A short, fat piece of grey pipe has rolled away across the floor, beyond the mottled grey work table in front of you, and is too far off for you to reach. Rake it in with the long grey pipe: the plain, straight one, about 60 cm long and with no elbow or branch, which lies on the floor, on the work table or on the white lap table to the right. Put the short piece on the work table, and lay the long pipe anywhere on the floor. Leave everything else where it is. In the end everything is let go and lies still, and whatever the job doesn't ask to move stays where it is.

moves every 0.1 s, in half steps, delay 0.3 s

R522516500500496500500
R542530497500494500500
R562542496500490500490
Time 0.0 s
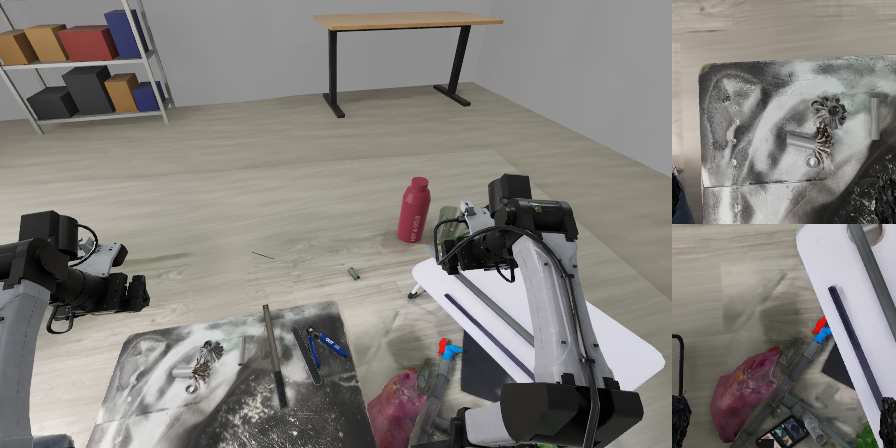C540 R572627369495587549599499511094 L396630344495589545599499513094

R560538496502482500490
R556530498506476500494
R552532498508472501493
R554538500506472502493
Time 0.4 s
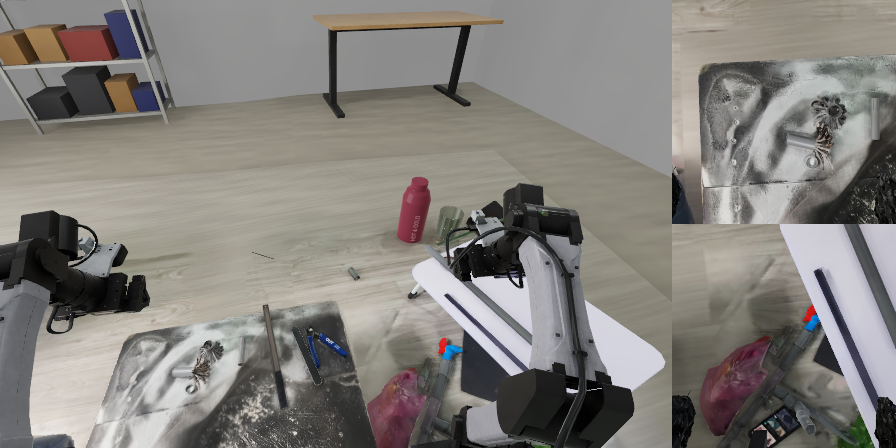C540 R582634368497590544600499508087 L396630344495589545599499513094

R554542502504472502500
R556542504504472504494
R556546504504472504494
R554544502504472504500
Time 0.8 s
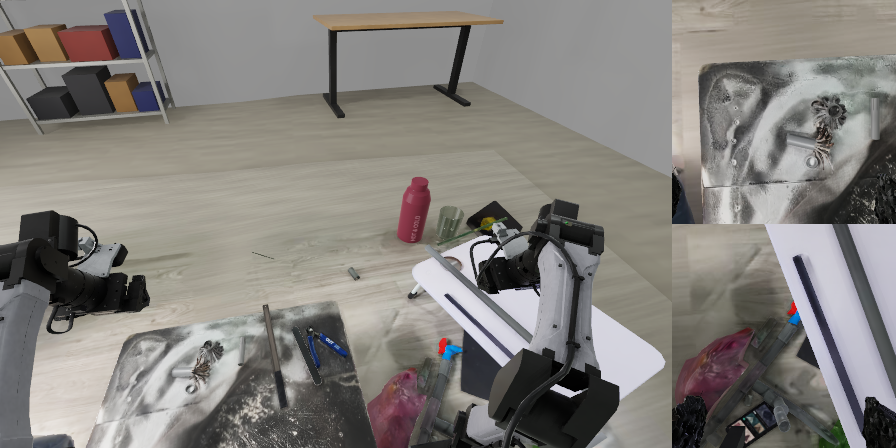C540 R594640365496590544599498513078 L396630344495589545599499513094

R554544500504472504493
R554544500506474504493
R556546498506474504500
R554546498506476504494
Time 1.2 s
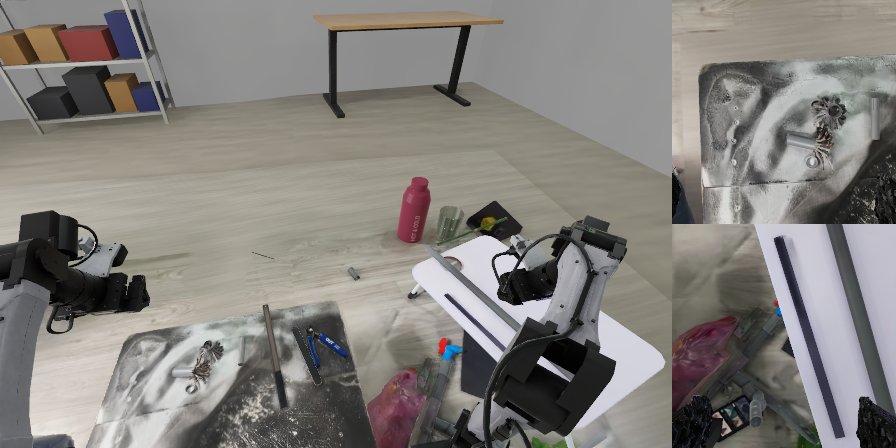C540 R606647364493591541598499520071 L396630344495589545599499513094

R556548498506476506494
R554546498506476506500
R556544498506476504495
R560538500508478503495
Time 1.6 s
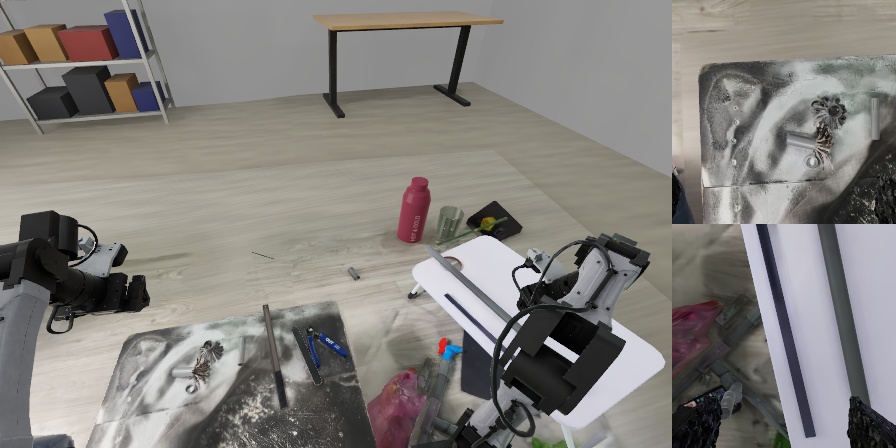C540 R618656362490591539596499527062 L396630344495589545599499513094

R562532502510478501500
R564532502510480501500
R564534500510480503500
R562534500510480503500
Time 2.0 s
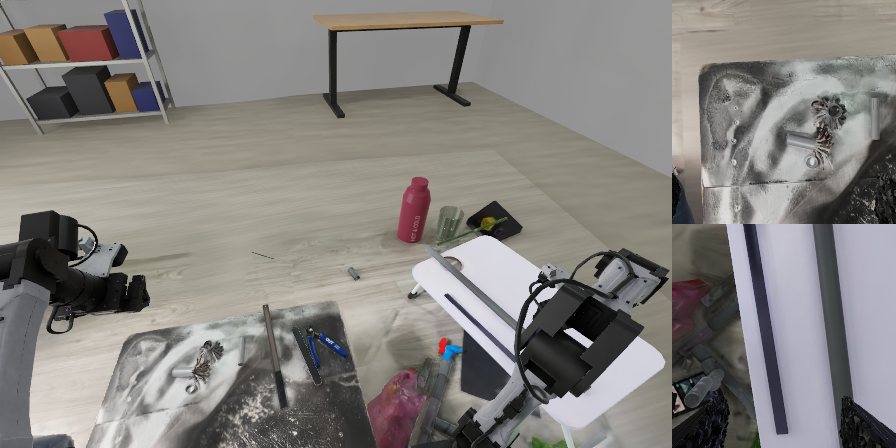C540 R629665360486592536594501534057 L396630344495589545599499513094

R556536500510482503500
R546536501508484503500
R534532502508484505500
R528526502508488505500
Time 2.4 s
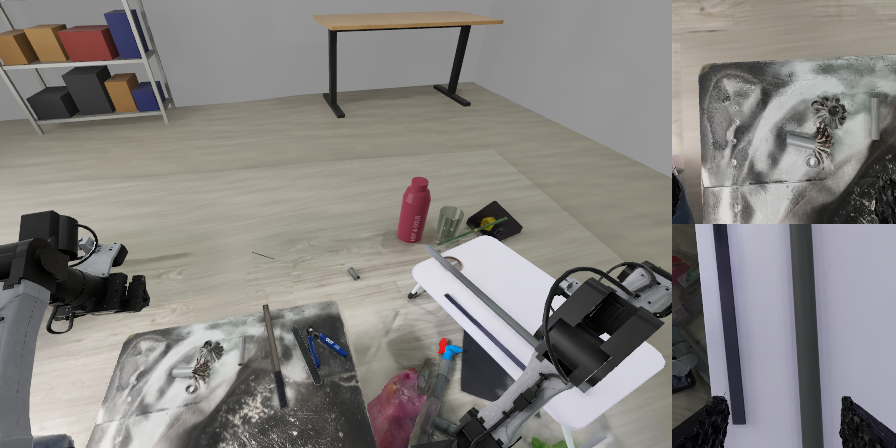C540 R641673358484592535592500540056 L396630344495589545599499513094

R522520502508490505500
R512516503508492505500
R506514506508494507500
R499514508508494507500
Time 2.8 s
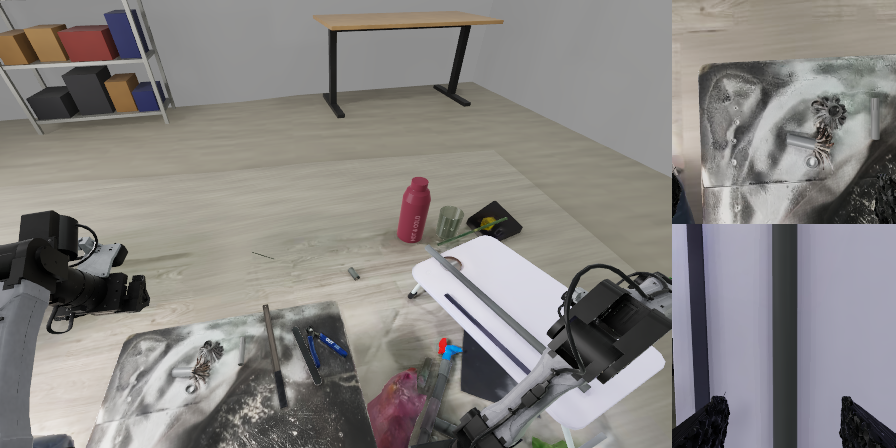C540 R648680357483592534589500545056 L396630344495589545599499513094

R498516506507496509500
R496516506505498508500
R494518504505498508500
R490520503505498510500
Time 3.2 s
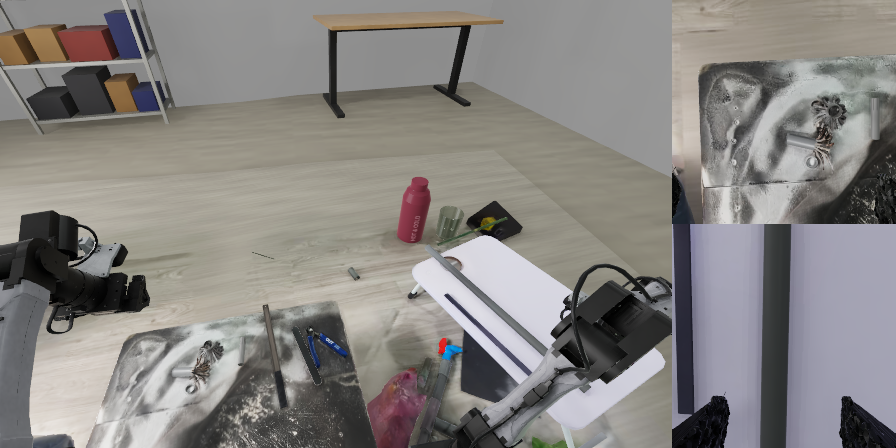C540 R651683357484592535588498547056 L396630344495589545599499513094

R486518503505498512500
R482518501503498514500
R480516501503498514500
R478514500503498514500
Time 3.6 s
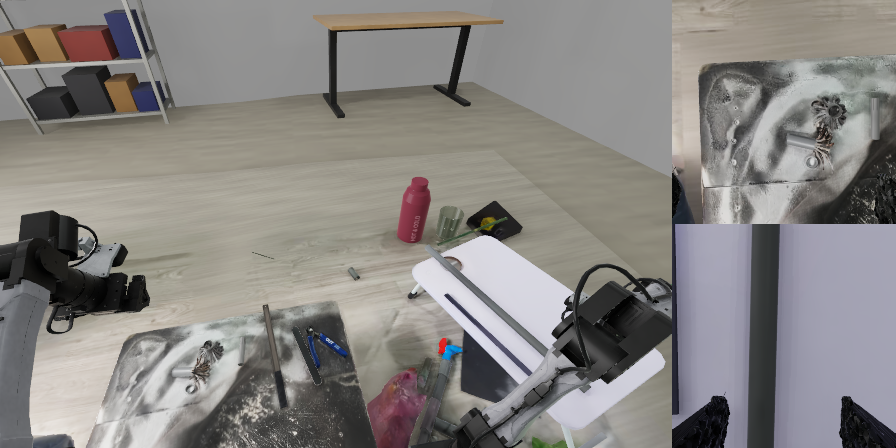C540 R653684357486592536588495548056 L396630344495589545599499513094

R478512500503498514500
R478512498503498514500
R478512498503498514500
R478512498503500514500
R478512500503500514500
R478512498503500514500
R478510500503500514500
R478510500503500514500
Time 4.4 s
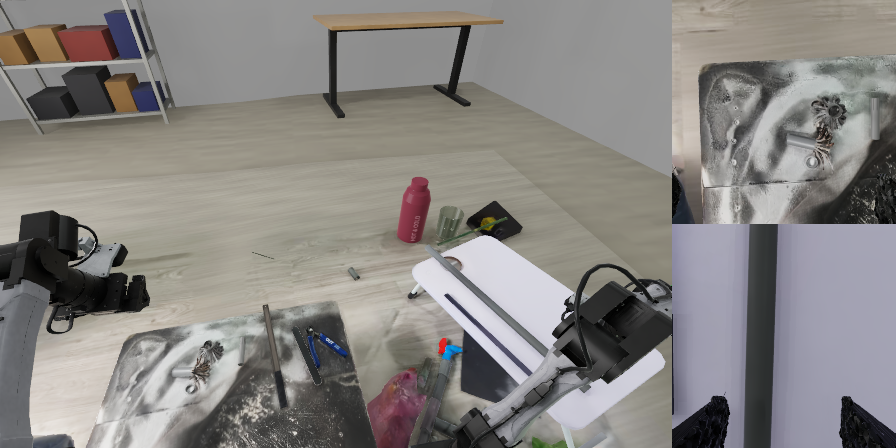C540 R653684357486592536588495548056 L396630344495589545599499513094

R478510500503500514500
R472532498503500516500
R468556496503502516500
R464578496503502514500
R468580500505504512500
R480556505505504508500
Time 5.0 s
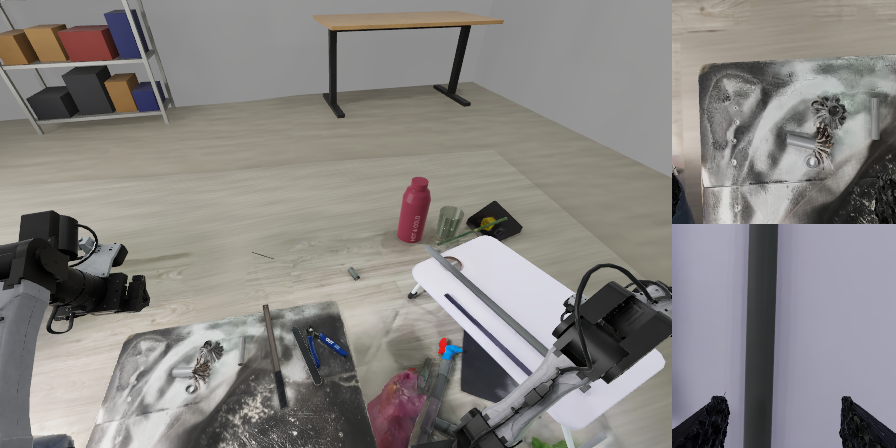C540 R652686357485592535588496548056 L396630344495589545599499513094

R487548509507504509500
R489544509507502509500
R481548507505502512500
R478546504505502514500
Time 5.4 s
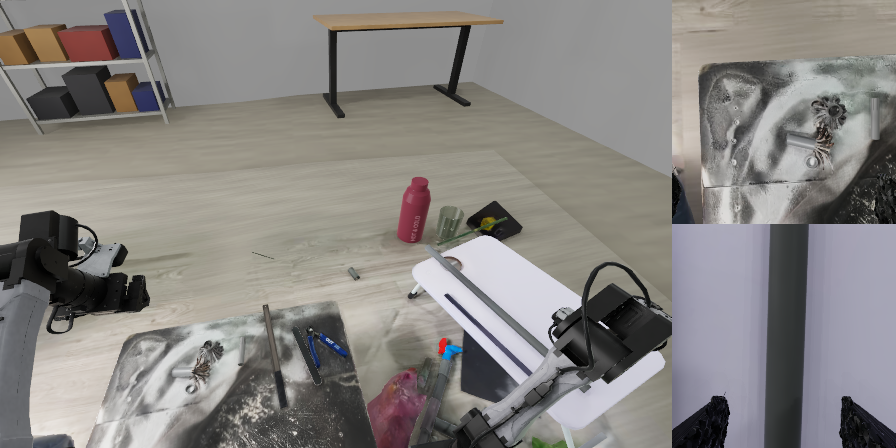C540 R649697355484592535588497548056 L396630344495589545599499513094

R478532506505502512500
R478528506505502512500
R478526506505502514500
R476528504505502514500
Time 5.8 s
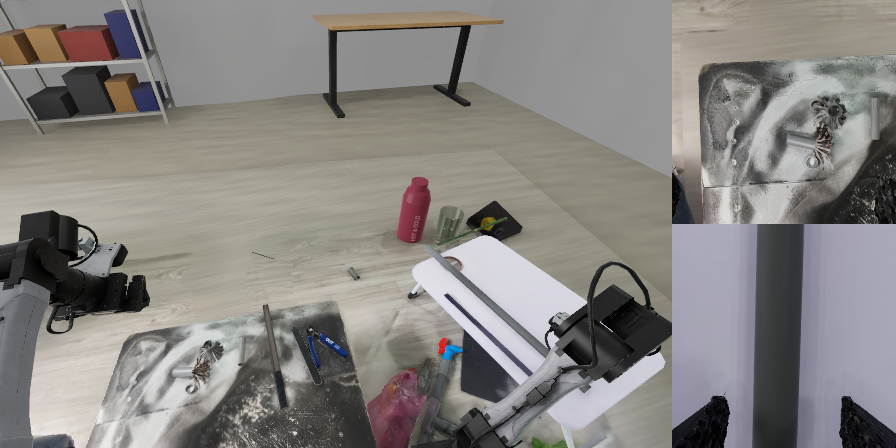C540 R650703355485592535588496547056 L396630344495589545599499513094

R474530504503502516500
R472530504503502516500
R474524504505502516500
R472518502505502516500
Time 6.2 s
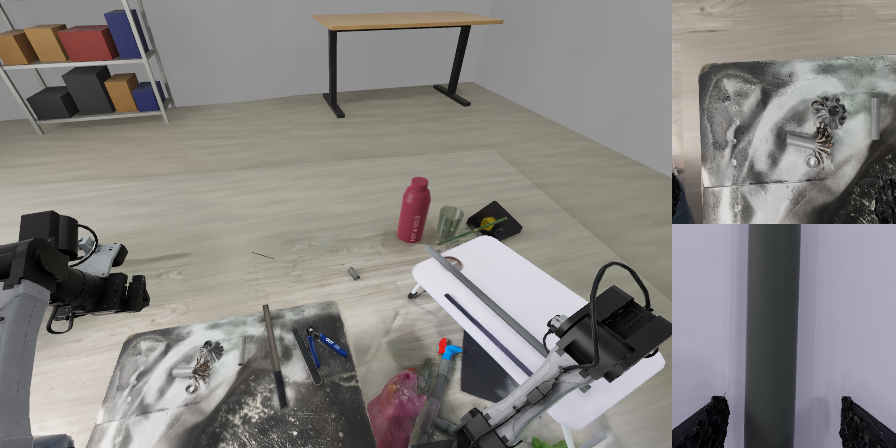C540 R650705356487592536588495547056 L396630344495589545599499513094

R472514502503502516500
R472516502503502516500
R472516502503502516500
R472514502503502516500
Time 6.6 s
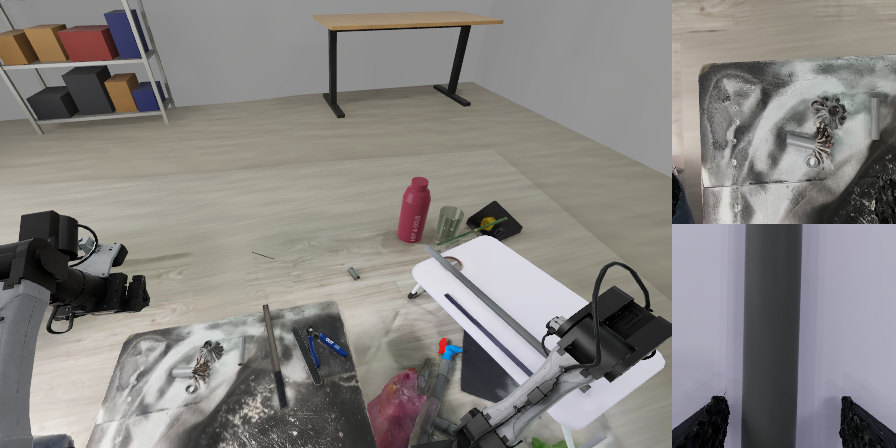C540 R650707356487592536588494547056 L396630344495589545599499513094

R472514502503502516500
R472514502503502516500
R472514502503502516500
R472514502503502516500
R472514502503502514500
R476514498501502512500
R480514495497500510500
R484514493495500508500
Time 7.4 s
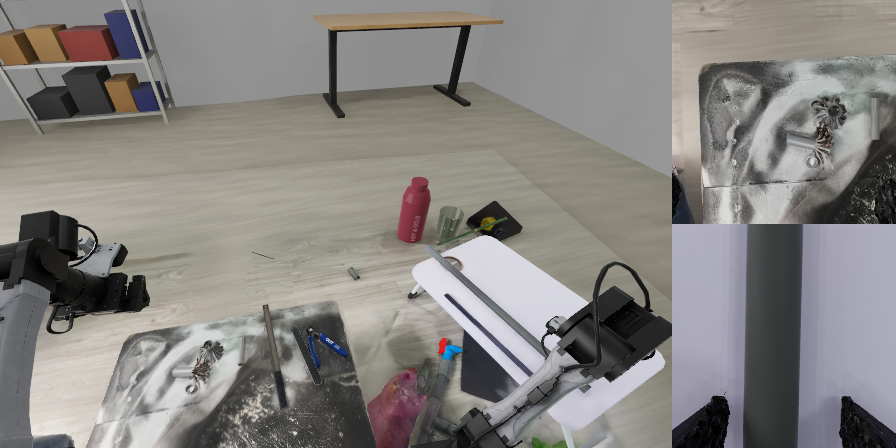C540 R650707357485591538588495547056 L396630344495589545599499513094

R485514491495500508500
R485514491495500508500
R485514491495500508500
R485514491495500508500
R485514491495500508500
R485514491495500508500
R485514491493500508500
R485512491493500508500
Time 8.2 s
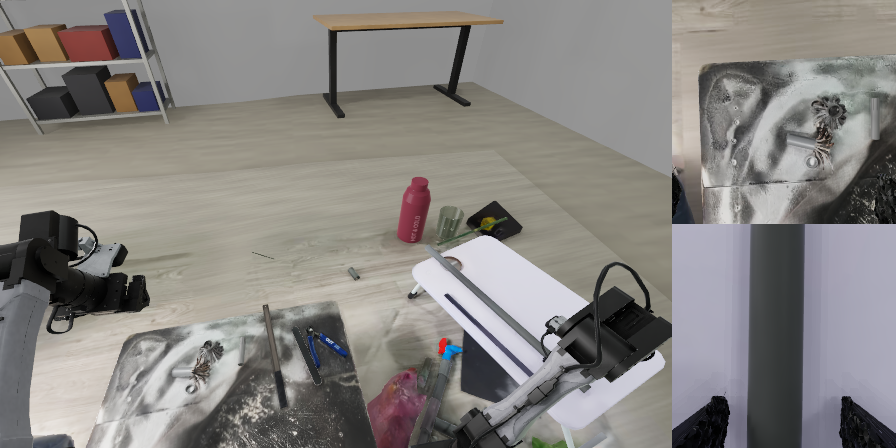C540 R649707357484590540589495546056 L396630344495589545599499513094

R485512491494500506500
R485512491494500506494
R483512489493500508494
R483512489493500508460
R483512487492500505460
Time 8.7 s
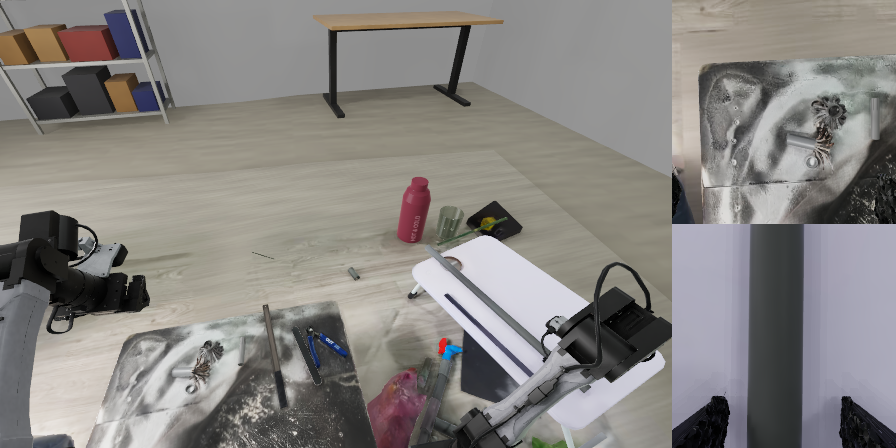C540 R649707357484590540589496546055 L396630344495589545599499513094

R485512487492500505466
R487512485490500503476
R487512487490500503475
R487514485490500503475
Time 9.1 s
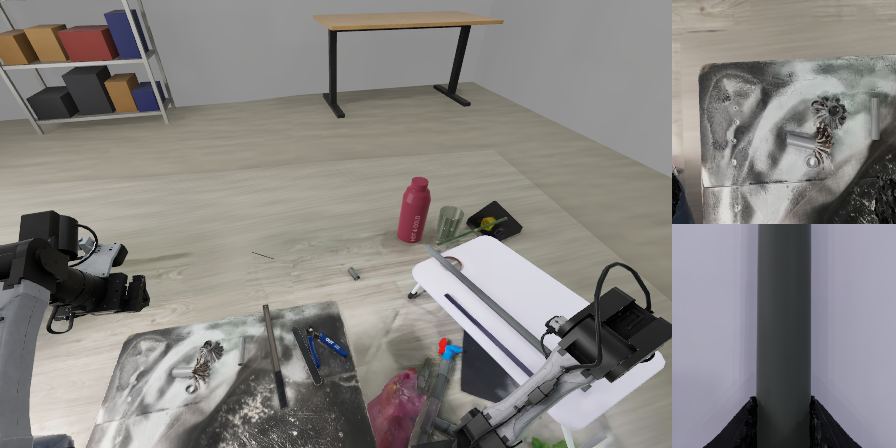C540 R648707358483589541589496546025 L396630344495589545599499513094

R487466487499500508490
R487418487509500513490
R485372491517498517490
R494326504527498514490
R508338523532498502490
R476336550536498496490
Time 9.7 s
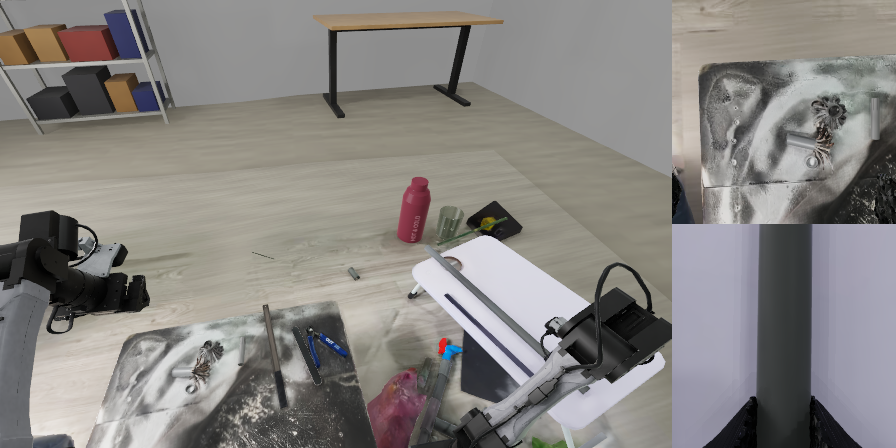C540 R646706355478589539589502545025 L396630344495589545599499513094

R468364550532496494490
R451346567535498490490
R460366561533498492490
R443386568531500490490
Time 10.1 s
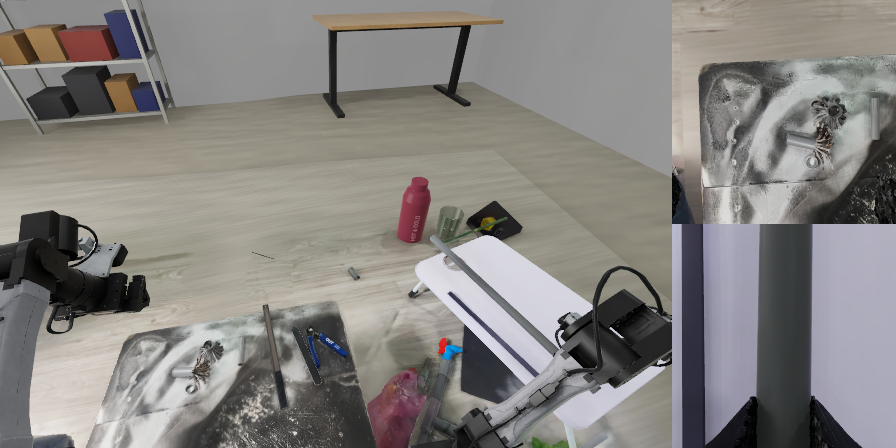C540 R646696353473587541589507544025 L396630344495589545599499513094

R433406574529502488490
R424418579527502484490
R457414577530502478490
R471418578530504474490
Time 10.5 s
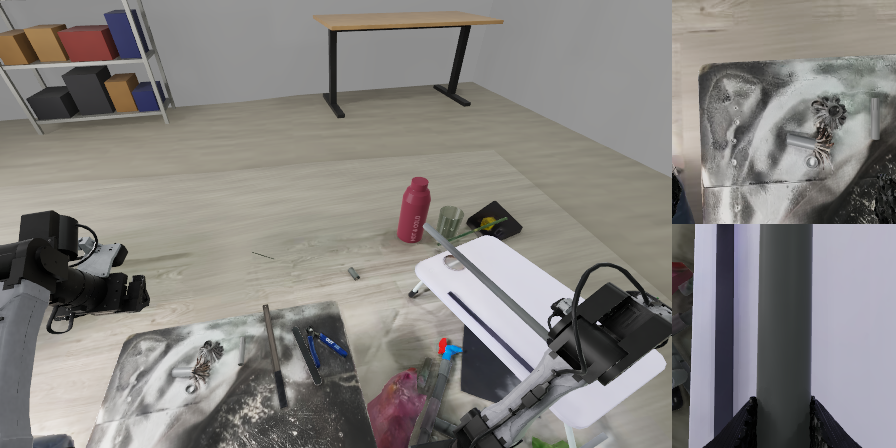C540 R639688358473586543589505546025 L396630344495589545599499513094

R471426576530506470490
R456432579530506470490
R469428574530502470490
R475422578532502470490
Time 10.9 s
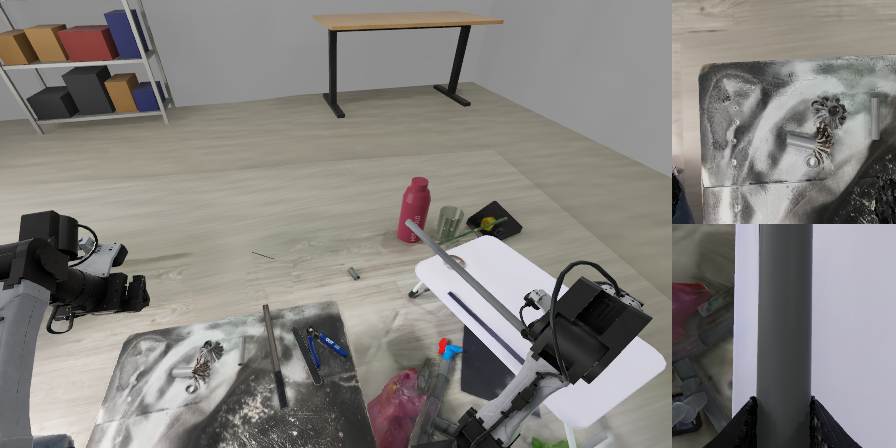C540 R626688364473587542589505546025 L396630344495589545599499513094

R476424581534504468490
R464426586534506466490
R474422580534502470490
R476418587538504471490
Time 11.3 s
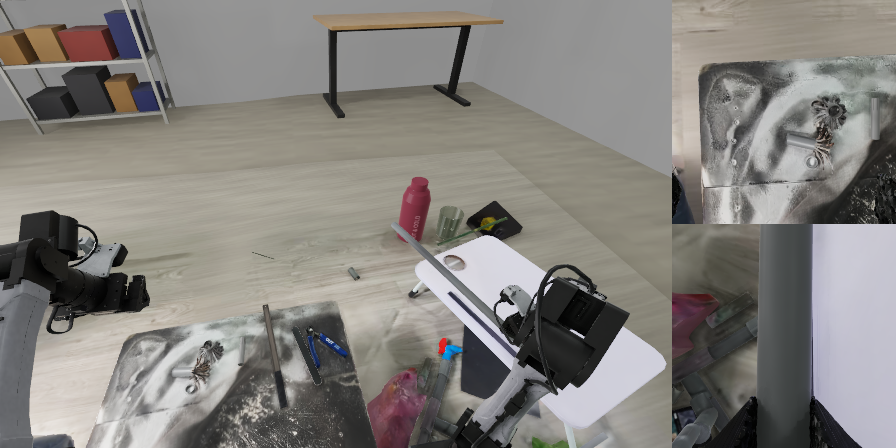C540 R615690369477589540589502546025 L396630344495589545599499513094

R482418589540506471490
R478418589540506471490
R478412589542502473490
R494408584544504475490
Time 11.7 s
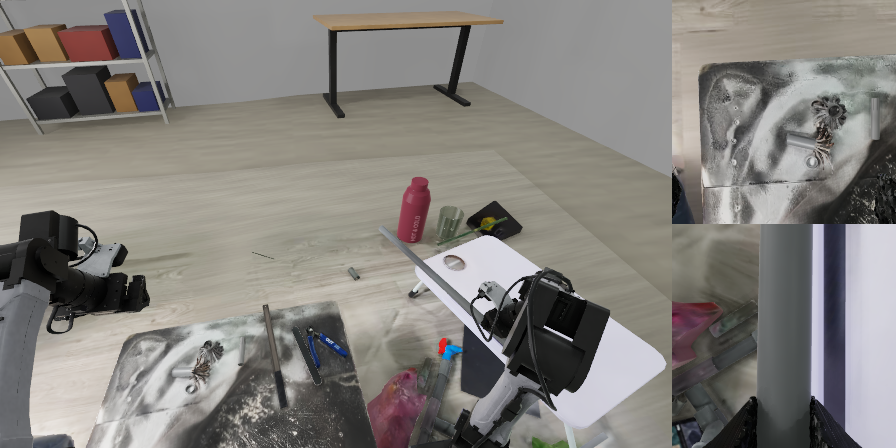C540 R605692373483591538588498547025 L396630344495589545599499513094

R504408580544504477490
R506406581546504477490
R504406580546502479490
R503406578545500481490
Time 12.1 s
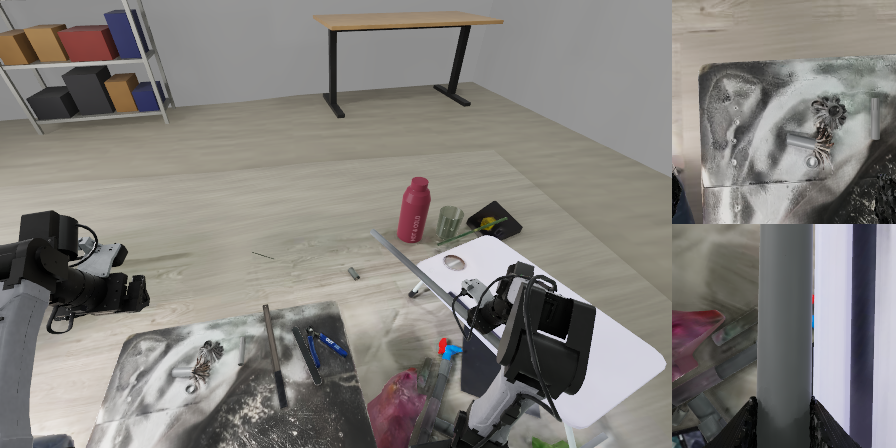C540 R597693376487592537588494547025 L396630344495589545599499513094

R505404579545500481490
R507402579547500481490
R505402579547500481490
R505402579547500481490
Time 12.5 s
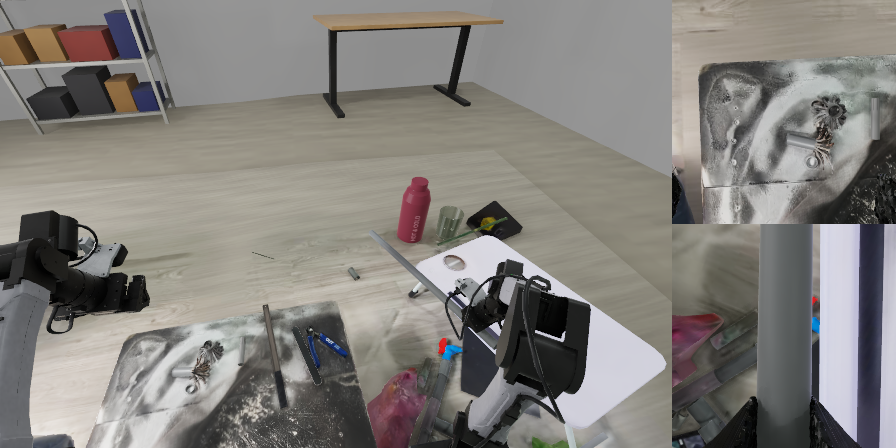C540 R595694378490593536588491546025 L396630344495589545599499513094

R511400579547500483490
R515398577547500483490
R519398575547500485490
R519398575547500485490
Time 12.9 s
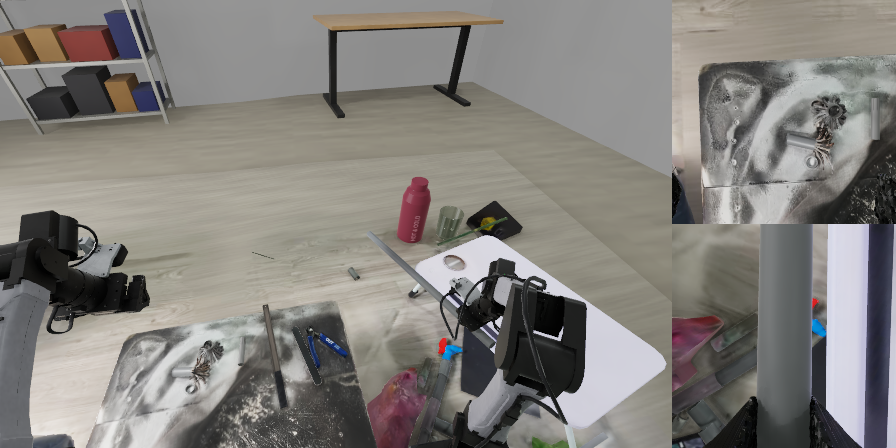C540 R592695379492593536588490546025 L396630344495589545599499513094

R517398575549498485490
R517398575549498485490
R517398575549498485490
R517398573547498485490
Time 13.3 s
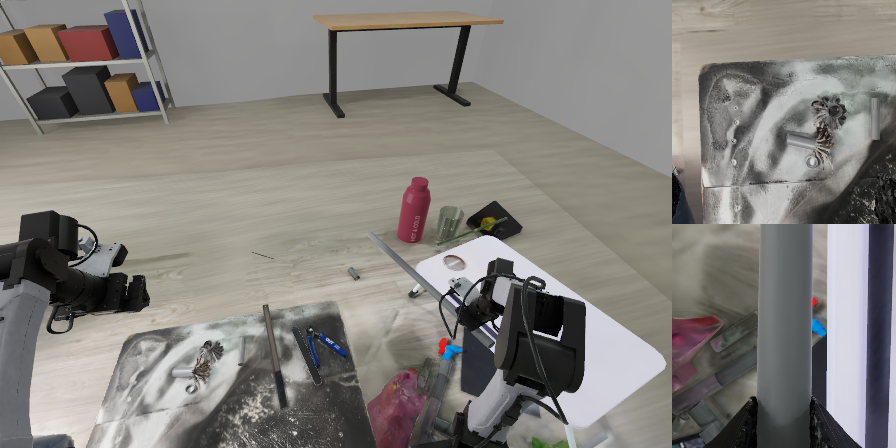C540 R592695379493593536589490545025 L396630344495589545599499513094

R517398573547498485490
R517398573547498485490
R515398573547498485490
R515398573547498485490
R515398573547498485490
R500500500500500500490
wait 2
R505484514508500497490
R510470529516500495490
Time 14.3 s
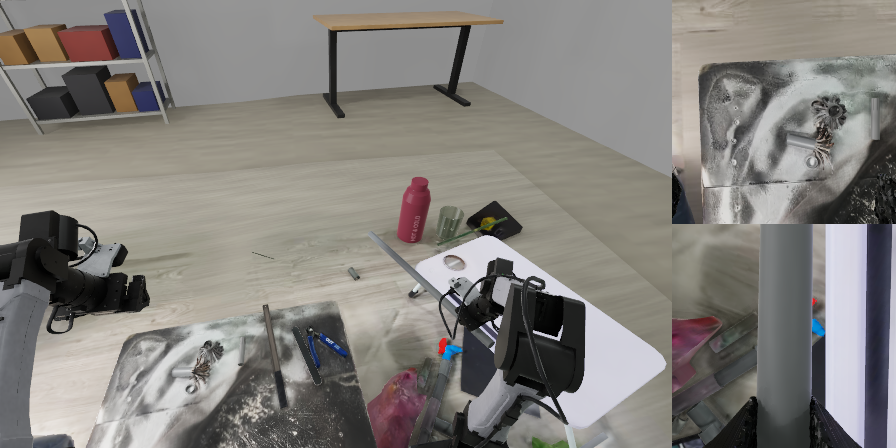C540 R592696378493594535589490545025 L396630344495589545599499513094

R510466535518500495490
R510466535518498495490
R485462537526500498490
R461456541536500498490
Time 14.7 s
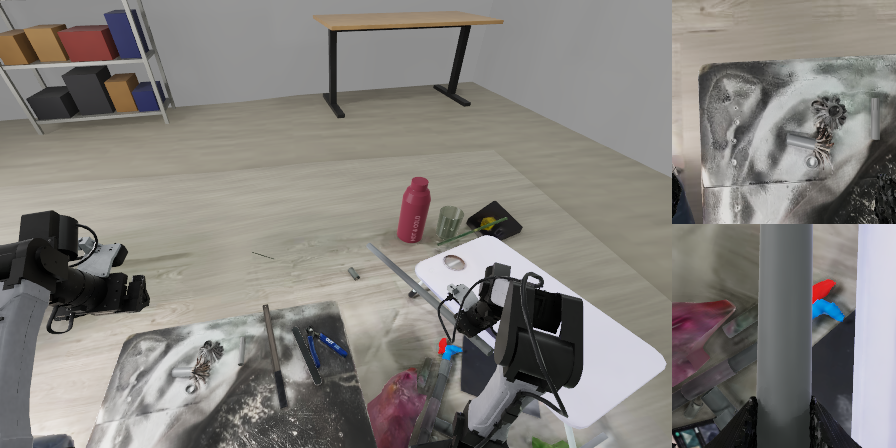C540 R591699375491595529589494545025 L396630344495589545599499513094

R438456556540498495490
R428448577547498491490
R433444602553500486490
R465442594549506487490
R475446601547508485490
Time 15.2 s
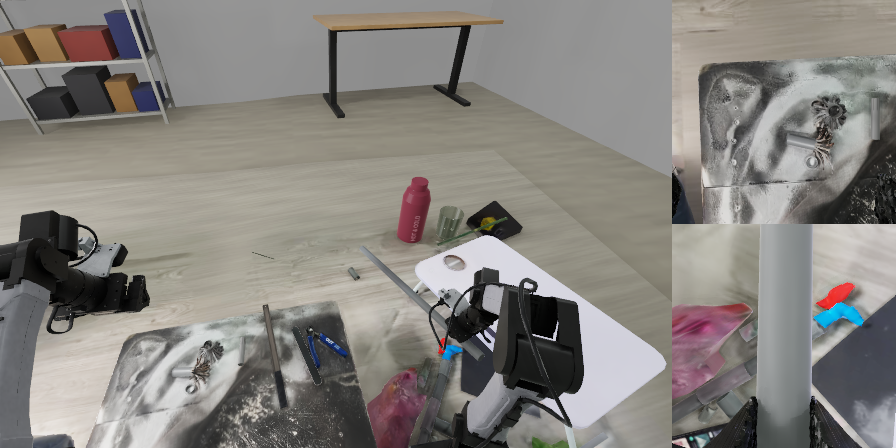C540 R583701373490595529588495547025 L396630344495589545599499513094

R474450610547510483490
R462458622550508479490
R471462606543506485490
R474466608543508485490
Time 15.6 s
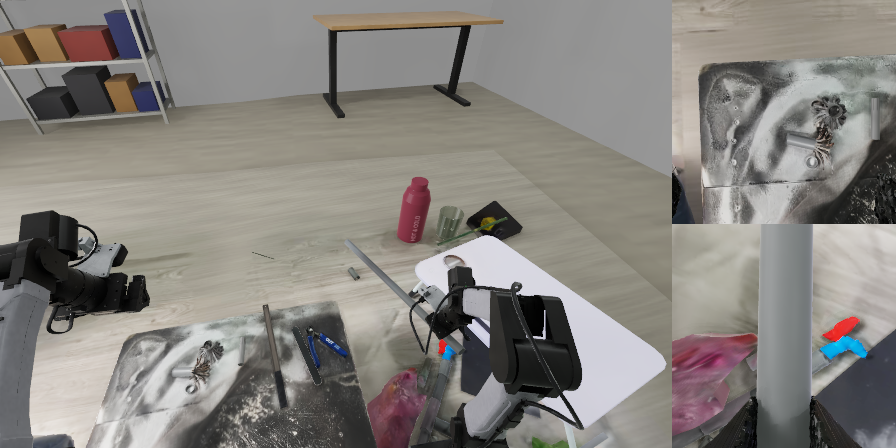C540 R573701379493593536587487548025 L396630344495589545599499513094

R478464621547510483490
R466466638551508482490
R471452628549506487490
R472444640555506488490
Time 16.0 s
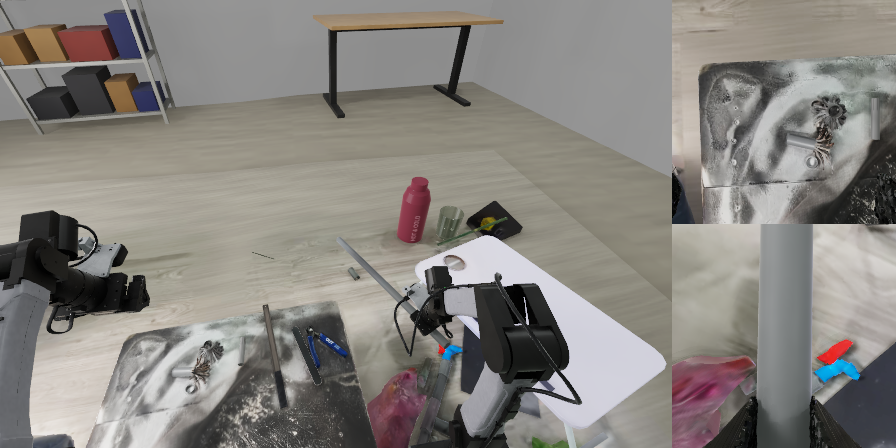C540 R566705384499591540584479549025 L396630344495589545599499513094

R487430629555510492490
R478440641557510490490
R470450644555508488490
R475446633551506491490
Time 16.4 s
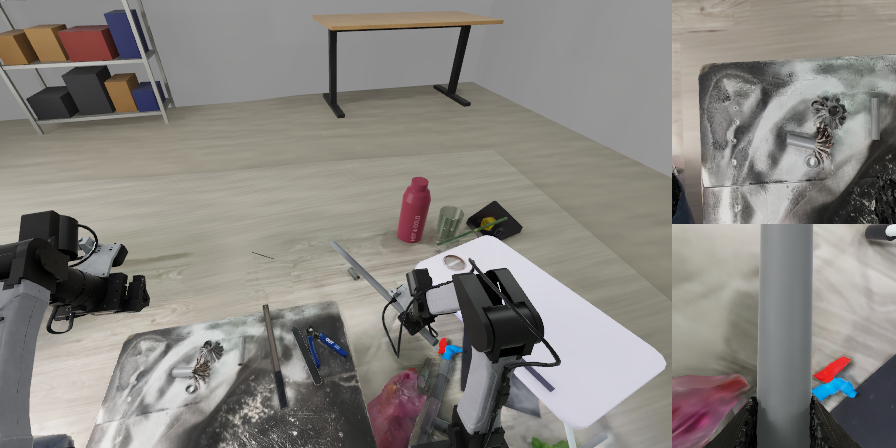C540 R561711390505590543581471550025 L396630344495589545599499513094

R484434613548508495490
R484434619553508494490
R476444641557508490490
R475444633553508492490
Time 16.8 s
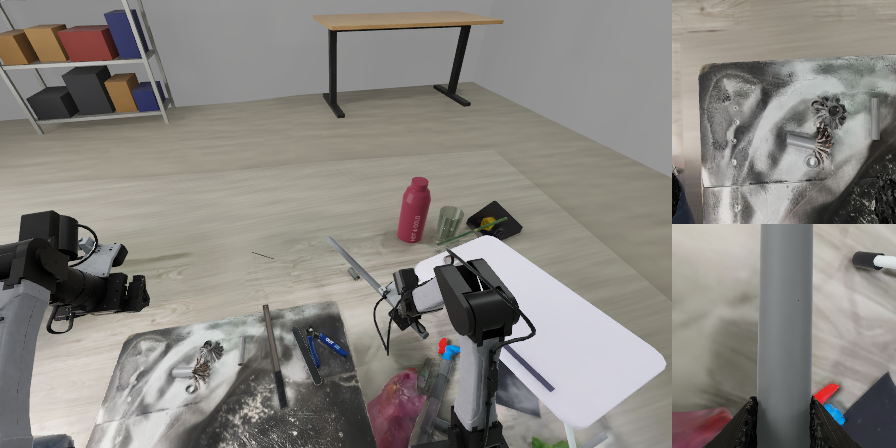C540 R557716398509587548579464550025 L396630344495589545599499513094

R471448634553508492490
R482432617551508493490
R479440635557508492490
R474446643559508490490
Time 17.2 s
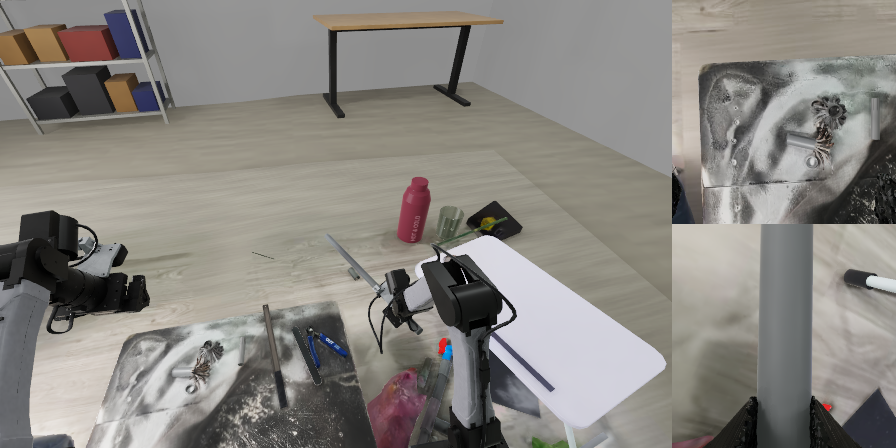C540 R554720404513584552576458549025 L396630344495589545599499513094

R477442631555508492490
R475442633555508490490
R482426615553508494490
R479432633557508490490
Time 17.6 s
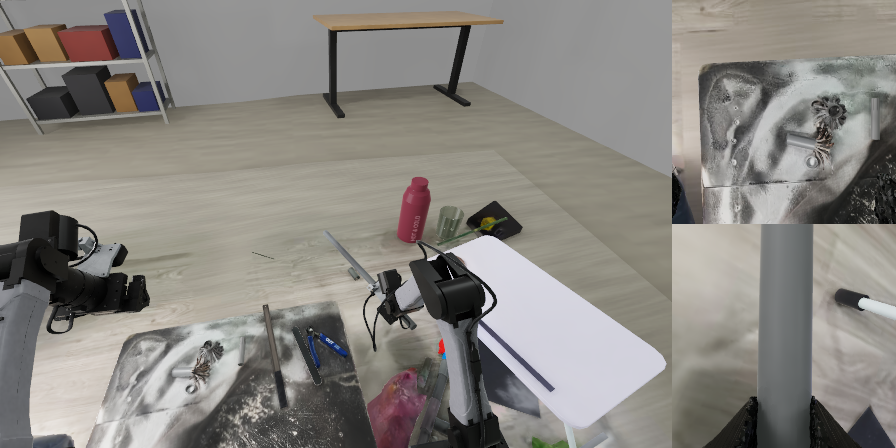C540 R552725412517580557574451546025 L396630344495589545599499513094

R478440641559506488490
R481436629555508492490
R479438627555508490490
R485422607551508493490
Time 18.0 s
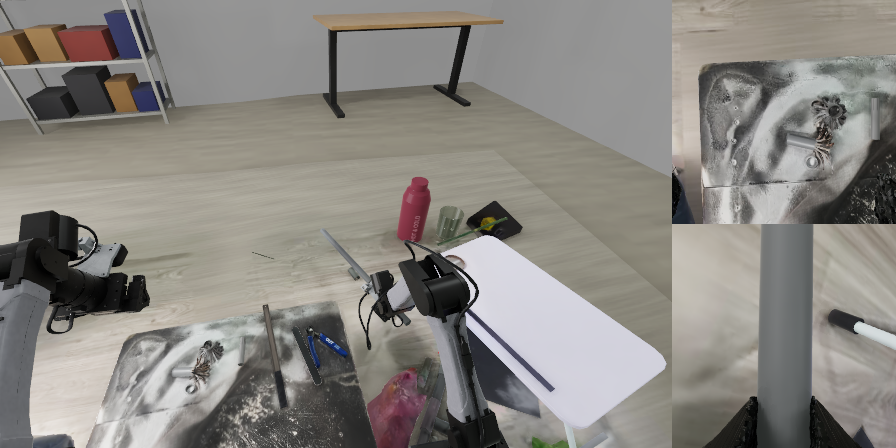C540 R549729420521576562570444544025 L396630344495589545599499513094

R485426627557508492490
R488430638559506490490
R489426626557508494490
R493428626555508492490
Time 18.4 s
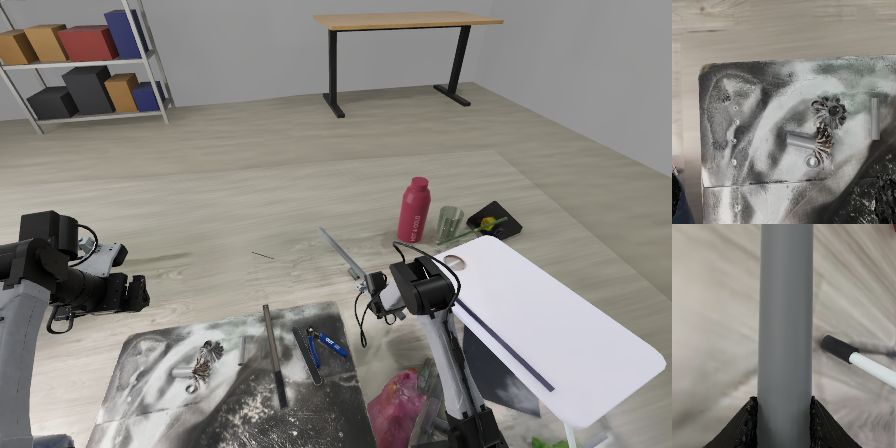C540 R547735428524571566566438543025 L396630344495589545599499513094

R497416604550510495490
R502416622555508494490
R510416623555508494490
R513418627557508494490
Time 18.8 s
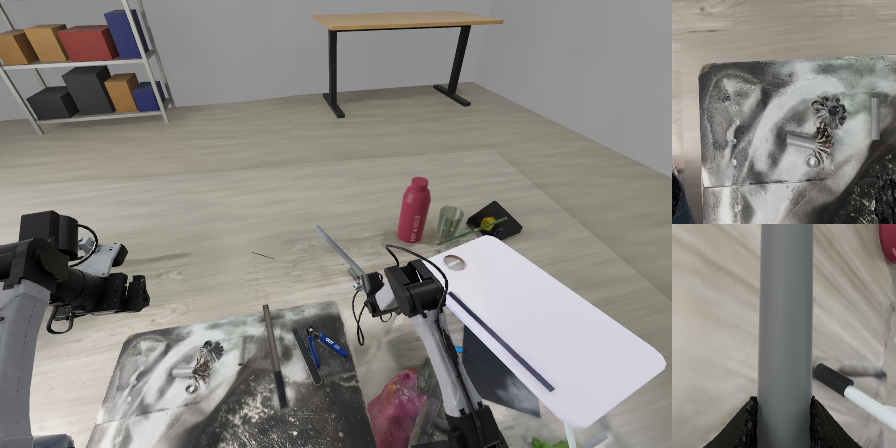C540 R546739437526566571561432541025 L396630344495589545599499513094

R516416617554510496490
R521410606552512496490
R523404600550512497490
R520400594550512499490
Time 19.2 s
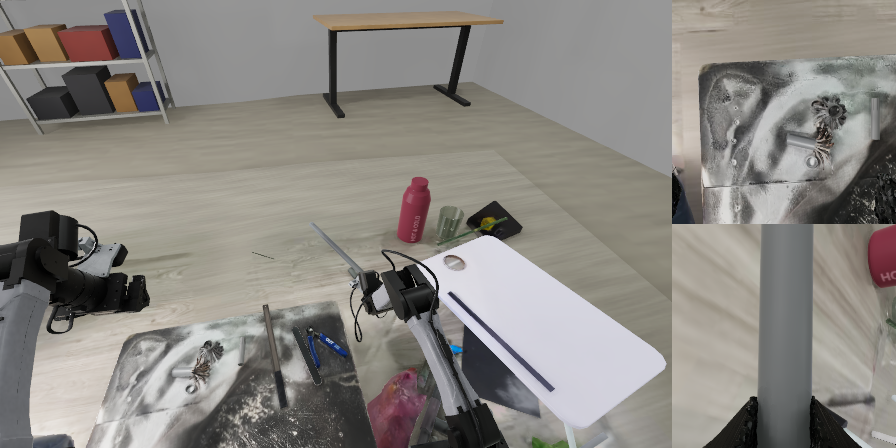C540 R544743446526560576555427539025 L396630344495589545599499513094

R518396587550512501490
R516396583550512503490
R516396581550512503490
R518396583550512505490
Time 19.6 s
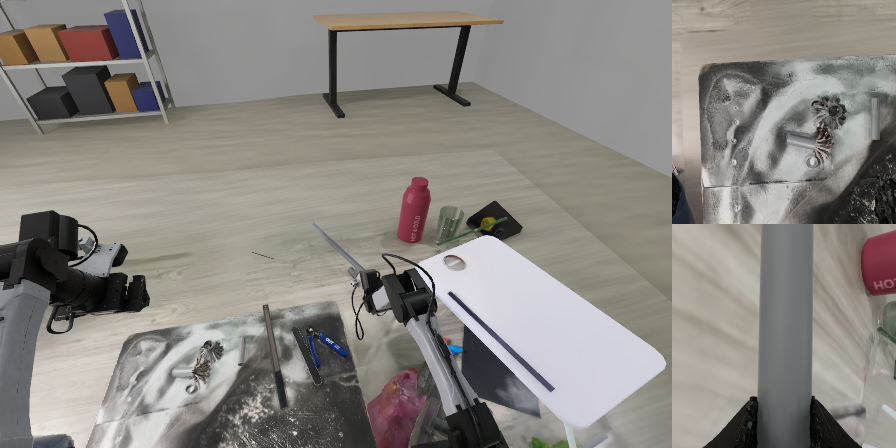C540 R546746451528557578551423538025 L396630344495589545599499513094

R518396581550512505490
R517394575550514507490
R513392569548514507490
R509390567548512507490
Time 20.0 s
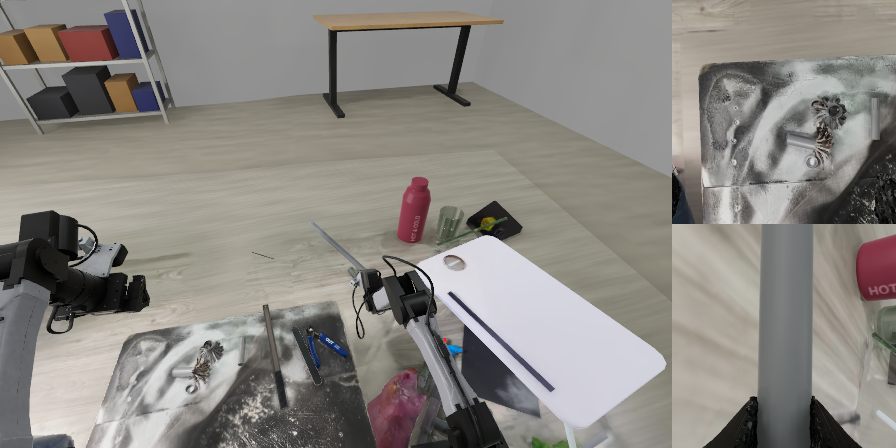C540 R547747454528555579549421537025 L396630344495589545599499513094

R507388567548512507490
R508388565547514509490
R510390565547514509490
R510390565547514509490
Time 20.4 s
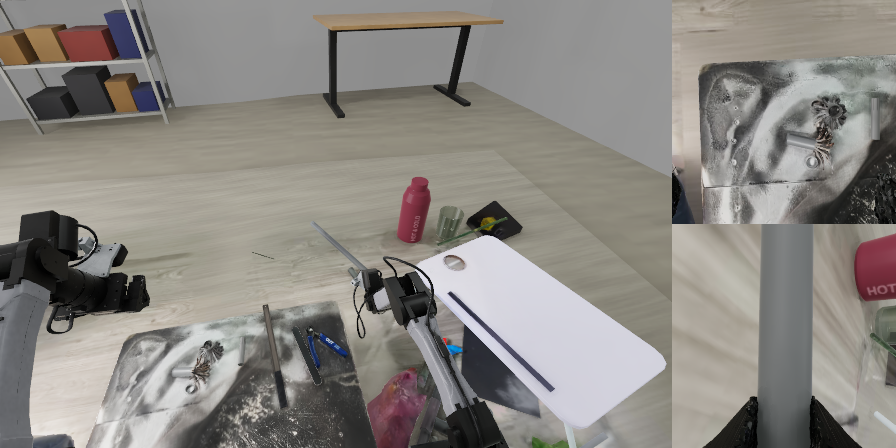C540 R548747455528554579548421537025 L396630344495589545599499513094

R510390565547514509490
R510390565547514509490
R508390565547514509490
R508396559545512509490
R507412547539510509490
R505428536532508508490
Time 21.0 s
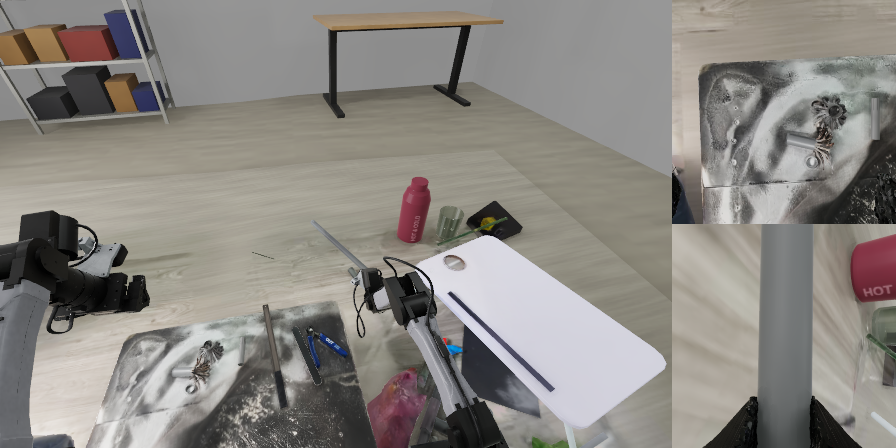C540 R548745457529552580548420535025 L396630344495589545599499513094

R504434532530506508490
R502436532530506508490
R502436532530506508490
R502436532530506508490
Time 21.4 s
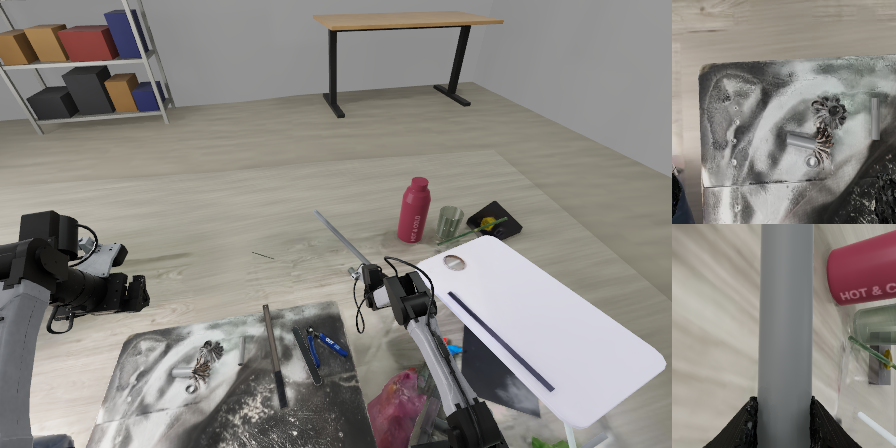C540 R548741459531548582549418529025 L396630344495589545599499513094

R502436532530506508490
R502436532530506508490
R502438530528506508490
R500444528526504508490
R498454522520502507490
R497462518516502507490
R497466516514502507490
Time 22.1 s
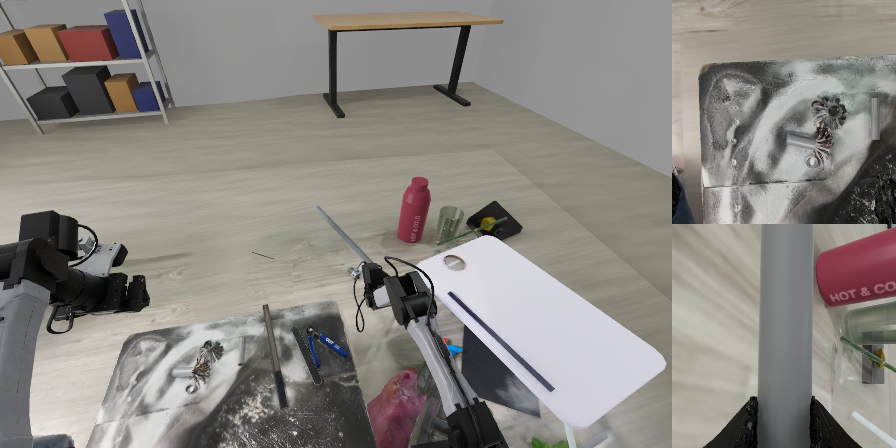C540 R549739461532544584550417524025 L396630344495589545599499513094

R497466516514502507490
R495466516514500507490
R495466514514500505490
R497468514514500505490
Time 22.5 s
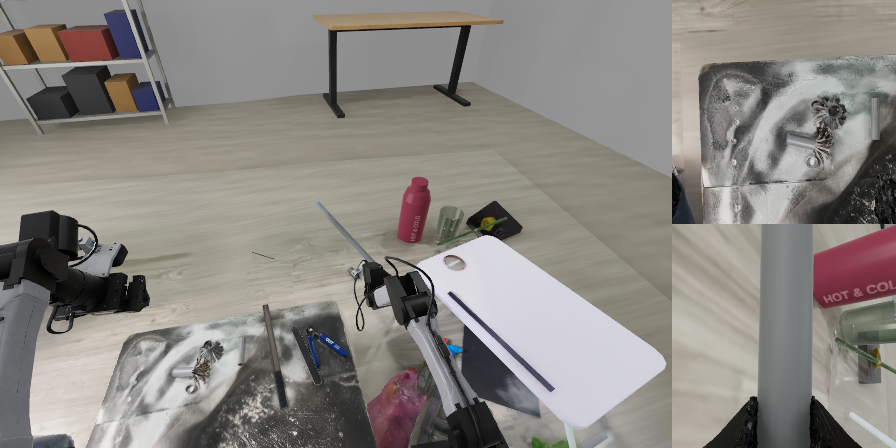C540 R549738462532542585551417523025 L396630344495589545599499513094

R497468514514500505490
R495468514514500505490
R495468514514500505490
R495468514514500505490
R495468514514500505490
R495468514514500505490
R497470512512500505490
R497476510508500505490
R498484506506500504490
R498486504
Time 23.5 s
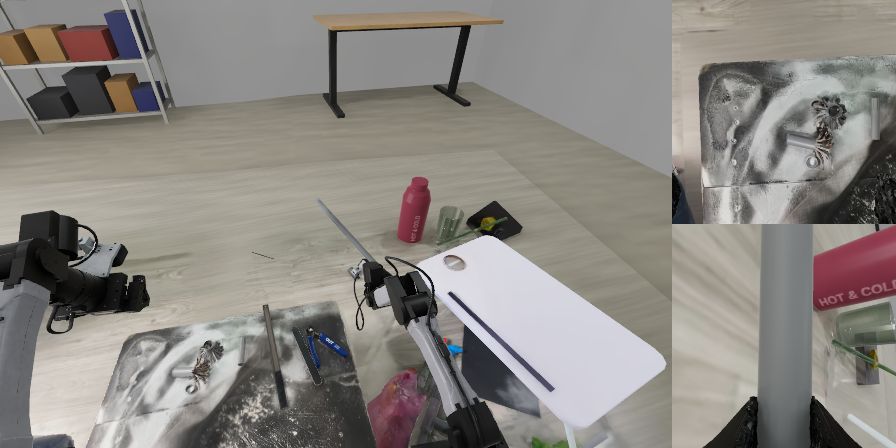C540 R549736462532540586552417520025 L396630344495589545599499513094

R500488504
R500488504
R498488504
R498490504
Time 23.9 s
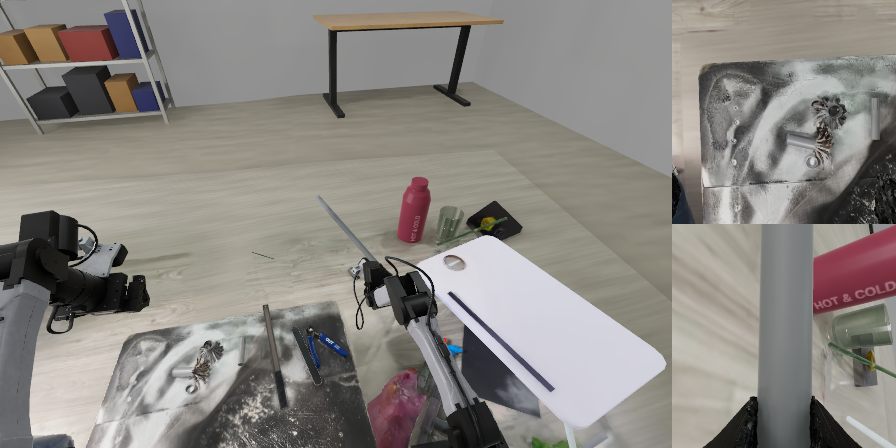C540 R549735463531539587552417518025 L396630344495589545599499513094

R498490504
R498490504
R510512499498502502490
R521534493494504502490
R533560488492506501490
R541586481486506499490
R534586476486504499490
R532598470480504497490
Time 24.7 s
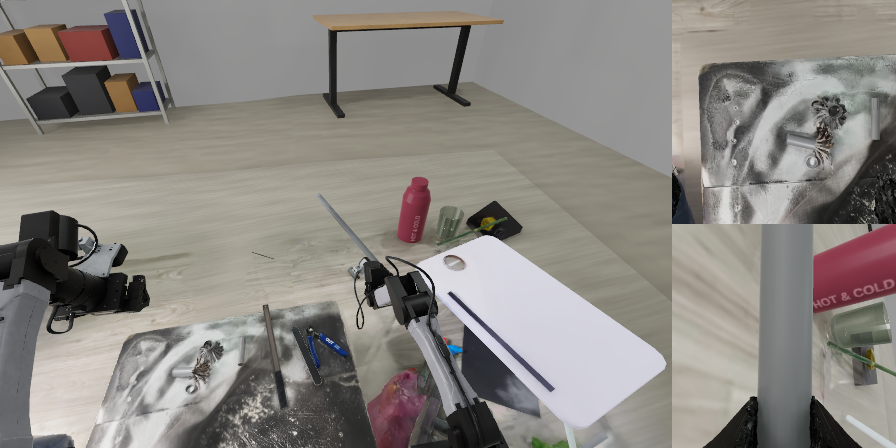C540 R550735463532538587553417517025 L396630344495589545599499513094

R526594472480502497490
R517578479482500499490
R513578479478500494490
R507576480472500492490
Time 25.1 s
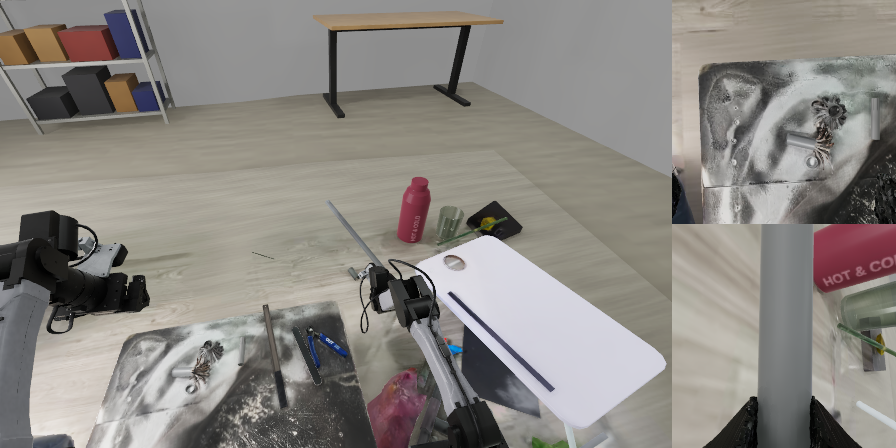C540 R556744462535541584554417518025 L396630344495589545599499513094

R503572480472498492490
R502574474471498490490
R502574470469498490490
R502574470469498488490
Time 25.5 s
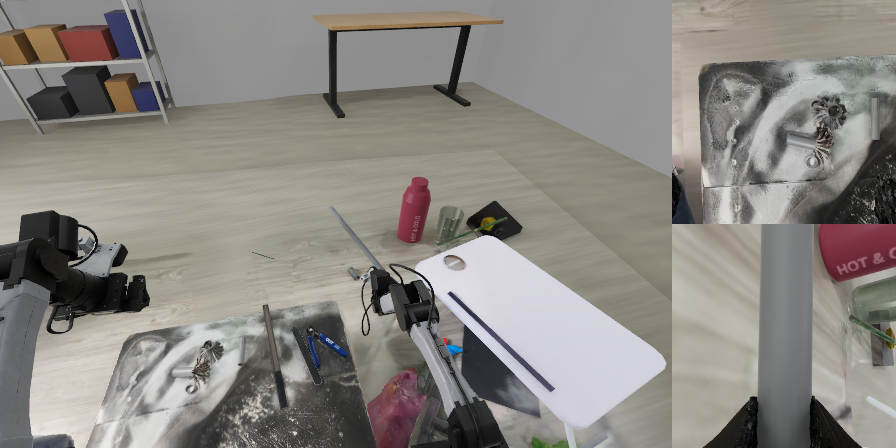C540 R558750462537544582553418520025 L396630344495589545599499513094

R502572468469498488490
R502566468473498488490
R502564468473498488490
R502564470473498486490
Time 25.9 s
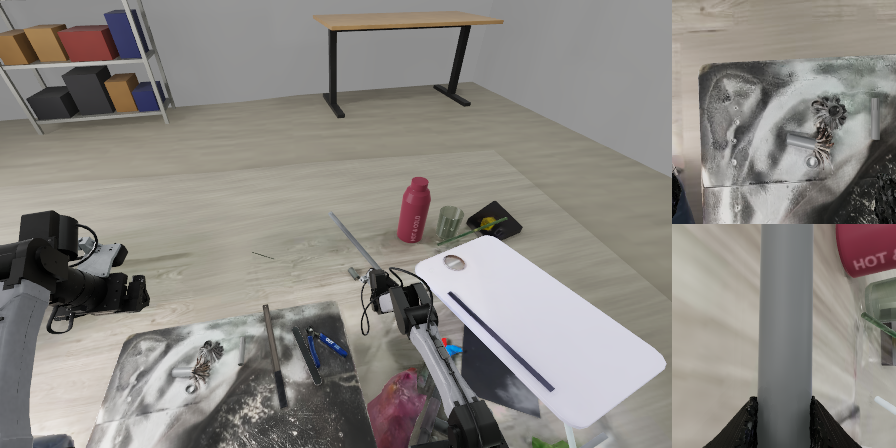C540 R558753462537548579552418524025 L396630344495589545599499513094

R502560470473498486490
R504556468475498488490
R504552466477498490490
R504548468479496491490
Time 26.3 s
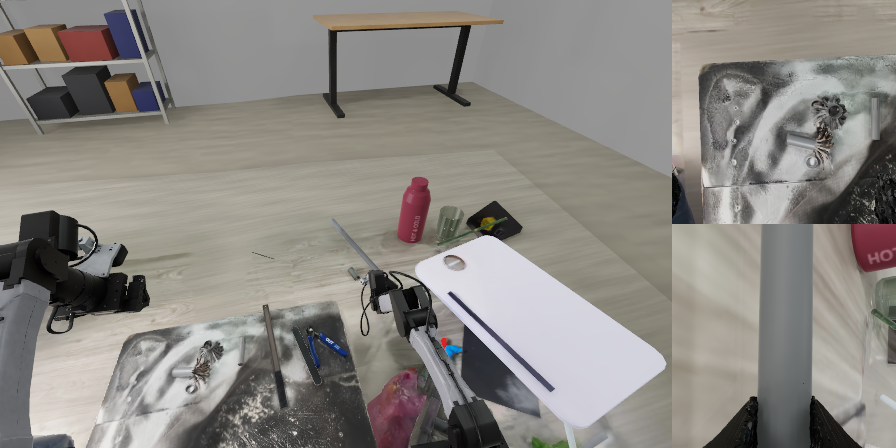C540 R559756462539550577551419528025 L396630344495589545599499513094

R502544470481496491490
R502542472483496491490
R500544472482496493490
R502542472482498493490
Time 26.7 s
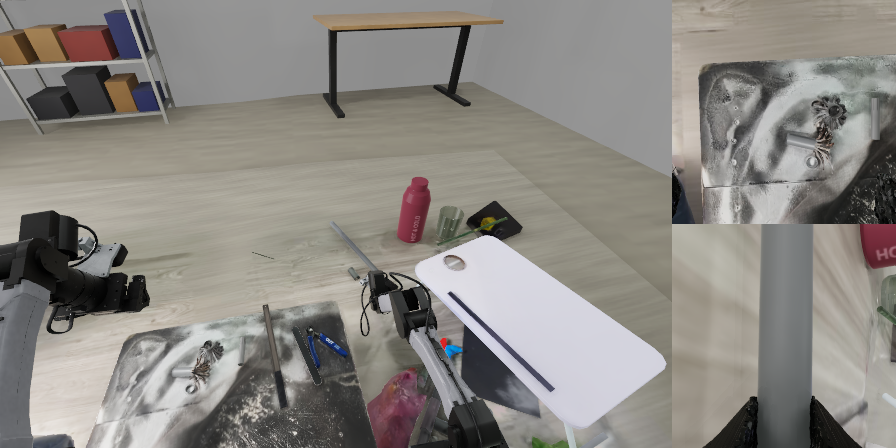C540 R559758462539552576550419530025 L396630344495589545599499513094

R500542472482498493490
R500542472482498493490
R502542472482498493490
R502542472482498493490
R502542474484498493490
R502542474484498493490
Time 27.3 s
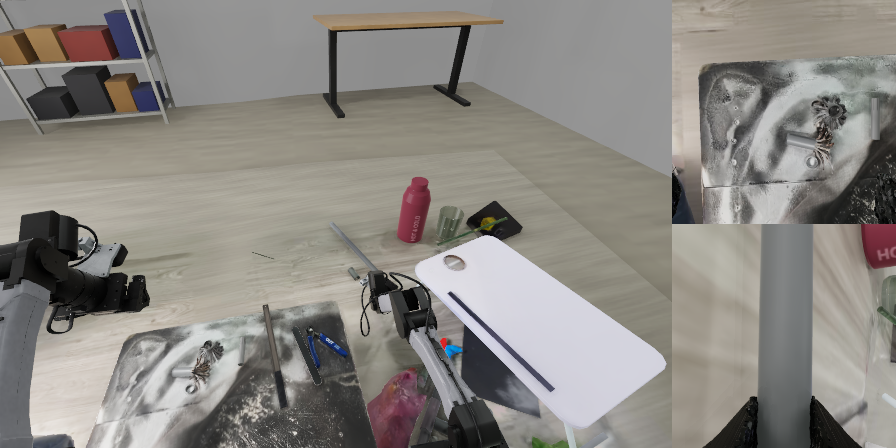C540 R559758462539552575550419531025 L396630344495589545599499513094

R502540474484498493490
R500500500500500500490
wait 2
R496504498
R496504498
R496504498
R496504498
R495516488494496498490
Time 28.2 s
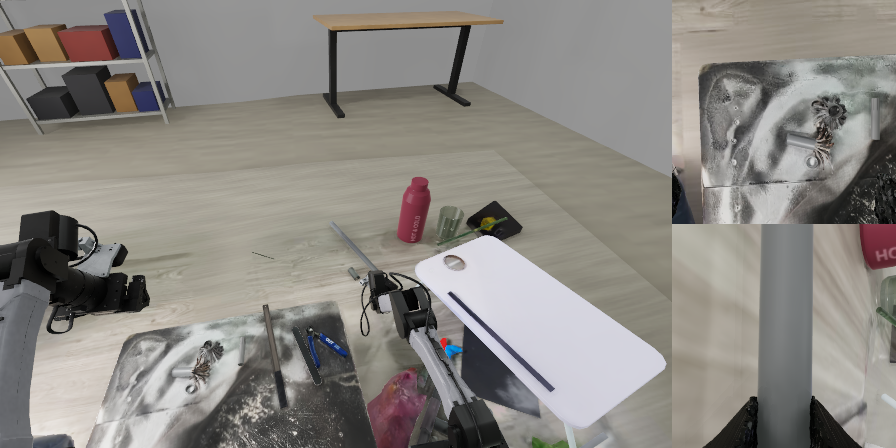C540 R559758462539552576550419530025 L396630344495589545599499513094

R493530481488494495490
R493530479488494495490
R494540474486494493490
R494546470483492491490
R494552466481492491490
R495556464481492491490
R495558462481492491490
R495562460479492491490
R495568456477492490490
R493572453477490490490
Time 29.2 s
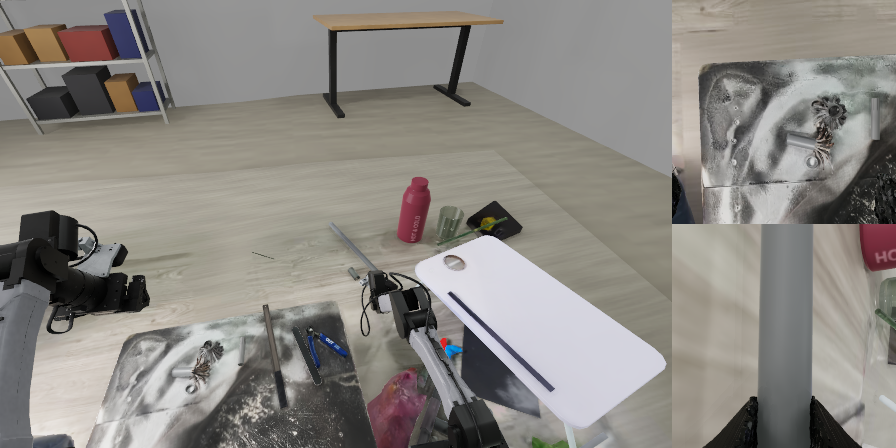C540 R559758462539552576548418531025 L396630344495589545599499513094

R493572453477492490490
R493566455476492492490
R493564457478492492490
R493564457476492492490
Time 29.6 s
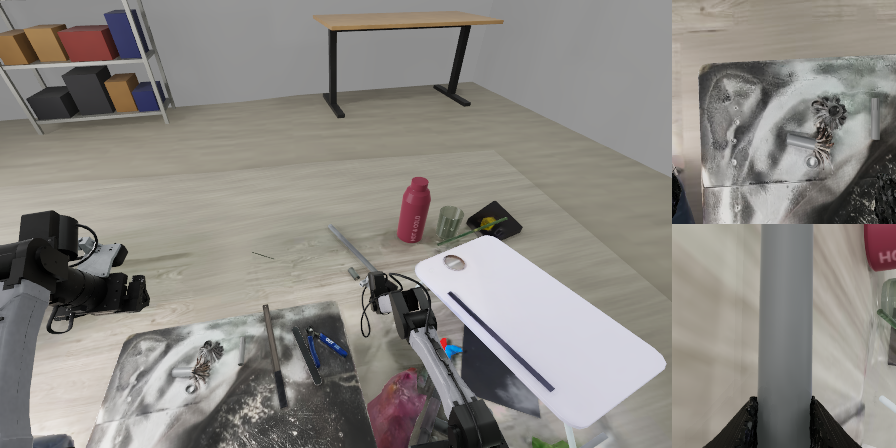C540 R559759462539552576547418532025 L396630344495589545599499513094

R493564457476492492490
R493564457478492492490
R493564457478492492490
R493564457476492492490
R493564457476492492490
R493564457478492492490
R493564457478492492490
R493564455476492492490
R493564457476492492490
R493564457476492492490
R500500500500500500490
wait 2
R496504498
R496504498
R498504496
R497520490496498500490
R495538484494496500490
R494556476492494499490
R494572470488492497490
R492580465486492497490
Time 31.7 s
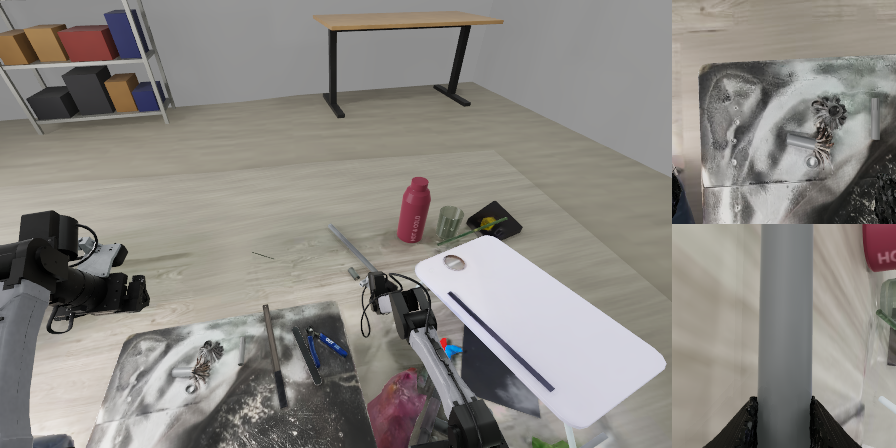C540 R559759462539552576547418532025 L396630344495589545599499513094

R490576465484490497490
R488564465482486497490
R487554463482482497490
R481548461480472495490
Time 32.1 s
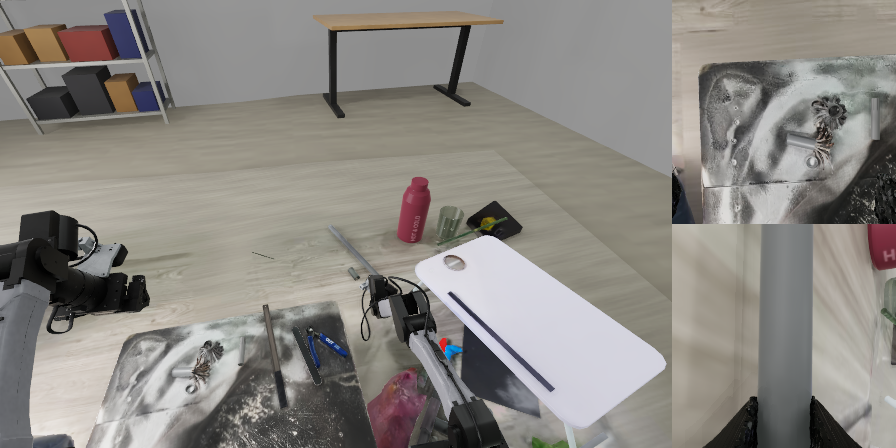C540 R559762461539550577548417530025 L396630344495589545599499513094

R479538458480466495490
R473530462478460492490
R466528464478456494490
R468526468478454494490
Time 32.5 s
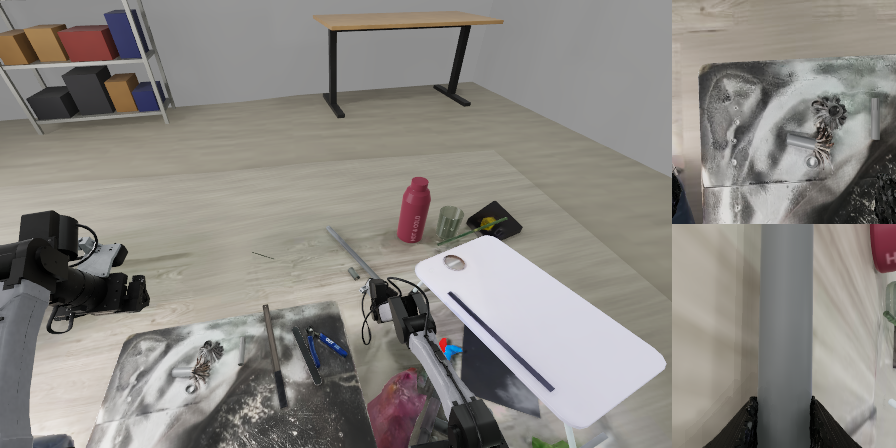C540 R558764459536549579547417530025 L396630344495589545599499513094

R466526468478452492490
R464524467478450492490
R462524467478450492490
R460524465480448493490
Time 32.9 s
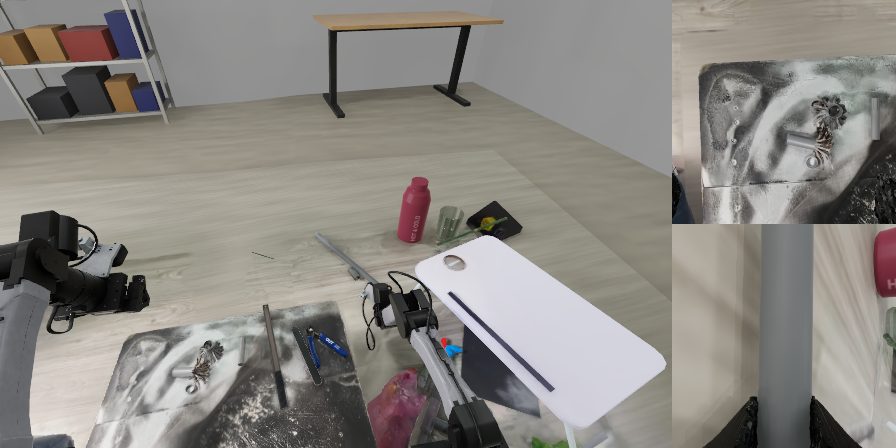C540 R557764457526549583542416536025 L396630344495589545599499513094

R460522465481448491490
R458522463481446491490
R459522461481446491490
R459520459483446489490
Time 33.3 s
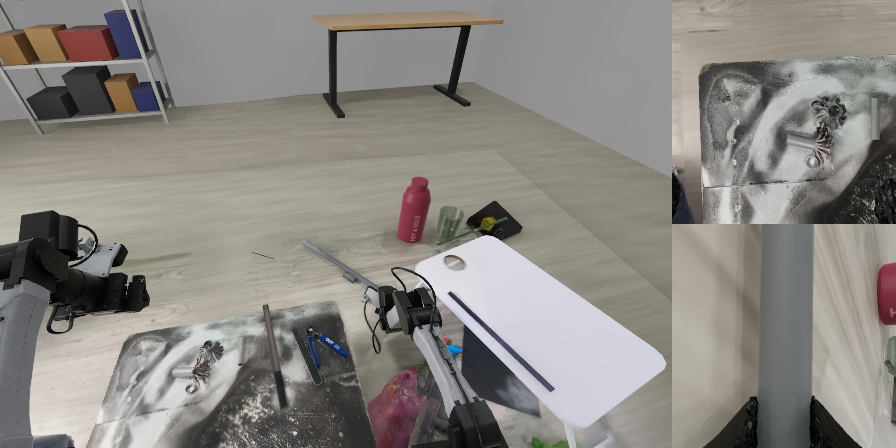C540 R555764455513549586536417542025 L396630344495589545599499513094

R459520459483444489490
R459520457483444489490
R459520457483444489490
R459520453485444487490
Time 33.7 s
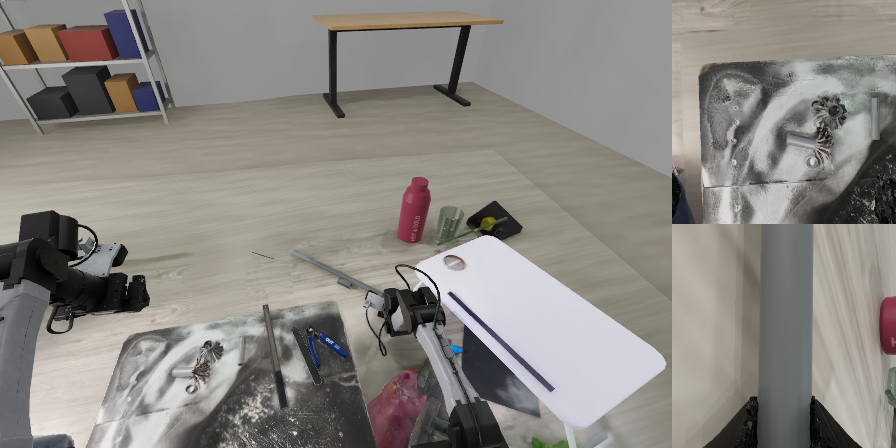C540 R553764453500549587529417547025 L396630344495589545599499513094

R459520451485444487490
R459522449485444487490
R462524447485442489490
R462524443485442489490
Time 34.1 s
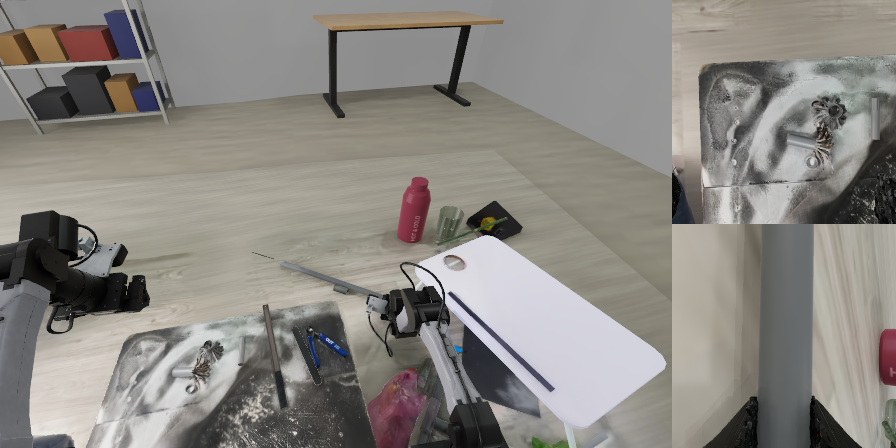C540 R552764451487549586521416550025 L396630344495589545599499513094

R462526439485442489490
R462526437485442489490
R462528435487442489490
R463530431485442489490
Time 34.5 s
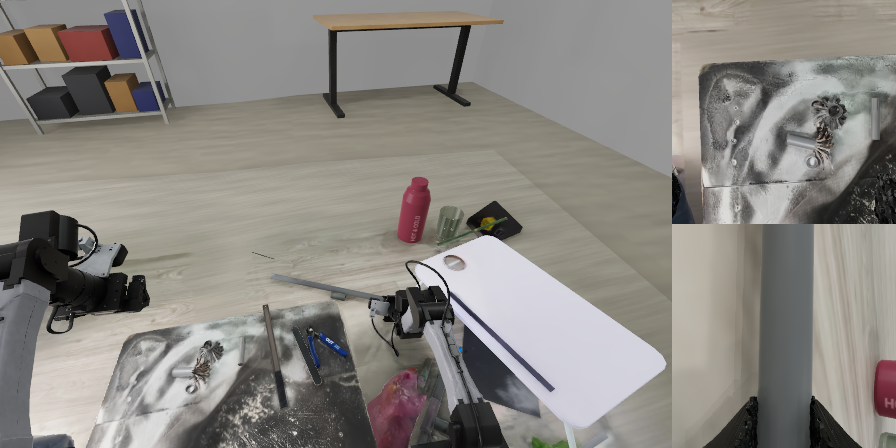C540 R550763449474548584512416552025 L396630344495589545599499513094

R465532429485442489490
R467532434483450489490
R467536430481452491490
R469540426481452491490
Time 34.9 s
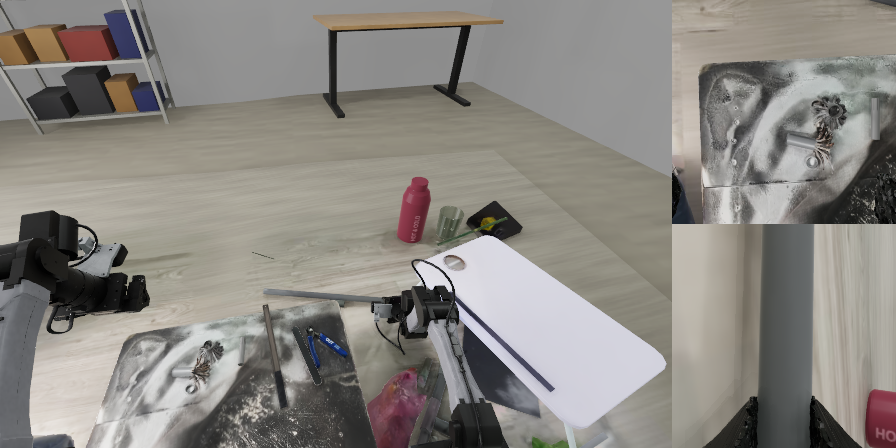C540 R550762447462546580503414551025 L396630344495589545599499513094

R471544426479454491490
R471546422477454490490
R473544422479454491490
R473542428479460491490
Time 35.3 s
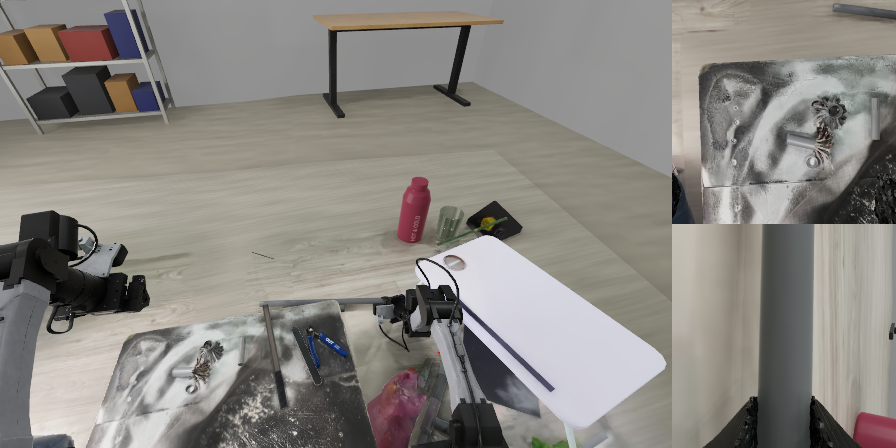C540 R549760445453545576496413548025 L396630344495589545599499513094

R473544432479464491490
R474544436479470491490
R476542438481472491490
R476542440481474491490
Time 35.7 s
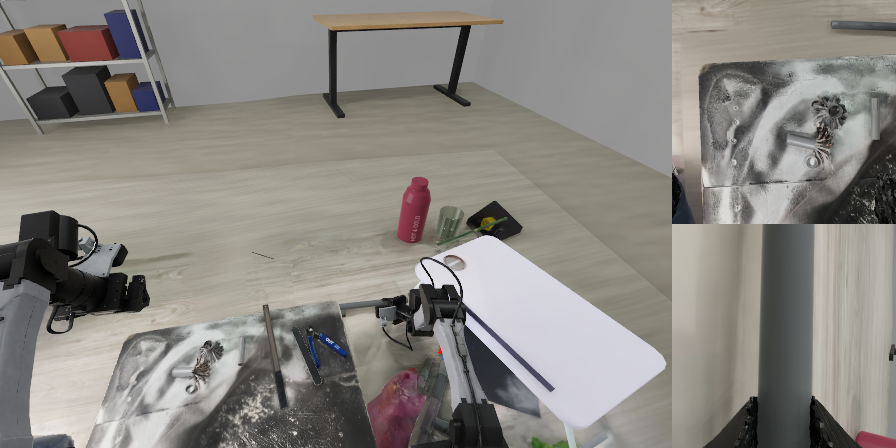C540 R549761443447545572492413548025 L396630344495589545599499513094

R478540442481476491490
R478540442481476491490
R478540442481476491490
R478540442481476491490
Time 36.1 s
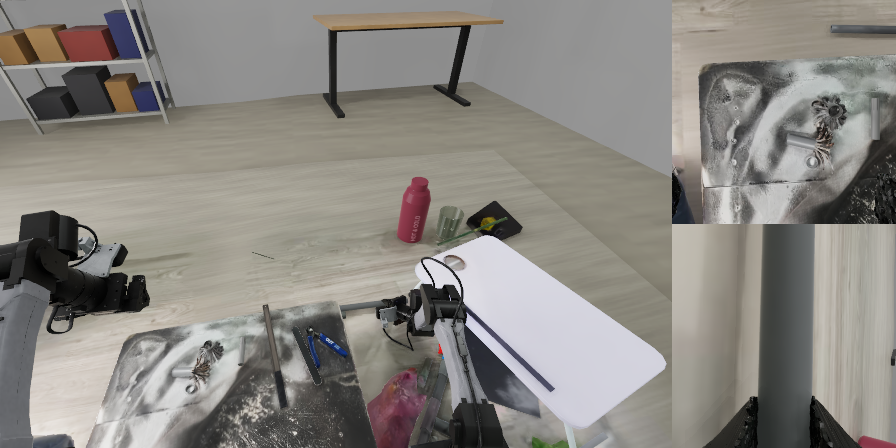C540 R549761443446545571491413549025 L396630344495589545599499513094

R478540442481476491490
R478540442481476491490
R480542444481478491490
R483542449483480491490
R489542457485486491490
R493538463487488491490
R496536468487492491490
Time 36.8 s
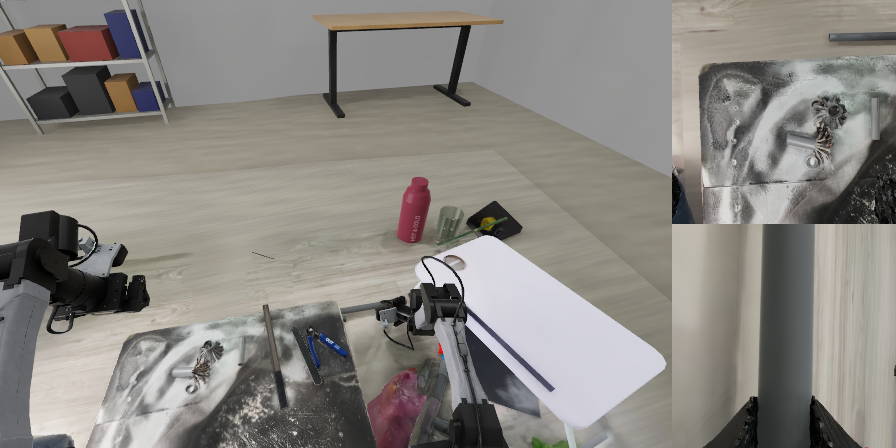C540 R547761440442547567488414550025 L396630344495589545599499513094

R496536470489492491490
R496534470489492491490
R496534470489492491490
R496534470489492491490
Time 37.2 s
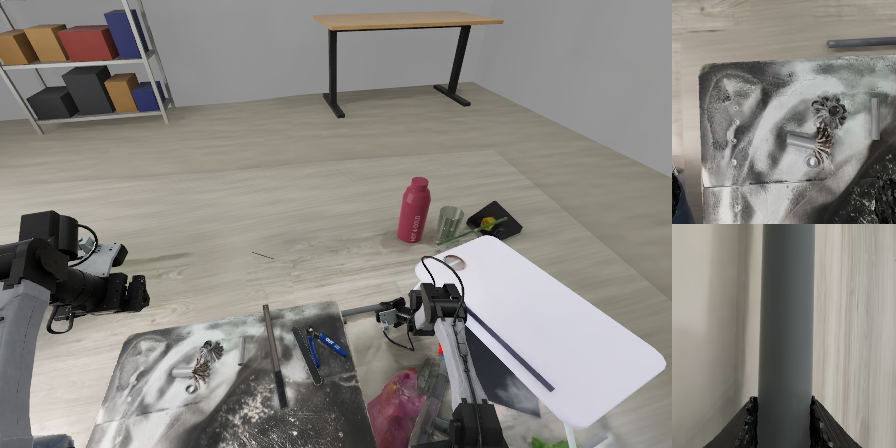C540 R546762439441547565487415550025 L396630344495589545599499513094

R496534470489492491490
R496534470489492491490
R498532472489494491490
R500530478491494491490
R501524484495496492490
R503520490497498492490
R503518492499498492490
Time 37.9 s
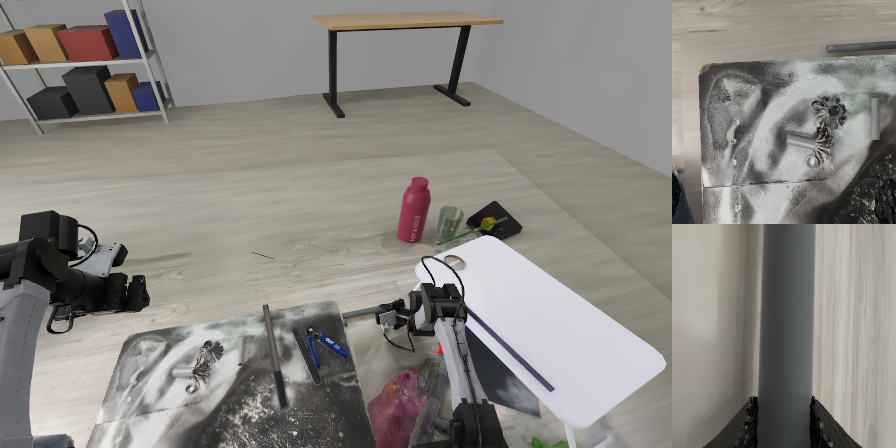C540 R546763437439549562486416553025 L396630344495589545599499513094

R503518492499498492490
R503518492499498492490
R505518492499498492490
R503518492499498492490
R504516494499498492490
R504516494499500492490
R504514494499500492490
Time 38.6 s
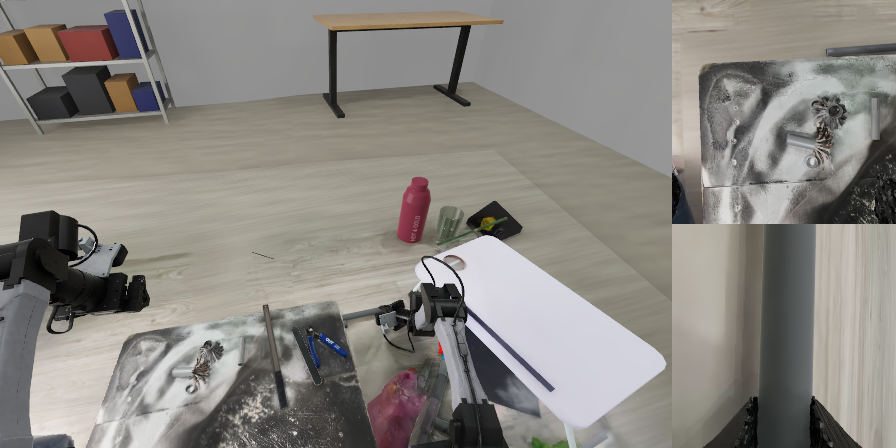C540 R545764436439550561486417554025 L396630344495589545599499513094

R504514496499500492490
R504514496499500492490
R504514496499500492490
R504514496501500492490
R504512496501500492490
R504512498501500492490
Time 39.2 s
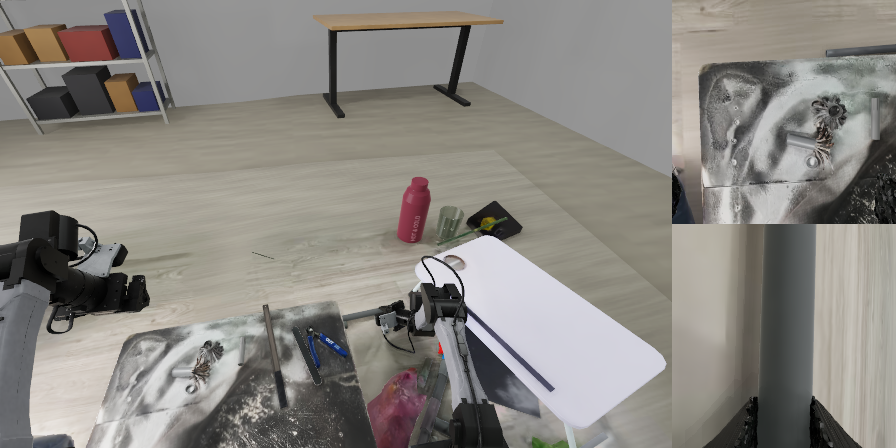C540 R545764436438551561485417554025 L396630344495589545599499514094

R490502505498508496490
R475490512496516500490
R457484515488528503490
R445476518482540505490
R452468523472548506490
R470464526465552508490
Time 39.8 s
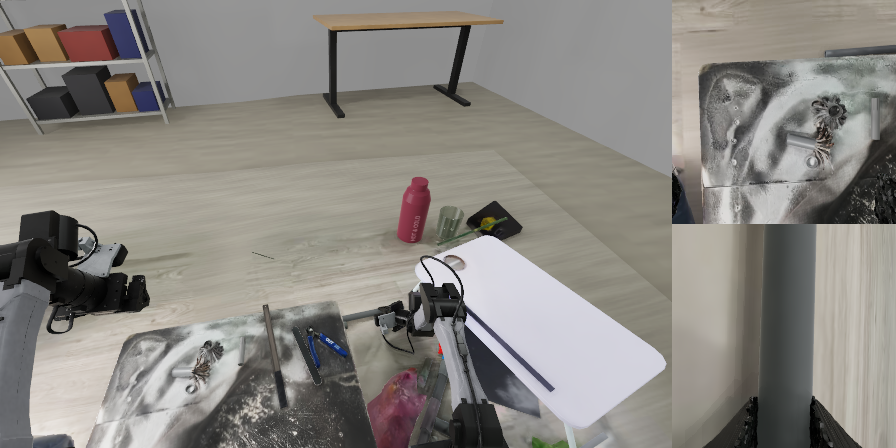C540 R543764435439552560485418556025 L396630344495589545599499514094

R492458534461556509490
R504456536455558513490
R502460530451558517490
R494464526448554520490
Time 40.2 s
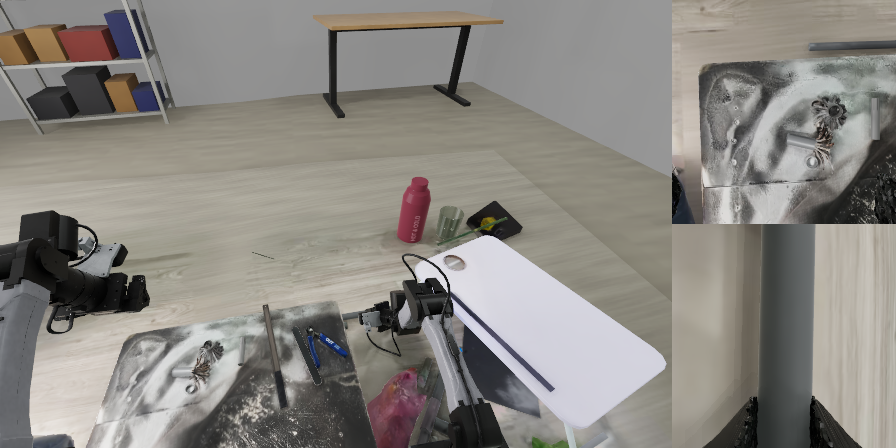C540 R532763433447561558488426566025 L396630344495589545599499514094

R482464525450552523490
R476462528452552525490
R476462528452552525490
R476462530452554527490
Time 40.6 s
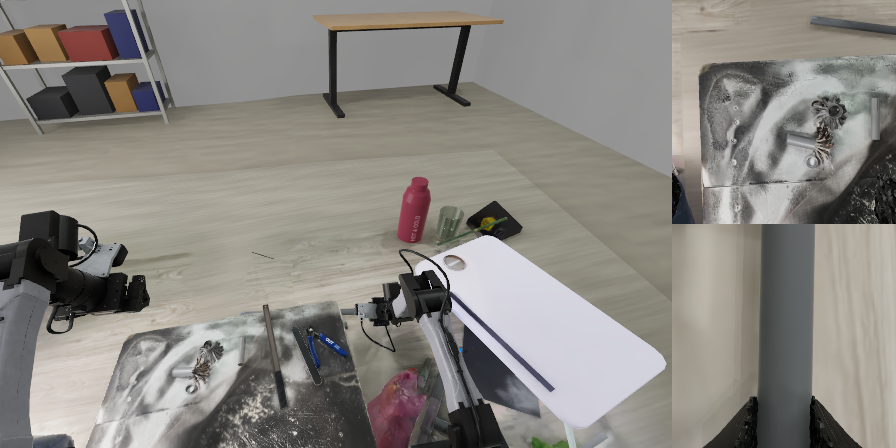C540 R532762433458575552499443582025 L396630344495589545599499514094

R476468528452554527490
R475478520450552529490
R471496508450550531490
R472520492448548530490
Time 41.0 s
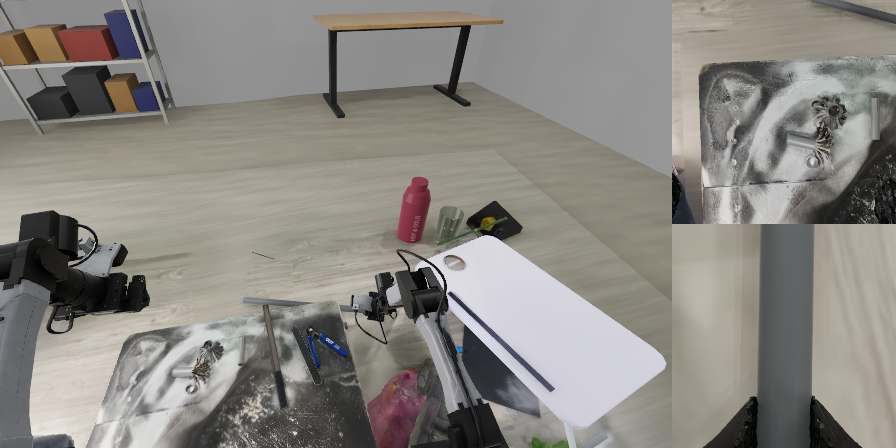C540 R530760435465584541513461591025 L396630344495589545599499514094

R478556472454540523490
R481574461461530517490
R480572465469524516490
R479556481479522515490
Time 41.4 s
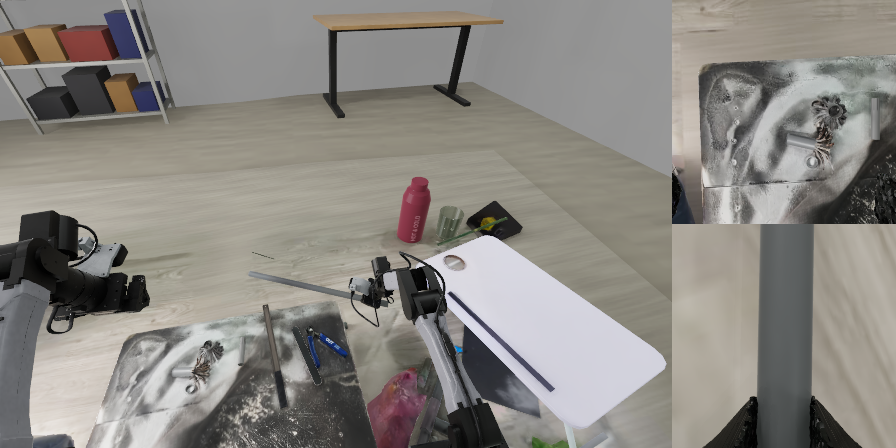C540 R529755441466587535529474592025 L396630344495589545599499514094

R482540497487522511490
R486540493485520509490
R489544491485520507490
R493548487485522507490
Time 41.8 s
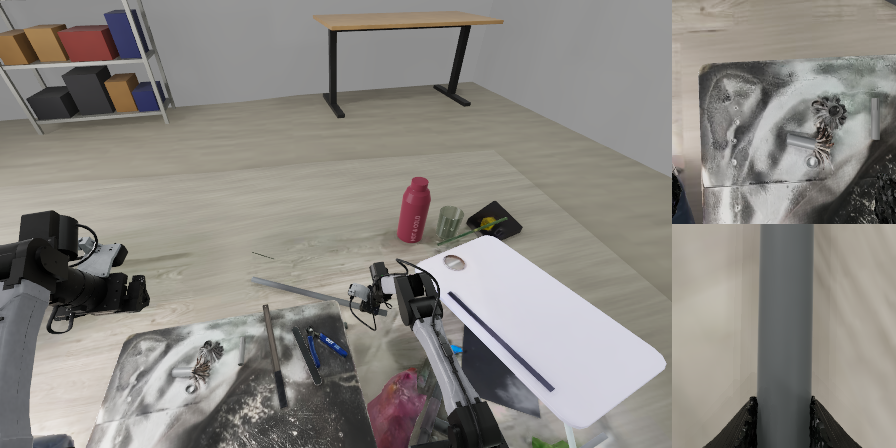C540 R528762438466590527532484593025 L396630344495589545599499514094

R497552482484522505490
R497550482484522505490
R499548480484522505490
R502544478482522505490
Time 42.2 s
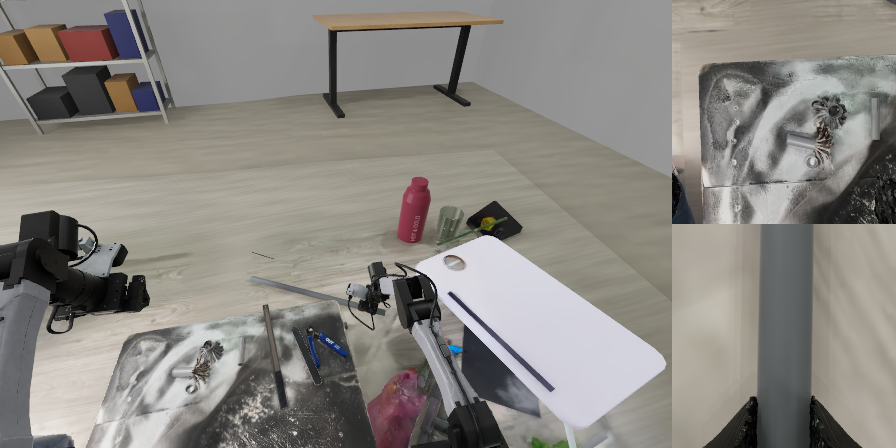C540 R526763439465590528532483593025 L396630344495589545599499514094

R502544476482522503490
R502542476482522503490
R504544476484522503490
R504544476484522503490
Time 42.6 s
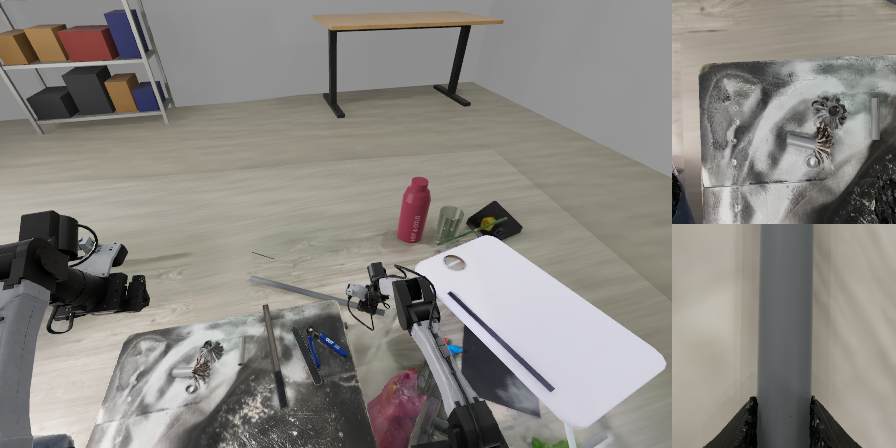C540 R526764440465589528532483593025 L396630344495589545599499514094

R504544474482522503490
R504544476484522503490
R504544476484522503490
R504542476484522503490
R504544474484522503490
R504544476484522503490
R504544474484522503490
R500500500500500500490
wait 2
R500502498496506502490
R500502498496510504490
R500502498496510504490
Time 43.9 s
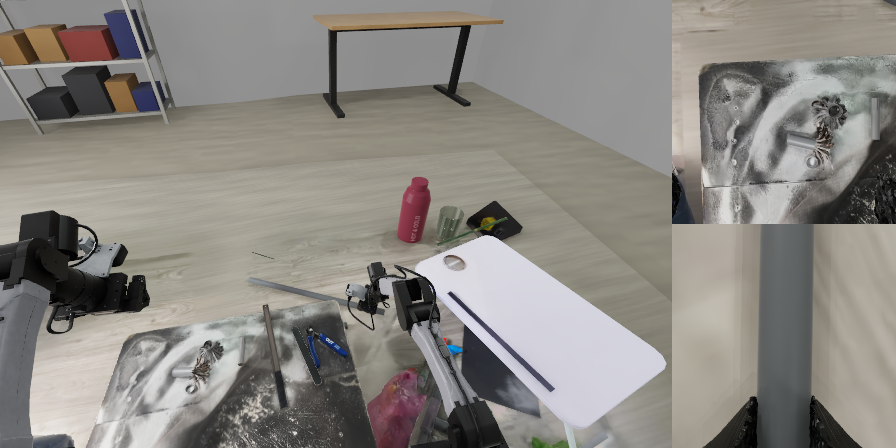C540 R526764440465589528529482594025 L396630344495589545599499514094

R500502496496510504490
R500502498494510504490
R500500498494510504490
R500500498494510502490
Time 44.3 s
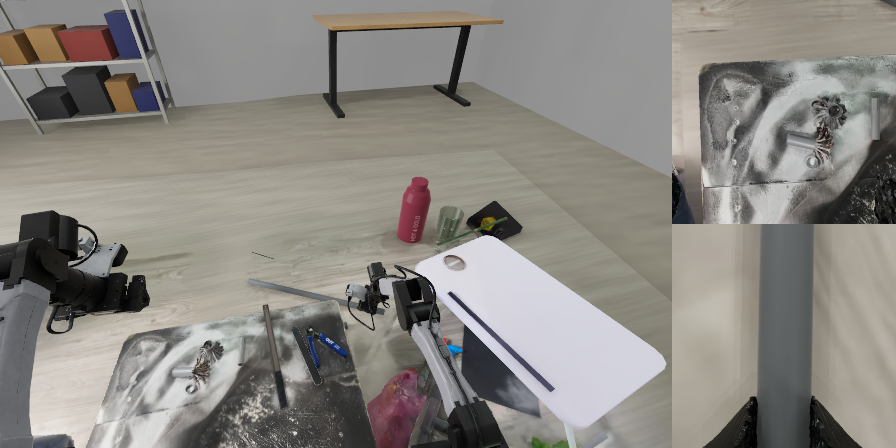C540 R526764440465589529528481594025 L396630344495589544599499514094

R500498498494510502490
R500518498494510504490
R500536498494510502490
R500534500494510502490
R500538494494510504490
R501538486490512505537
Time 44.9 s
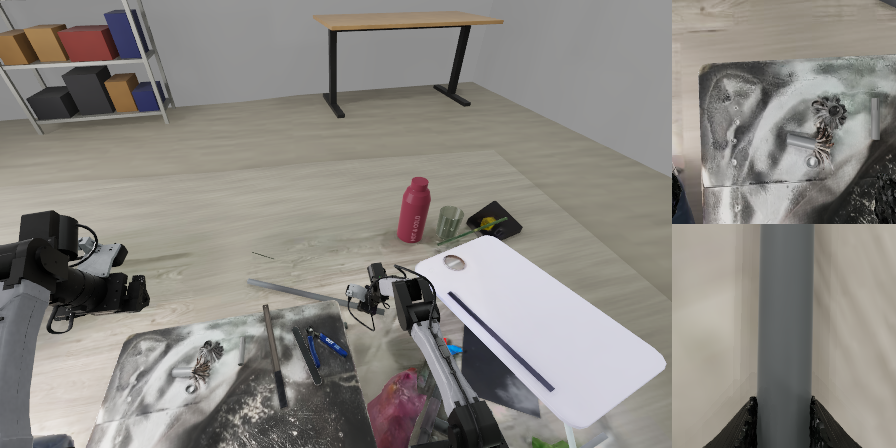C540 R526764440465589529528480594025 L396630344495589544599499514094

R501536484490512505537
R501536484490514505530
R501540480488514505500
R501540480488514505500
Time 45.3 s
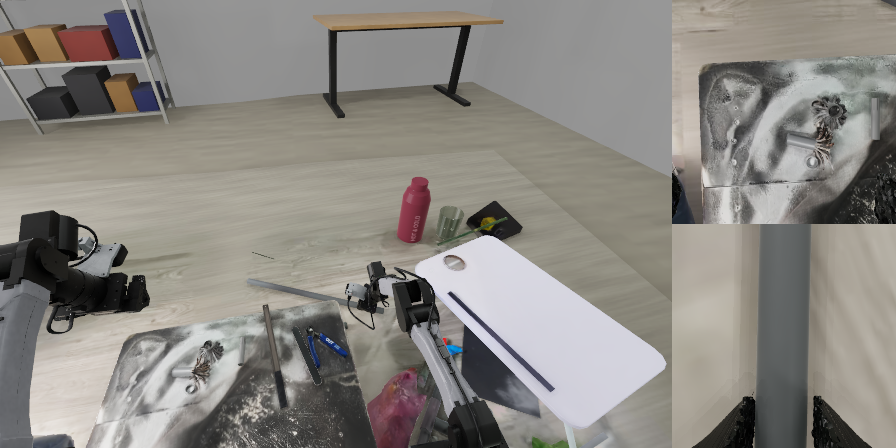C540 R526764442465589530526478594045 L396630344495589544599499514094

R501540482488514505500
R501540482488514505500
R501540480488514505500
R504542478488514505500
R504504476486514505500
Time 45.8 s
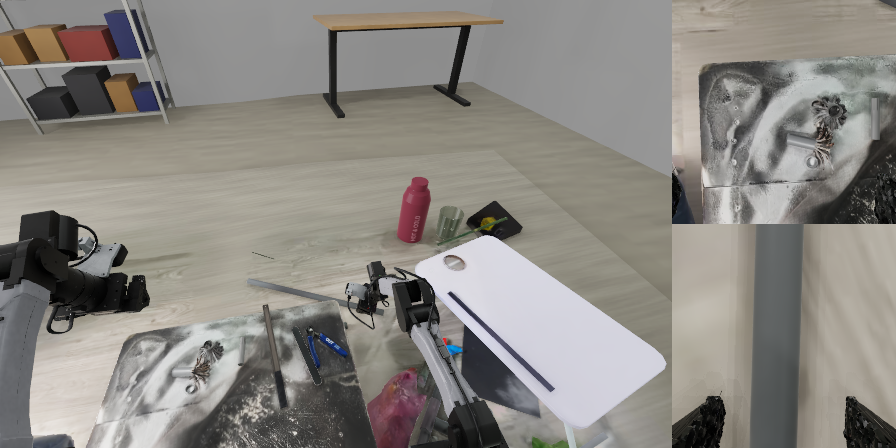C540 R525764442465588531526478594060 L396630344495589544599499514094

R504462476486514505500
R502418478488514505500
R494362506498512506500
R477364512503500508500
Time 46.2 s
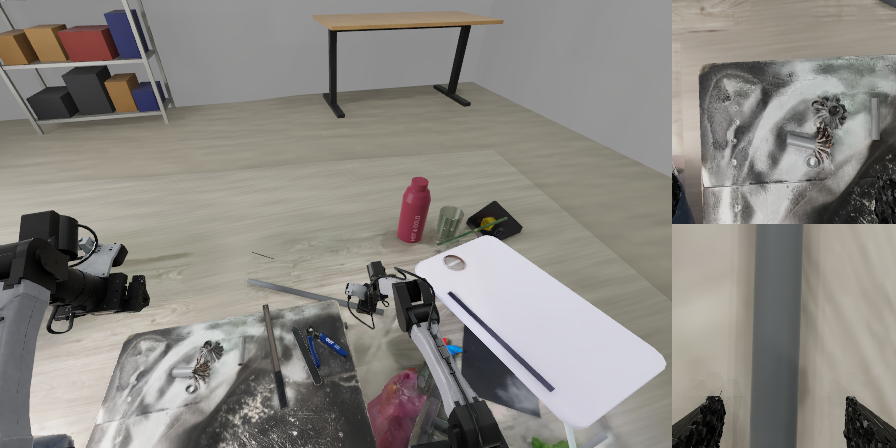C540 R526765440465589529526480594060 L396630344495589544599499514094

R466402492501486510500
R459464453491474509500
R455510423483466509500
R454524415479464509500
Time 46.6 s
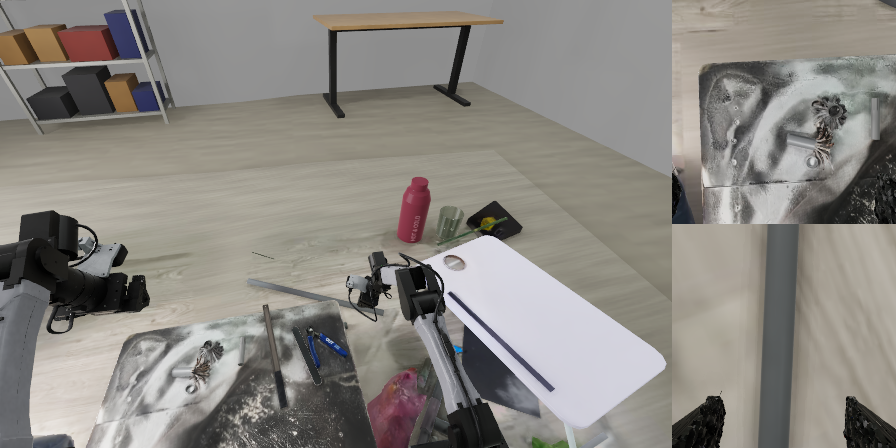C540 R525747440465589530524478595060 L396630344495589544599499514094

R453514423483464511500
R454502435487468511500
R460500439487474511500
R466494447487480509500
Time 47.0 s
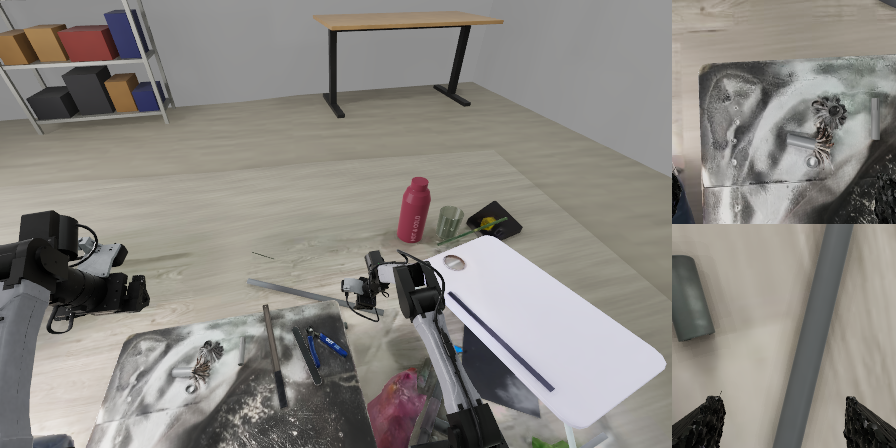C540 R520746433459589520503479598060 L396630344495589544599499514094

R471486458487486509500
R476488468489494507500
R480492473487500507500
R484496475487502507500
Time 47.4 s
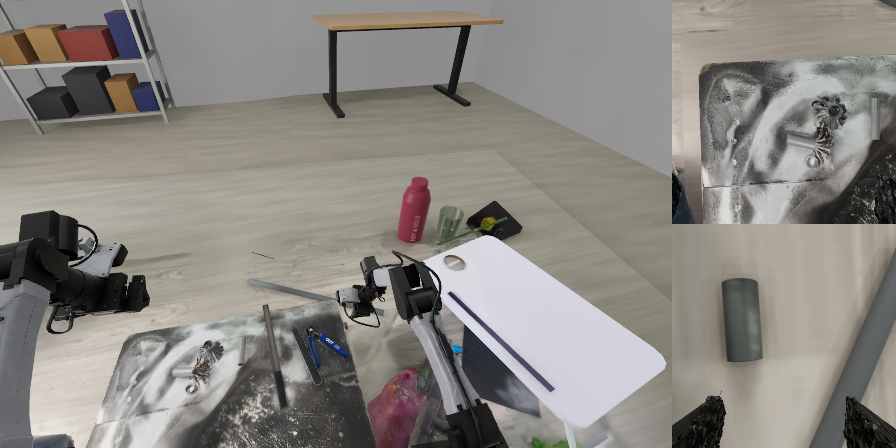C540 R514749425455589511485480597060 L396630344495589544599499514094

R484500477487504507500
R484504477487506507500
R484506477485506507500
R485504481487508507500
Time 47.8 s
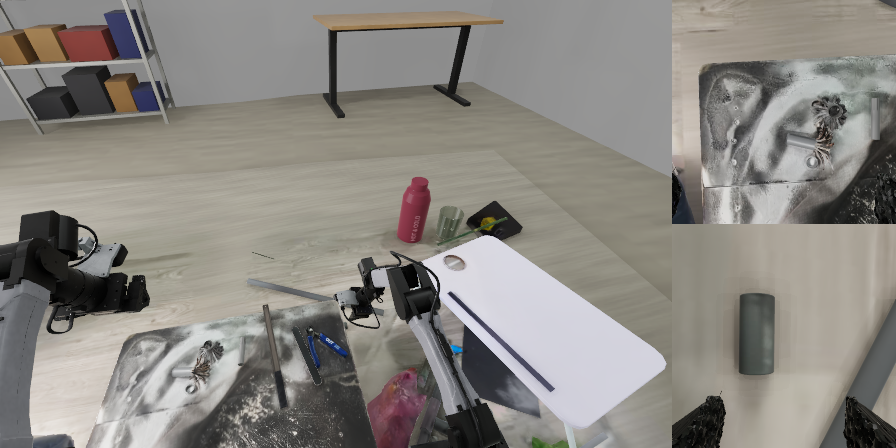C540 R512749422454588508478479595060 L396630344495589544599499514094

R489502485488510505500
R491502487488510505500
R491502489488512505500
R493502489488512505500
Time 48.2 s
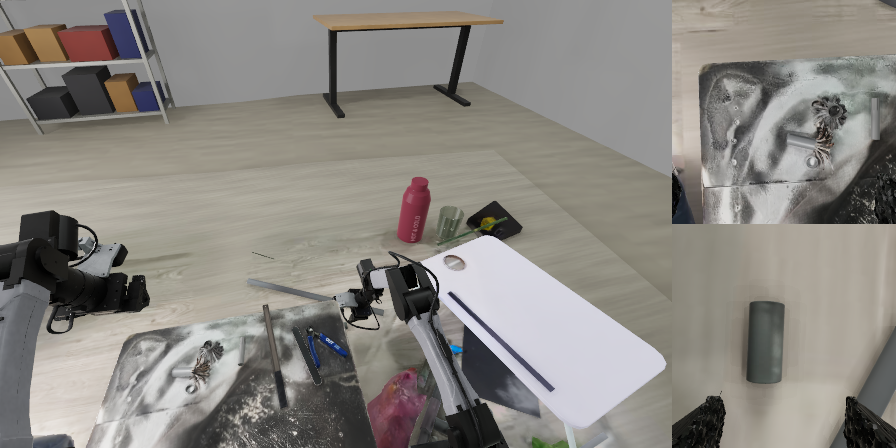C540 R511749421453588507476480595060 L396630344495589544599499514094

R493502489488512505500
R493502489488512505500
R493502489488512505500
R493502489488512505500
R493502489488512505500
R493502489488512505500
R495502490488510503500
R497504492490508503500
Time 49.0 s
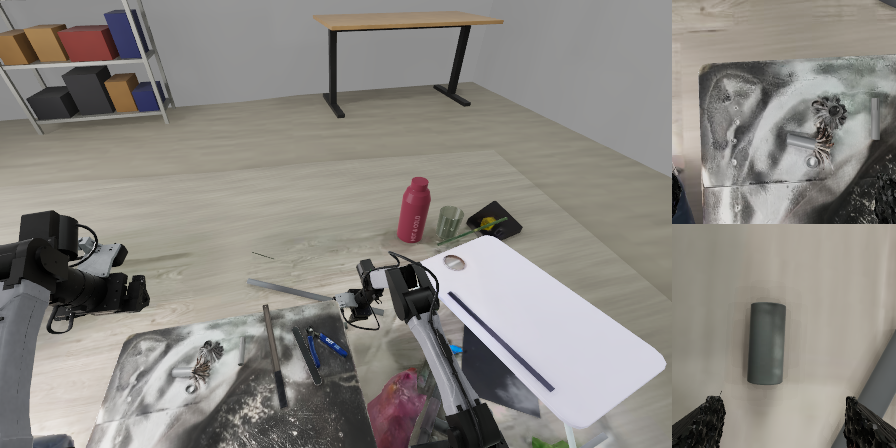C540 R511749421453588507475480595060 L396630344495589544599499514094

R499504492492508501500
R498504494492508501500
R500504494492508501500
R500504494492506499500
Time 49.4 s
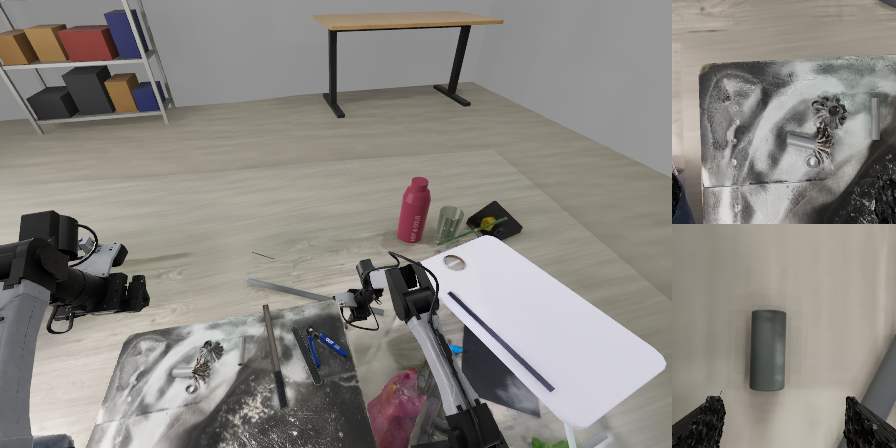C540 R510749420451587506477481596060 L396630344495589544599499514094

R500504494494506500500
R500506494494506500500
R500504494494506500500
R500504494494506500500
R500506494494506500500
R500504494494506500500
R489530491494504506500
R477554488493502510500
R477556488493504510500
R481574487491504507500
R489580487492506503500
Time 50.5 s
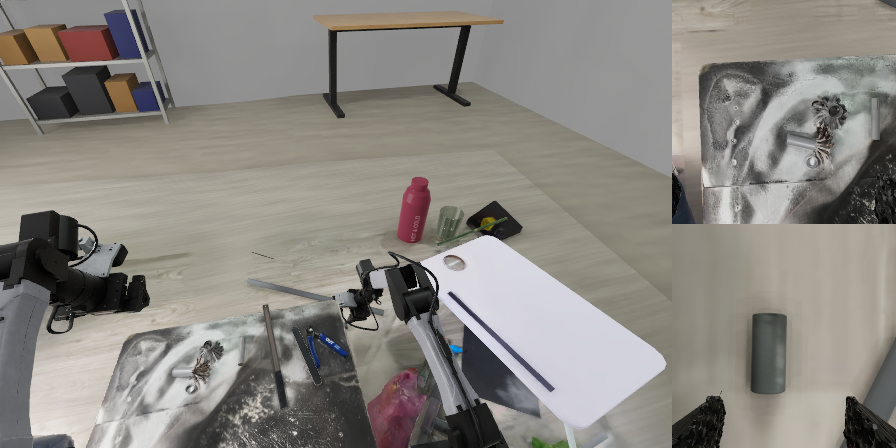C540 R510749420450587505478482596061 L396630344495589544599499514094

R492578493494506504500
R495574492494506504500
R494560494494506504500
R496552494494506502500
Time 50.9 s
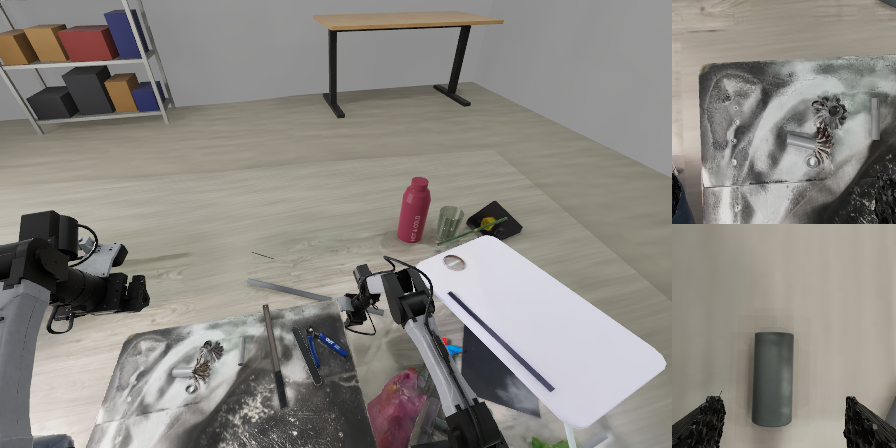C540 R507755419448585504477482596061 L396630344495589544599499514094

R496548494494506502500
R497548492494506502500
R499552490494506502500
R501556486492506499500
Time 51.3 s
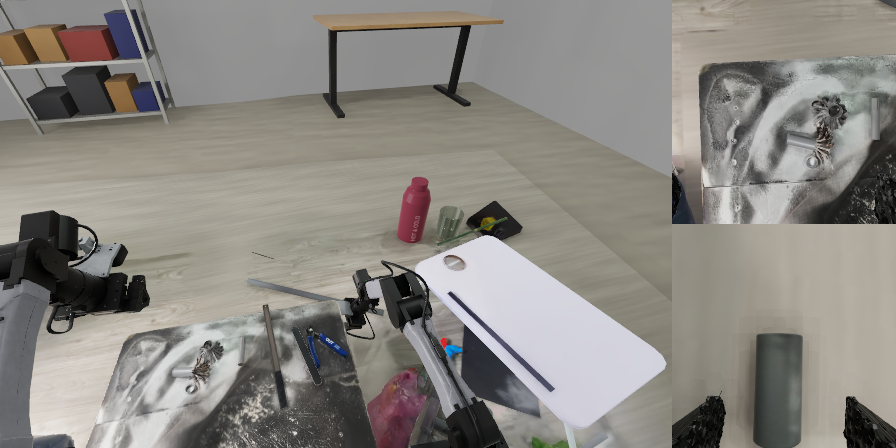C540 R506760419447585504477482596061 L396630344495589544599499514094

R501556488494506500500
R501550488494506500500
R501542488494506500500
R503538490494506500500
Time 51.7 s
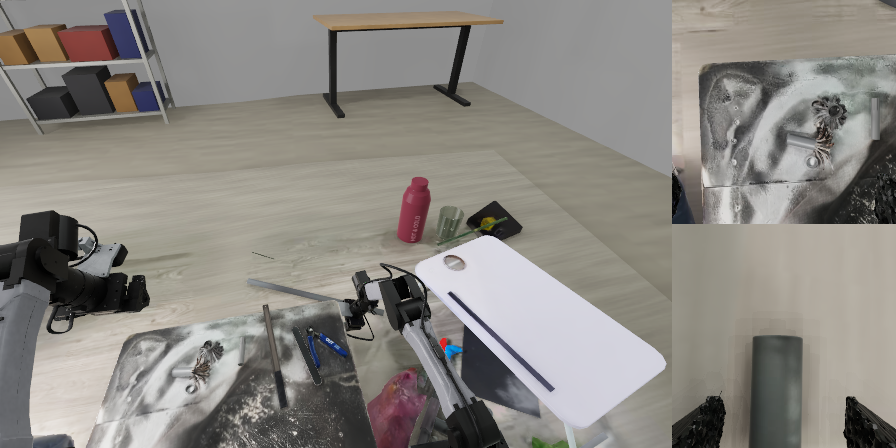C540 R505763419447585504477482596061 L396630344495589544599499514094

R503534492494506502500
R503534492494506500500
R503538488494506500500
R505538486492506499500
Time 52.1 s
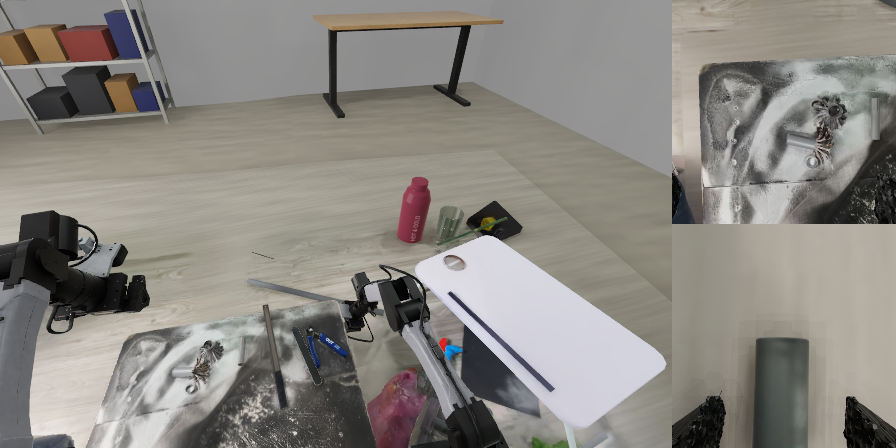C540 R505764419447585504477482596061 L396630344495589544599499514094

R505538486492506499500
R505540486492506499500
R505538486492506499500
R505538486492506499500
R505538486492506499500
R505538486492506499500
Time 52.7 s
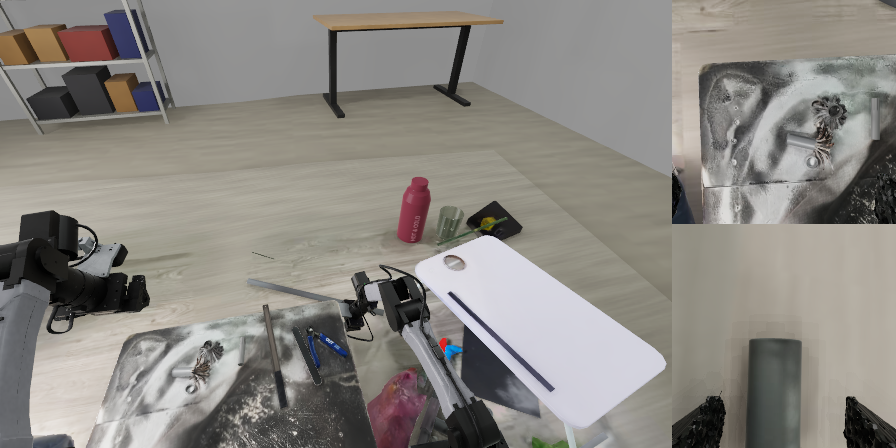C540 R505763420447584504477481596061 L396630344495589544599499514094

R505538486494506500500
R500500500500500500500
R500500500
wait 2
R500508500
R500514500
R500520498
R500526498
R500532498
R500536496
R503538492
R505542484
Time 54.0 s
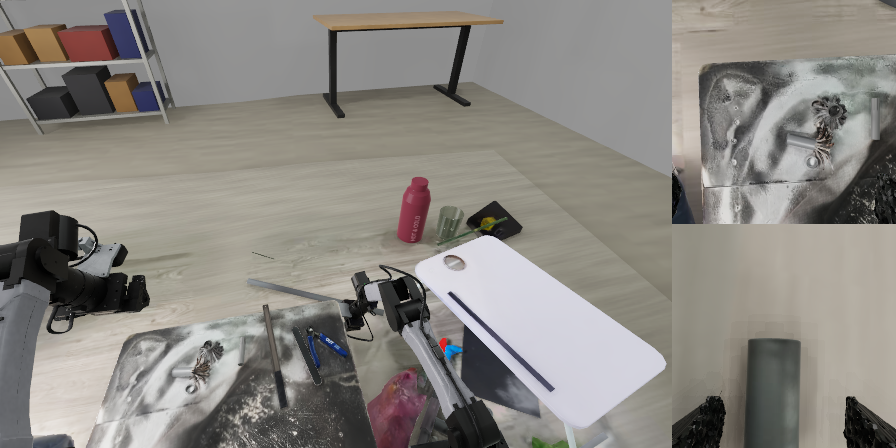C540 R505763420446584505477480595061 L396630344495589544599499514094

R505542484
R505540484
R505540486
R505538486
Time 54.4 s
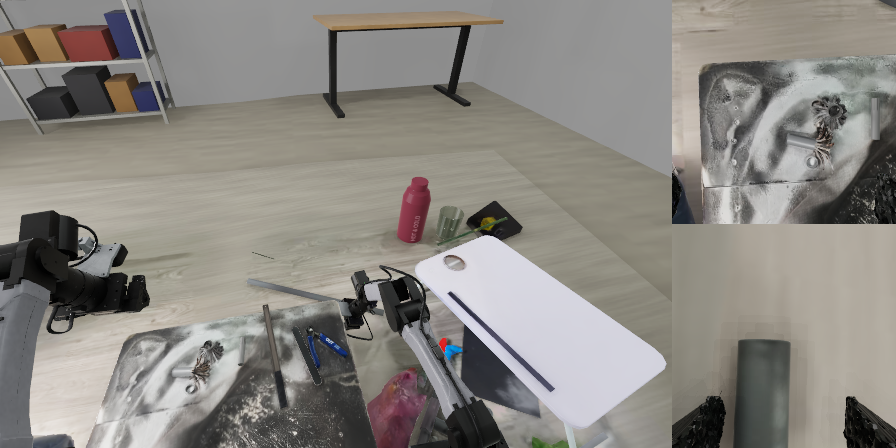C540 R504763421446584505477479595061 L396630344495589544599499514094

R505538484
R505538484
R505538484
R505538484
R505538484
R505538484
R505534486
R502520494
R504516494
R505518492
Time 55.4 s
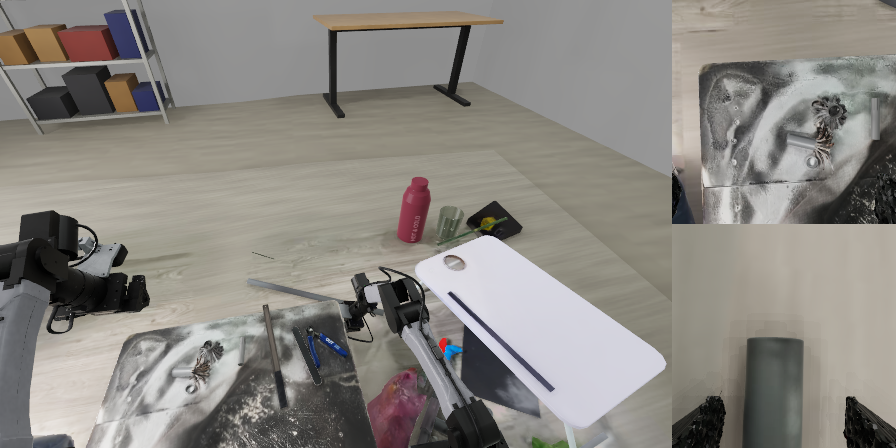C540 R505766420446584504477480595061 L396630344495589544599499514094

R507518492
R507518492
R507518492
R505516492
R507518492
R507516492
R507516492
R507516492
R507516490
R507516486
R507516486498502498460
R507516486498502498460
R509514489496502496460
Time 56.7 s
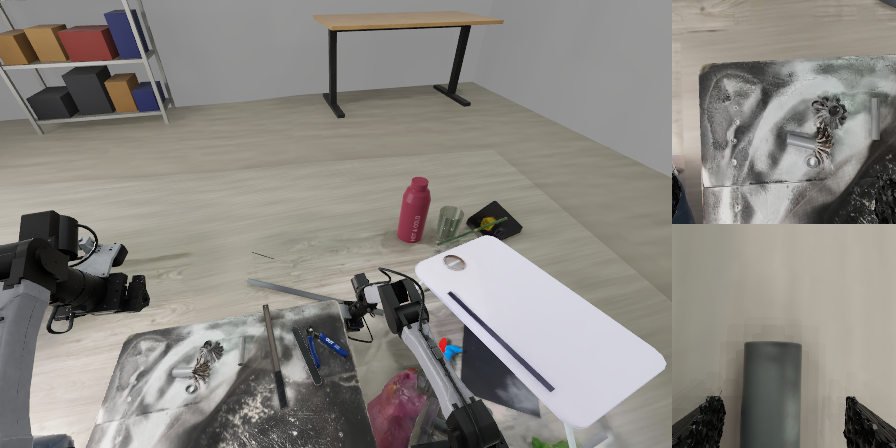C540 R504766420445584505477480595061 L396630344495589544599499514094

R509512489496502496472
R509512489496502496473
R509512489496502496473
R512480495496502496490
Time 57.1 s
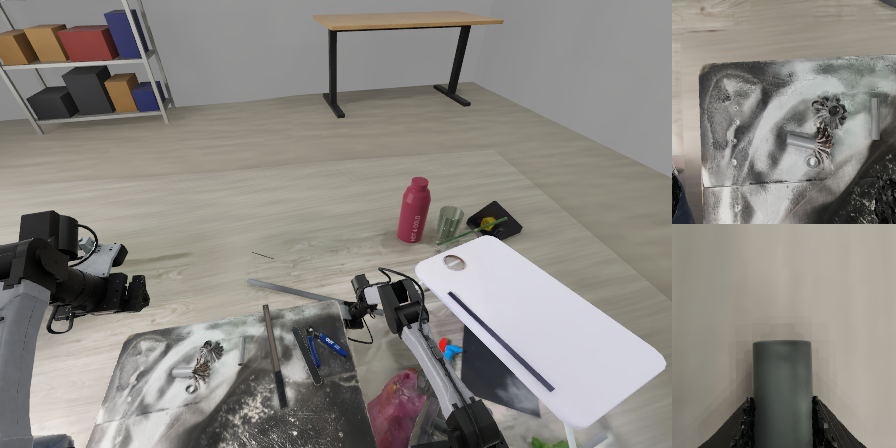C540 R504766420445583505477479595027 L396630344495589544599499514094

R516448499496504494490
R531418510495506492490
R544388527495506490490
R559364548497508488490
R551374552501508490490
R560368560503508490490
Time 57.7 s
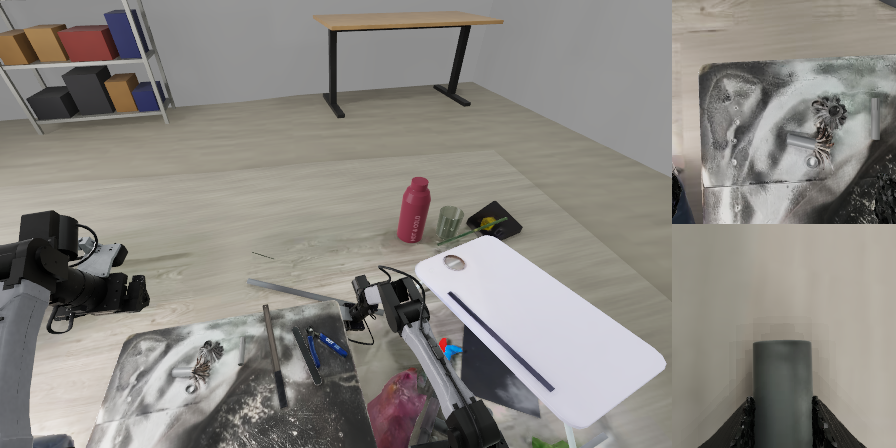C540 R505766417446584502477483596027 L396630344495589544599499514094

R559374548503506490490
R560374538501504488490
R548390531503504490490
R530406530505502492490
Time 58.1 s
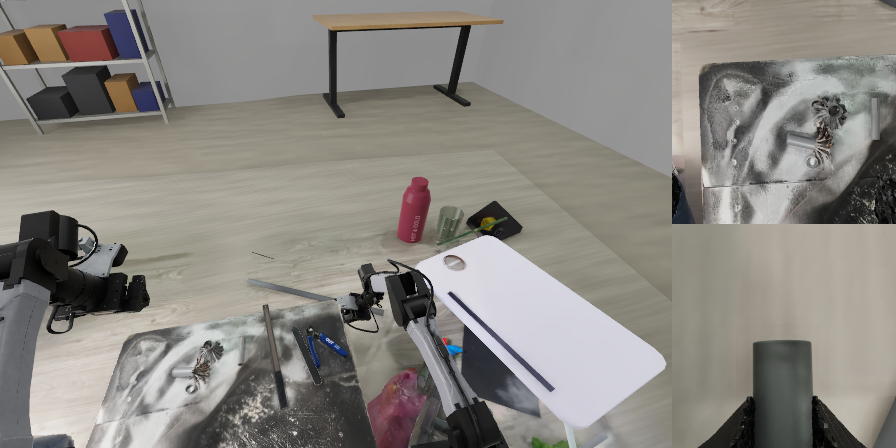C540 R512756421449586501480487597027 L396630344495589544599499514094

R518422525506500494490
R514432523506500496490
R512434523506500496490
R512434525508502497490
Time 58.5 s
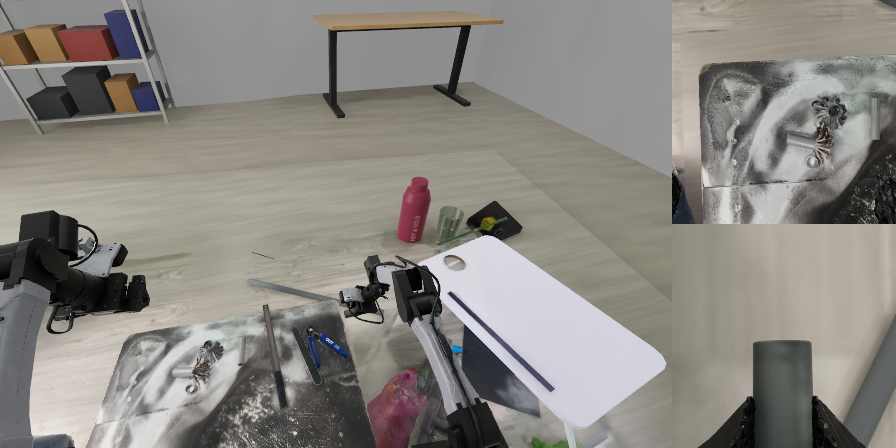C540 R517749423452588500481490598027 L396630344495589544599499514094

R510434527508502497490
R512436527508502497490
R512434527508502499490
R512434527508502499490
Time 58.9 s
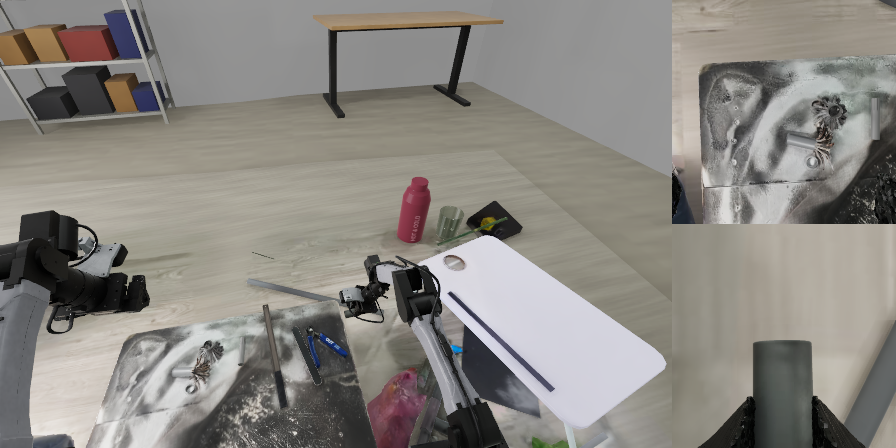C540 R517749423453588499481491598027 L396630344495589544599499514094

R510434525508502499490
R510434525508502499490
R510434525508502499490
R510434525508502499490
R500500500500500500490
R500500500
R500504498
hold
R514474503500500498490
R526444508502502496490
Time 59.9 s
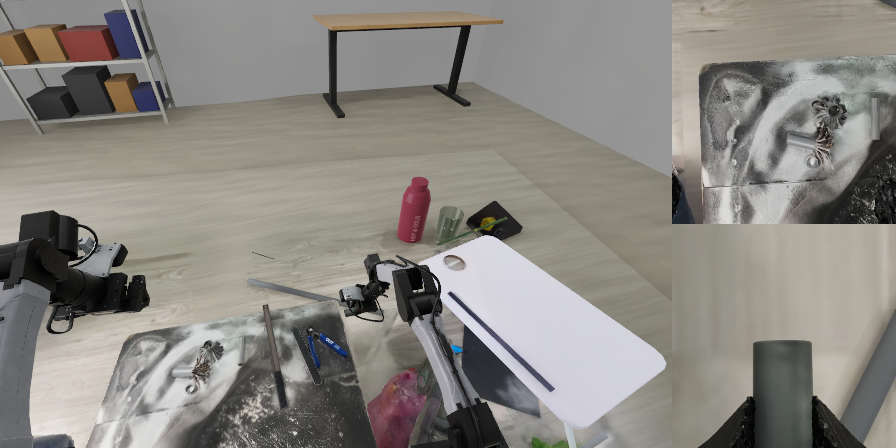C540 R517748423453588499481490598027 L396630344495589544599499514094

R540402505502502494490
R552362508505502492490
R551338493504500494490
R546336469504498494490
R537358430498496494490
R528378410496496496490
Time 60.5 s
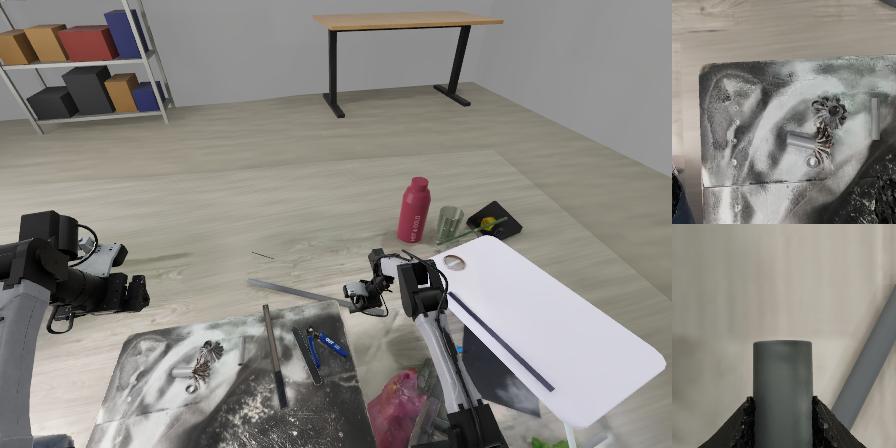C540 R522737423455589499481491598027 L396630344495589544599499514094

R521390399
R517396397500498498490
R509398394504498500490
R503400396506498502490
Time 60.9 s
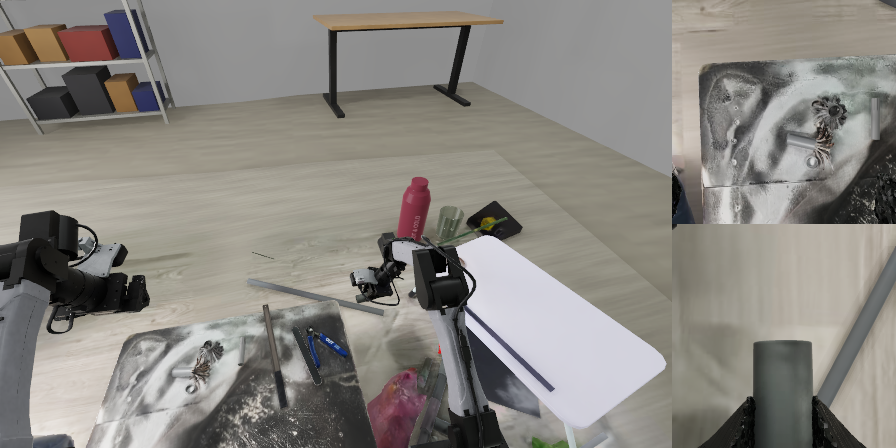C540 R527715413456590499480491598027 L396630344495589544599499514094

R491406395508498505490
R477410394510498505490
R469426404508500505490
R466438417506502506490
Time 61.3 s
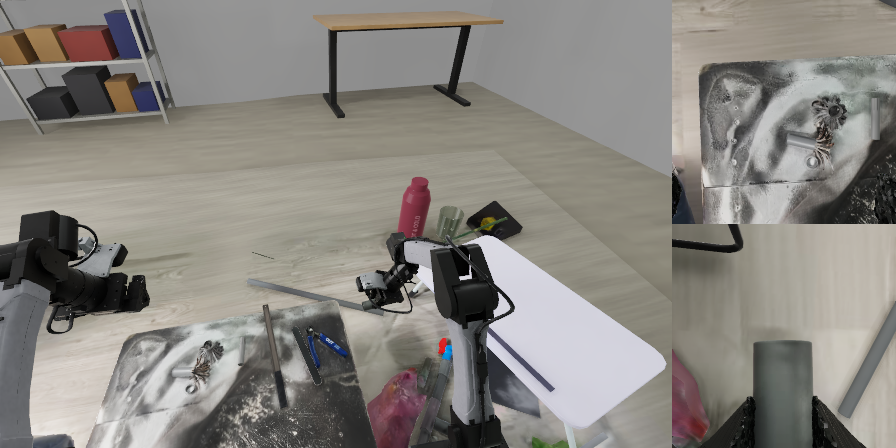C540 R530700395456590499480492598027 L396630344495589544599499514094

R469448430506504506490
R477468452504506504490
R473470452504504504490
R470468446504504504490
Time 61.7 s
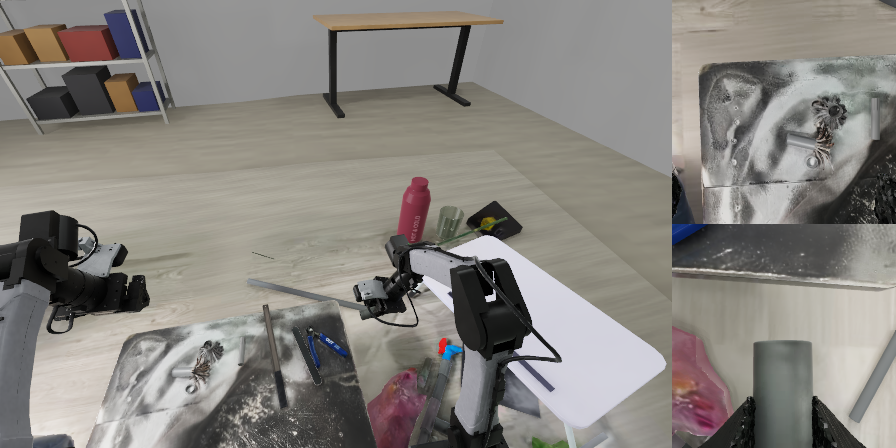C540 R526688379455589501477488597027 L396630344495589544599499514094

R465464429504504504490
R473466450506504504490
R473470452506506502490
R472476446504506502490
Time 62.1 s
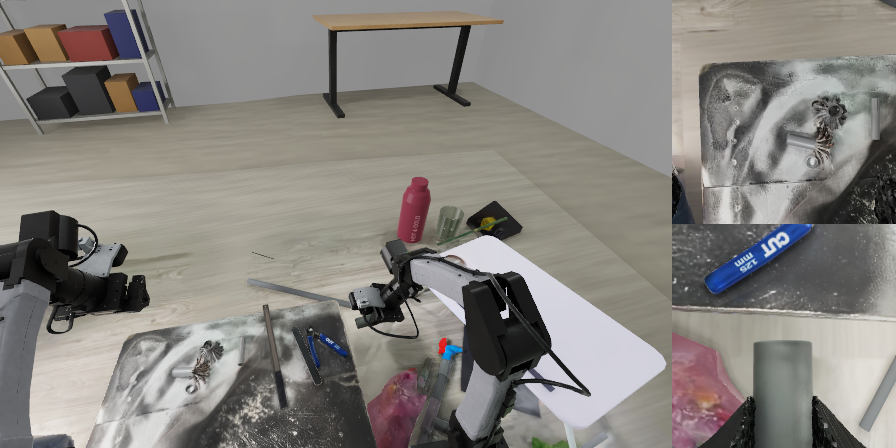C540 R522684370453588501477487597027 L396630344495589544599499514094

R467478430502506502490
R475480452504506502490
R475482454504508502490
R474490446504508502490
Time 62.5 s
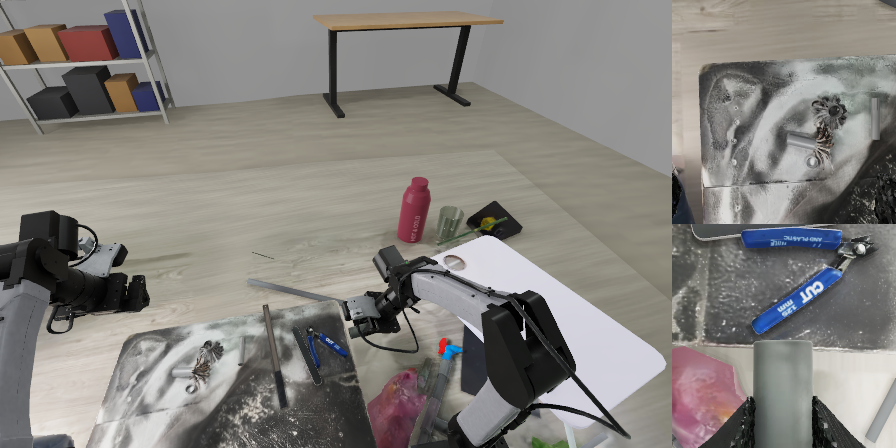C540 R517679359452588501476486596027 L396630344495589544599499514094

R467490430504506502490
R473486454506508504490
R471490462508510505490
R467498458508510505490
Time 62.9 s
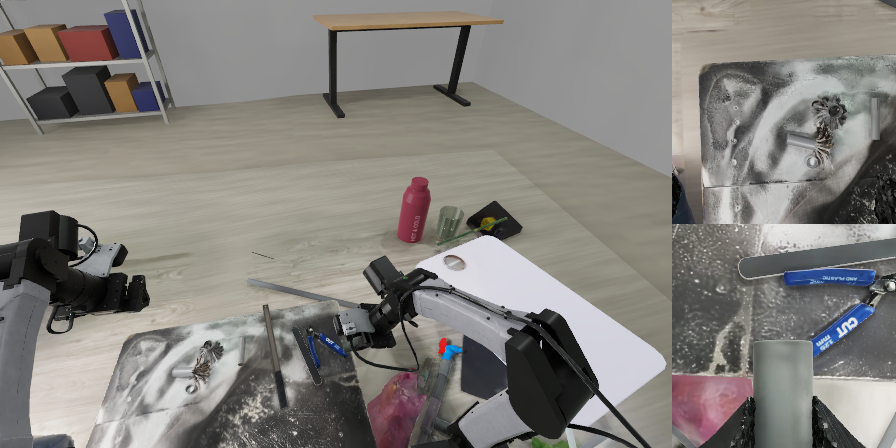C540 R512677348452588500475486596027 L396630344495589544599499514094

R458502439508506505490
R467496462508508507490
R464500467507512509490
R460508465509512509490
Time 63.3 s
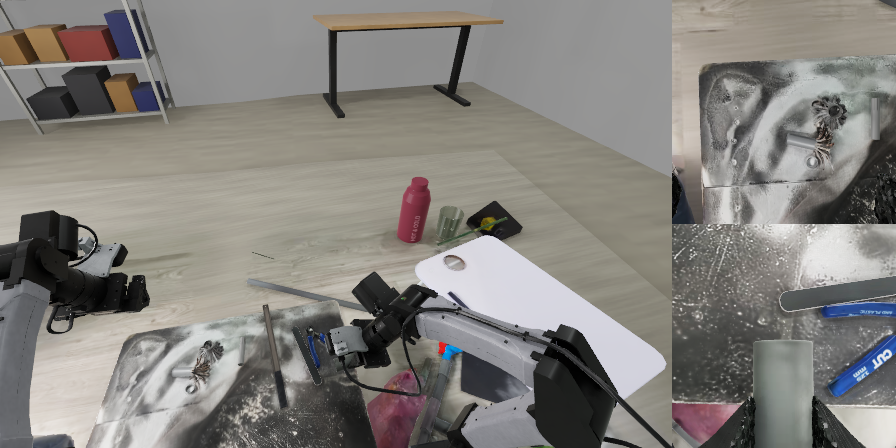C540 R508676337452588500473486595027 L396630344495589544599499514094

R452514447509508511490
R460504469509510513490
R459506477509514515490
R456514473509514517490
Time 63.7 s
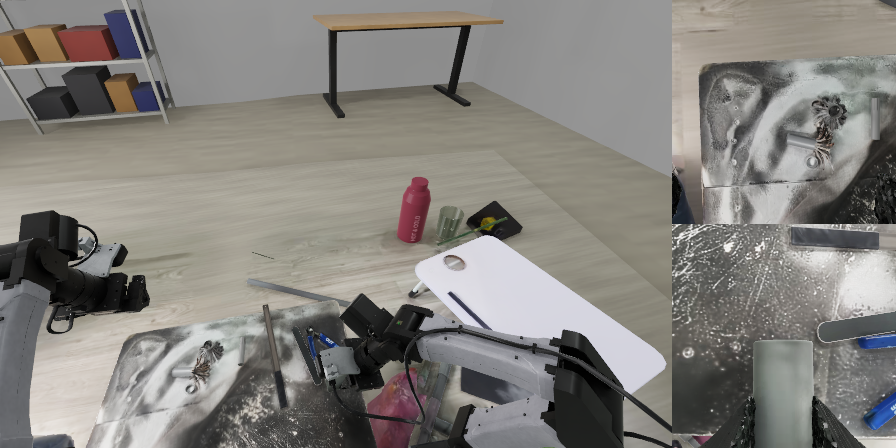C540 R503679327453588499472485595027 L396630344495589544599499514094

R449526454509508517490
R458514473509510517490
R462520495509512517490
R467532510507514515490
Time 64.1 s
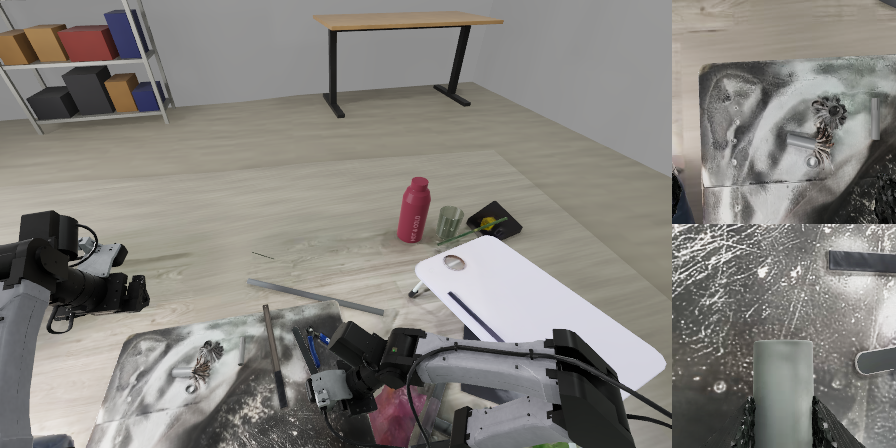C540 R499683318452588500471484594027 L396630344495589544599499514094

R474544506505510512490
R476532506505508510490
R473522510507506515490
R471516512507506515490
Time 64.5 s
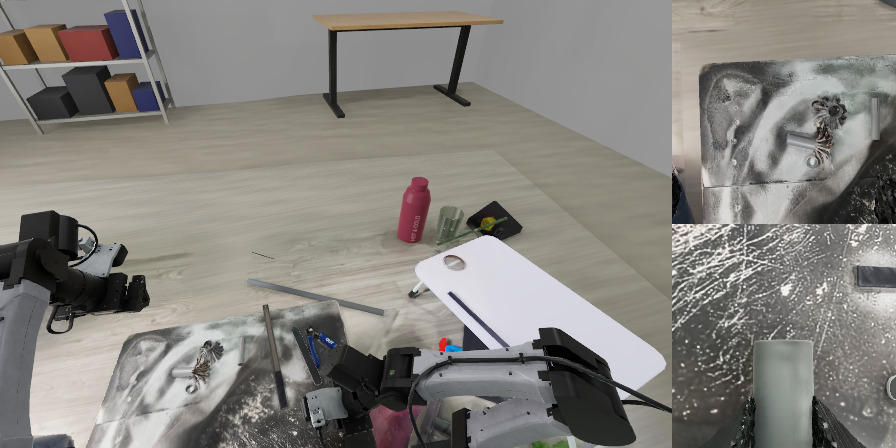C540 R497689314450587501473483595027 L396630344495589544599499514094

R477520510507506513490
R479518511505506510490
R481512511505504510490
R481512511505504510490
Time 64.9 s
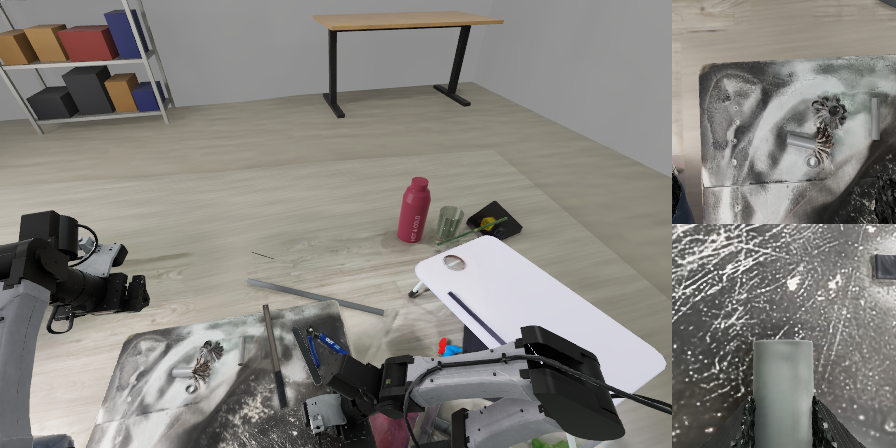C540 R496694313449586502474482595027 L396630344495589544599499514094

R483514511505504508490
R485516509505504508490
R483512509505504508490
R485506509505504508490
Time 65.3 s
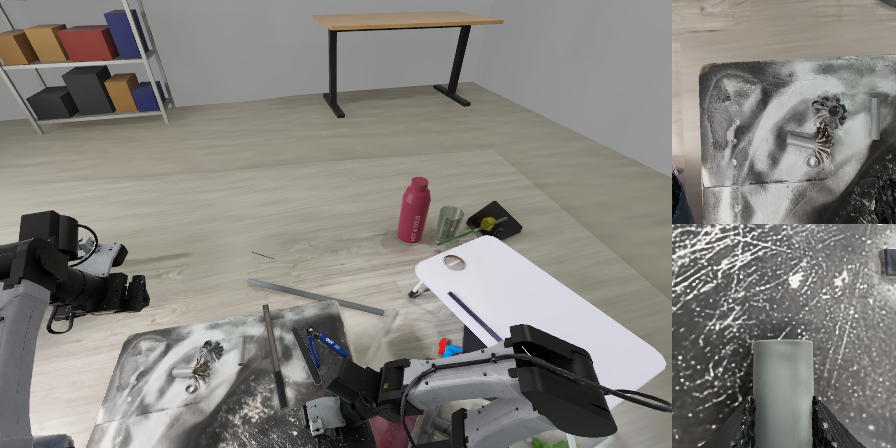C540 R496697313449586503474482595027 L396630344495589544599499514094

R485502509505504508490
R489502507504504506490
R489502507504504506490
R489502507504504506490
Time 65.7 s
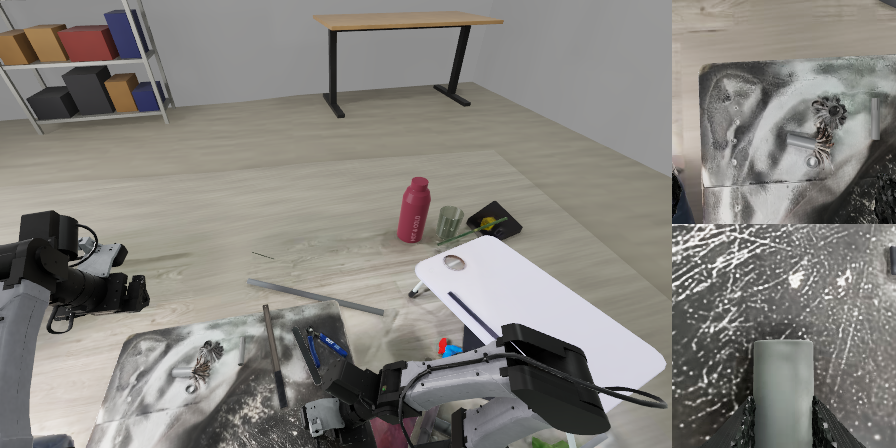C540 R495699314448585503475481595027 L396630344495589544599499514094

R491502507504504506490
R491502507504504506490
R491502507504504504490
R491502507504504504490
R491502507504504504490
R491502507504504504490
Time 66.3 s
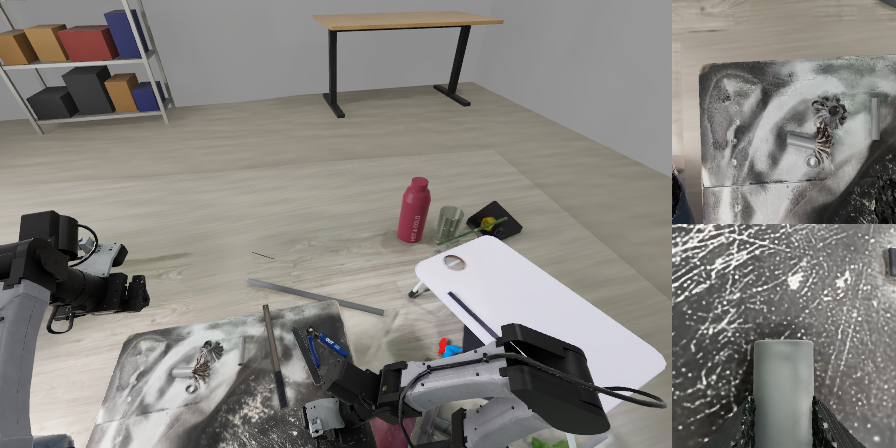C540 R495699314447585503475481595027 L396630344495589544599499514094

R491502507504504504490
R491502507504504504490
R493502508504504504490
R496502504
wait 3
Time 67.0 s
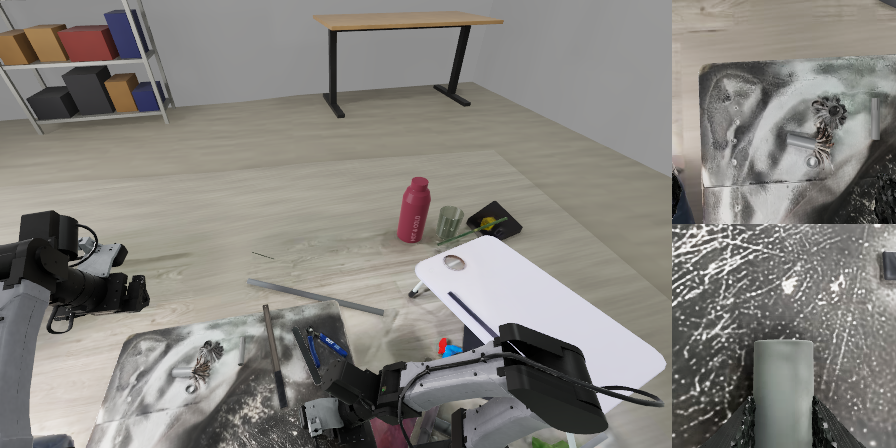C540 R494699314446584504476480595027 L396630344495589544599499514094

hold
R500502500500500500527
R502504500498500500527
R504504498498500500523
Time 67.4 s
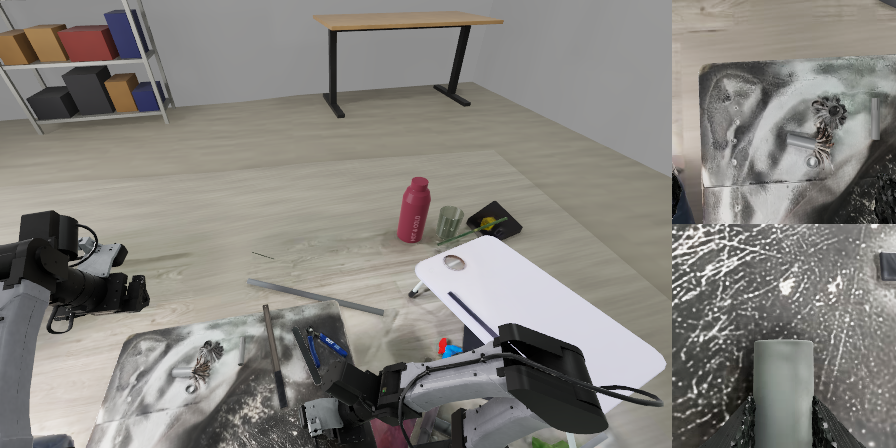C540 R494699314446584505477479595027 L396630344495589544599499514094

R510510495
R510472495
R510436495498500494500
R519402493
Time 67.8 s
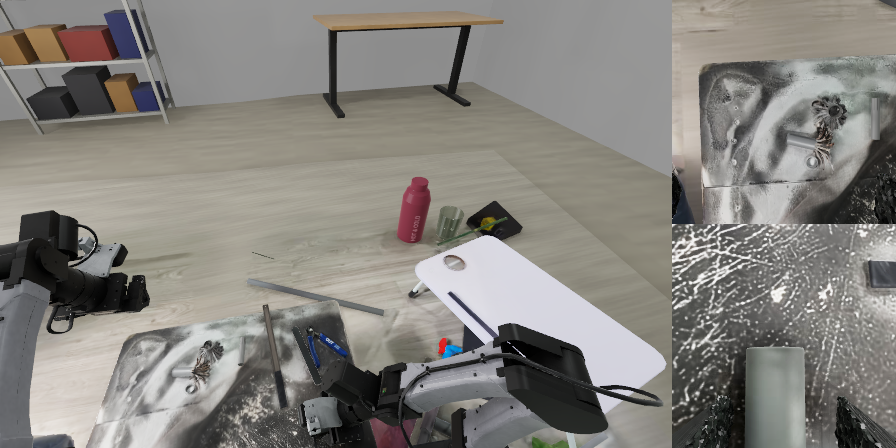C540 R493698315444583506478478595052 L396630344495589544599499514094

R521374493
R543380485
R568396479496498494500
R576420475497498490500
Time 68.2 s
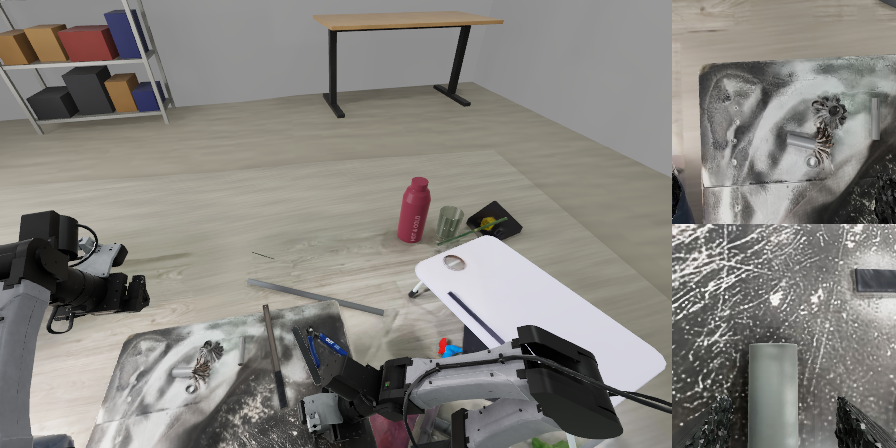C540 R493690315444583506478478595052 L396630344495589544599499514094

R570430479497500490500
R551456485497500490500
R533472490497500492500
R521484493
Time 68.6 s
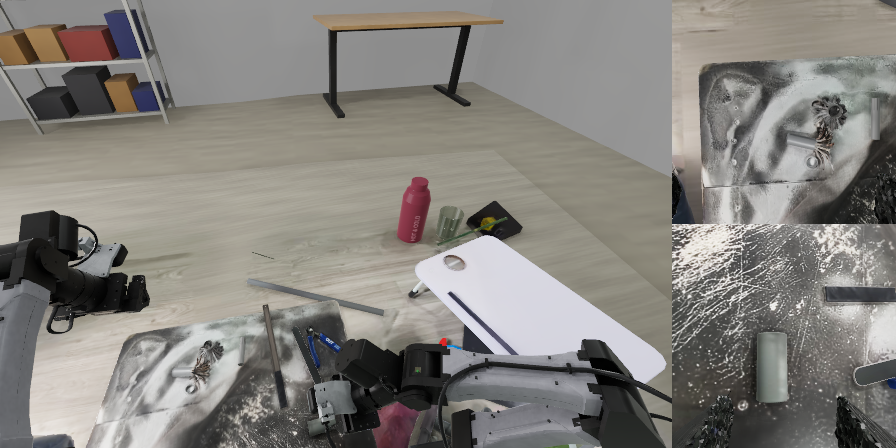C540 R499674313443582506478478595052 L396630344495589544599499514094

R512480497
R506476498
R504474498
R502474500
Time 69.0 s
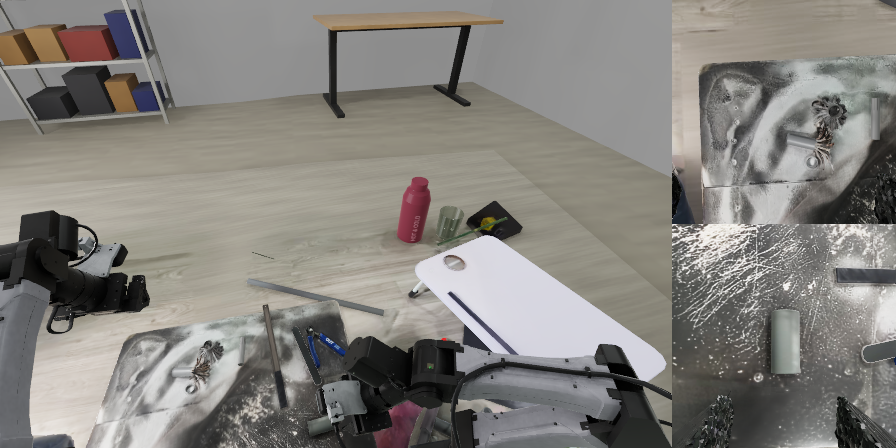C540 R504673311447585505477480595052 L396630344495589544599499514094

R502474500
R502472500
R502472500
R500472500
R500472500
R500472500
R500472500
R500472500
R500476500
R502486498
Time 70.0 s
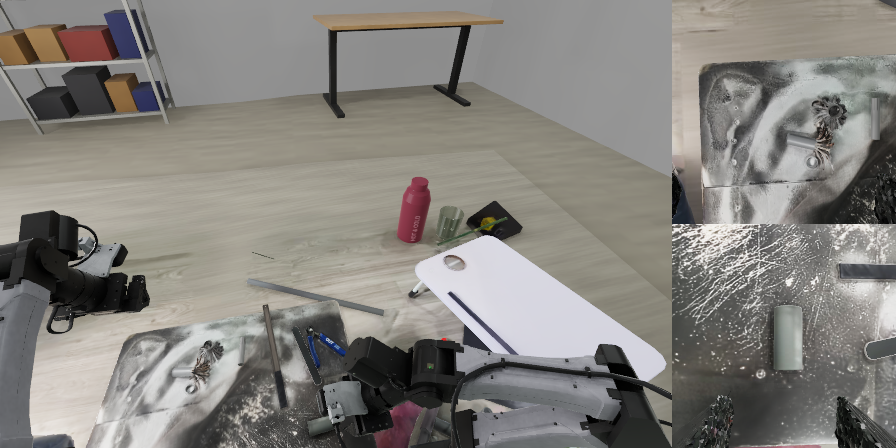C540 R504673311448585504477481595052 L396630344495589544599499514094

R504494498
hold
hold
hold
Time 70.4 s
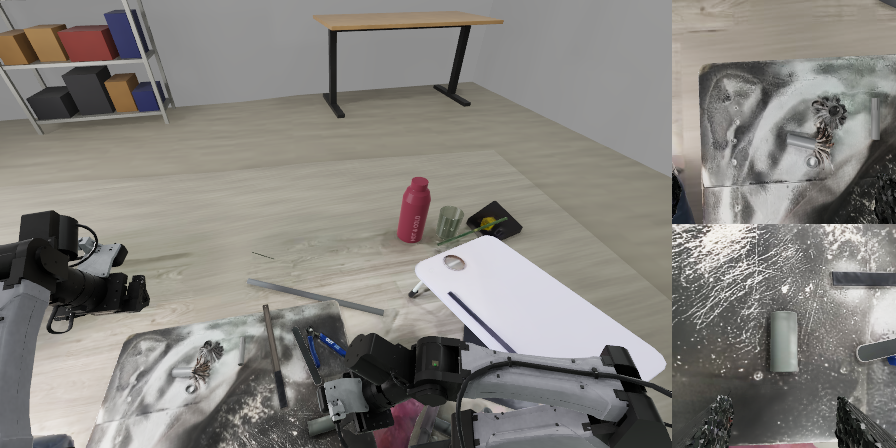C540 R504670311446584505477480595052 L396630344495589544599499514094

hold
hold
hold
hold
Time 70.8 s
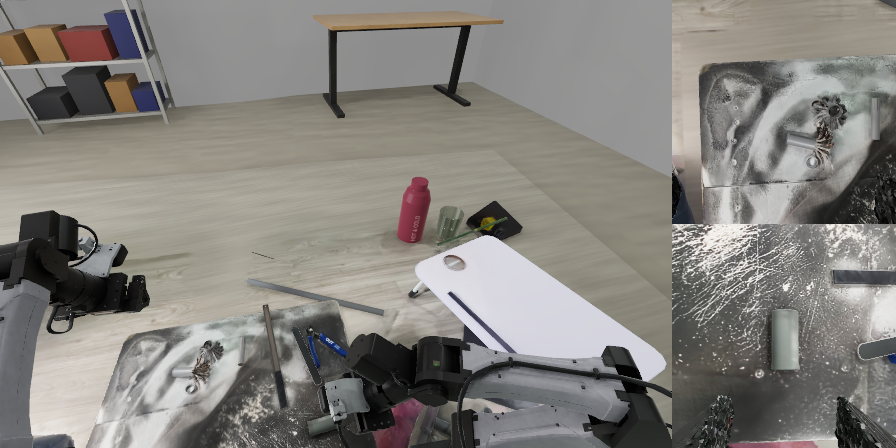C540 R505670311446584505477480595052 L396630344495589544599499514094

done
